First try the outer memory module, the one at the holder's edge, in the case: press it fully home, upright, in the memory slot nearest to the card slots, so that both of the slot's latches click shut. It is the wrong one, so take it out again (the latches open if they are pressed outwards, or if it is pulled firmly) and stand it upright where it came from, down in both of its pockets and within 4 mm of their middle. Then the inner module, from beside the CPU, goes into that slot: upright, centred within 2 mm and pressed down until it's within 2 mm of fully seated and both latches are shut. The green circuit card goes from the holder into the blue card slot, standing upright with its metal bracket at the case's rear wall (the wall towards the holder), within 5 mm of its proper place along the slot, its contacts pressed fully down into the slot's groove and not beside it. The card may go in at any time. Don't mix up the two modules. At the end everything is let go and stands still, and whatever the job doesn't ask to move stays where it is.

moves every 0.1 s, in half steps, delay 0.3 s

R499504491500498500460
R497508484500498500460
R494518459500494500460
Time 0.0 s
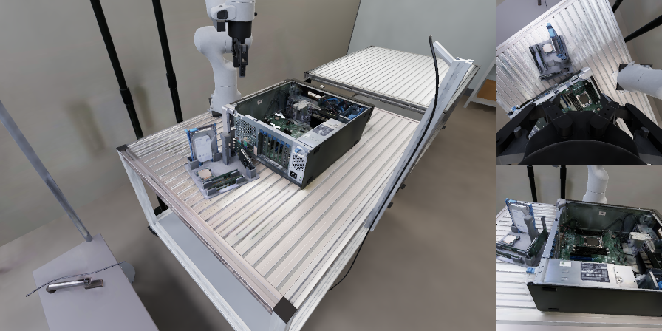C539 R492569464497600503475496597085e465485577

R489530438500492500460
R484544417502490501465
R479552402504488501479
R474554397506486502492
R473556394505486504500
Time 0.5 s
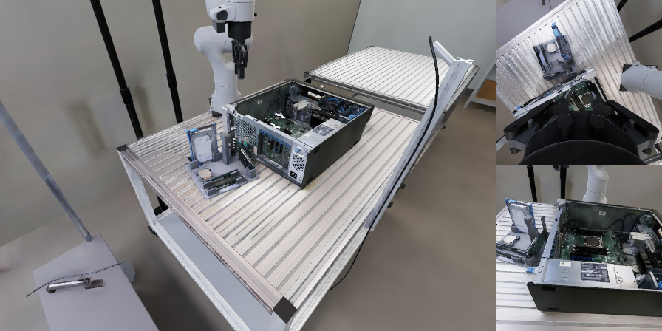C539 R493570460498600500474499596035e466484574

R474554392505486504500
R475552395505486504500
R478542415504488506500
R478542415502488505500
R477544413502488505500
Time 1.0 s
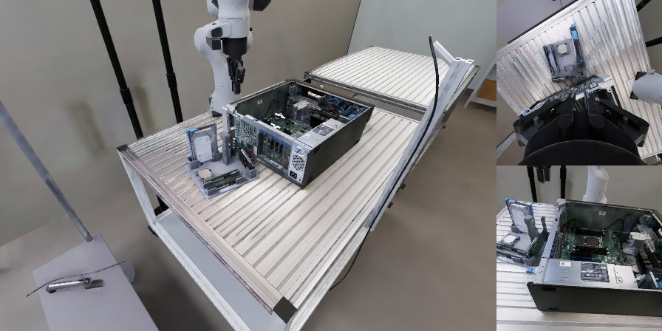C539 R490578444500600500467500595020e469479556

R475546406500486504500
R476540421501488503500
R477544417503488503500
R479548413503488503500
R480550405501488503500
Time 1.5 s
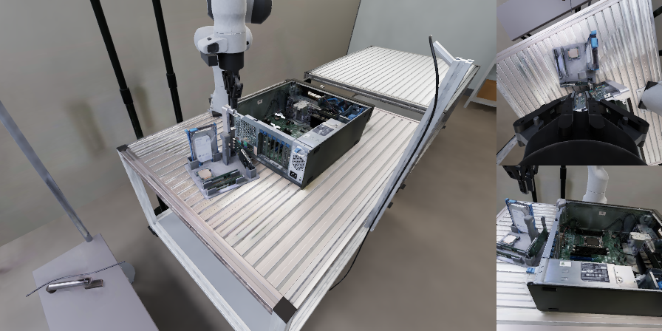C539 R488584430500600500462500592020e472477540

R483546419502490501500
R485554420502488501500
R485560420503484499500
R486566416501482496500
R487578419501488496500
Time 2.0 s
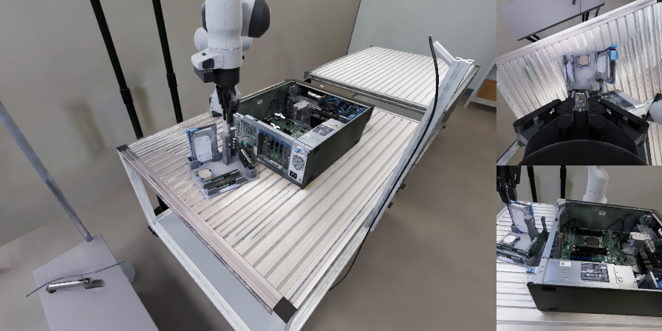C539 R485590416499600500456500590020e474479525

R491590422501494496500
R493582438
R497588450
R497586461
R499582468
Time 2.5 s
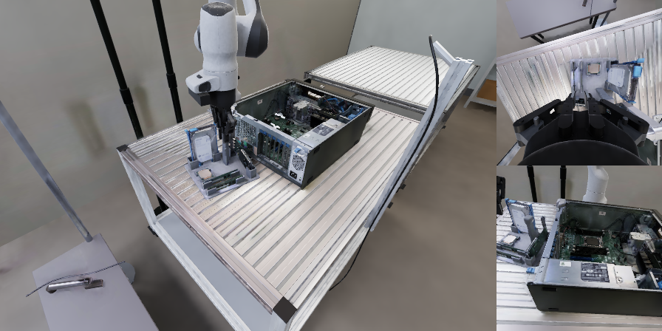C539 R482601404498600499449500586020e477483511

R500562477
R501554481
R502546484
R503544486
R502542488
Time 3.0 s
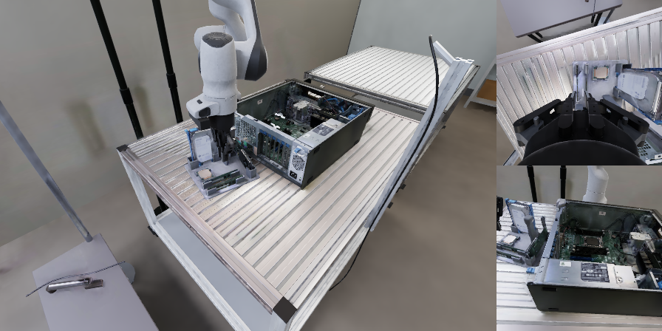C539 R481614400498600500449499586020e479489501

R503540491
R503538491
R503536491
R503536491
R503536491
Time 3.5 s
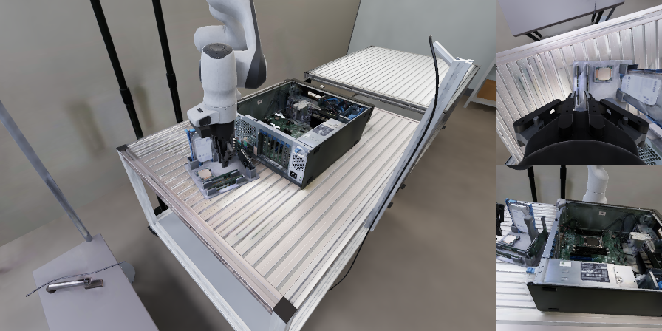C539 R481619399498600500449499586020e479491497

R505530491
R505524491
R505520491
R505516491
R505516491
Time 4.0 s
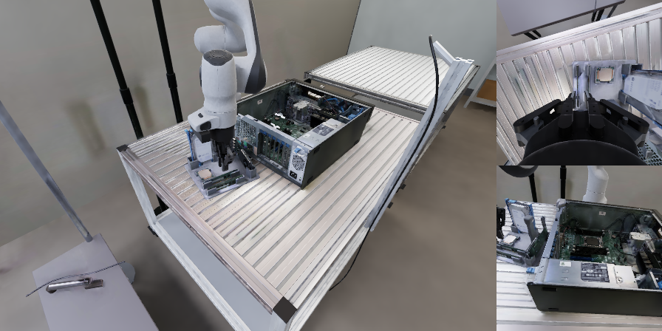C539 R481623399498600500449499586020e479492495

R503514492
R500512494
R501506496
hold
hold
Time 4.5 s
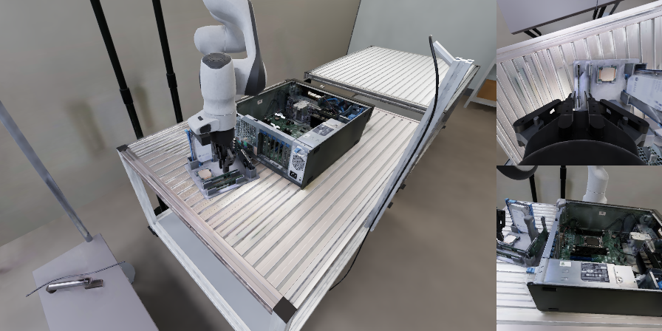C539 R481624398500600500449500586020e479493494

R502496501
R499496502
R499498504
R499498504
R499498504
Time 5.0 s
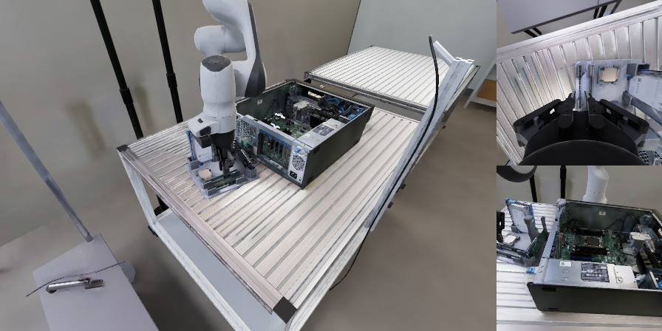C539 R482625397500600500449500586020e479494493

R499498504
R499498504
R499498504
R499504504
R499512504
R499528502
R499546502
R499544502
R499550502
R500546500
R502536501
R503534499
R503530499
R503528497
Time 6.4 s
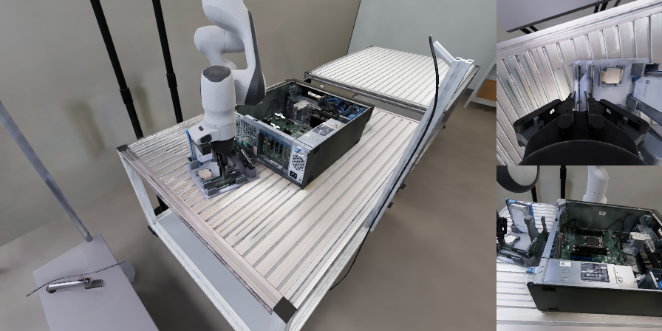C539 R481632398500600500449500586020e480496490

R501528496
R501524496
R501524496
R503524497
R504522495
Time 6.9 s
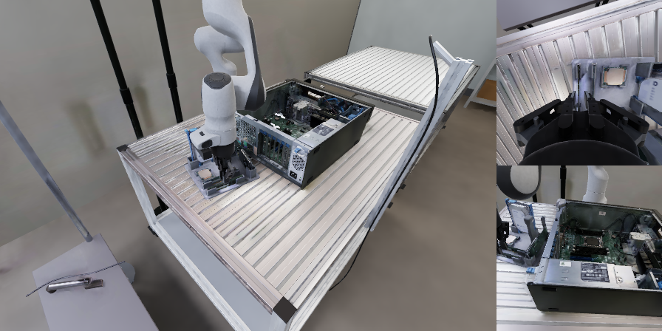C539 R481636398500600500449499586020e480498488

R504518495
R502514494
R502510494
R502508494
R502508494
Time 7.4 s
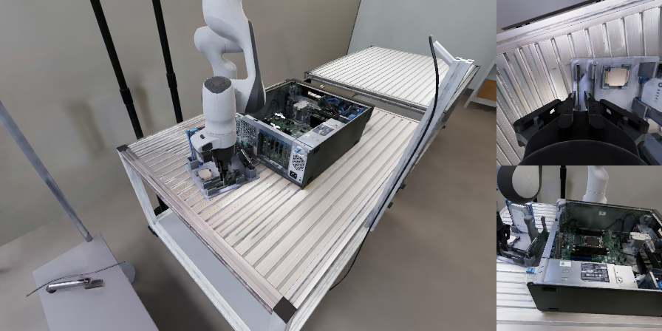C539 R481638398500600500449499586020e480499486

R505508493
R504508495
R502508494
R500504496
R500502496
hold
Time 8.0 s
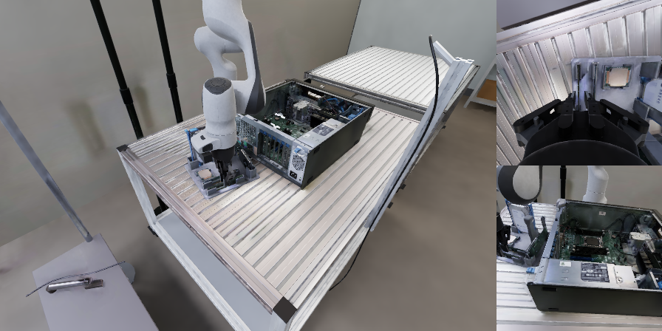C539 R481639398500600500449500586020e480500486

hold
hold
hold
hold
hold
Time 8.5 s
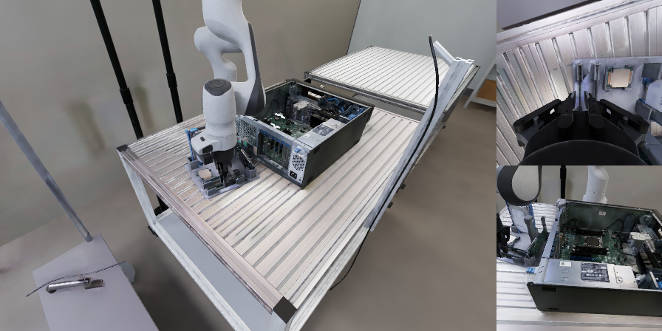C539 R481640397500600500449500586020e480500485

R499500502500500500480
R499500502500500500480
R499500502500500500482
hold
hold
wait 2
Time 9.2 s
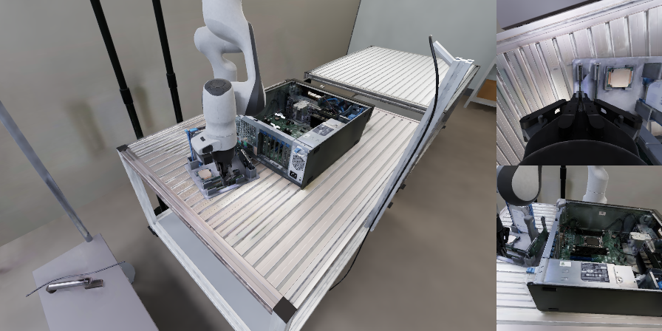C539 R481640397500600500449500586003e480500486

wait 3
R499492502
R499484502
R499470502
R499456502
R499438502
R500424504
R500398504
R500378506
R503362514
R504356523
R516362544503494503497
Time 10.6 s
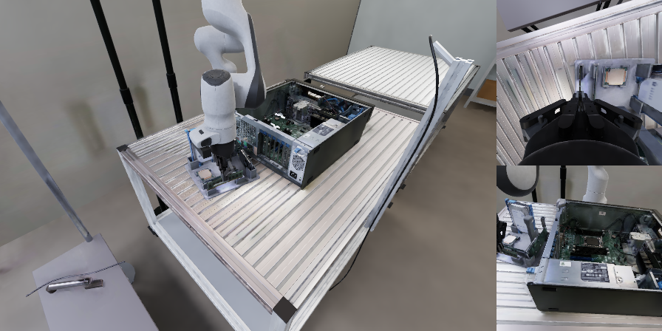C539 R482631396501600499449501586003e479497490

R528374562502486505497
R545392587504478508497
R556408608503474510497
R556426614503474510497
R550440612501476509497
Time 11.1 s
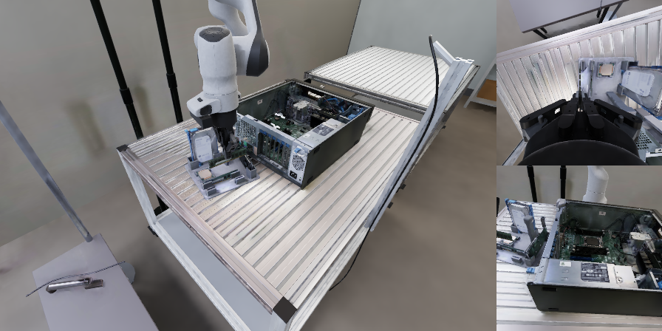C539 R486608398504600499446503584003e478488502

R541448607501478509497
R521462582501484509497
R519468582501488509497
R523474583501490509497
R532476591500492511497
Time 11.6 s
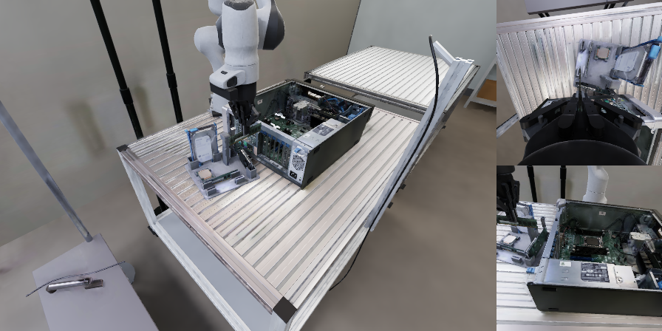C539 R499597413504600500435503576003e478481518

R524478579498494510497
R529480583498498510497
R530484586498502510497
R536486592498502510497
R525488577498502510497
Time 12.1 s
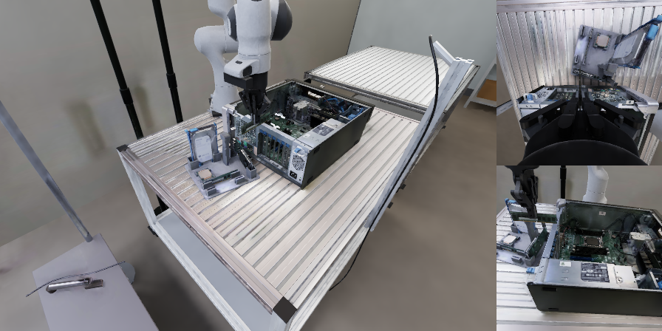C539 R508594424504600501430502572003e477479527

R526488580499502508497
R527488583497504508497
R535490590497504508497
R527490576497504508497
R531490578498504506497
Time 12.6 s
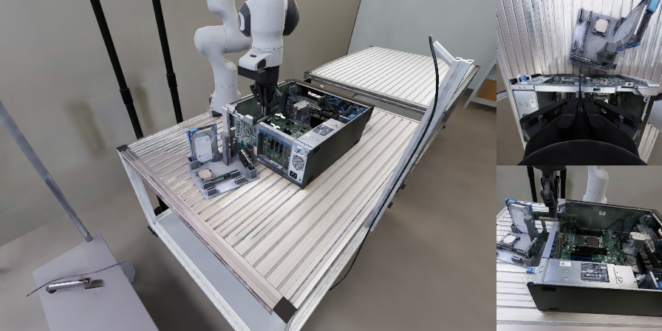C539 R516593436503600501429501571003e477478535

R534490581499504504497
R542490588499504504497
R532490576499506504497
R533498578499506504497
R532508580499506502497
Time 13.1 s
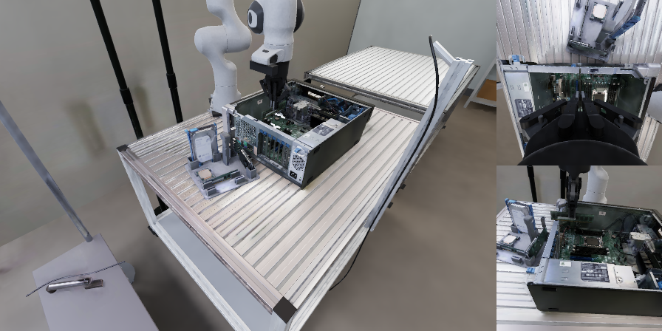C539 R525593447501600501429500571003e476477542

R535516583
R529540572
R523560560496506500497
R513572545496506500497
R505586532497506501497
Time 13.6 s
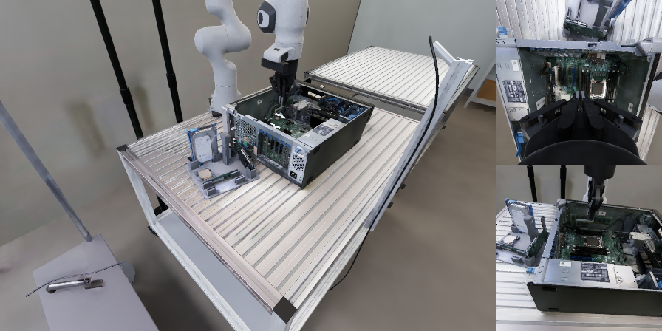C539 R534595459500600502429499570003e476477546

R503596520
R502596511
R502594507
R502586505
R501570503
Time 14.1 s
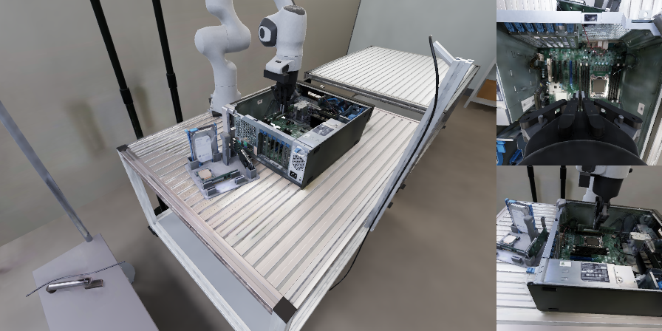C539 R536608465501600500430501571003e478477543

R499558502
R496546500
R494538500
R494532500
R494528500
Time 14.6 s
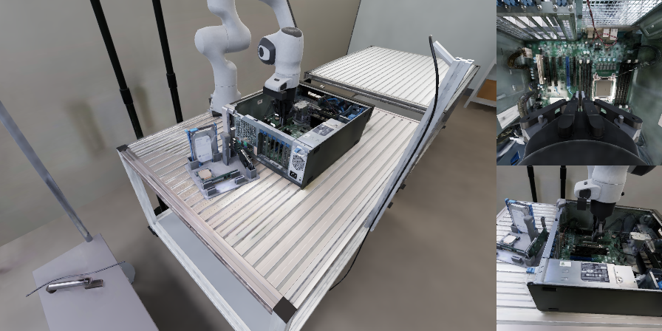C539 R537621466502600502431500572003e484479532

R492524499
R492522499
R492524499
R494524500
R494520500
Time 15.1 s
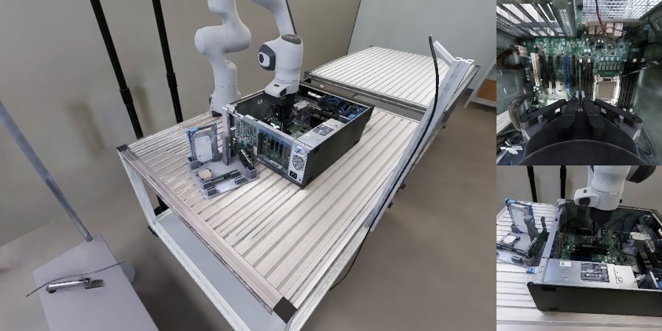C539 R537626466502600502431500572003e486480527

R494516500
R494510500
R492506497
R492506497
R492506497
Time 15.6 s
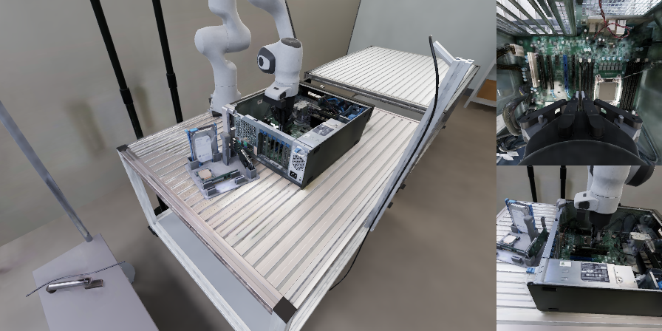C539 R537629466501600502431500572003e487480524

R494506500
R496504500
R497504501
hold
hold
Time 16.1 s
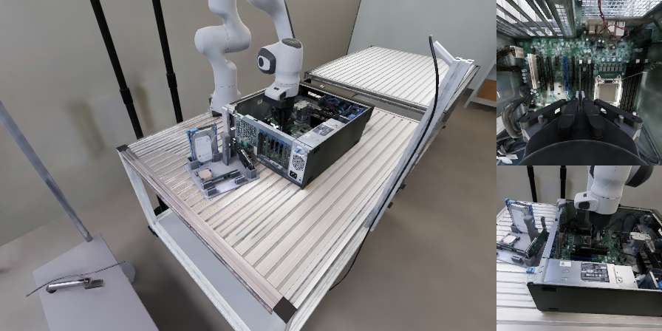C539 R537629466500600500431500572003e487480524

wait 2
R500504500
R500510500
R500514500
R501516503
R502516501
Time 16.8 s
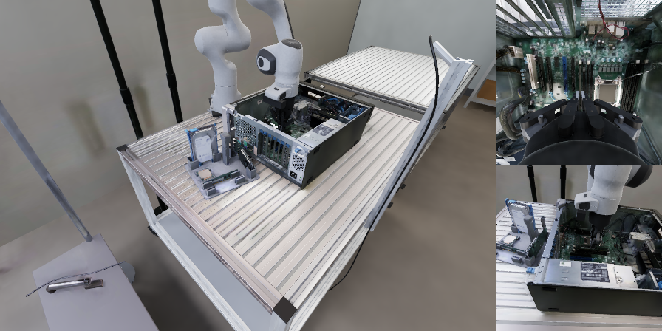C539 R536630466500600500431500572003e488481523

R502516501
R502512501
R503506499
hold
hold
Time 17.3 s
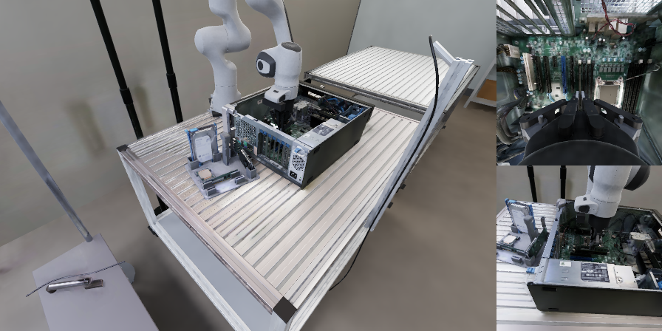C539 R536632466500600500431500572003e489481521

hold
R502504501
R502508501
R502510501
R502512501
R500514500
R499514502
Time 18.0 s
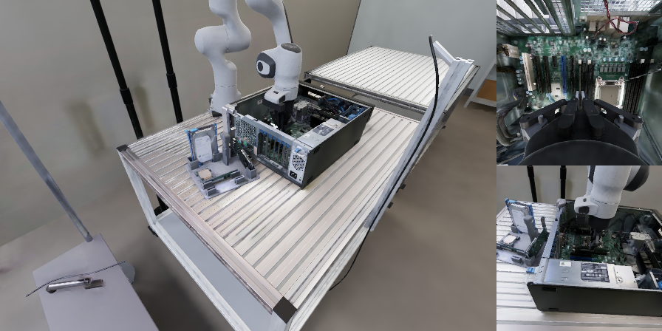C539 R536633466500600500431500572003e489482520

R499516502
R499516502
R499514502
R499510502
R499508502
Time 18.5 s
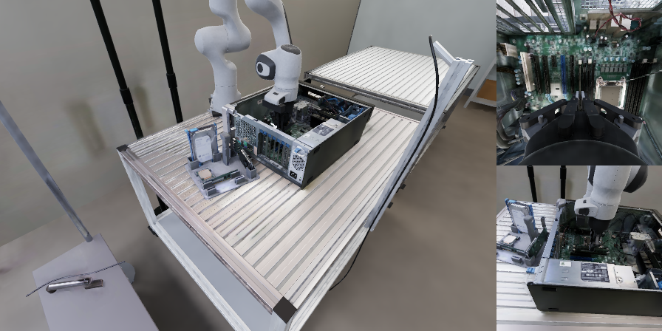C539 R536634466500600499431501572003e489482519

R499508502
R499508502
R499508502
R499508502
R499508502
R499508502
R499508502
R499508502
R499508502
R499508502
R499504502
R500498500
R500498500502500501517
R500498500502500501517
R500498500502500501516
R503496499502500501505
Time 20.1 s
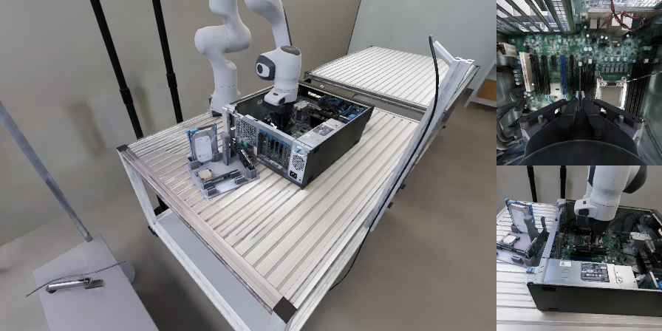C539 R536635466500600499431501572003e490482518

R505492498
R505490498
R505490498
R504492500
R504492501
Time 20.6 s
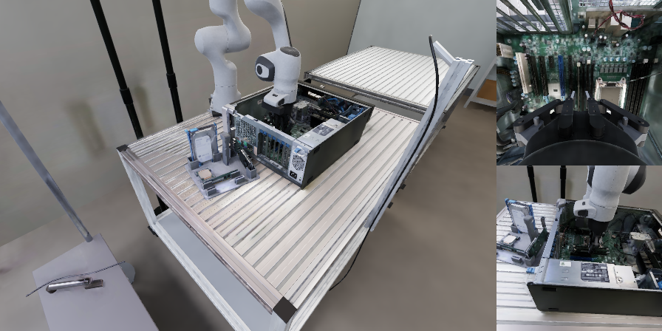C539 R536636467500600500431500573020e490483518

R503494503
R500494504
R505490508
R510486512
R520476520
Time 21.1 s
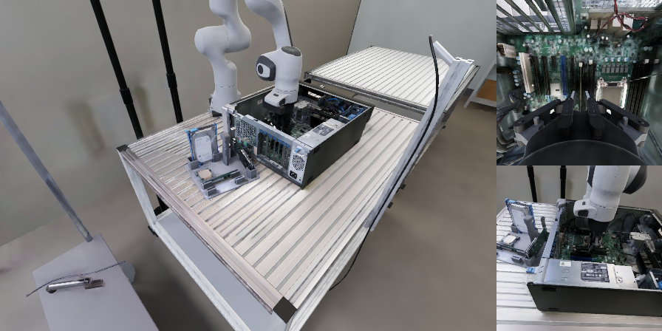C539 R536635466499600500431500572020e490483518

R526468527
R531468531
R534472534
R534484536
R534494536
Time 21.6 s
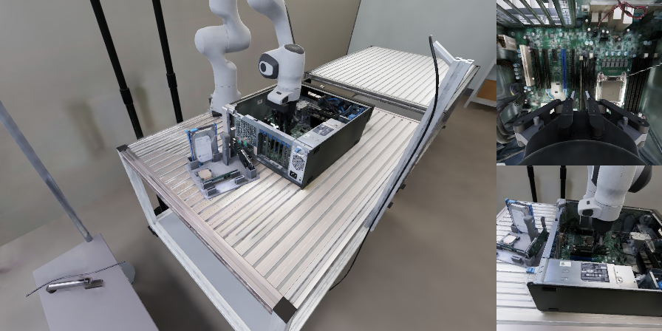C539 R540633469500600501430499571020e490482520

R522498527
R520504522
R516506519
R516508519
R517510517
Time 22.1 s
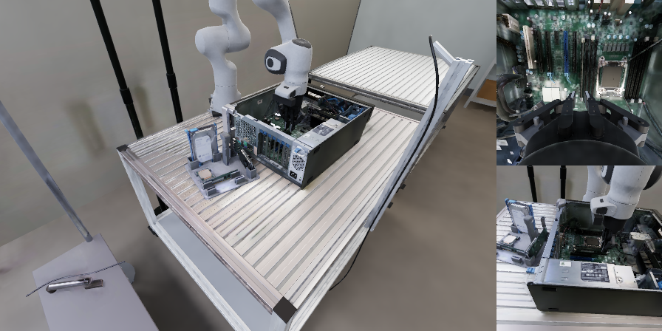C539 R546631475500600501429499571020e491481523

R516512514
R513512511
R512514509
R514516509
R515518510
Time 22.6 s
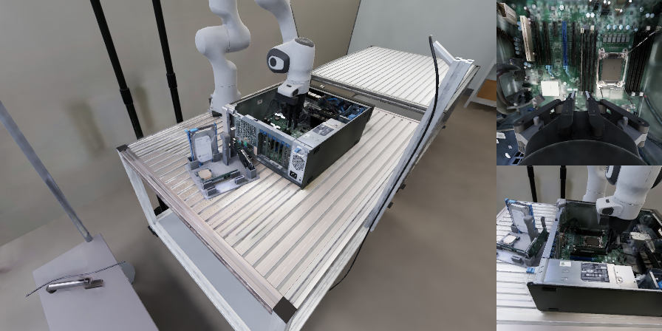C539 R549631478500600501430499571020e491481524

R512518507
R510516502
R507516498
R506514496
R506514496
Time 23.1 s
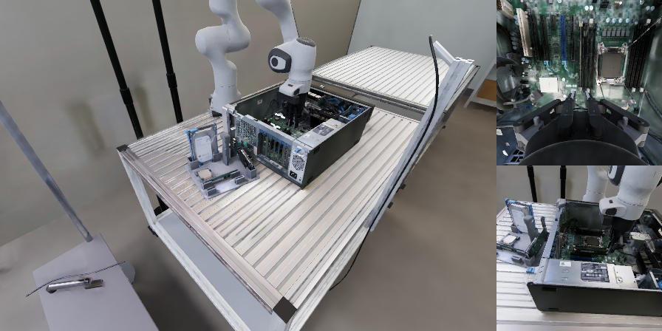C539 R551631480500600501430499572020e492481524

R506514496
R506514496
R506510496
R502508494
R500502494
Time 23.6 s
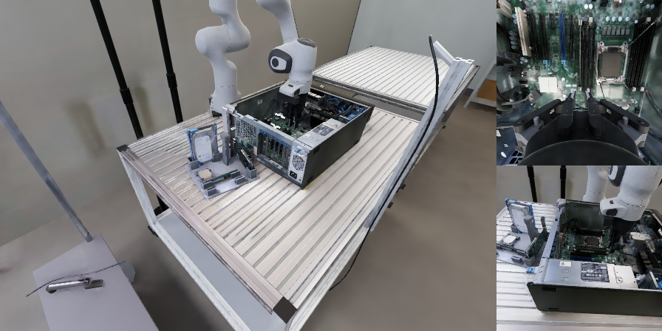C539 R551632480499600501431499572020e493482524

R498498495
R496496494
R495496496
R495496496
R496496499
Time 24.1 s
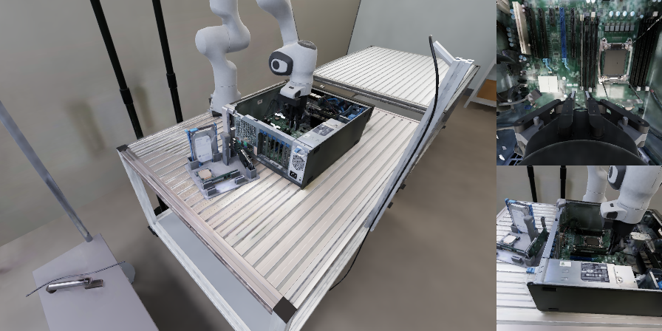C539 R552634480500600501431499572020e494482522

R498496499
hold
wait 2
R497496501498498499480
R497496501498498499480
R497496501500498500482
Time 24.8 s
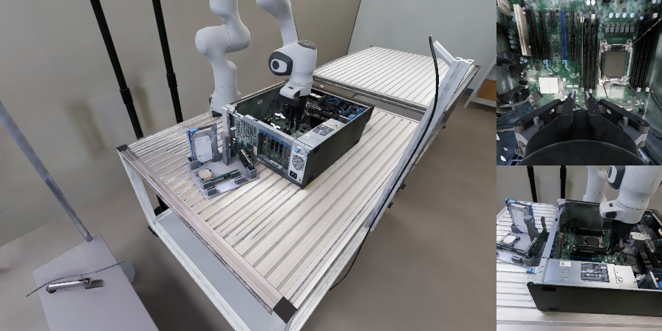C539 R552634480500600501431499573020e494482521

R497498503
R497498503
R497498503
R497498503
R497498503
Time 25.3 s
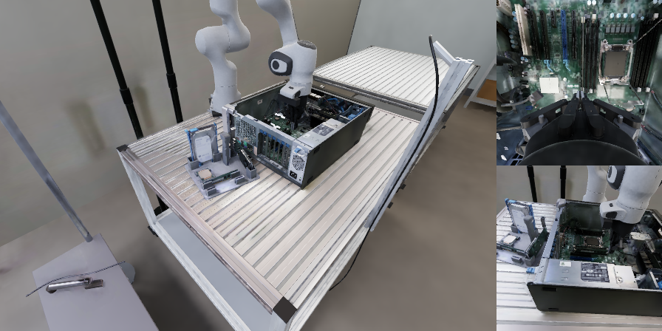C539 R552633479500600500431500572001e494482522

R497498503
R497500503
R497500503
R495504502
R496506500
R496508500
R498510499
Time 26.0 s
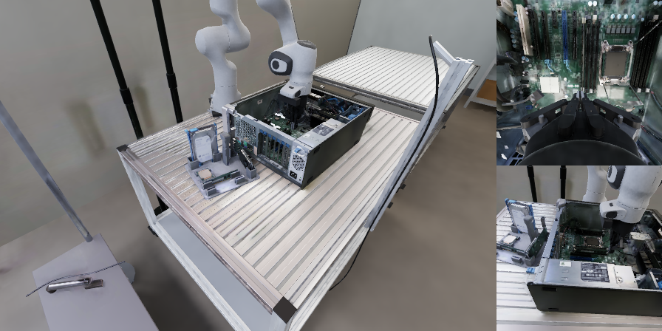C539 R552633479500600500430500572001e493482522

R499512497
R501514496
R501516496
R503518497
R503522497
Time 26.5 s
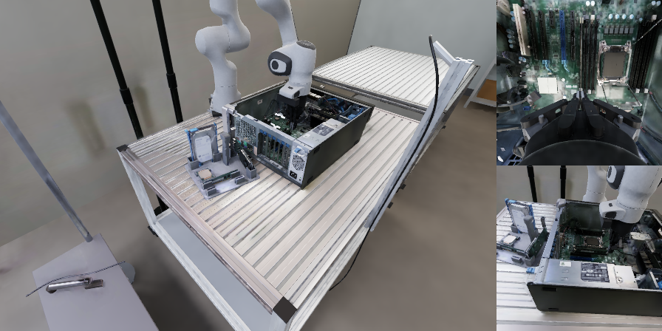C539 R551634480499600500430499572001e493482522

R503524497
R503524497
R503524497
R503524497
R503524497
R503522497
R503518497
R500500500500500500499
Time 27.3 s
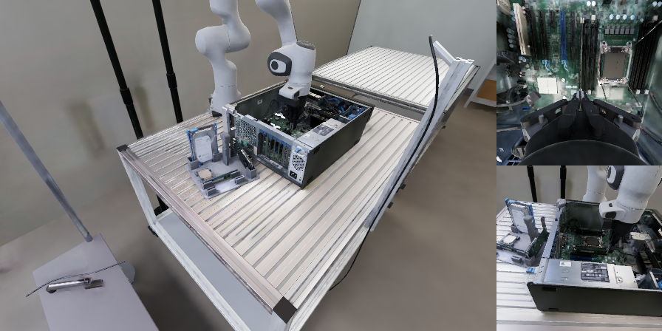C539 R551634480500600500430500571001e494482521

hold
hold
hold
R500506500
R500510500500502500499
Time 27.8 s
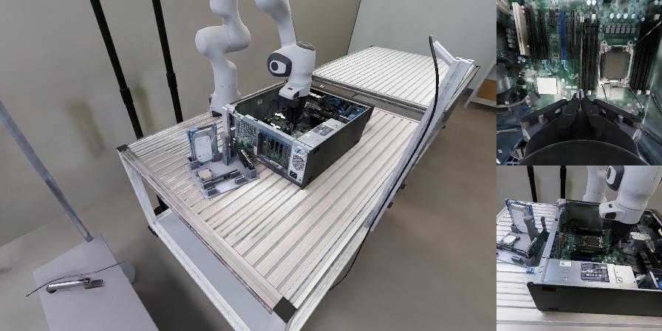C539 R551635480500600500430500571001e494483521

R500514500
R500518500
R500518500
R500518500
R500518500
R500518500
R500518500
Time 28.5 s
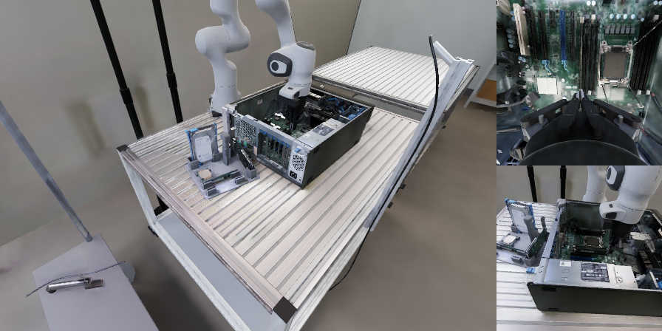C539 R551635480499600499430500571001e494483521

R500518500
R500518500
R500518500
R500518500
R500518500
R500518500
R500518500
R500518500
R503518503
R508518507
R511518510
R514518514
R517518517
R520518520
R520518520
R519518518
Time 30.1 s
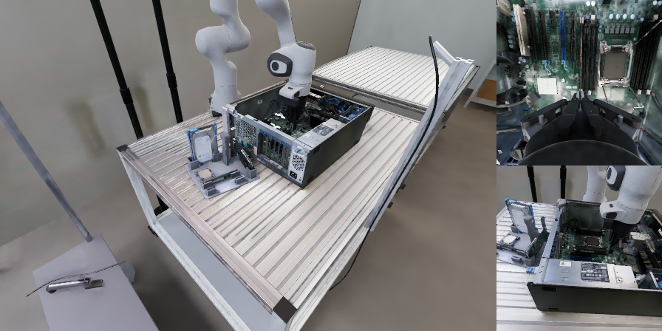C539 R551635480499600498430500572001e494483521

R517518517
R514516514
R512516513
R509514510
R509514510
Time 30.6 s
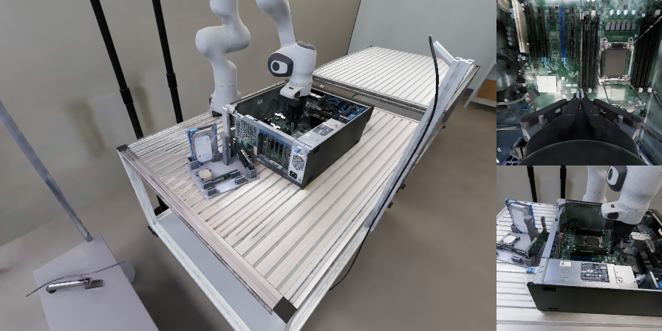C539 R552635481500600498430501572001e495483521

R509514510
R509514510
R509514510
R509514510
R509514510
R509514510
R509514510
R509514510
R507506509504500500526
R506498507504500500526
R504488506504500500524
R500478504504500500512
R496470500
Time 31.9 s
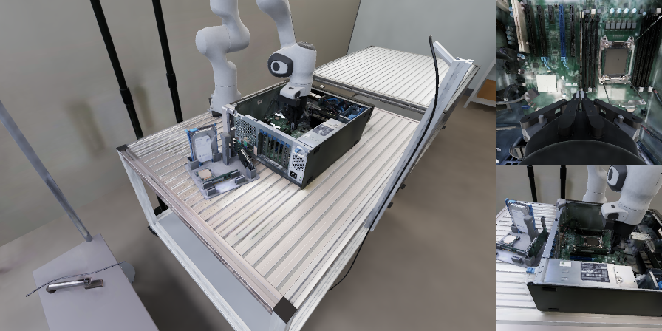C539 R552635481500600498430501572008e495483521

R492464499
R488462493
R483460489
R473460481
R465458474
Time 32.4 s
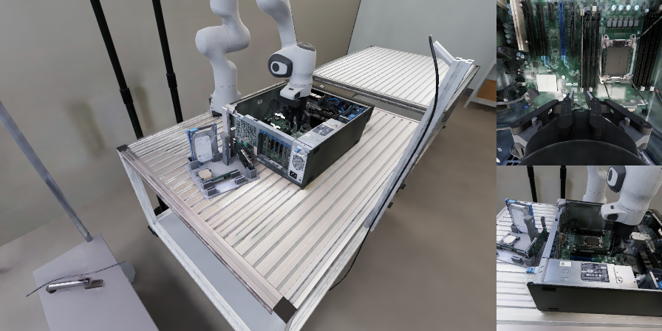C539 R553635481501600500431501572026e495483520

R456458464
R449458458
R436458449
R428460441
R436460453
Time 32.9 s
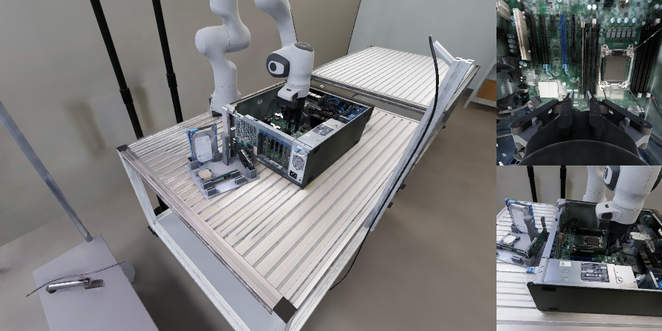C539 R549635477500600500430500572026e493483520

R434462452
R433464450
R444464460
R446470456
R451474459
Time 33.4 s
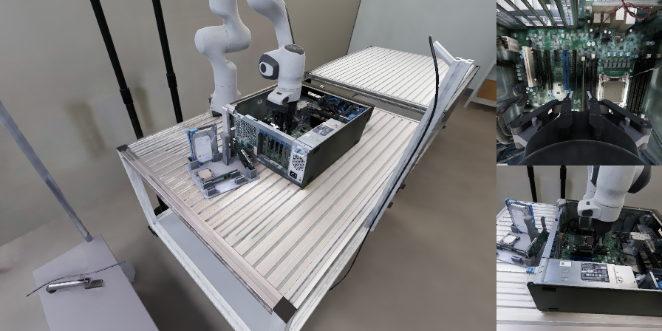C539 R538634466500600500431500572026e490482518

R460476464
R466478464
R474482467
R481482470
R487484472
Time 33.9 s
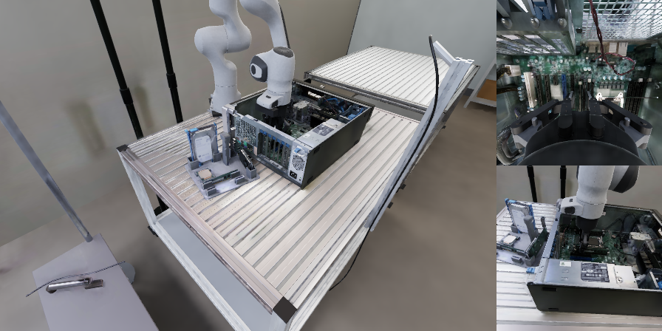C539 R528634459499600500431500572026e488483517

R491486471
R495486475
R495488475
R493488472
R493488472
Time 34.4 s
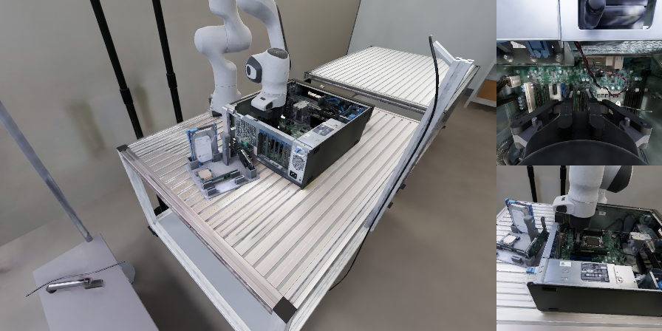C539 R523634455499600500431500572026e487483516

R496486475
R499484478
R504482482
R506482485
R506482485
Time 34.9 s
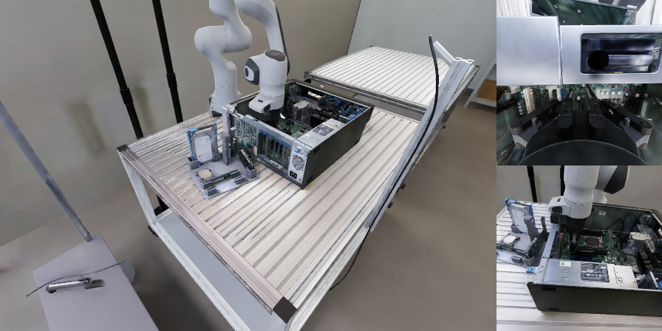C539 R521635453499600500431499573026e486483514

R506482485
R505482487
R504486495
R504490501
R502492507
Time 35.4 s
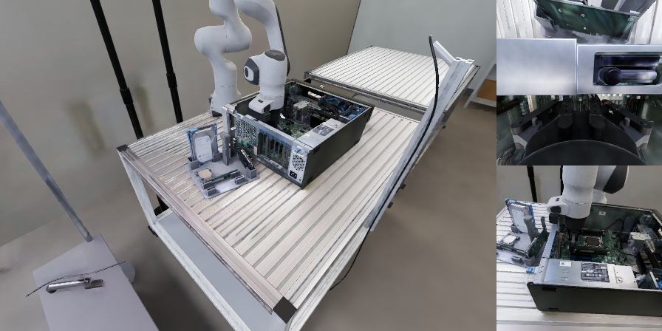C539 R522635451500600499430500572026e486483514

R500494506
R498494506
R497492503
R497492503
R497494501
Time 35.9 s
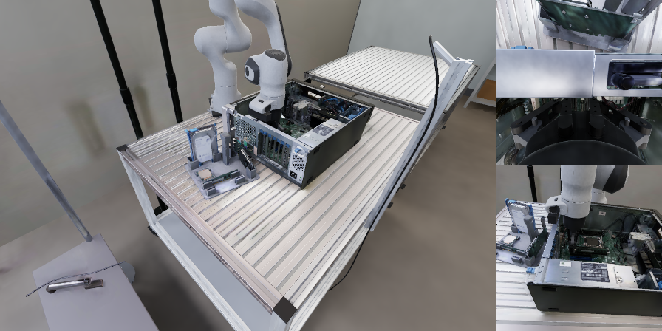C539 R522634451500600501430500572026e486483514

R497496503
R497500503
R496502505
R498502506
R498502506
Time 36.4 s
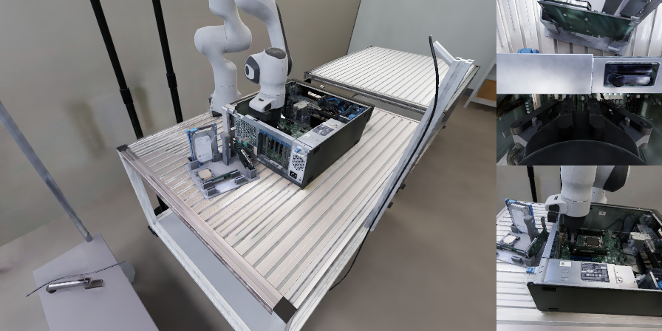C539 R522633451500600500430500572026e486483515

hold
hold
hold
hold
hold
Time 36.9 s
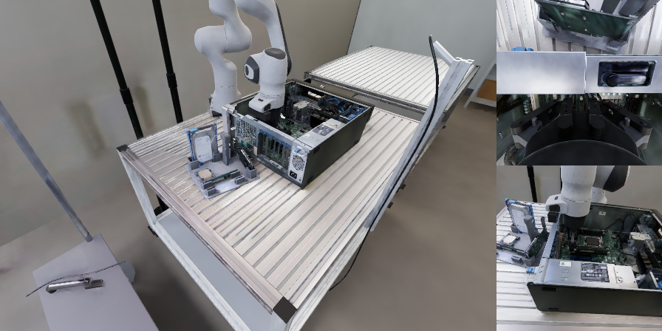C539 R522633451500600501430499572026e486483515

hold
hold
R501502498500500500474
R501502498500500500474
R501502498500500500476
R501502498500500500490
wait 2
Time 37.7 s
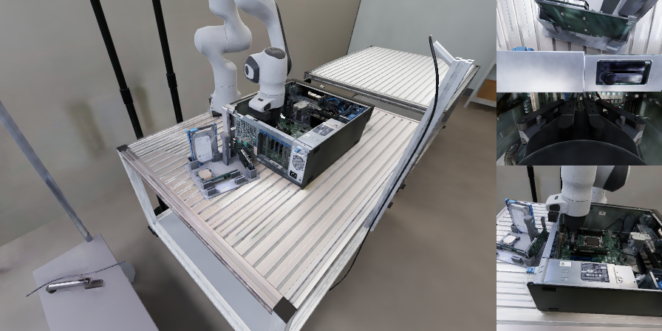C539 R522633451500600501430500572005e486483515

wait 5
R505506498
R507510498
R507512498
R507516498
R506518500
R506520500
R506522500
R506524500
R506524500
R504524500
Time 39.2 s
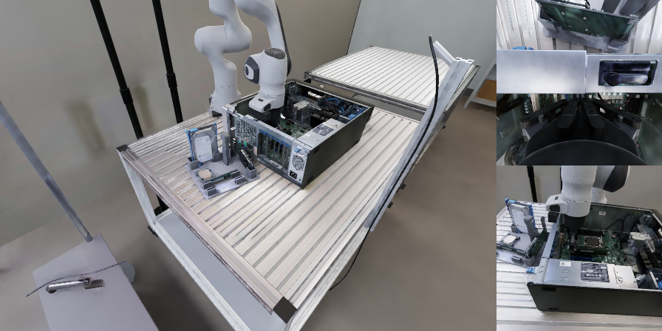C539 R522633451500600500430500572001e486483515

R504522500
R505520498
R505520498
R505520498
R505520498
R504520500
R505520498
R504520500
R504520500
R505520498
R504520500
R504520500
R505520498
R500520494
R495522490
R495522490
R492522486
R489522483
R486522480
R482522479
R486520480
R489520483
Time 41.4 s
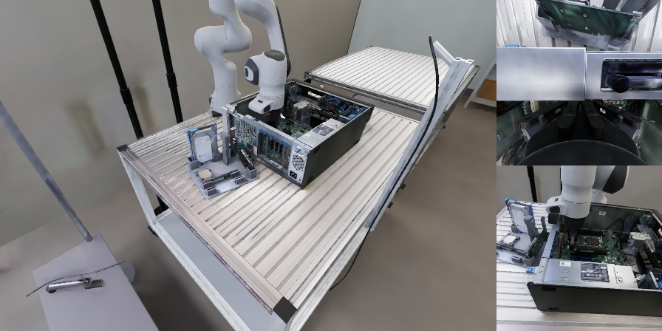C539 R522635451501600500431500572001e486483513

R495516483
R499514485
R501512485
R501512485
R500512487
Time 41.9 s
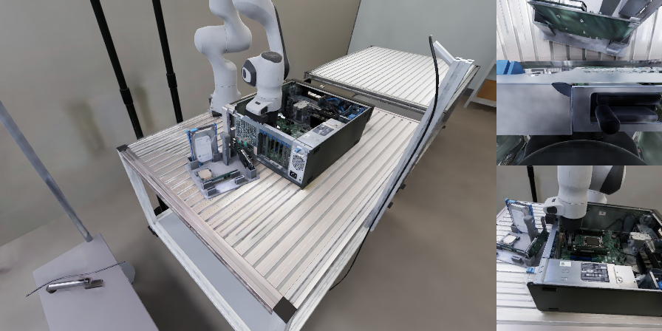C539 R520636450501600500431500573001e486484512

R498510489
R498508493
R499502497
hold
R500496500
R500494500
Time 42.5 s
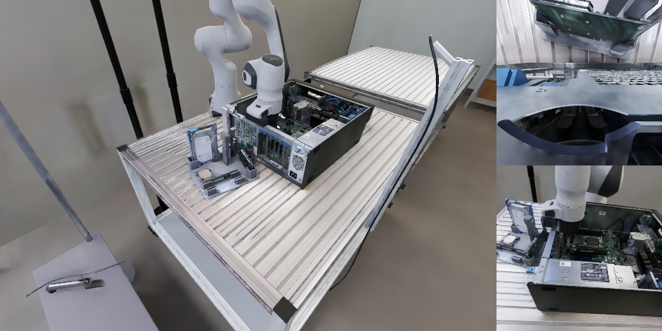C539 R520638448500600501430499572001e487485510

R500494500
R500494500
R499494502
R499494502
R499494502
R499494502
R499486502498502499526
R499480502498502499526
R497470503498502499524
R501458498498500499515
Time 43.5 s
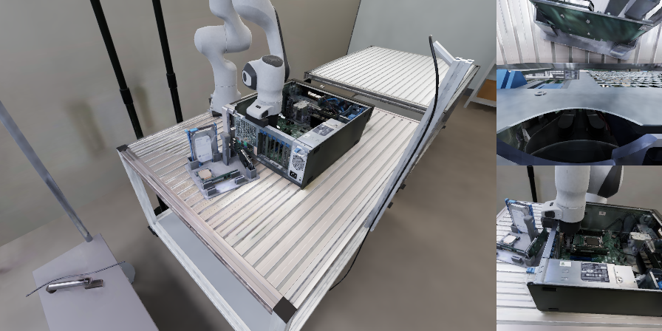C539 R520638448500600501430499572002e487485509

R508452496496500499507
R517450495
R523458500495500496500
R521470512
R524486532
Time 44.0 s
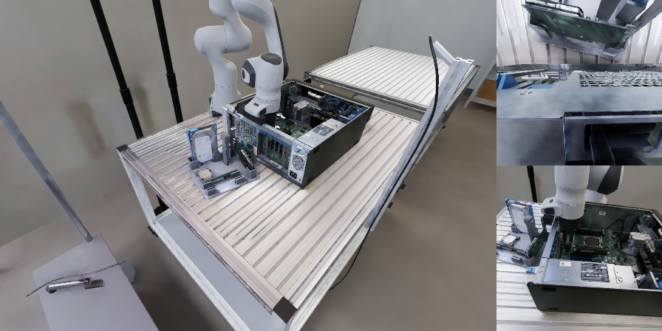C539 R518635450499600502431498572027e486484512

R529496549
R537502563506502500500
R541502568
R544506572
R543508569
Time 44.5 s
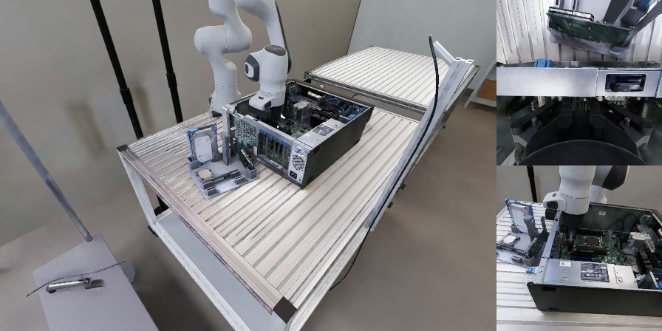C539 R523631449500600498430502572027e485482516

R533508559
R527508553
R522510544
R519510541
R516510538
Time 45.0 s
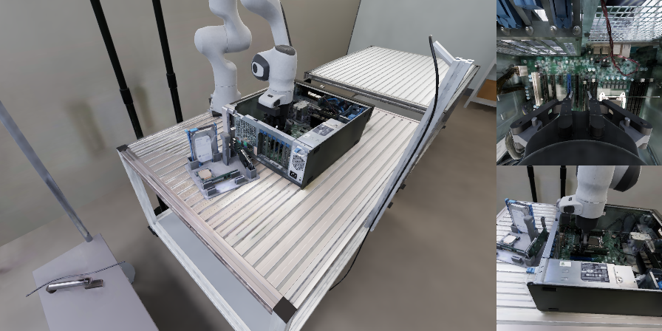C539 R531632457500600500431500572027e488482517

R515510535
R512510532
R510512531
R510512531
R512514532
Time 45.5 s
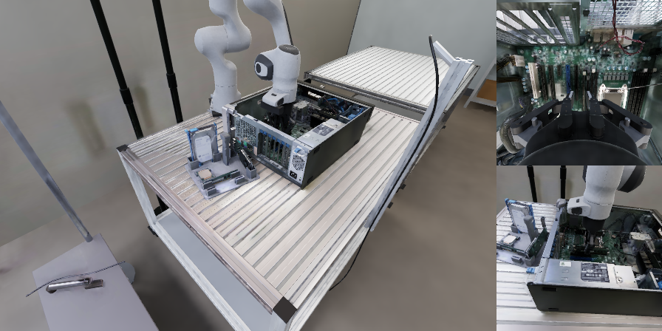C539 R535633461500600500431501572027e489482518

R509514529
R506512524
R503512520
R501512520
R499512519
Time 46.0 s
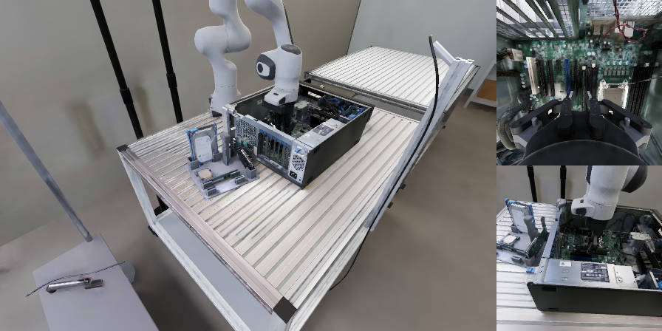C539 R536633463500600499431501573027e489482518

R499512519
R501510515
R502508511
R500506504
R500504500
R499504497
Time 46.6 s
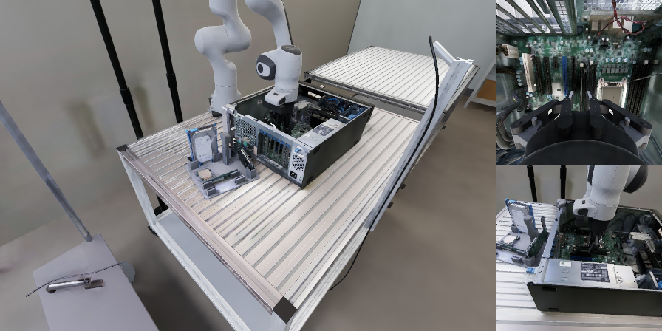C539 R536634466500600500431500572027e490482518

R500502496
R500502496
hold
hold
hold
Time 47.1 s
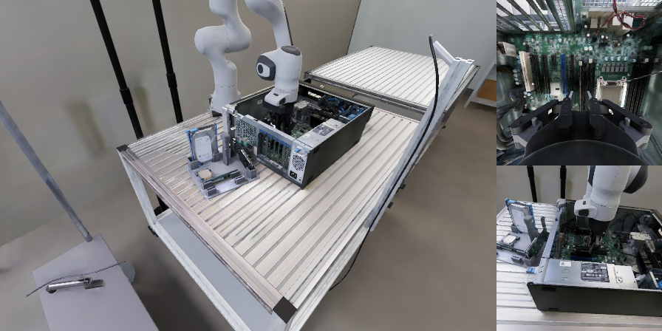C539 R536635466500600500431500572027e490482518

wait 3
R498494493
R493490489
R485482482
R475474476
R470470472
R465468472
R464470476
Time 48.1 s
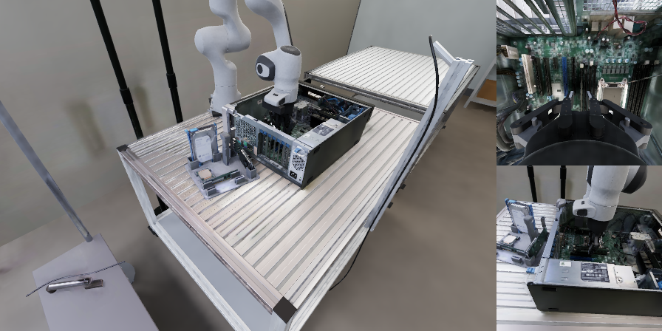C539 R536634464500600500431501572027e490483518

R463472478
R461480479
R460486477
R462490477
R465494479
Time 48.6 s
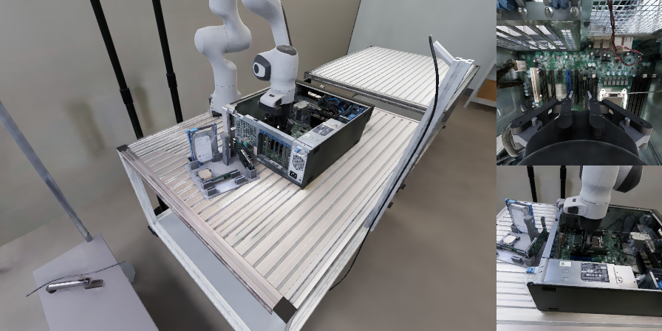C539 R532633458500600499431501572027e488482517

R470496483
R478498485
R481500489
R485502490
R485504490
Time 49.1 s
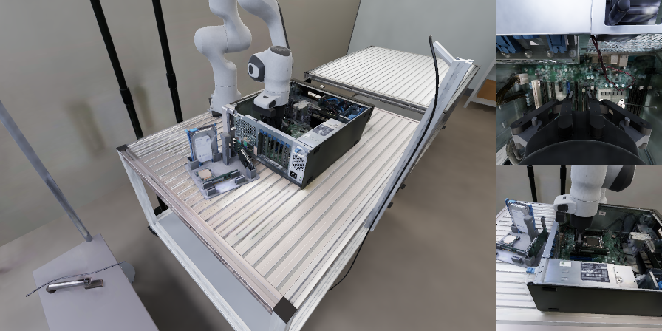C539 R526632454500600498431502572027e487482516

R483504489
R483504489
R486502491
R491500495
R494500498
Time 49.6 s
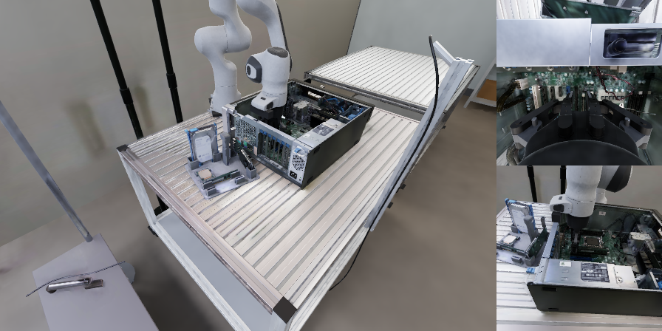C539 R524633452500600498431501572027e486483515

R494498500
R494498500
R496498500
hold
R503498503
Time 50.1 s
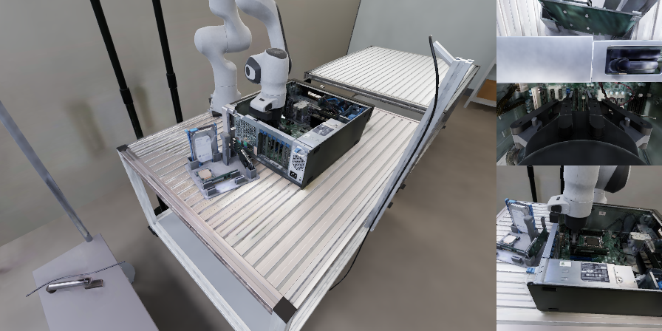C539 R523633451500600499431501572027e486483514

R505500504
R503500503
hold
hold
hold
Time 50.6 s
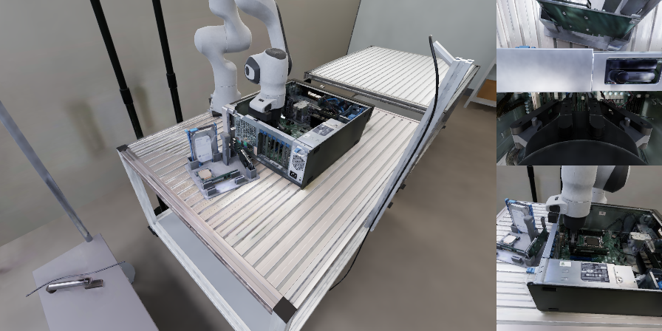C539 R523633451500600500431500572027e486483514

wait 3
R500500500500500500473
R500500500500500500473
R500500500500500500475
R500500500500500500490
hold
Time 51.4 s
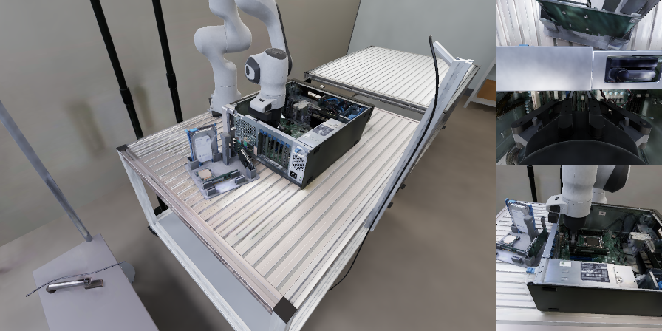C539 R523633451500600500431500572017e486483514

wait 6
R499504502
R499506504
R499510504
R499510504
R499512502
R500512500
R501512498
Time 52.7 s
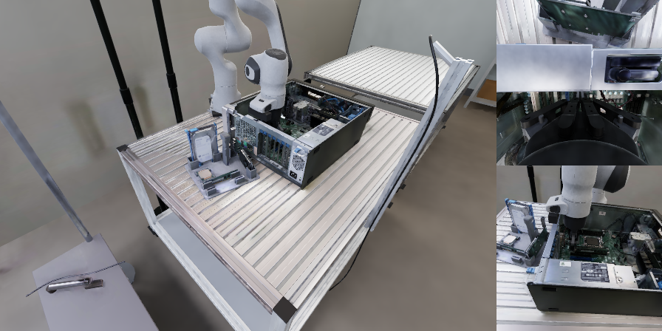C539 R523634451500600501431499572001e486483514

R501512496
R501516496
R501520496
R501520496
R501520496
R501520496
R501520496
R501520496
R501520496
R501520496
R501520496
R501520496
R501520496
R501520496
R501520496
R501520496
R498520493
R495520490
R492520486
R488520485
R489520483
R489518483
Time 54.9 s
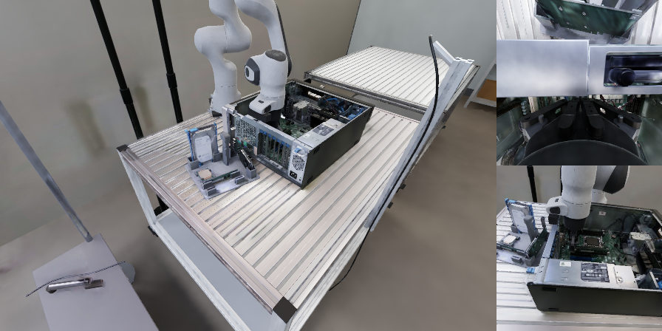C539 R522635452500600501431499573001e486484513

R492514486
R492514486
R492514488
R492514488
R492514488
R492514488
R492514488
R492514488
R492514488
R492514488
R492514488
R492514488
R492514488
R493508489497498501526
R493500491497498501526
R496490494497498501524
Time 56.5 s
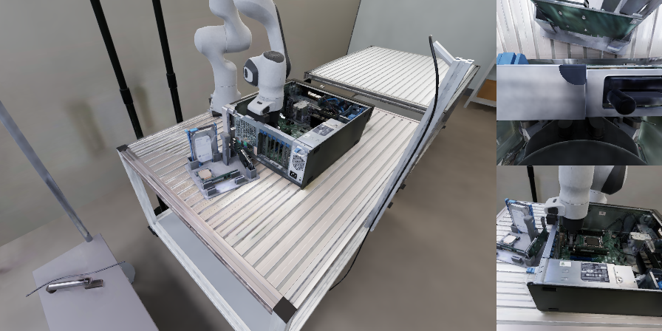C539 R521635451500600501431499573001e486484512

R494482500499498502512
R497474503
R500470506
R502466511
R507464515
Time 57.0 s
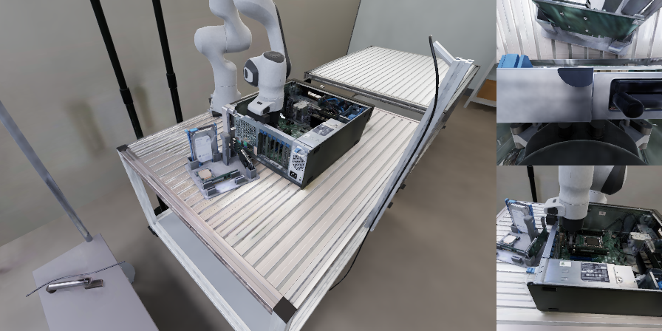C539 R521635450500600501431500573026e486484512

R515466523
R521468529
R528472540
R533476549
R539482557
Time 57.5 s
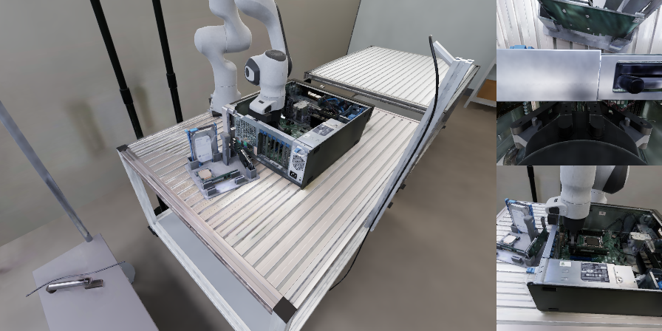C539 R523634451500600501430499571026e486484513

R538486559
R528486551
R522488544
R517488536496504500500
R514488531494504500500
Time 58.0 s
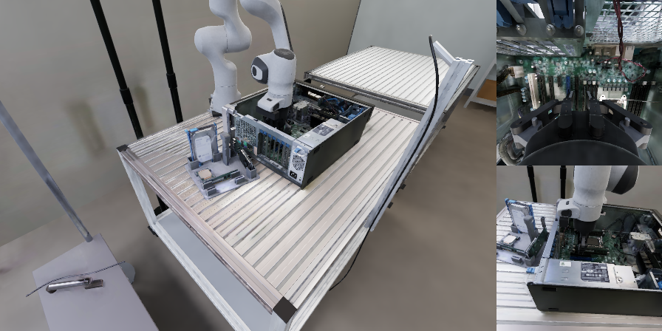C539 R530635457500600502430498571026e488483514

R513490528494502500500
R512490526494502500500
R509490522494502500500
R509490521494502500500
R509492521494502500500
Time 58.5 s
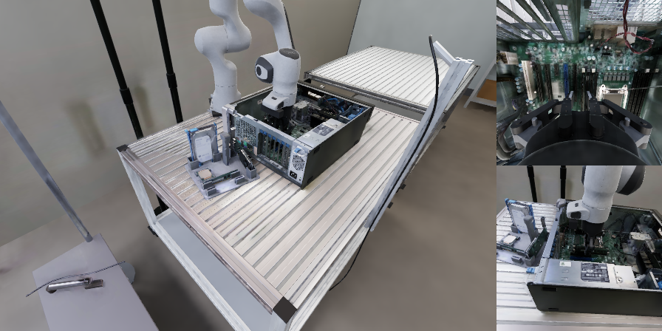C539 R534635462500600503430498571026e490483515

R509492521494502500500
R506492517494502500500
R501492513494502500500
R499490508494502500500
R499490508494502500500
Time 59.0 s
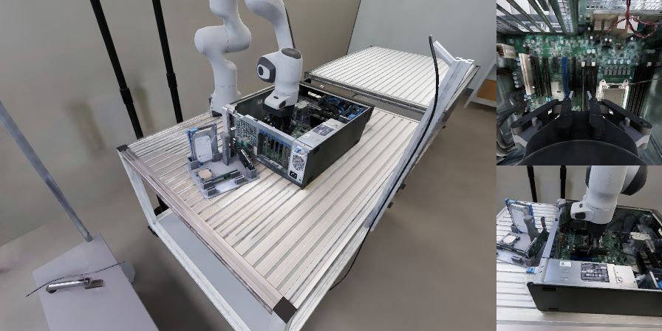C539 R536636465500600503430498572026e490483516

R499490508494502500500
R499490508494500500500
R497490508
R495490507
R495488502
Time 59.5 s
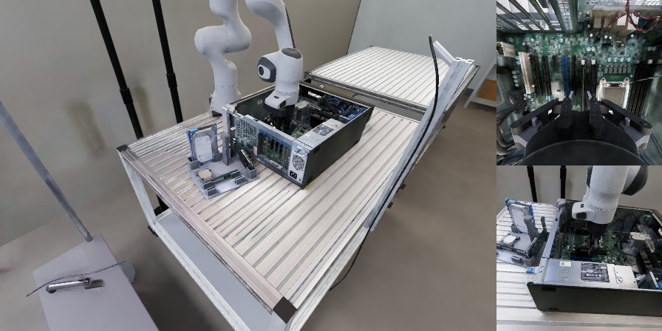C539 R537636465500600502431499572026e491483516

R494490500
R494492498
R497496497
hold
hold
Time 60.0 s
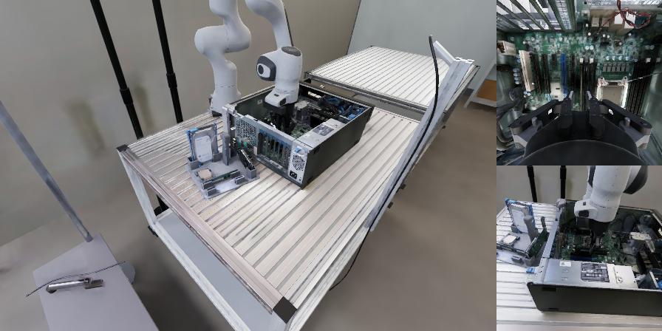C539 R537635466500600500430500572026e490483518

R498504499
hold
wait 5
R502504501502500501474
R500504500502500501474
R500504500502500501476
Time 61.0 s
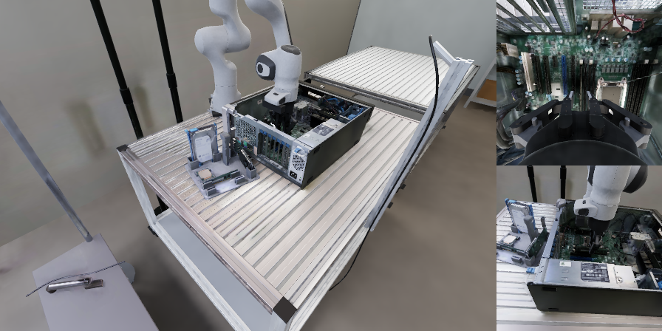C539 R536634466500600499430501572026e490482519

R501504498502500501490
R503502499
R503502497
R503502497
R503502497
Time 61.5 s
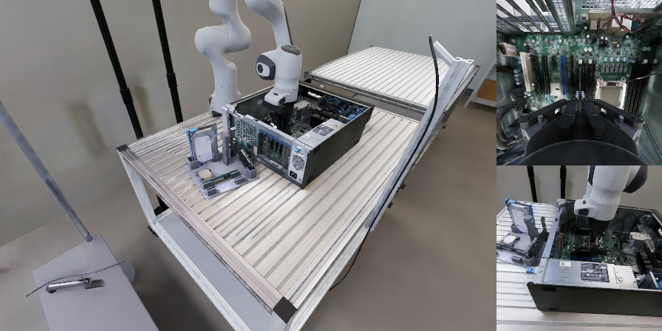C539 R536634466500600500431500572003e490482519

R503502497
R503502497
R503502497
R503496497
R503492497
R504484495
R504478495
R504468495
R504458495
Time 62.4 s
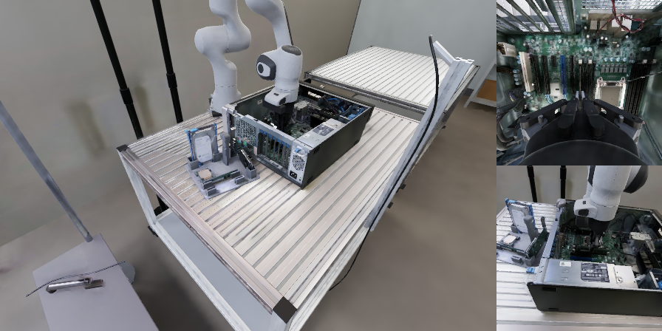C539 R536634466499600501431499572003e490482518

R504434495
R504408495
R503370497495500496497
R500344504495502496497
R493326506495502496497
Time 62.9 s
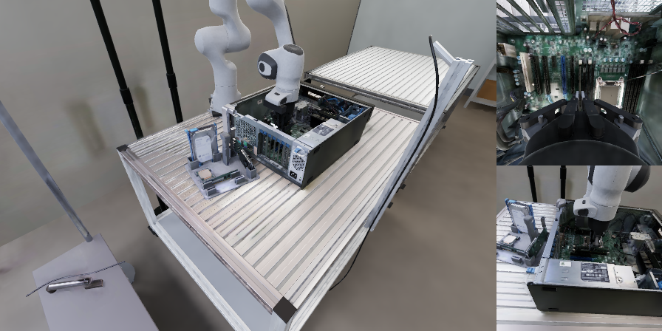C539 R536632465498600503431497572003e489482521

R488318504495500496497
R466336481496504494497
R446358456496510494497
R433408439498514493497
R429448433500514494497
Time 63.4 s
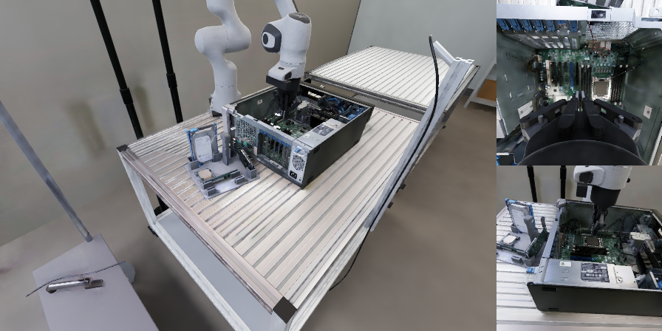C539 R536607462497600501430497572003e480478538

R429478431501514496497
R450492452501510498497
R453498448500508500497
R453500442500508500497
R445498430500508500497
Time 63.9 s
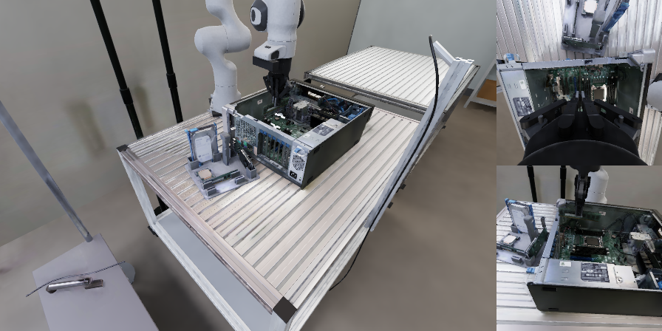C539 R525592450500600500436500577003e475477545

R451498441499506502497
R447498436499506502497
R448498434499508502497
R442496427499508502497
R451494441499506502497
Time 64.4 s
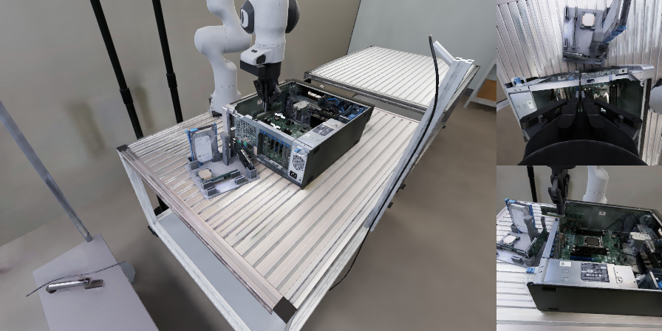C539 R516592440501600501441500581003e476477539

R450498439499506502497
R449502436499508502497
R443504430499508502497
R451504441499506502497
R450512439
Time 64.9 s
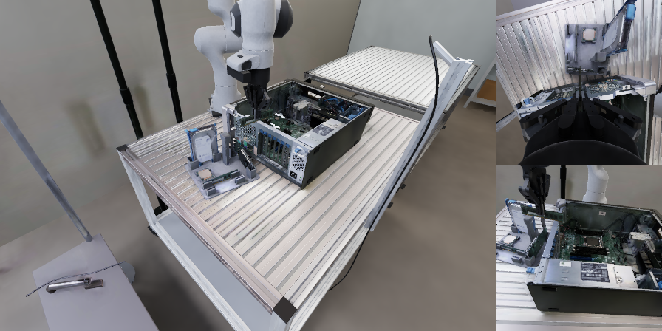C539 R507593428501600501446500584003e477478531

R451518437
R447522429
R456518439
R455524437
R456528435
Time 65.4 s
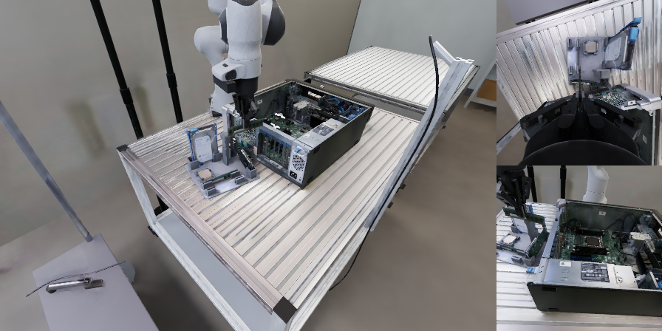C539 R498596418501600502450499586003e477480521

R457530433
R457532433
R457534431
R463538437
R470542444494500498497
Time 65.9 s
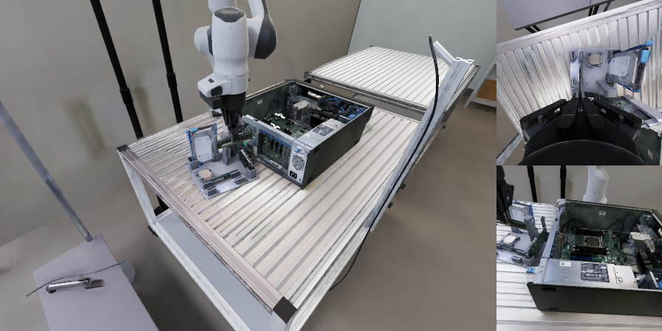C539 R489603408500600503449498586003e478484510

R482548457494500498497
R490552469494500498497
R499558478495498496497
R502556484493498495497
R503546486493500495497
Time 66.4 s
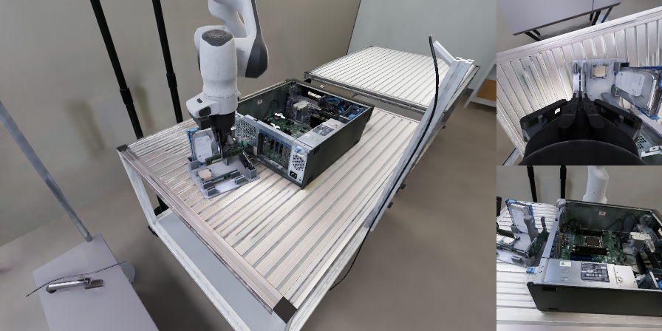C539 R482613399498600503449497586003e478489500

R504536489493500495497
R506526489493502495497
R506516489493502495497
R506510489494502493497
R506508489494502493497
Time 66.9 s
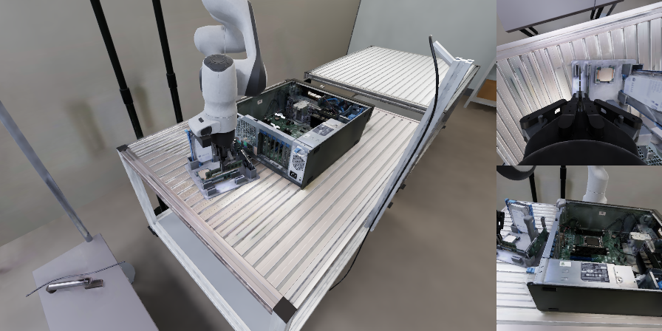C539 R481625399497600503449496586003e479494493

R507502488494502493497
R509502488492502493497
R509502488492502493497
R509504488492502493497
R508500490494502493497
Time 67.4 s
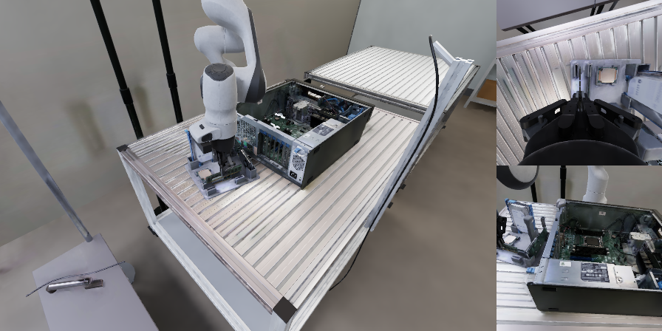C539 R481630399497600504449495586003e479496490

R508496490494502493497
R509490488494502493497
R509486488492502493497
R509486486492502493497
R509486488492502493497
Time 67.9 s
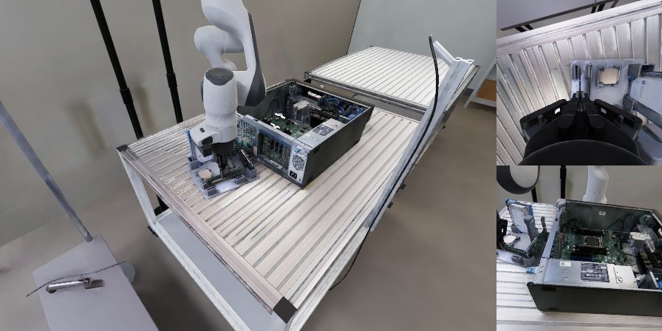C539 R481632399497600503448495586003e479497489

R509488493494502493497
R507488498498500495497
R506490502
R503490503
R502492505
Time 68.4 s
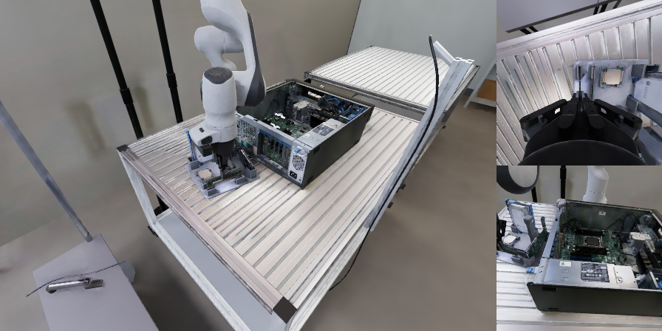C539 R481632397499600501449499586003e479497489

R500494504
R500496506
R499498508
R499500508
R499500508
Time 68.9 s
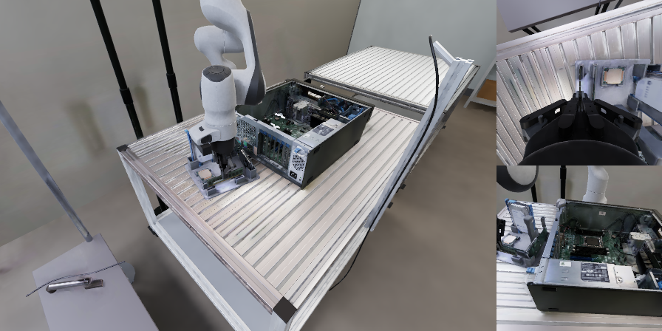C539 R482631396500600500449500586003e478496489

R499500508
R499500508
R500500506
hold
hold
hold
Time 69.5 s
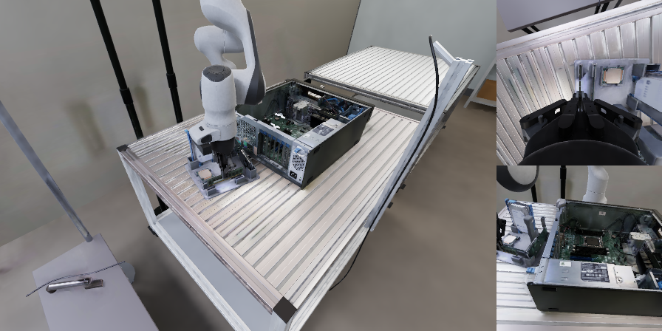C539 R482631397500600500449500586003e478496490

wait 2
R499508497
R500516496
R500522494500502500497
R498526493
R499528491
R500530489
R499534487
R499534485
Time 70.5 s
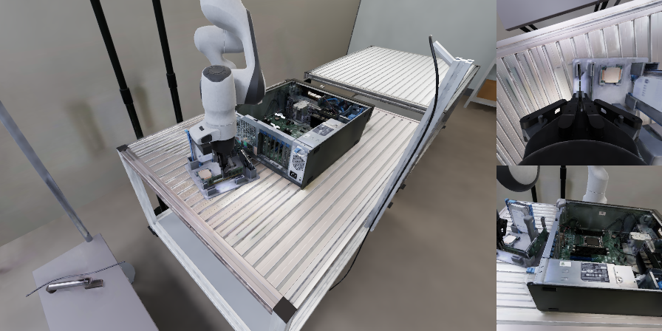C539 R482631398500600501449499586003e478496490

R500532483
R499526480
R499522478
R499520478
R499520478
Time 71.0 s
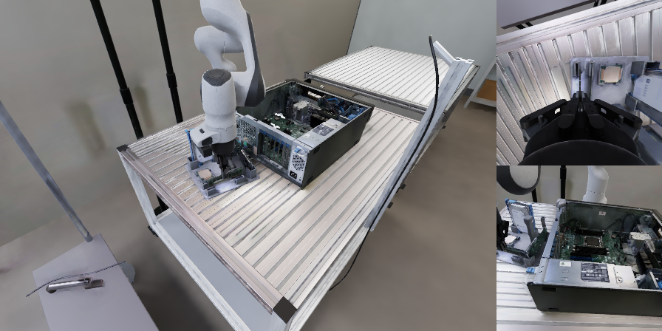C539 R482633399500600503449498586003e478497489

R499520478
R501518481
R499514485
R500512487
R499512491
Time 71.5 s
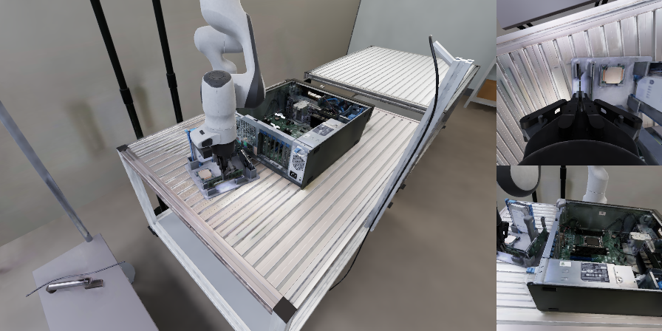C539 R482634398500600501449499586003e478498488

R500510494
R500504494
R501494496
R501490498
R502488501
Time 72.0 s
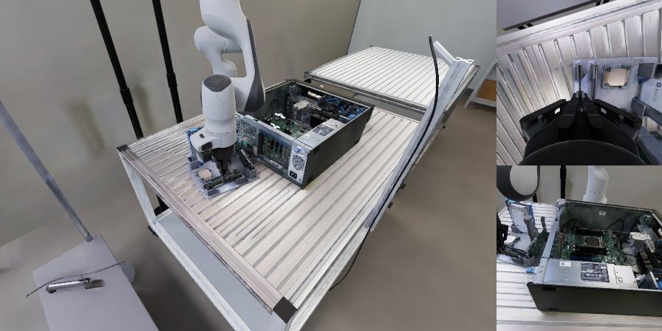C539 R481637397500600501449499586003e478499486

R502488501
R502490501
R502490501
R504490501
R503490503
R503492503
R502496505
R500500506
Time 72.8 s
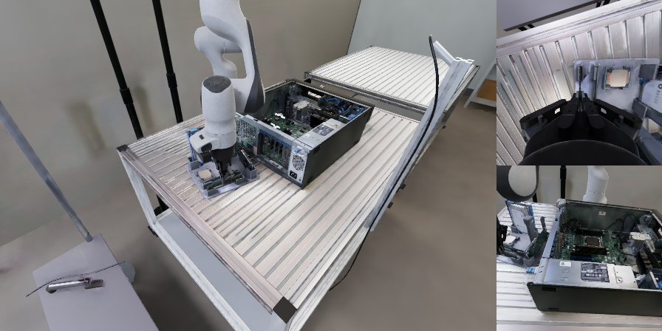C539 R481637396500600500449500586003e478500486

R500502506
R500502506
R500502506
R500502506
R498502506
R498502506
R496502505
R496502505
R497502503
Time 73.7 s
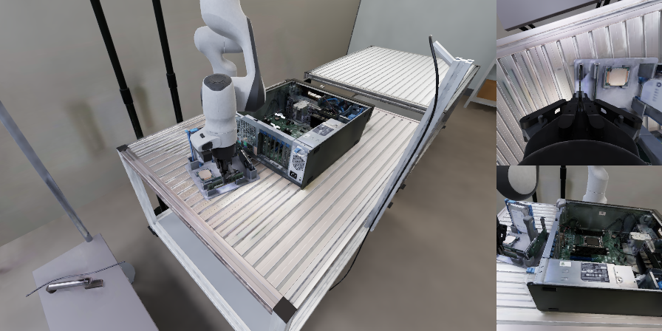C539 R482636396500600500449500586003e478499486

R499502504
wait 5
R498504499
R498508499
R498514499
R499518497
R499524497
R499528497
R499530497
R499532497
R499530497
R499528497
R499528497
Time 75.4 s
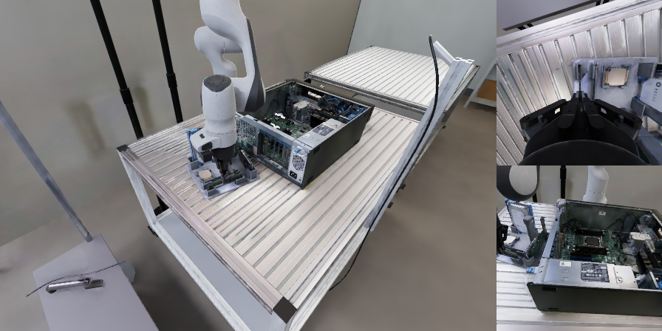C539 R482637397500600501450499586003e478499486

R499528497
R498528499
R499520497
R500508496
R500500496
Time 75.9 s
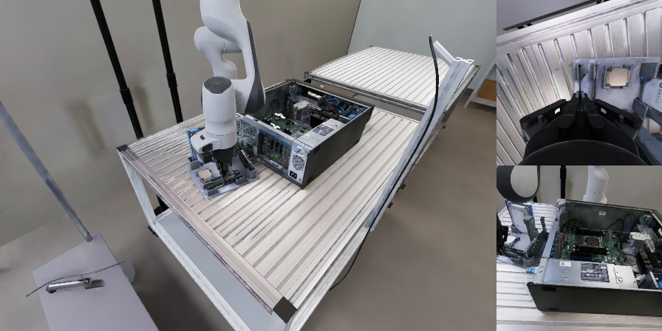C539 R482639397500600500449500586003e478500486

R500500496
R500500496
R500500496
R500500496
R500500496
R500500496
R501500496
R501500496
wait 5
R502500501500500500517
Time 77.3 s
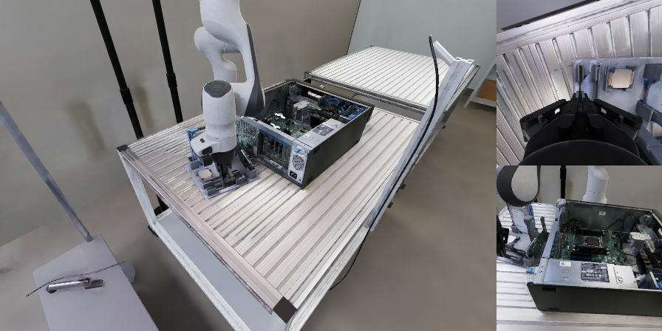C539 R481640397500600500450500586003e479501484

R502500501500500500517
R502500501500500500516
R502498501500500500505
R501492498
R501488496
R501488498
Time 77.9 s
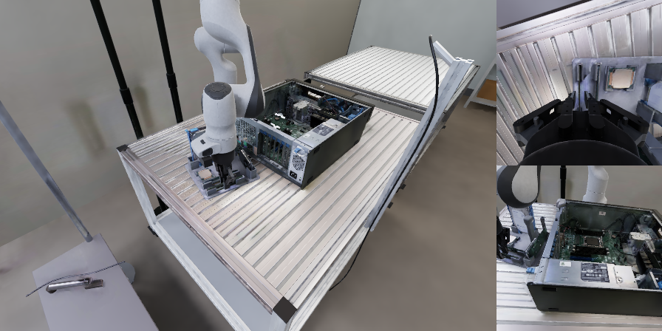C539 R482642397500600501450499586020e479502484

R499490502
R500492504
R500494506
R500494506
R500486506
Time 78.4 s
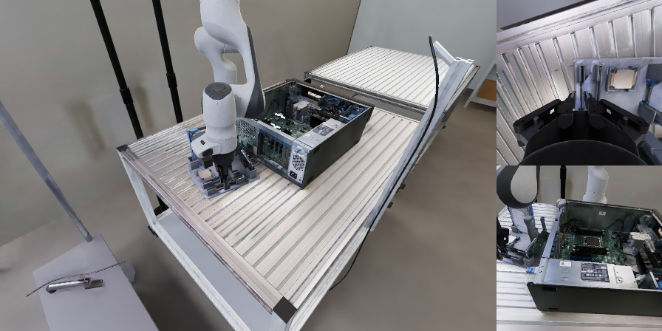C539 R482641396500600500450500586020e479502484

R500478506
R500464506
R499452508
R498452512
R496456518
R490468526
R484478537
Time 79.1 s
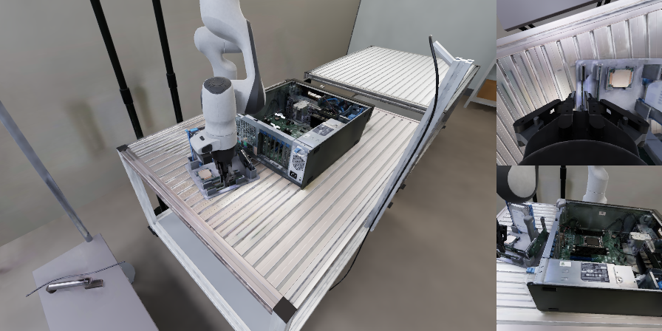C539 R482637395500600500450500586020e478500486

R479490546
R475496550
R473502550
R473506545
R478514537
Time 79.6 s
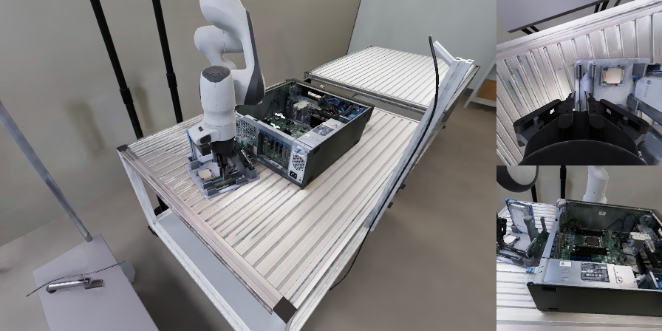C539 R481631398501600500450500587020e478496490

R481524527
R487528519
R490530511
R492530505
R491532501
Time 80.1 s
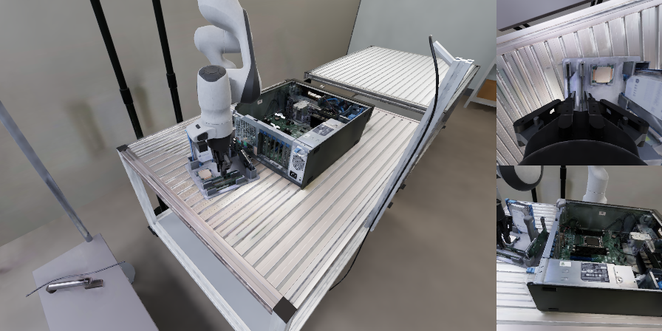C539 R478633404500600502451498587020e477495492

R492530497
R492532497
R492534497
R493534495
R493530495
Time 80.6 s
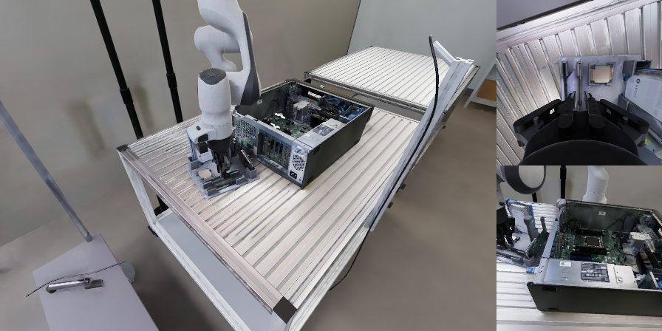C539 R478635405500600502450499587020e477495491

R493526495
R493520495
R494518493
R495516496
R496512499
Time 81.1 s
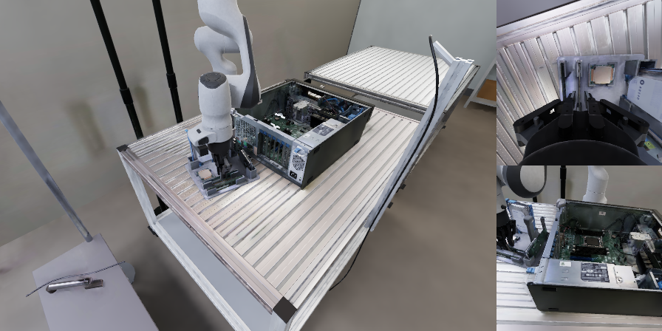C539 R478638405500600502450499587020e477496490

R500506500
hold
R503496499
R503496499
R503496499
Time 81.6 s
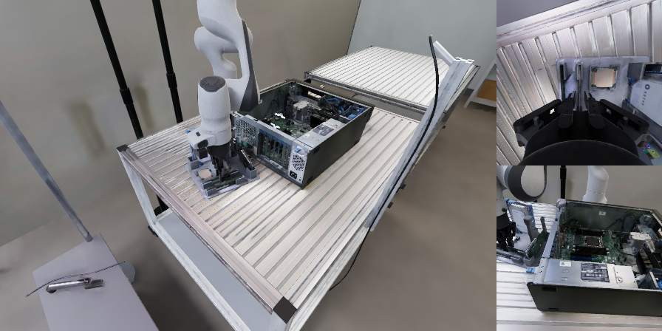C539 R477640405500600501450499586020e477497488

R503496499
R503496499
R503496499
R502496501
R500496500
R500496500500502500480
R500496500500502500480
R500496500500502500482
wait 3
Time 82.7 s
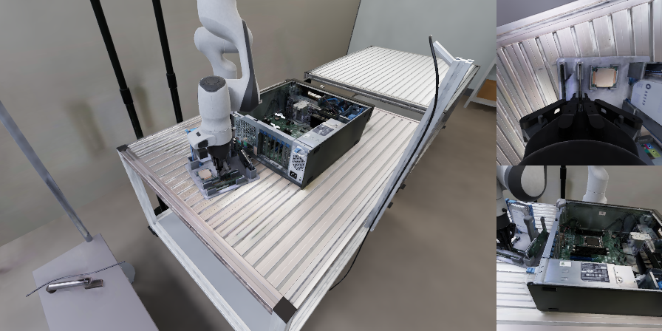C539 R477640405500600500450500586004e477497488

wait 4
R499490502
R499482502
R500470500
R502458501
R502448501
R501440503
R500422504
R500406506
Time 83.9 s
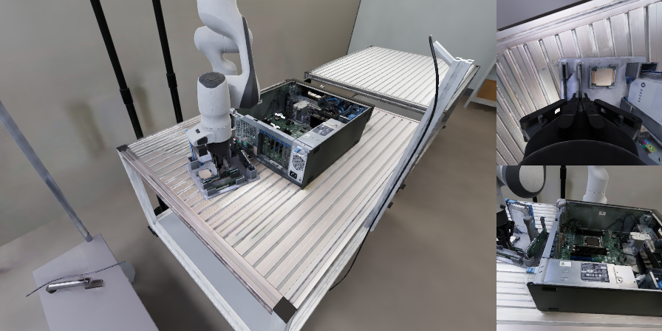C539 R478637404500600500450500587003e477496491

R501390513
R504378518
R517380534501492503497
R531388550500484504497
R548406571502476505497
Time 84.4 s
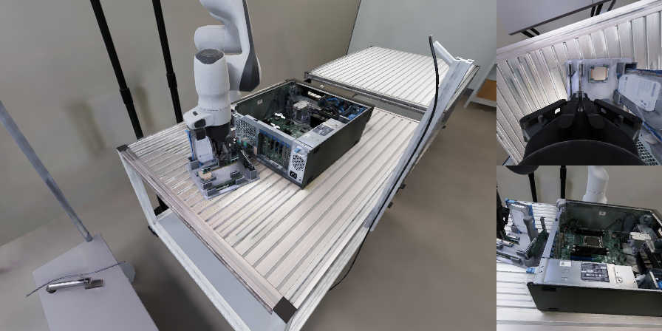C539 R478621403502600500451501587003e476489499

R561422589502468507497
R559442594502466507497
R553456592501468509497
R546464588501470509497
R524478567501478509497
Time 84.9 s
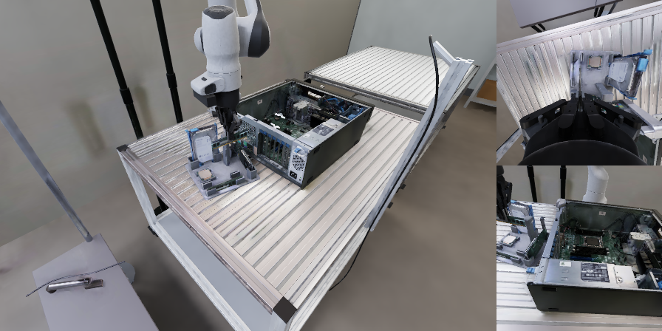C539 R488600411504600500444502583003e476482515

R523486564499482508497
R529490566499486508497
R539492574501488509497
R531494560501492509497
R536494564499494508497
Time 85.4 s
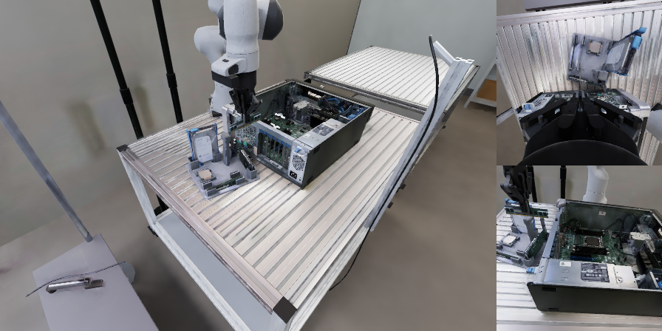C539 R499593423504600500434502575003e476478528

R537498567499496508497
R544500576500498506497
R533502561500498506497
R538500565
R541500567
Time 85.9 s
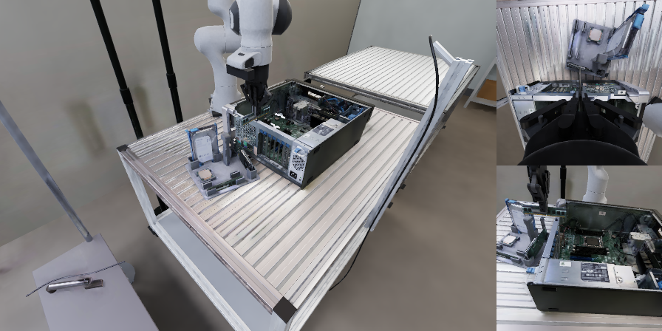C539 R509592433503600501431501572003e476477536

R551502574
R538502563
R541500567
R545500568
R553500575
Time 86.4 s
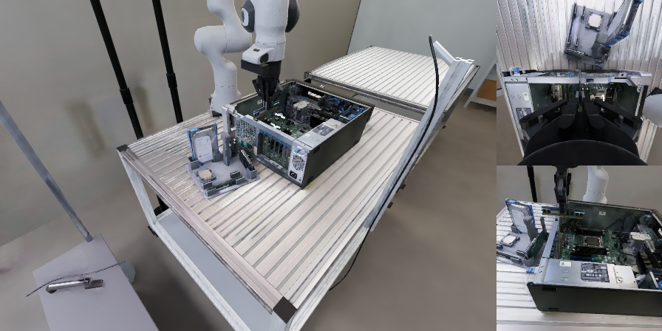C539 R518592444501600500430500572003e476477543

R539500561
R541512562
R540522564
R546530566
R539554557
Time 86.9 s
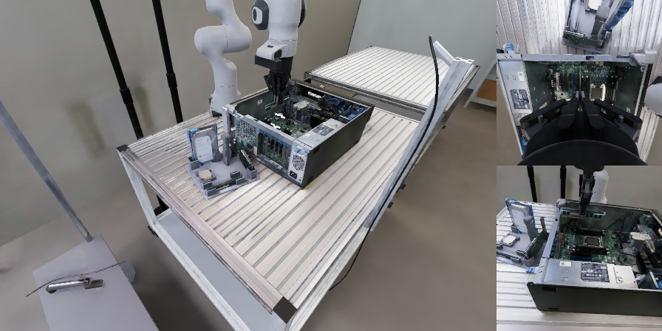C539 R528592454501600500430500572003e476477548

R530574541
R521588529
R513602518
R510612508
R508608503
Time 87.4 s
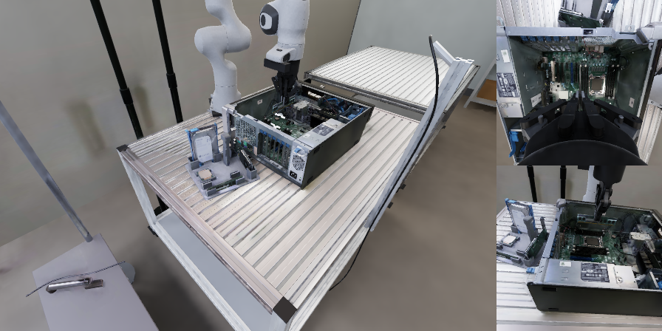C539 R535598464500600500430500572003e477478549

R507604498
R506594496
R506578496
R502566494
R500556494
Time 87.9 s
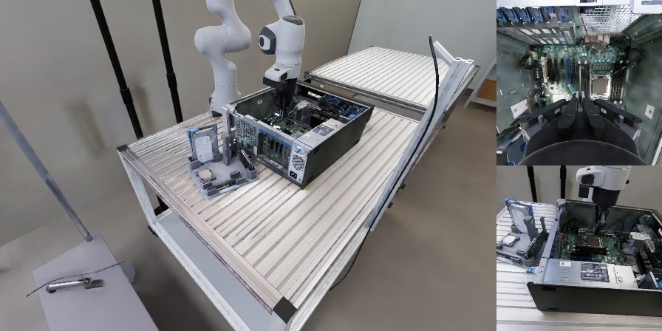C539 R536614467501600501431500573003e481478539

R500548494
R498544493
R498540493
R498534493
R500534494
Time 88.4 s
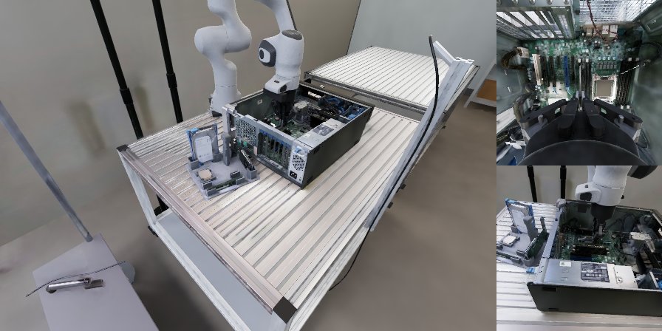C539 R537623467501600502432500573003e485479530

R500534494
R500534494
R500530494
R500526494
R500522494
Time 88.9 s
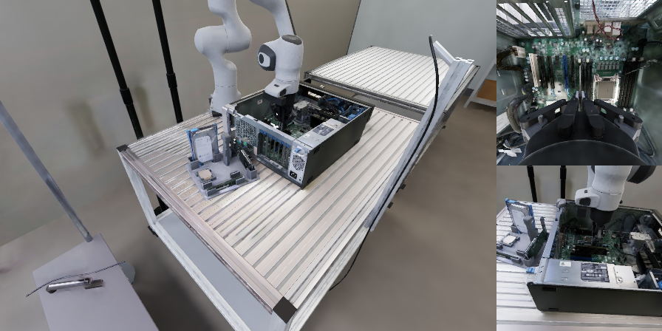C539 R537627467501600501432500573003e486480527

R500518494
R500518494
R499518491
R500516494
R501512496
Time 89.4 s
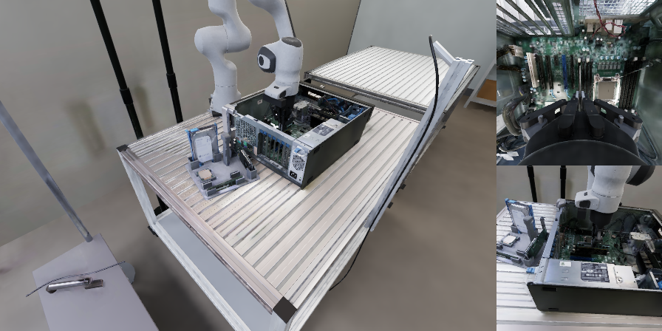C539 R537628467501600501432500573003e487480525

R503506497
R503500497
R505496498
R503496497
R503496499
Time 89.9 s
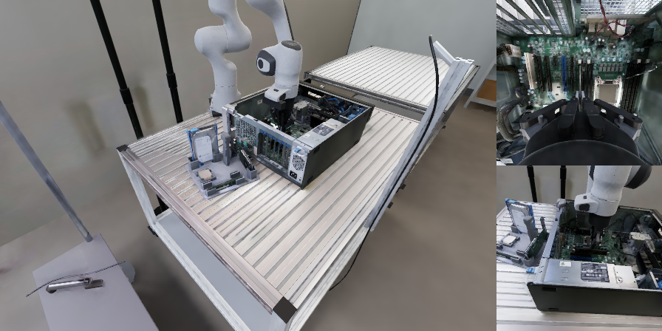C539 R536631467500600501431499572003e488481522

hold
hold
hold
hold
hold
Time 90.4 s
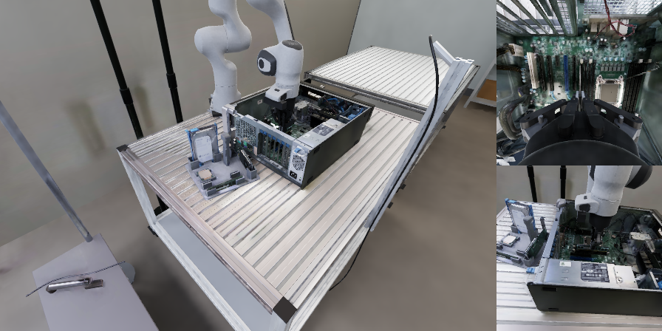C539 R537630466500600500430500572003e488481522

hold
R497504503
R494510504
R494512504
R494514504
R497516503
R497518501
R500520500
R501516498
R501512498
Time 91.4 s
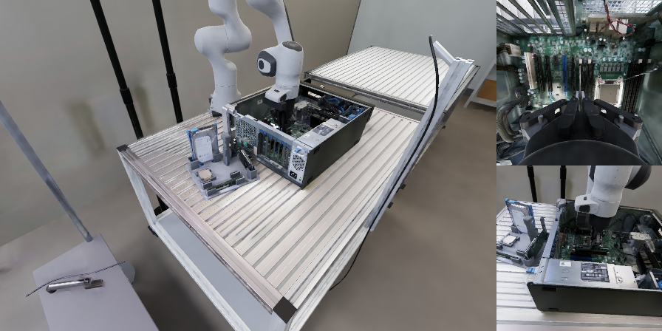C539 R536631466499600501430499572003e488481521

R500510496
R500506494
R500506496
R500506496
R500506496
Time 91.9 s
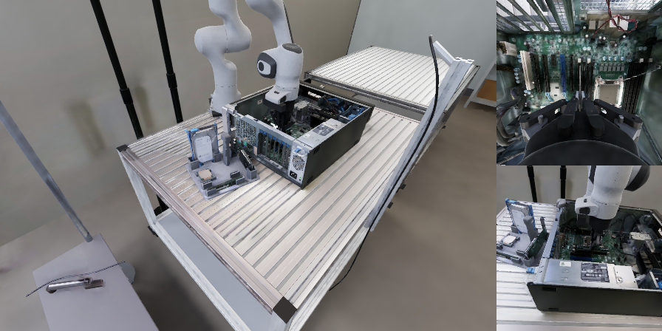C539 R536633467499600501430498572003e489482520

R499506497
hold
hold
hold
R500504500
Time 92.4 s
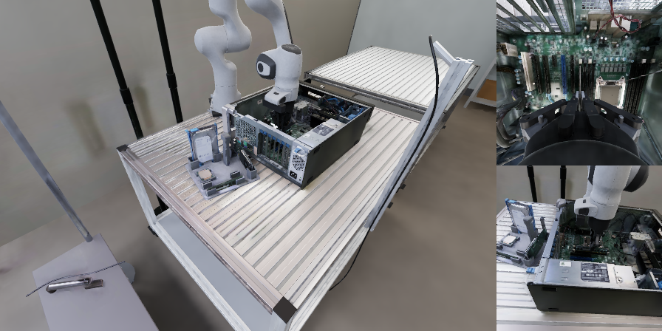C539 R536634466500600501431499572003e489482519

R500508500
R500510500
R500512500
R499514502
R499516502
R499518502
R497520501
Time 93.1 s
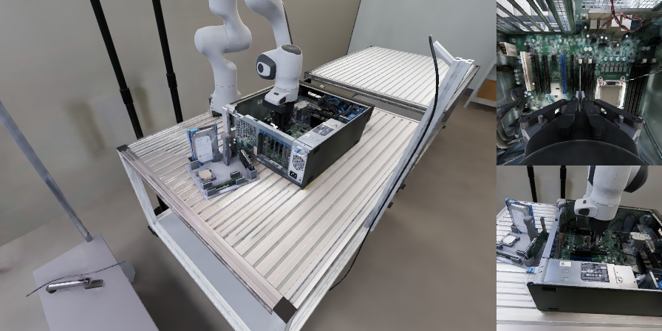C539 R536634466500600500431500572003e489482519

R497518501
R497518501
R497518501
R497518501
R497518501
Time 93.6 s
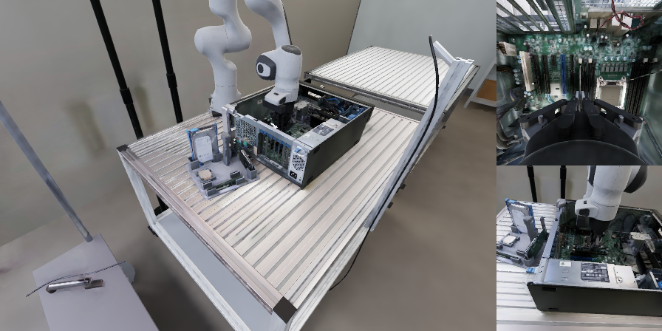C539 R537634466500600500431500572003e489482518

R497518501
R497518501
R497518501
R497518501
R497518501
R497518501
R497518501
R497518501
R497520501
R497524503
R497522503
R497522503
R497522503
R497522503
R497522503
R497522503
R497522503
R497522503
R497522503
R497522503
R497522503
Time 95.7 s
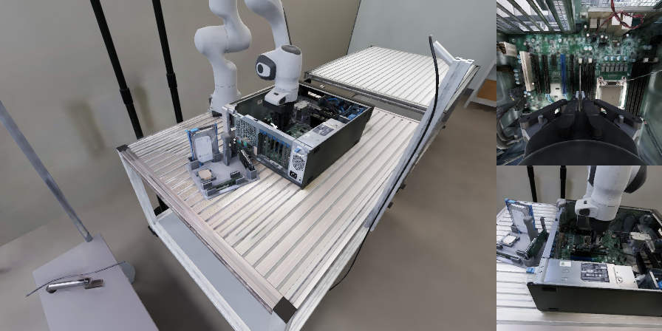C539 R537635467500600499431501572003e489482518

R495522502
R495522502
R495524502
R495528502
R495528502
R495526502
R495526502
R495526502
R495526502
R495526502
R495526502
R497522503
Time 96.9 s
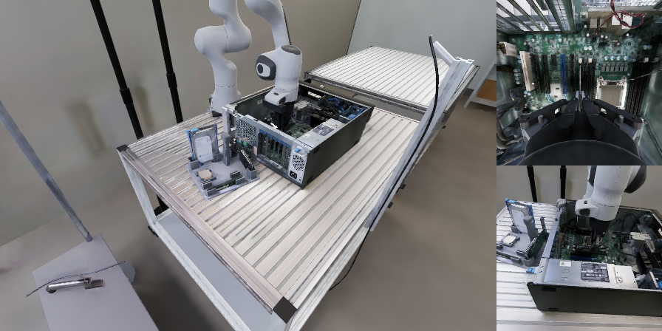C539 R537635467500600499431501572003e489482518

R497520503
R497520503
R497520503
R497520503
R497520503
R497520503
R497520503
R497520503
R497520503
R500510500
R501500496
R501500496504500501517
R501500496504500501517
R501500496504500501517
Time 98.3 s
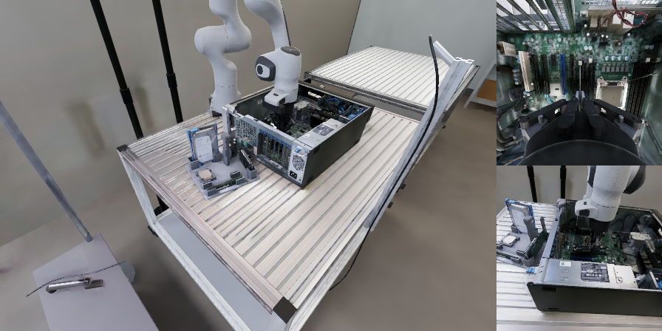C539 R537635467500600499431501572003e490483517

R503500499504500501505
R504498500
R503496499
R502496501
R501496503
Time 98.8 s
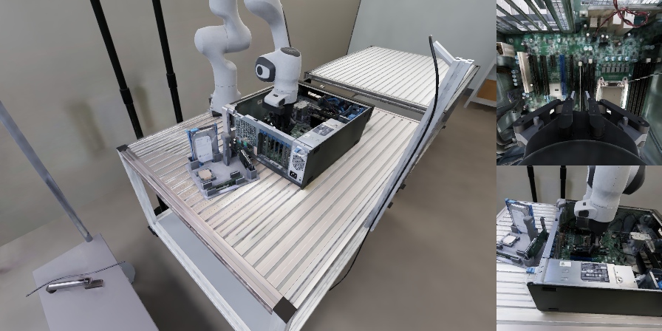C539 R536636466500600499431501573020e490483517

R501496503
R500496504
R500498504
R499490502
R499480502
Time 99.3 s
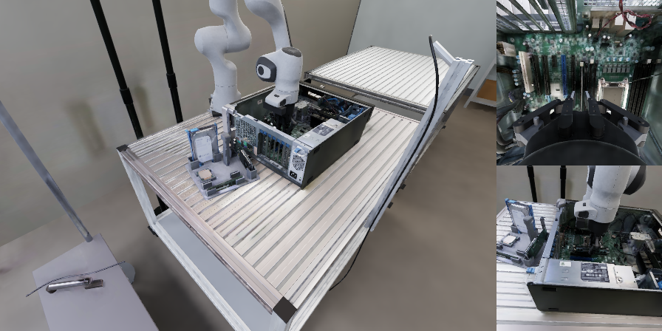C539 R537636466499600500431500572020e490483516

R498462499
R496444499
R494424498496506500518
R492412499495514502518
R491392501494526504517
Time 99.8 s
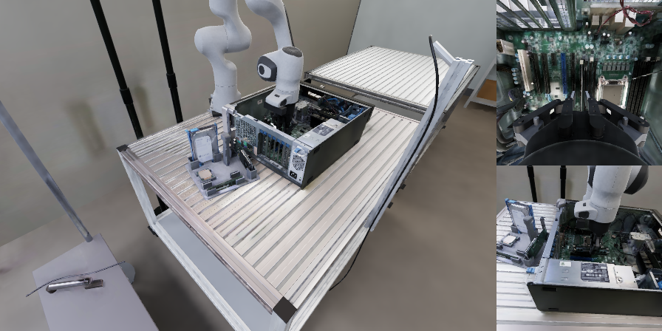C539 R538635466500600502431498572020e490483518

R490378503494536504505
R489366500494546504500
R487360500493552506500
R476368489495554507500
R466380477495554507500
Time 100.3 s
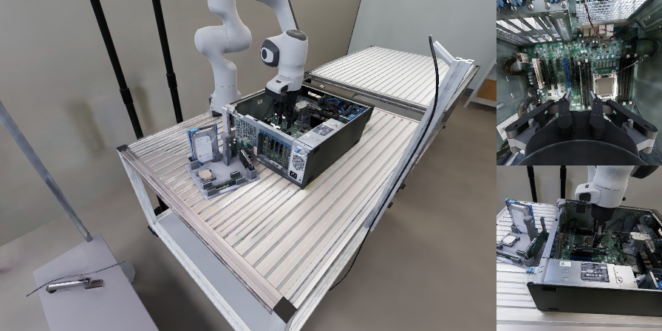C539 R538620465499600503440497580038e485479531

R461412468495556507500
R459442466496556505500
R459466466498556506500
R459478466500556506500
R456484458499556508500
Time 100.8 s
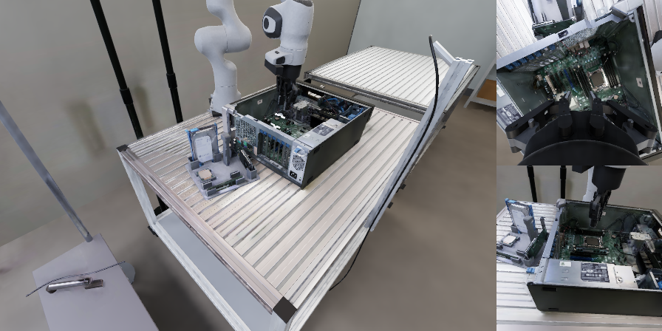C539 R535599462495600503468496595038e479477546

R454488451499556508500
R451494443498556510500
R446500437498556510500
R444504432500556513500
R439504428500554513500
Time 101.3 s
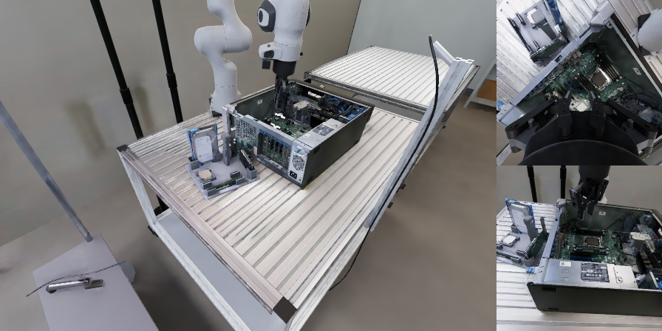C539 R528594456495600506501494600038e479477545

R440504427499554515500
R438504426499554515500
R437504428499554515500
R437504428499554515500
R436504430501552515500
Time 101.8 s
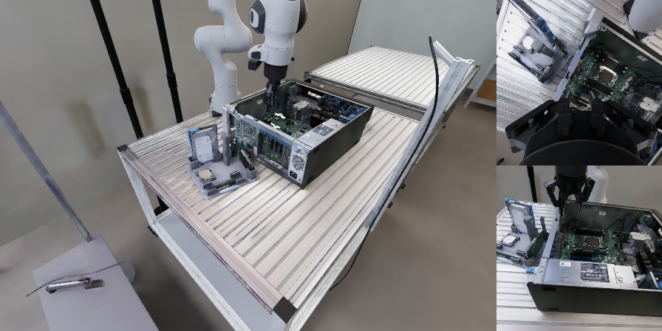C539 R520594446495599509535493594038e480478538

R436504430501552515500
R441504434501550515500
R444504437498548516500
R450508445498546516500
R456510452498546516500
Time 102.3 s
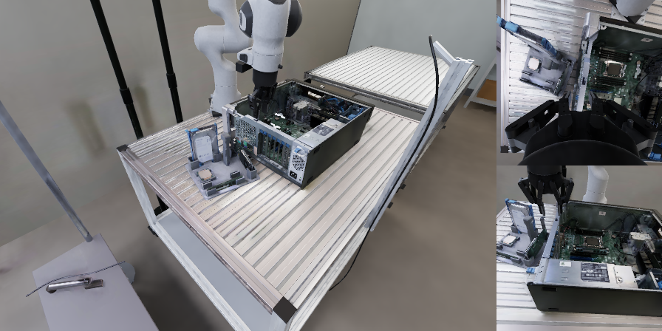C539 R511594435495599513563493577038e480478529

R460512459499544515500
R461514462499542515500
R457536461499528515500
R452556457500518513500
R459574461498510512500
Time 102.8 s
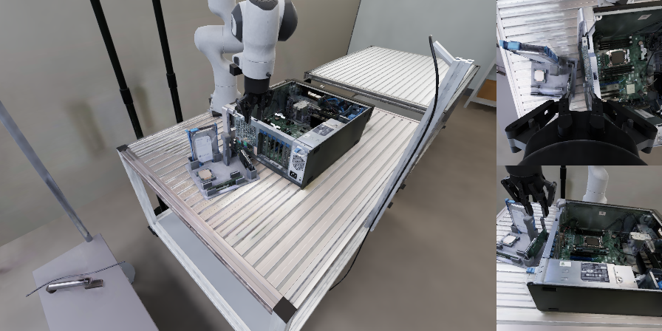C539 R505595427496599515583494556038e479480521

R468580467496506511500
R476574472494504511500
R482560479494502511500
R484546481492502510500
R481536482492502510500
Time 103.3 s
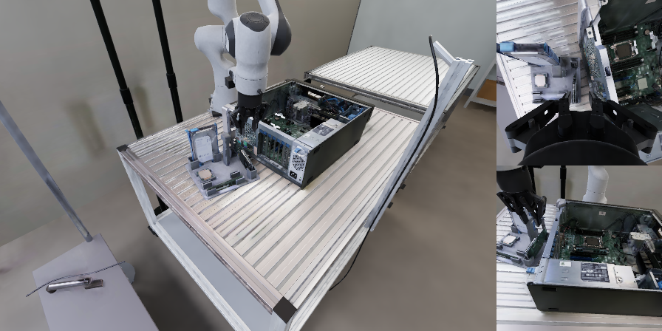C539 R501605424496598518587494548038e478483513

R480530484491502512500
R480526486491502512500
R481524487492502510500
R483524487492502510500
R483526487492502510500
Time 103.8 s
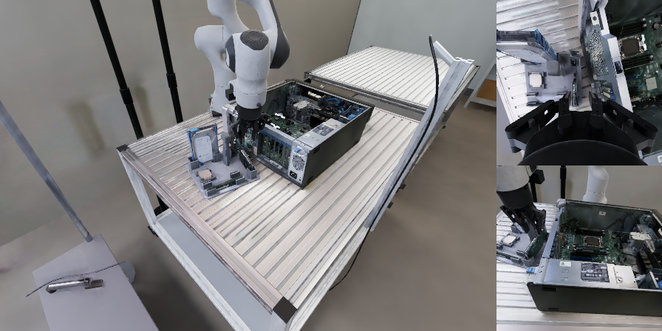C539 R501613423496598519587494548038e478485507

R481524487492502510500
R481520489492502510500
R481514489492502510500
R483510489490502511500
R483506487490502511500
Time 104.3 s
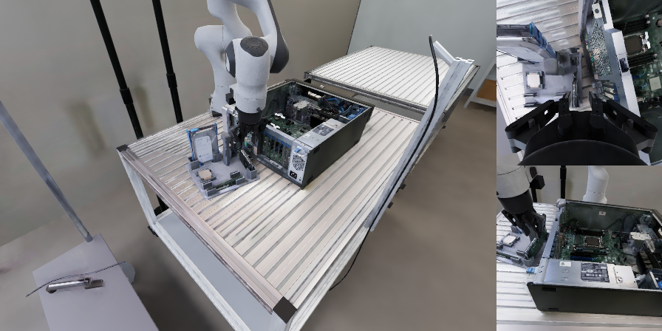C539 R501616423496598519587494548038e478486505

R483506489490502511500
R484506492492500510500
R487506495493500508500
R492506499496500505500
R496502500
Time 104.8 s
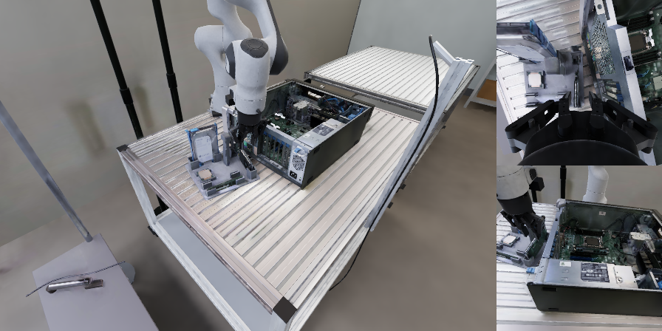C539 R500617422495598518588496548038e478486505

hold
hold
hold
hold
R499506502
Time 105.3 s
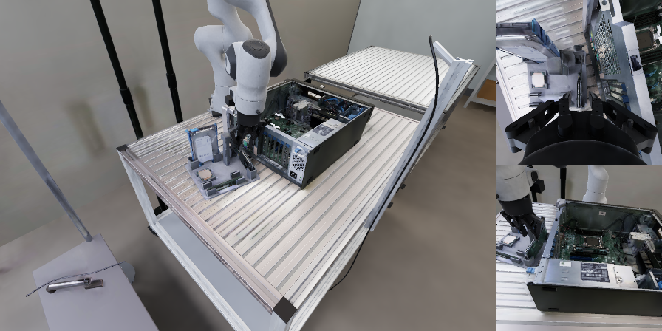C539 R499618421492598516588500548038e479486505

R499514504
R497530508
R497542509
R497540508
R498540506
R499536504
R499530502
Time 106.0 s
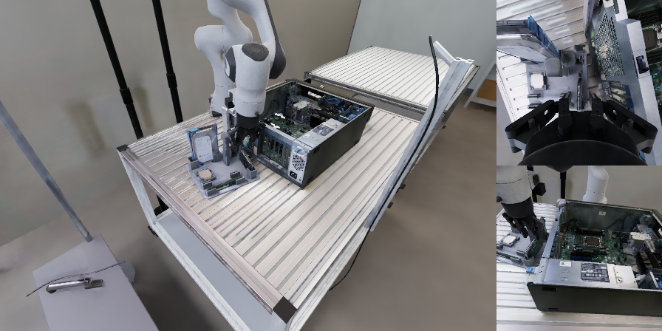C539 R498621422492599515588500548038e479487504

R499528502
R500522500
R500522500
R500522500
R500522500
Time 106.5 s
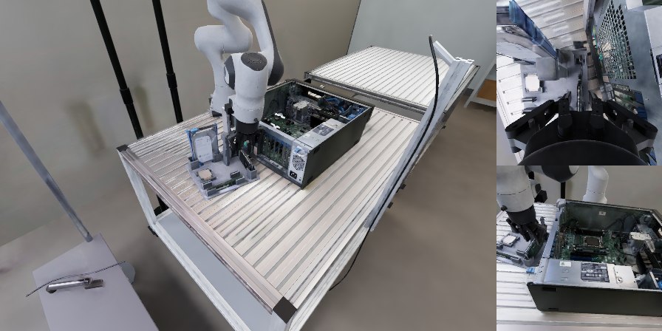C539 R497627423492598515588500548038e479488501

R500518500
R500514500
R501510498
R501508498
R501506498
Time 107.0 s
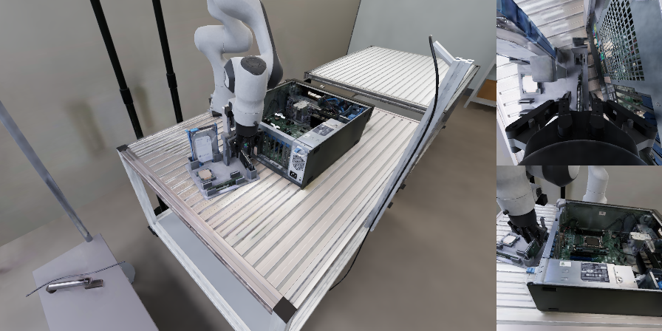C539 R497629424492598515588500548038e479489500

R503506499
R503506499
R501506498
hold
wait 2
R501498496
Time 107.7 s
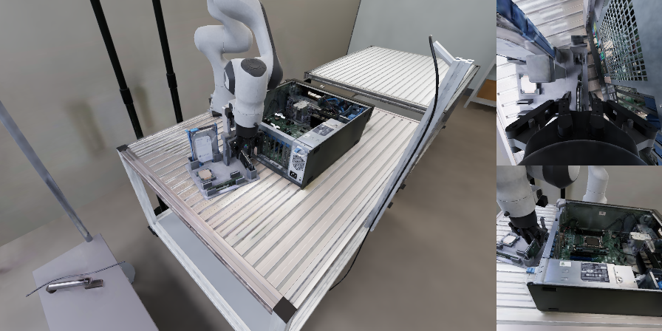C539 R497630424492598515588500548038e479489499

R501498496
R501498496
R501498496
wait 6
R499500502500500500461
R499500502500500500461
R499500502500500500464
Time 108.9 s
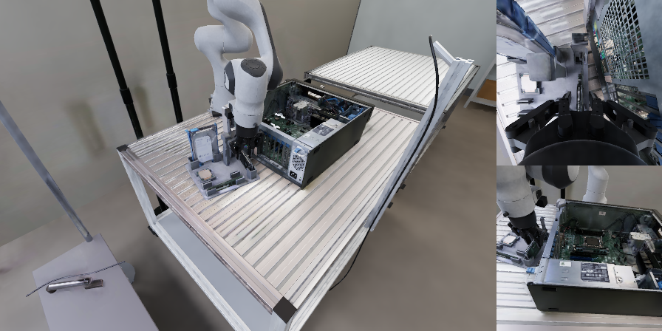C539 R497630423492599515588500548038e479490499

R499500502500500500478
R499500502502500501488
R499500502500500500488
R499500502500500500488
hold
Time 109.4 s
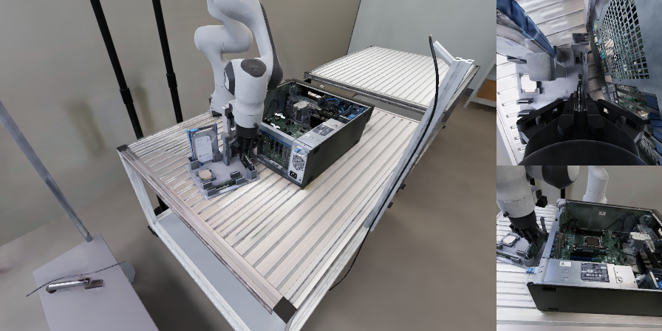C539 R497630423492599515588500548012e479489499

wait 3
R499492502
R499482502
R499470502
R499456502
R500440500
R502426501
R501404503
R503386503
R502358505
R505338508
R512328513500500494490
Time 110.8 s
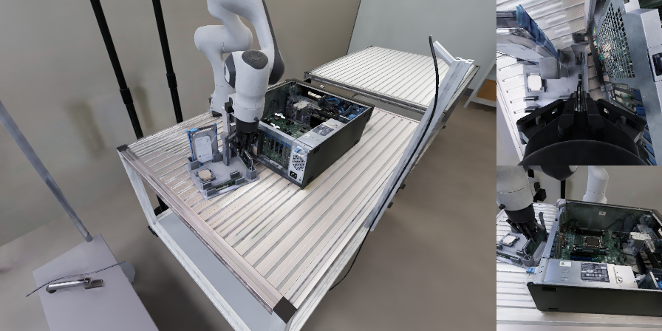C539 R497623422490598515588501548012e479487503

R516328514501498492490
R531346524502496490490
R543366533502492490490
R548408537502480488490
R546442536503468486490
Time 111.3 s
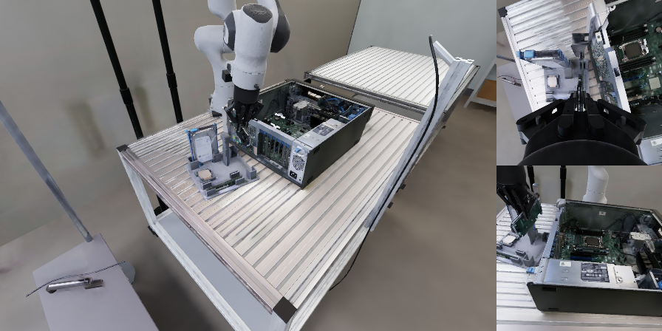C539 R495597421487598514588504547012e478482516

R543466535506460485490
R540476536506456485490
R539480538506456485490
R542480543503456486490
R546480549501454485490
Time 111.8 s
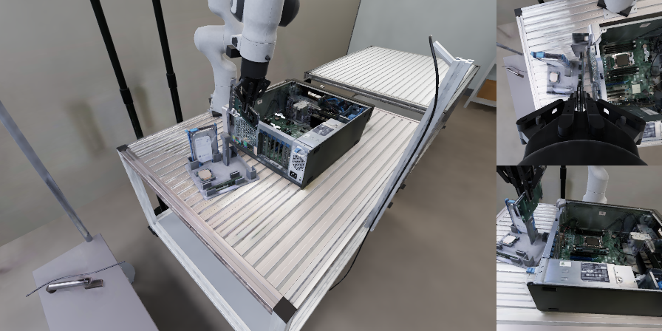C539 R501583424487598512580503560012e479479525

R548482554501452485490
R552484555501450485490
R554486556500448483490
R555488554500448483490
R553490552498446482490
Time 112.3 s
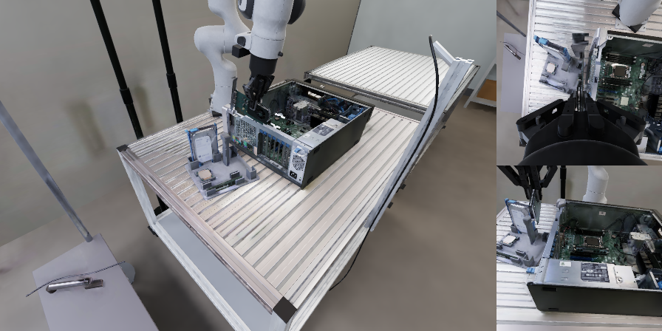C539 R507582428486598511560499580012e479479528

R553490552497446484490
R553490552497446484490
R553490554497446484490
R553490552498446482490
R551490551498446482490
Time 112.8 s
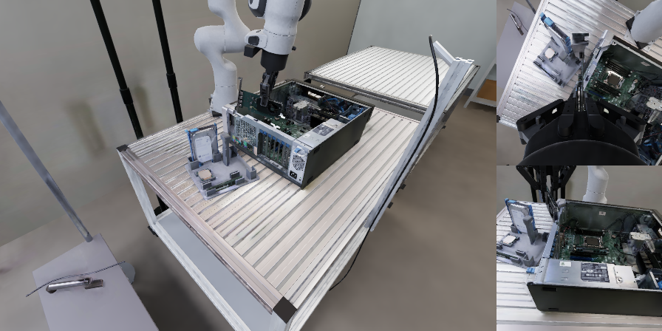C539 R515582434487599508530496595012e480478533

R551490551500446483490
R551490551499446485490
R551490551497446484490
R551490551498446482490
R551490553498446482490
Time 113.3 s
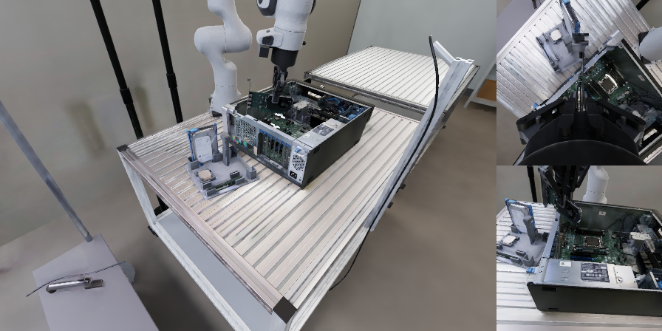C539 R524582440489599505496495600012e479478537

R545490551499450485490
R542490548499454485490
R536492541499460485490
R531492537499464485490
R526492533499468487490
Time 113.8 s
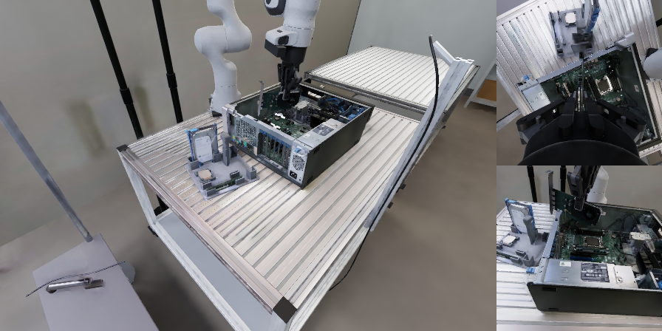C539 R533582446492600502463495593012e479477540

R522494532499470487490
R521494529499472487490
R519496528499472487490
R517496528500472487490
R516496527501474485490
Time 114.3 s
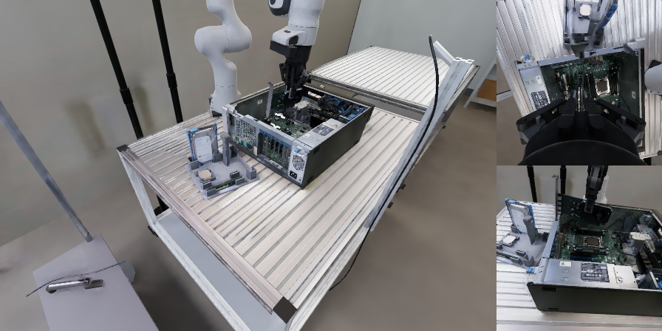C539 R537582449494600501444496583012e479477542

R517516528500482487490
R521534529500488487490
R514560525500494489490
R509580516500496489490
R507566511502498490490
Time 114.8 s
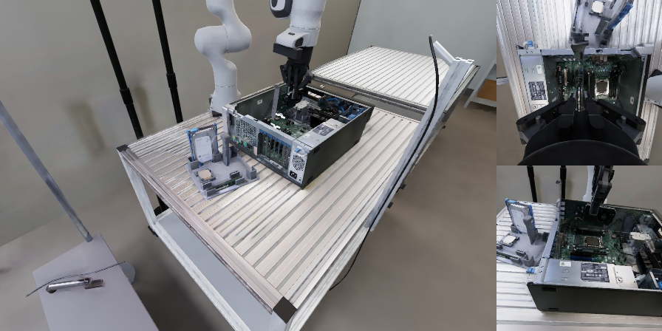C539 R540584451495600500433497574012e479477542

R502574505503498491490
R503578499503498492490
R501574496501498492490
R498578495501498492490
R496580494500498494490
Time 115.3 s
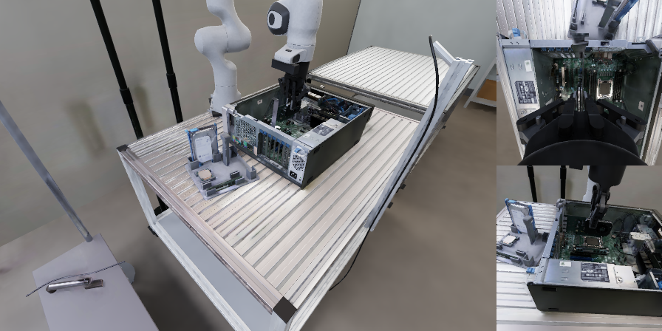C539 R540596453497600500431498573012e480478538

R494578493
R494572493
R492556493
R492546493
R492536493
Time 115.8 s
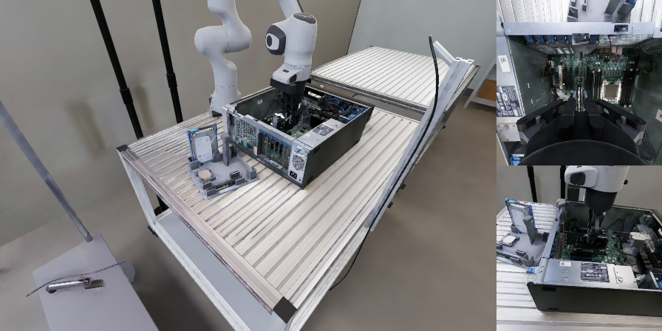C539 R540611453499600501431499573012e484479529

R492528493
R490522492
R488518491
R485516490
R481514489
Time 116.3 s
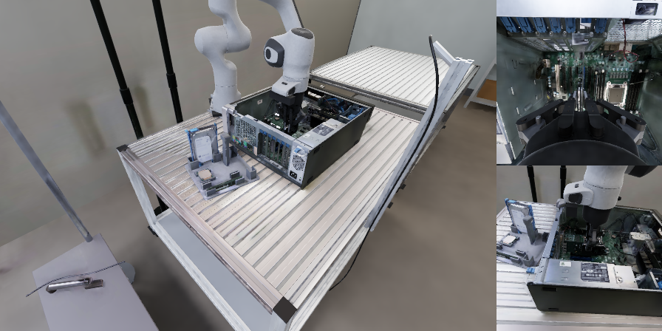C539 R541619453499600502430498572012e487481522

R482510491
R482510491
R480510490
R482506491
R486504493
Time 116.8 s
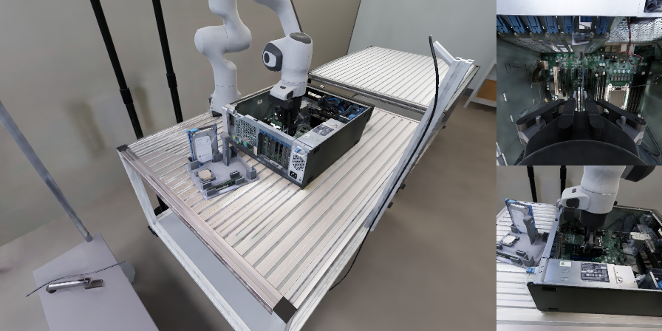C539 R539622452499600502431498572012e488481520

R488502493
R489500494
R491500495
R491500495
R491500497
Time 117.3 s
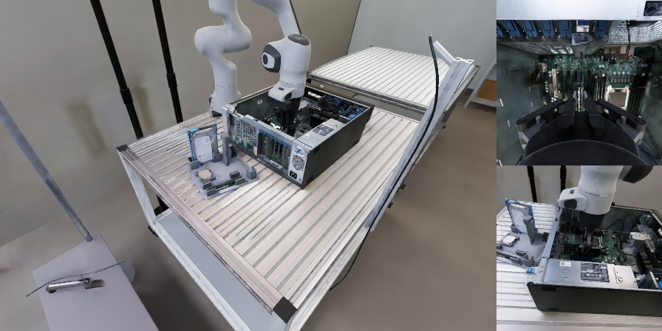C539 R538623451499600502431498572012e488482519

R492500497
R496498499
hold
R501496503
R503496503
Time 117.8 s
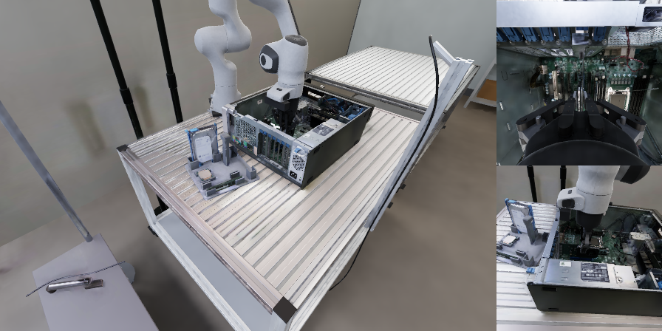C539 R537624451500600500431500572012e487482519

R501496503
R501496503
hold
R498496499
R498496499
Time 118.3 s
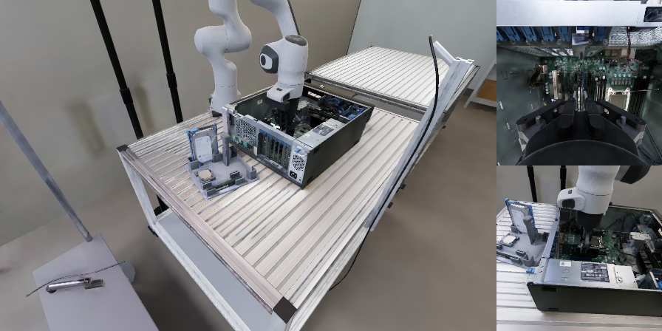C539 R537624451500600500431500572012e487482519

R498496499
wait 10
R497504501
R495510502
R495512502
R496514500
R499514497
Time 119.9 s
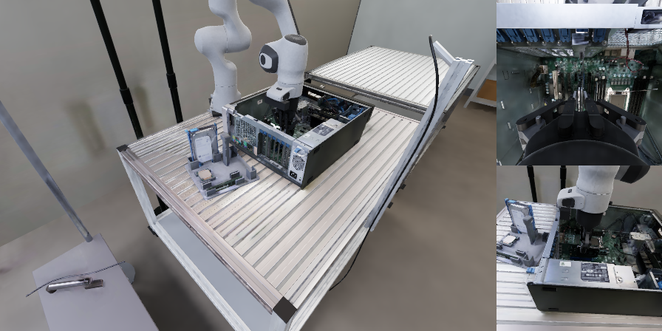C539 R537623451500600500431500572012e487481520

R501516496
R502516494
R503514492
R503514492
R503512491
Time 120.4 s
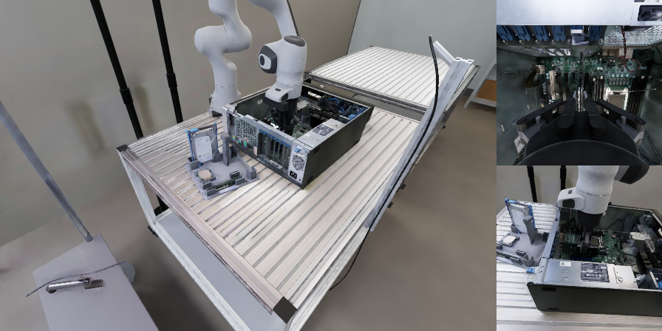C539 R536624452500600501431499572012e487482520

R503512491
R503512491
R503512492
R502514494
R501512496
R503510497
R501506498
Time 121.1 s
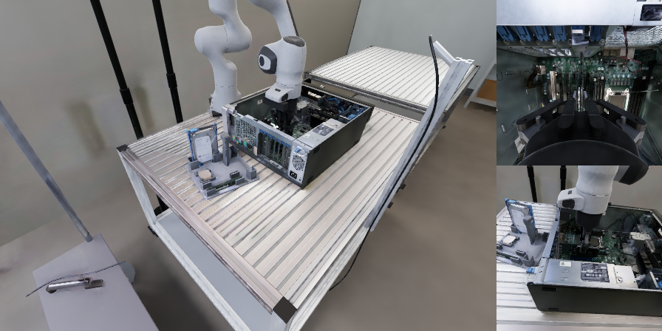C539 R536625451500600500431500572012e487482519

hold
hold
hold
R501504498
R503506499
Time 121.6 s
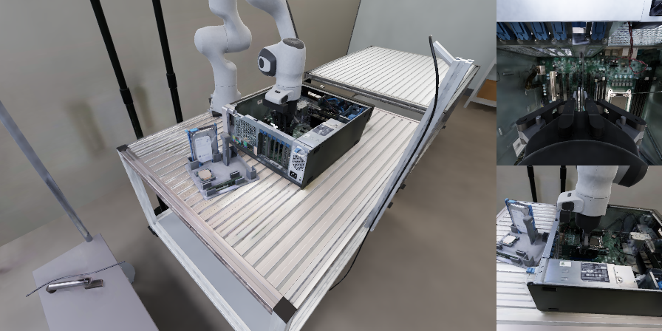C539 R536626451501600500430501572012e488482518

R502506501
R502506501
R502508501
R501510503
R501512503
R501516503
R499518502
R499520504
R499520504
R499520504
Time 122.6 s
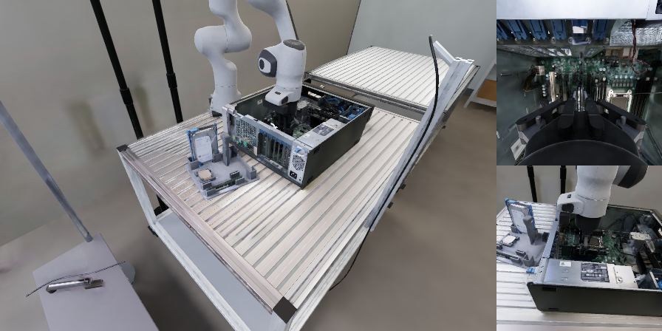C539 R536627451500600500431500572012e488482517

R499520504
R499520504
R499520504
R499520504
R499520504
R499520504
R499520504
R499520504
R499520504
R499520504
R499520504
R502510501
R503500497
R503500497500500500518
R503500497500500500518
R503500497500500500518
R503500497500500500509
R505498498
R504496500
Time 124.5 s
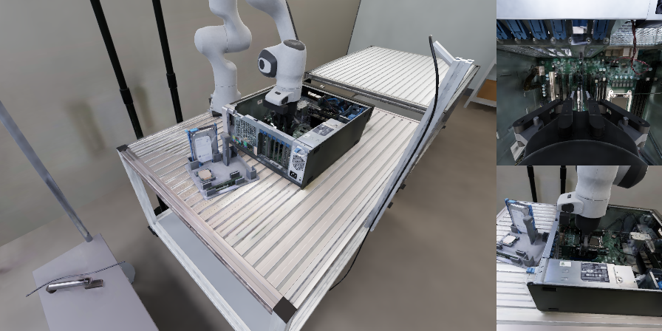C539 R536627451500600500430500572026e488483517

R504496501
R501496503
R501498503
R501498503
hold
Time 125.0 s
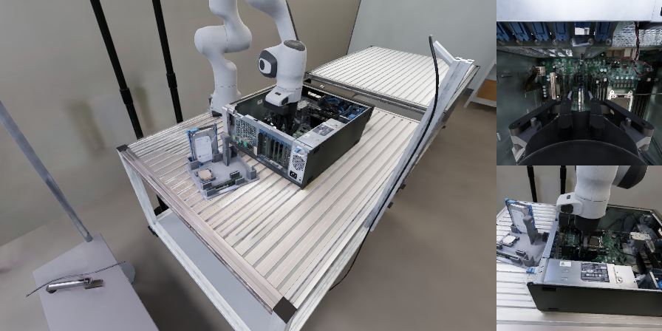C539 R536627450500600500430500572030e488483516

R499490502
R499482502
R497464501
R497446503
R497430508
R497420514
R498410529
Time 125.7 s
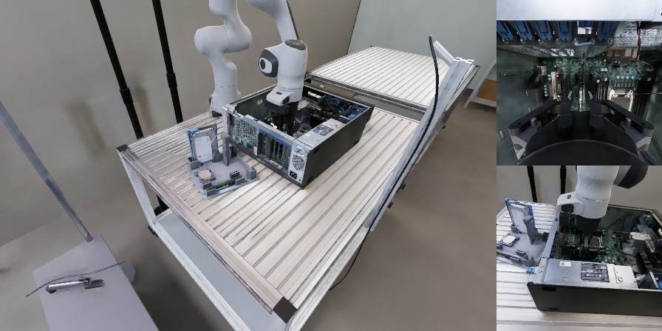C539 R537626450500600500430500572030e488482517

R500404545
R501392560
R500386570
R497392571502500494500
R493404570502498494500
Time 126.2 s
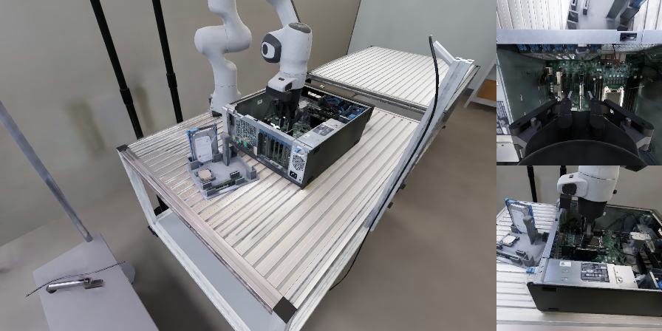C539 R537614450498600499431499572030e484480527

R490432560502498494500
R490454550502498494500
R492478540504498495500
R492494533505498493500
R496502528505498493500
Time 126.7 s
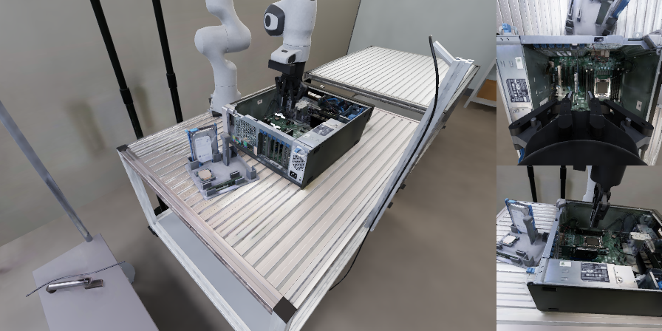C539 R538596457498600499431499573030e478477543

R497502526505498493500
R497500525504498495500
R497500525504498495500
R496498522
R494496515
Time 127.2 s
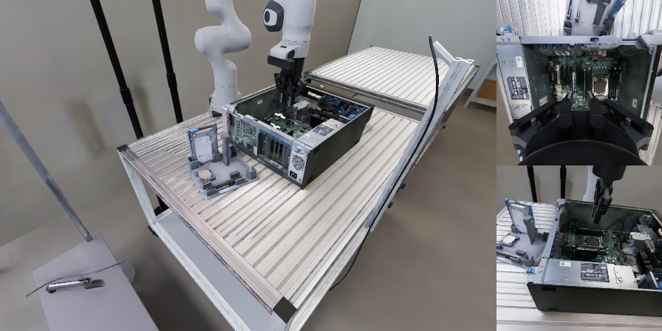C539 R537594459498600499431499573030e476477546

R495496509
R495496502
R496498499
R498500495
R500502496
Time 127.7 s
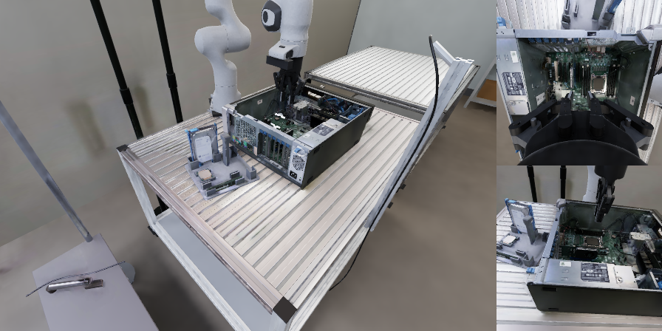C539 R537594462500600500430500572030e476477549

R501502496
R503502497
R503502497
R503502497
R503502497
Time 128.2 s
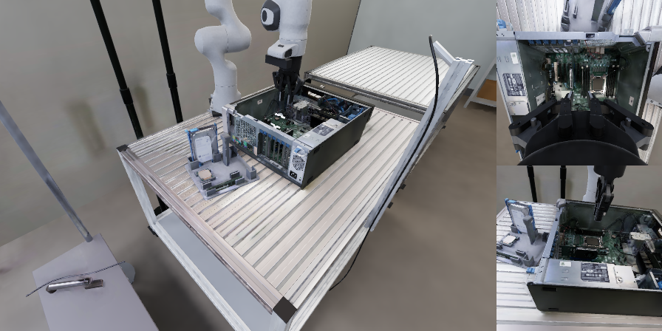C539 R536594462500600500431500572030e476478549

R503502497
R503510492
R502516488
R503536475
R503556463
R505576446
R506590438
R507580441
R506578443
R506572444
R505570453495496502500
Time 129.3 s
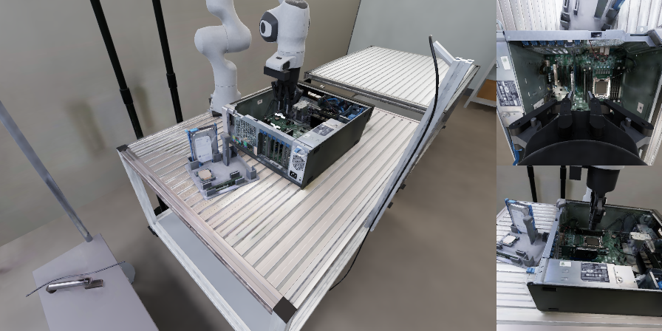C539 R536603458501600502432499573030e479478541

R501570462495496502500
R502552471495496502500
R500546477495496502500
R501540479493498502500
R499536478492498504500
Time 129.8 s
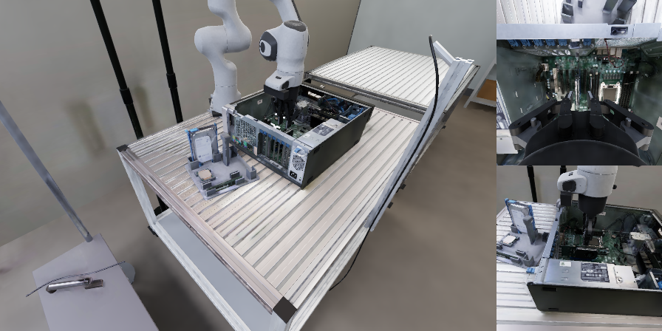C539 R536615453501600503432499573030e484479528

R499536480492498504500
R498534482494498504500
R499532485495500502500
R499528485495500502500
R500528483493500502500
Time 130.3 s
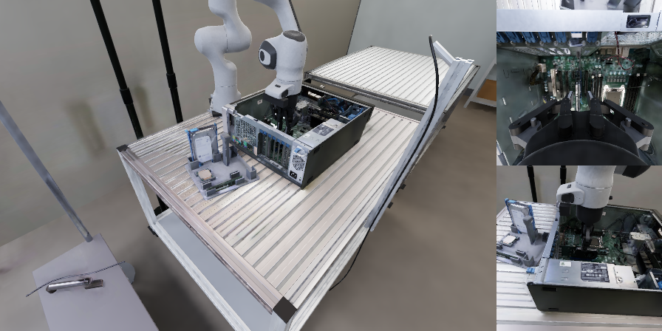C539 R536621452501600503431499572030e486481522

R500528483492500504500
R499526485492500504500
R501522485493500502500
R501516485493500502500
R501512485493500502500
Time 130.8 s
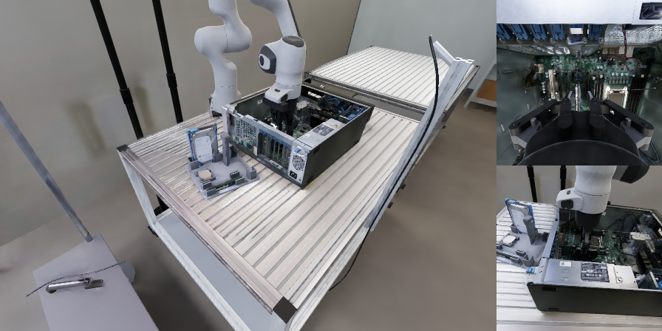C539 R536624452501600503431499572030e487482519

R499510487495500502500
R500510487495500502500
R500510489
R503508492
R503504497
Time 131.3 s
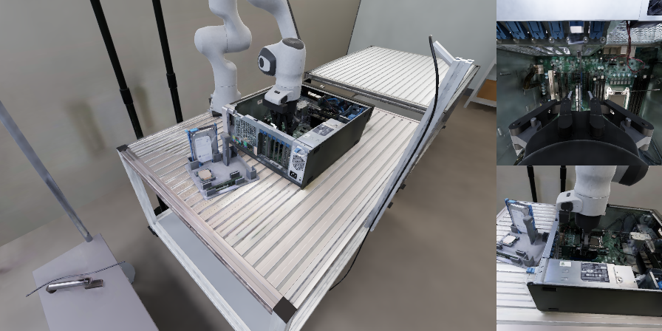C539 R536626452501600502431499572030e487482518

R505500498
R505498498
R504496500
hold
hold
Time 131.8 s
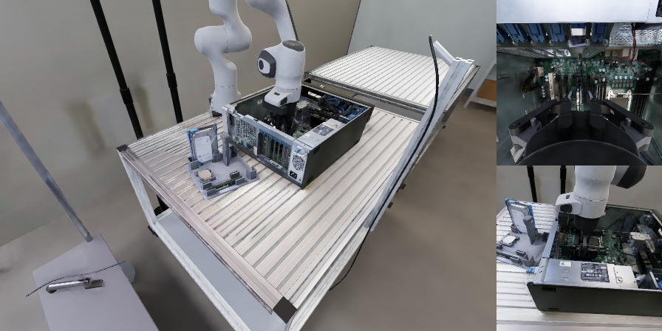C539 R535627450500600501431500572030e488483516

hold
hold
R497500501500500500470
R499500502500500500470
R499500502500500500472
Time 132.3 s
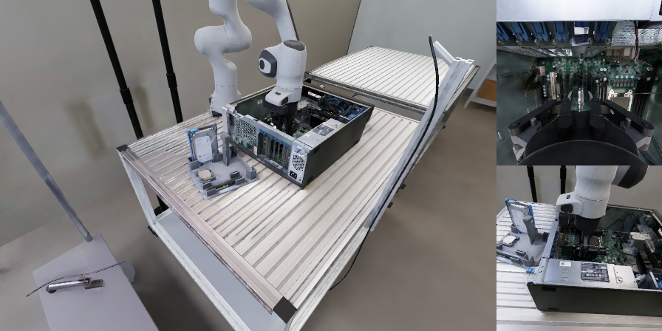C539 R536627450501600500431500572030e488483517

R500500500500500500486
R500498500500500500488
R500498500500500500488
R500498500500500500488
hold
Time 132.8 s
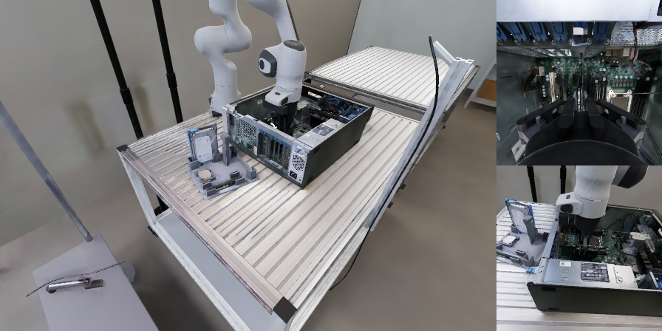C539 R536627450500600501431500572012e488483517

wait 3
R500502500
R499504502
R499508502
R499510504
R500514504
R500518504
R500520506
R500522506
R500524506
R500528506
R500528506
R500528506
R500528506
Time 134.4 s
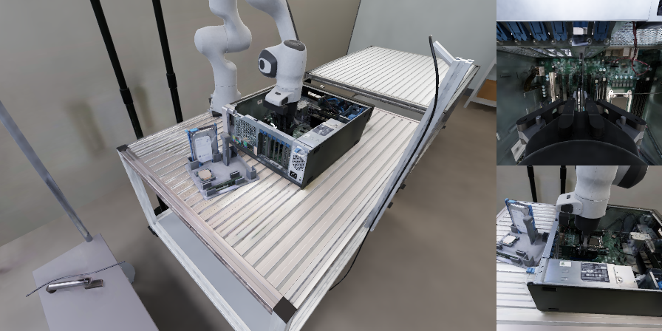C539 R536627450500600501431499572012e488483517

R500528506
R500528506
R500528506
R500528506
R500528506
R500528506
R500528506
R500528506
R500528506
R500528506
R501514503
R503500497
R503500497501500498518
R503500497501500498518
R503500497501500498518
R503500497501500498509
hold
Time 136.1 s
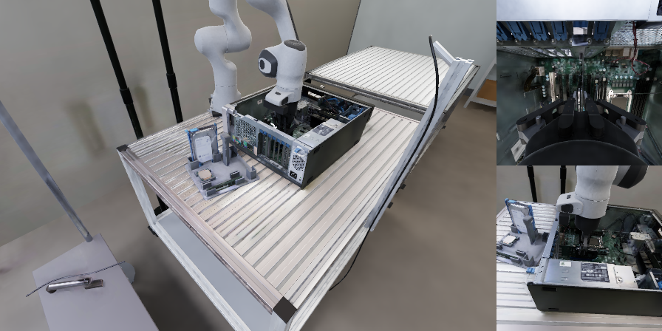C539 R536627450500600500431499572017e488483517

hold
hold
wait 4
R500490500
R500482500
R497464501
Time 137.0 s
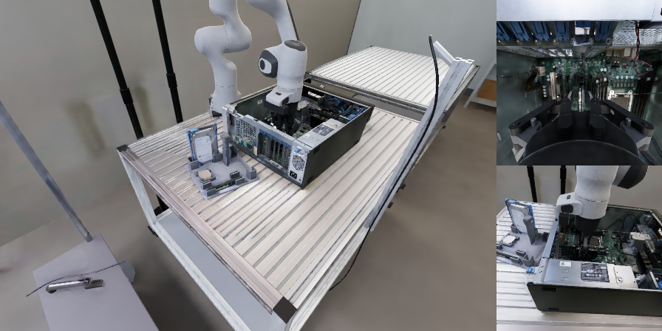C539 R536627450500600500431500572030e488483516

R497448503
R495432509
R492420516
R493406531
R492398544
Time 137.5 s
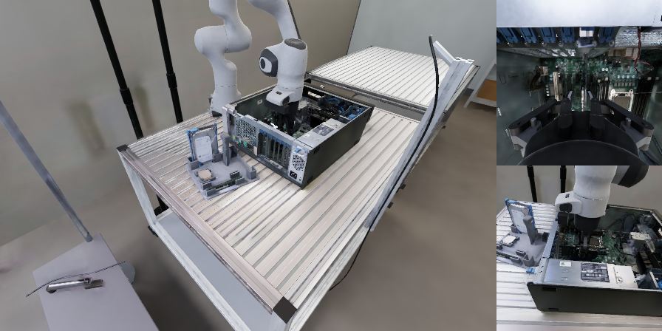C539 R537625449501600501431500572030e488482518

R493386559
R491380569
R488388572
R484398573
R482426561
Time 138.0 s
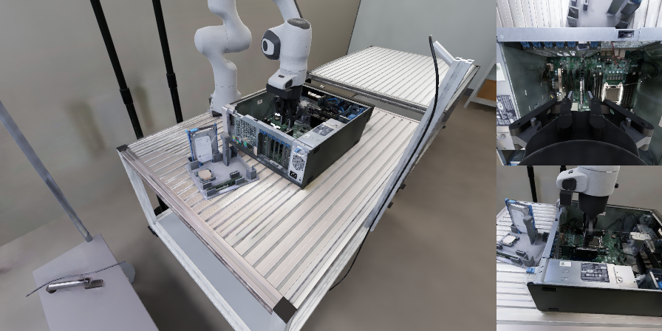C539 R538610451501600502431500572030e484479529

R479450552
R481474540
R482490532
R483496528
R484498526
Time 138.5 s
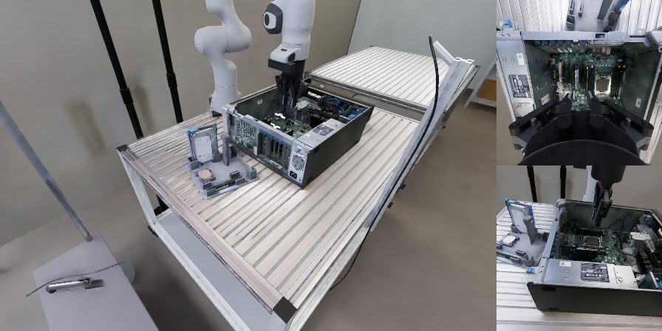C539 R539595458501600501431500572030e478477544

R484496526
R487494523
R489492517
R494492511
R499496504
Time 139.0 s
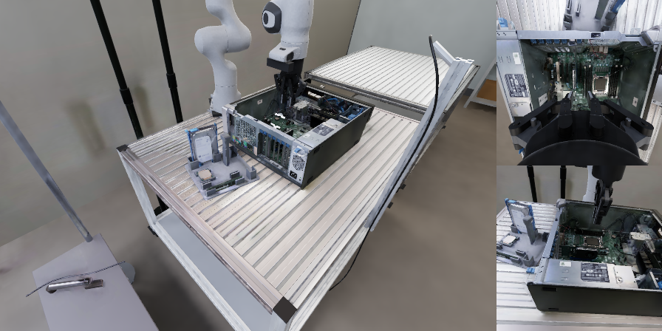C539 R538595460501600501431499572030e477477547

hold
R503502497
R503504497
R503504497
R503504497
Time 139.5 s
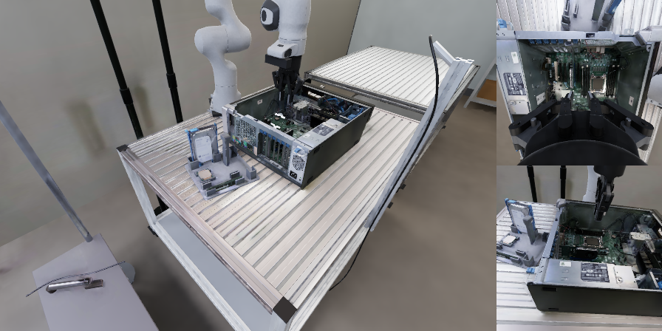C539 R536593462501600500430500572030e475478550

R503504497
R503504497
R503504497
R503504497
R503504497
R503504497
R504502495
R504500495
R504498495
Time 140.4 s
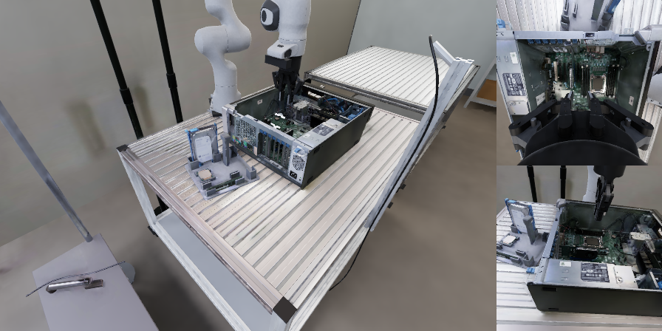C539 R536594463500600501431500572030e475478550

R504496495
R502498494
R501498496
hold
hold
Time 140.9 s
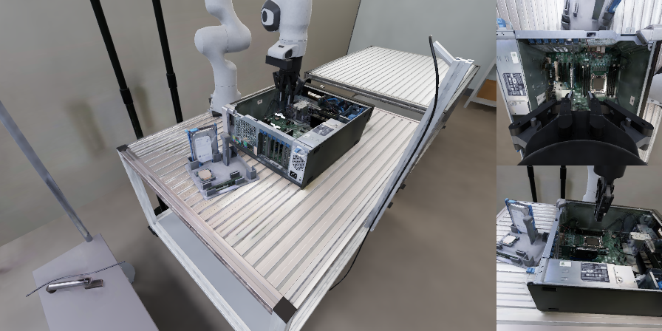C539 R537594462501600501431500572030e476478549

done
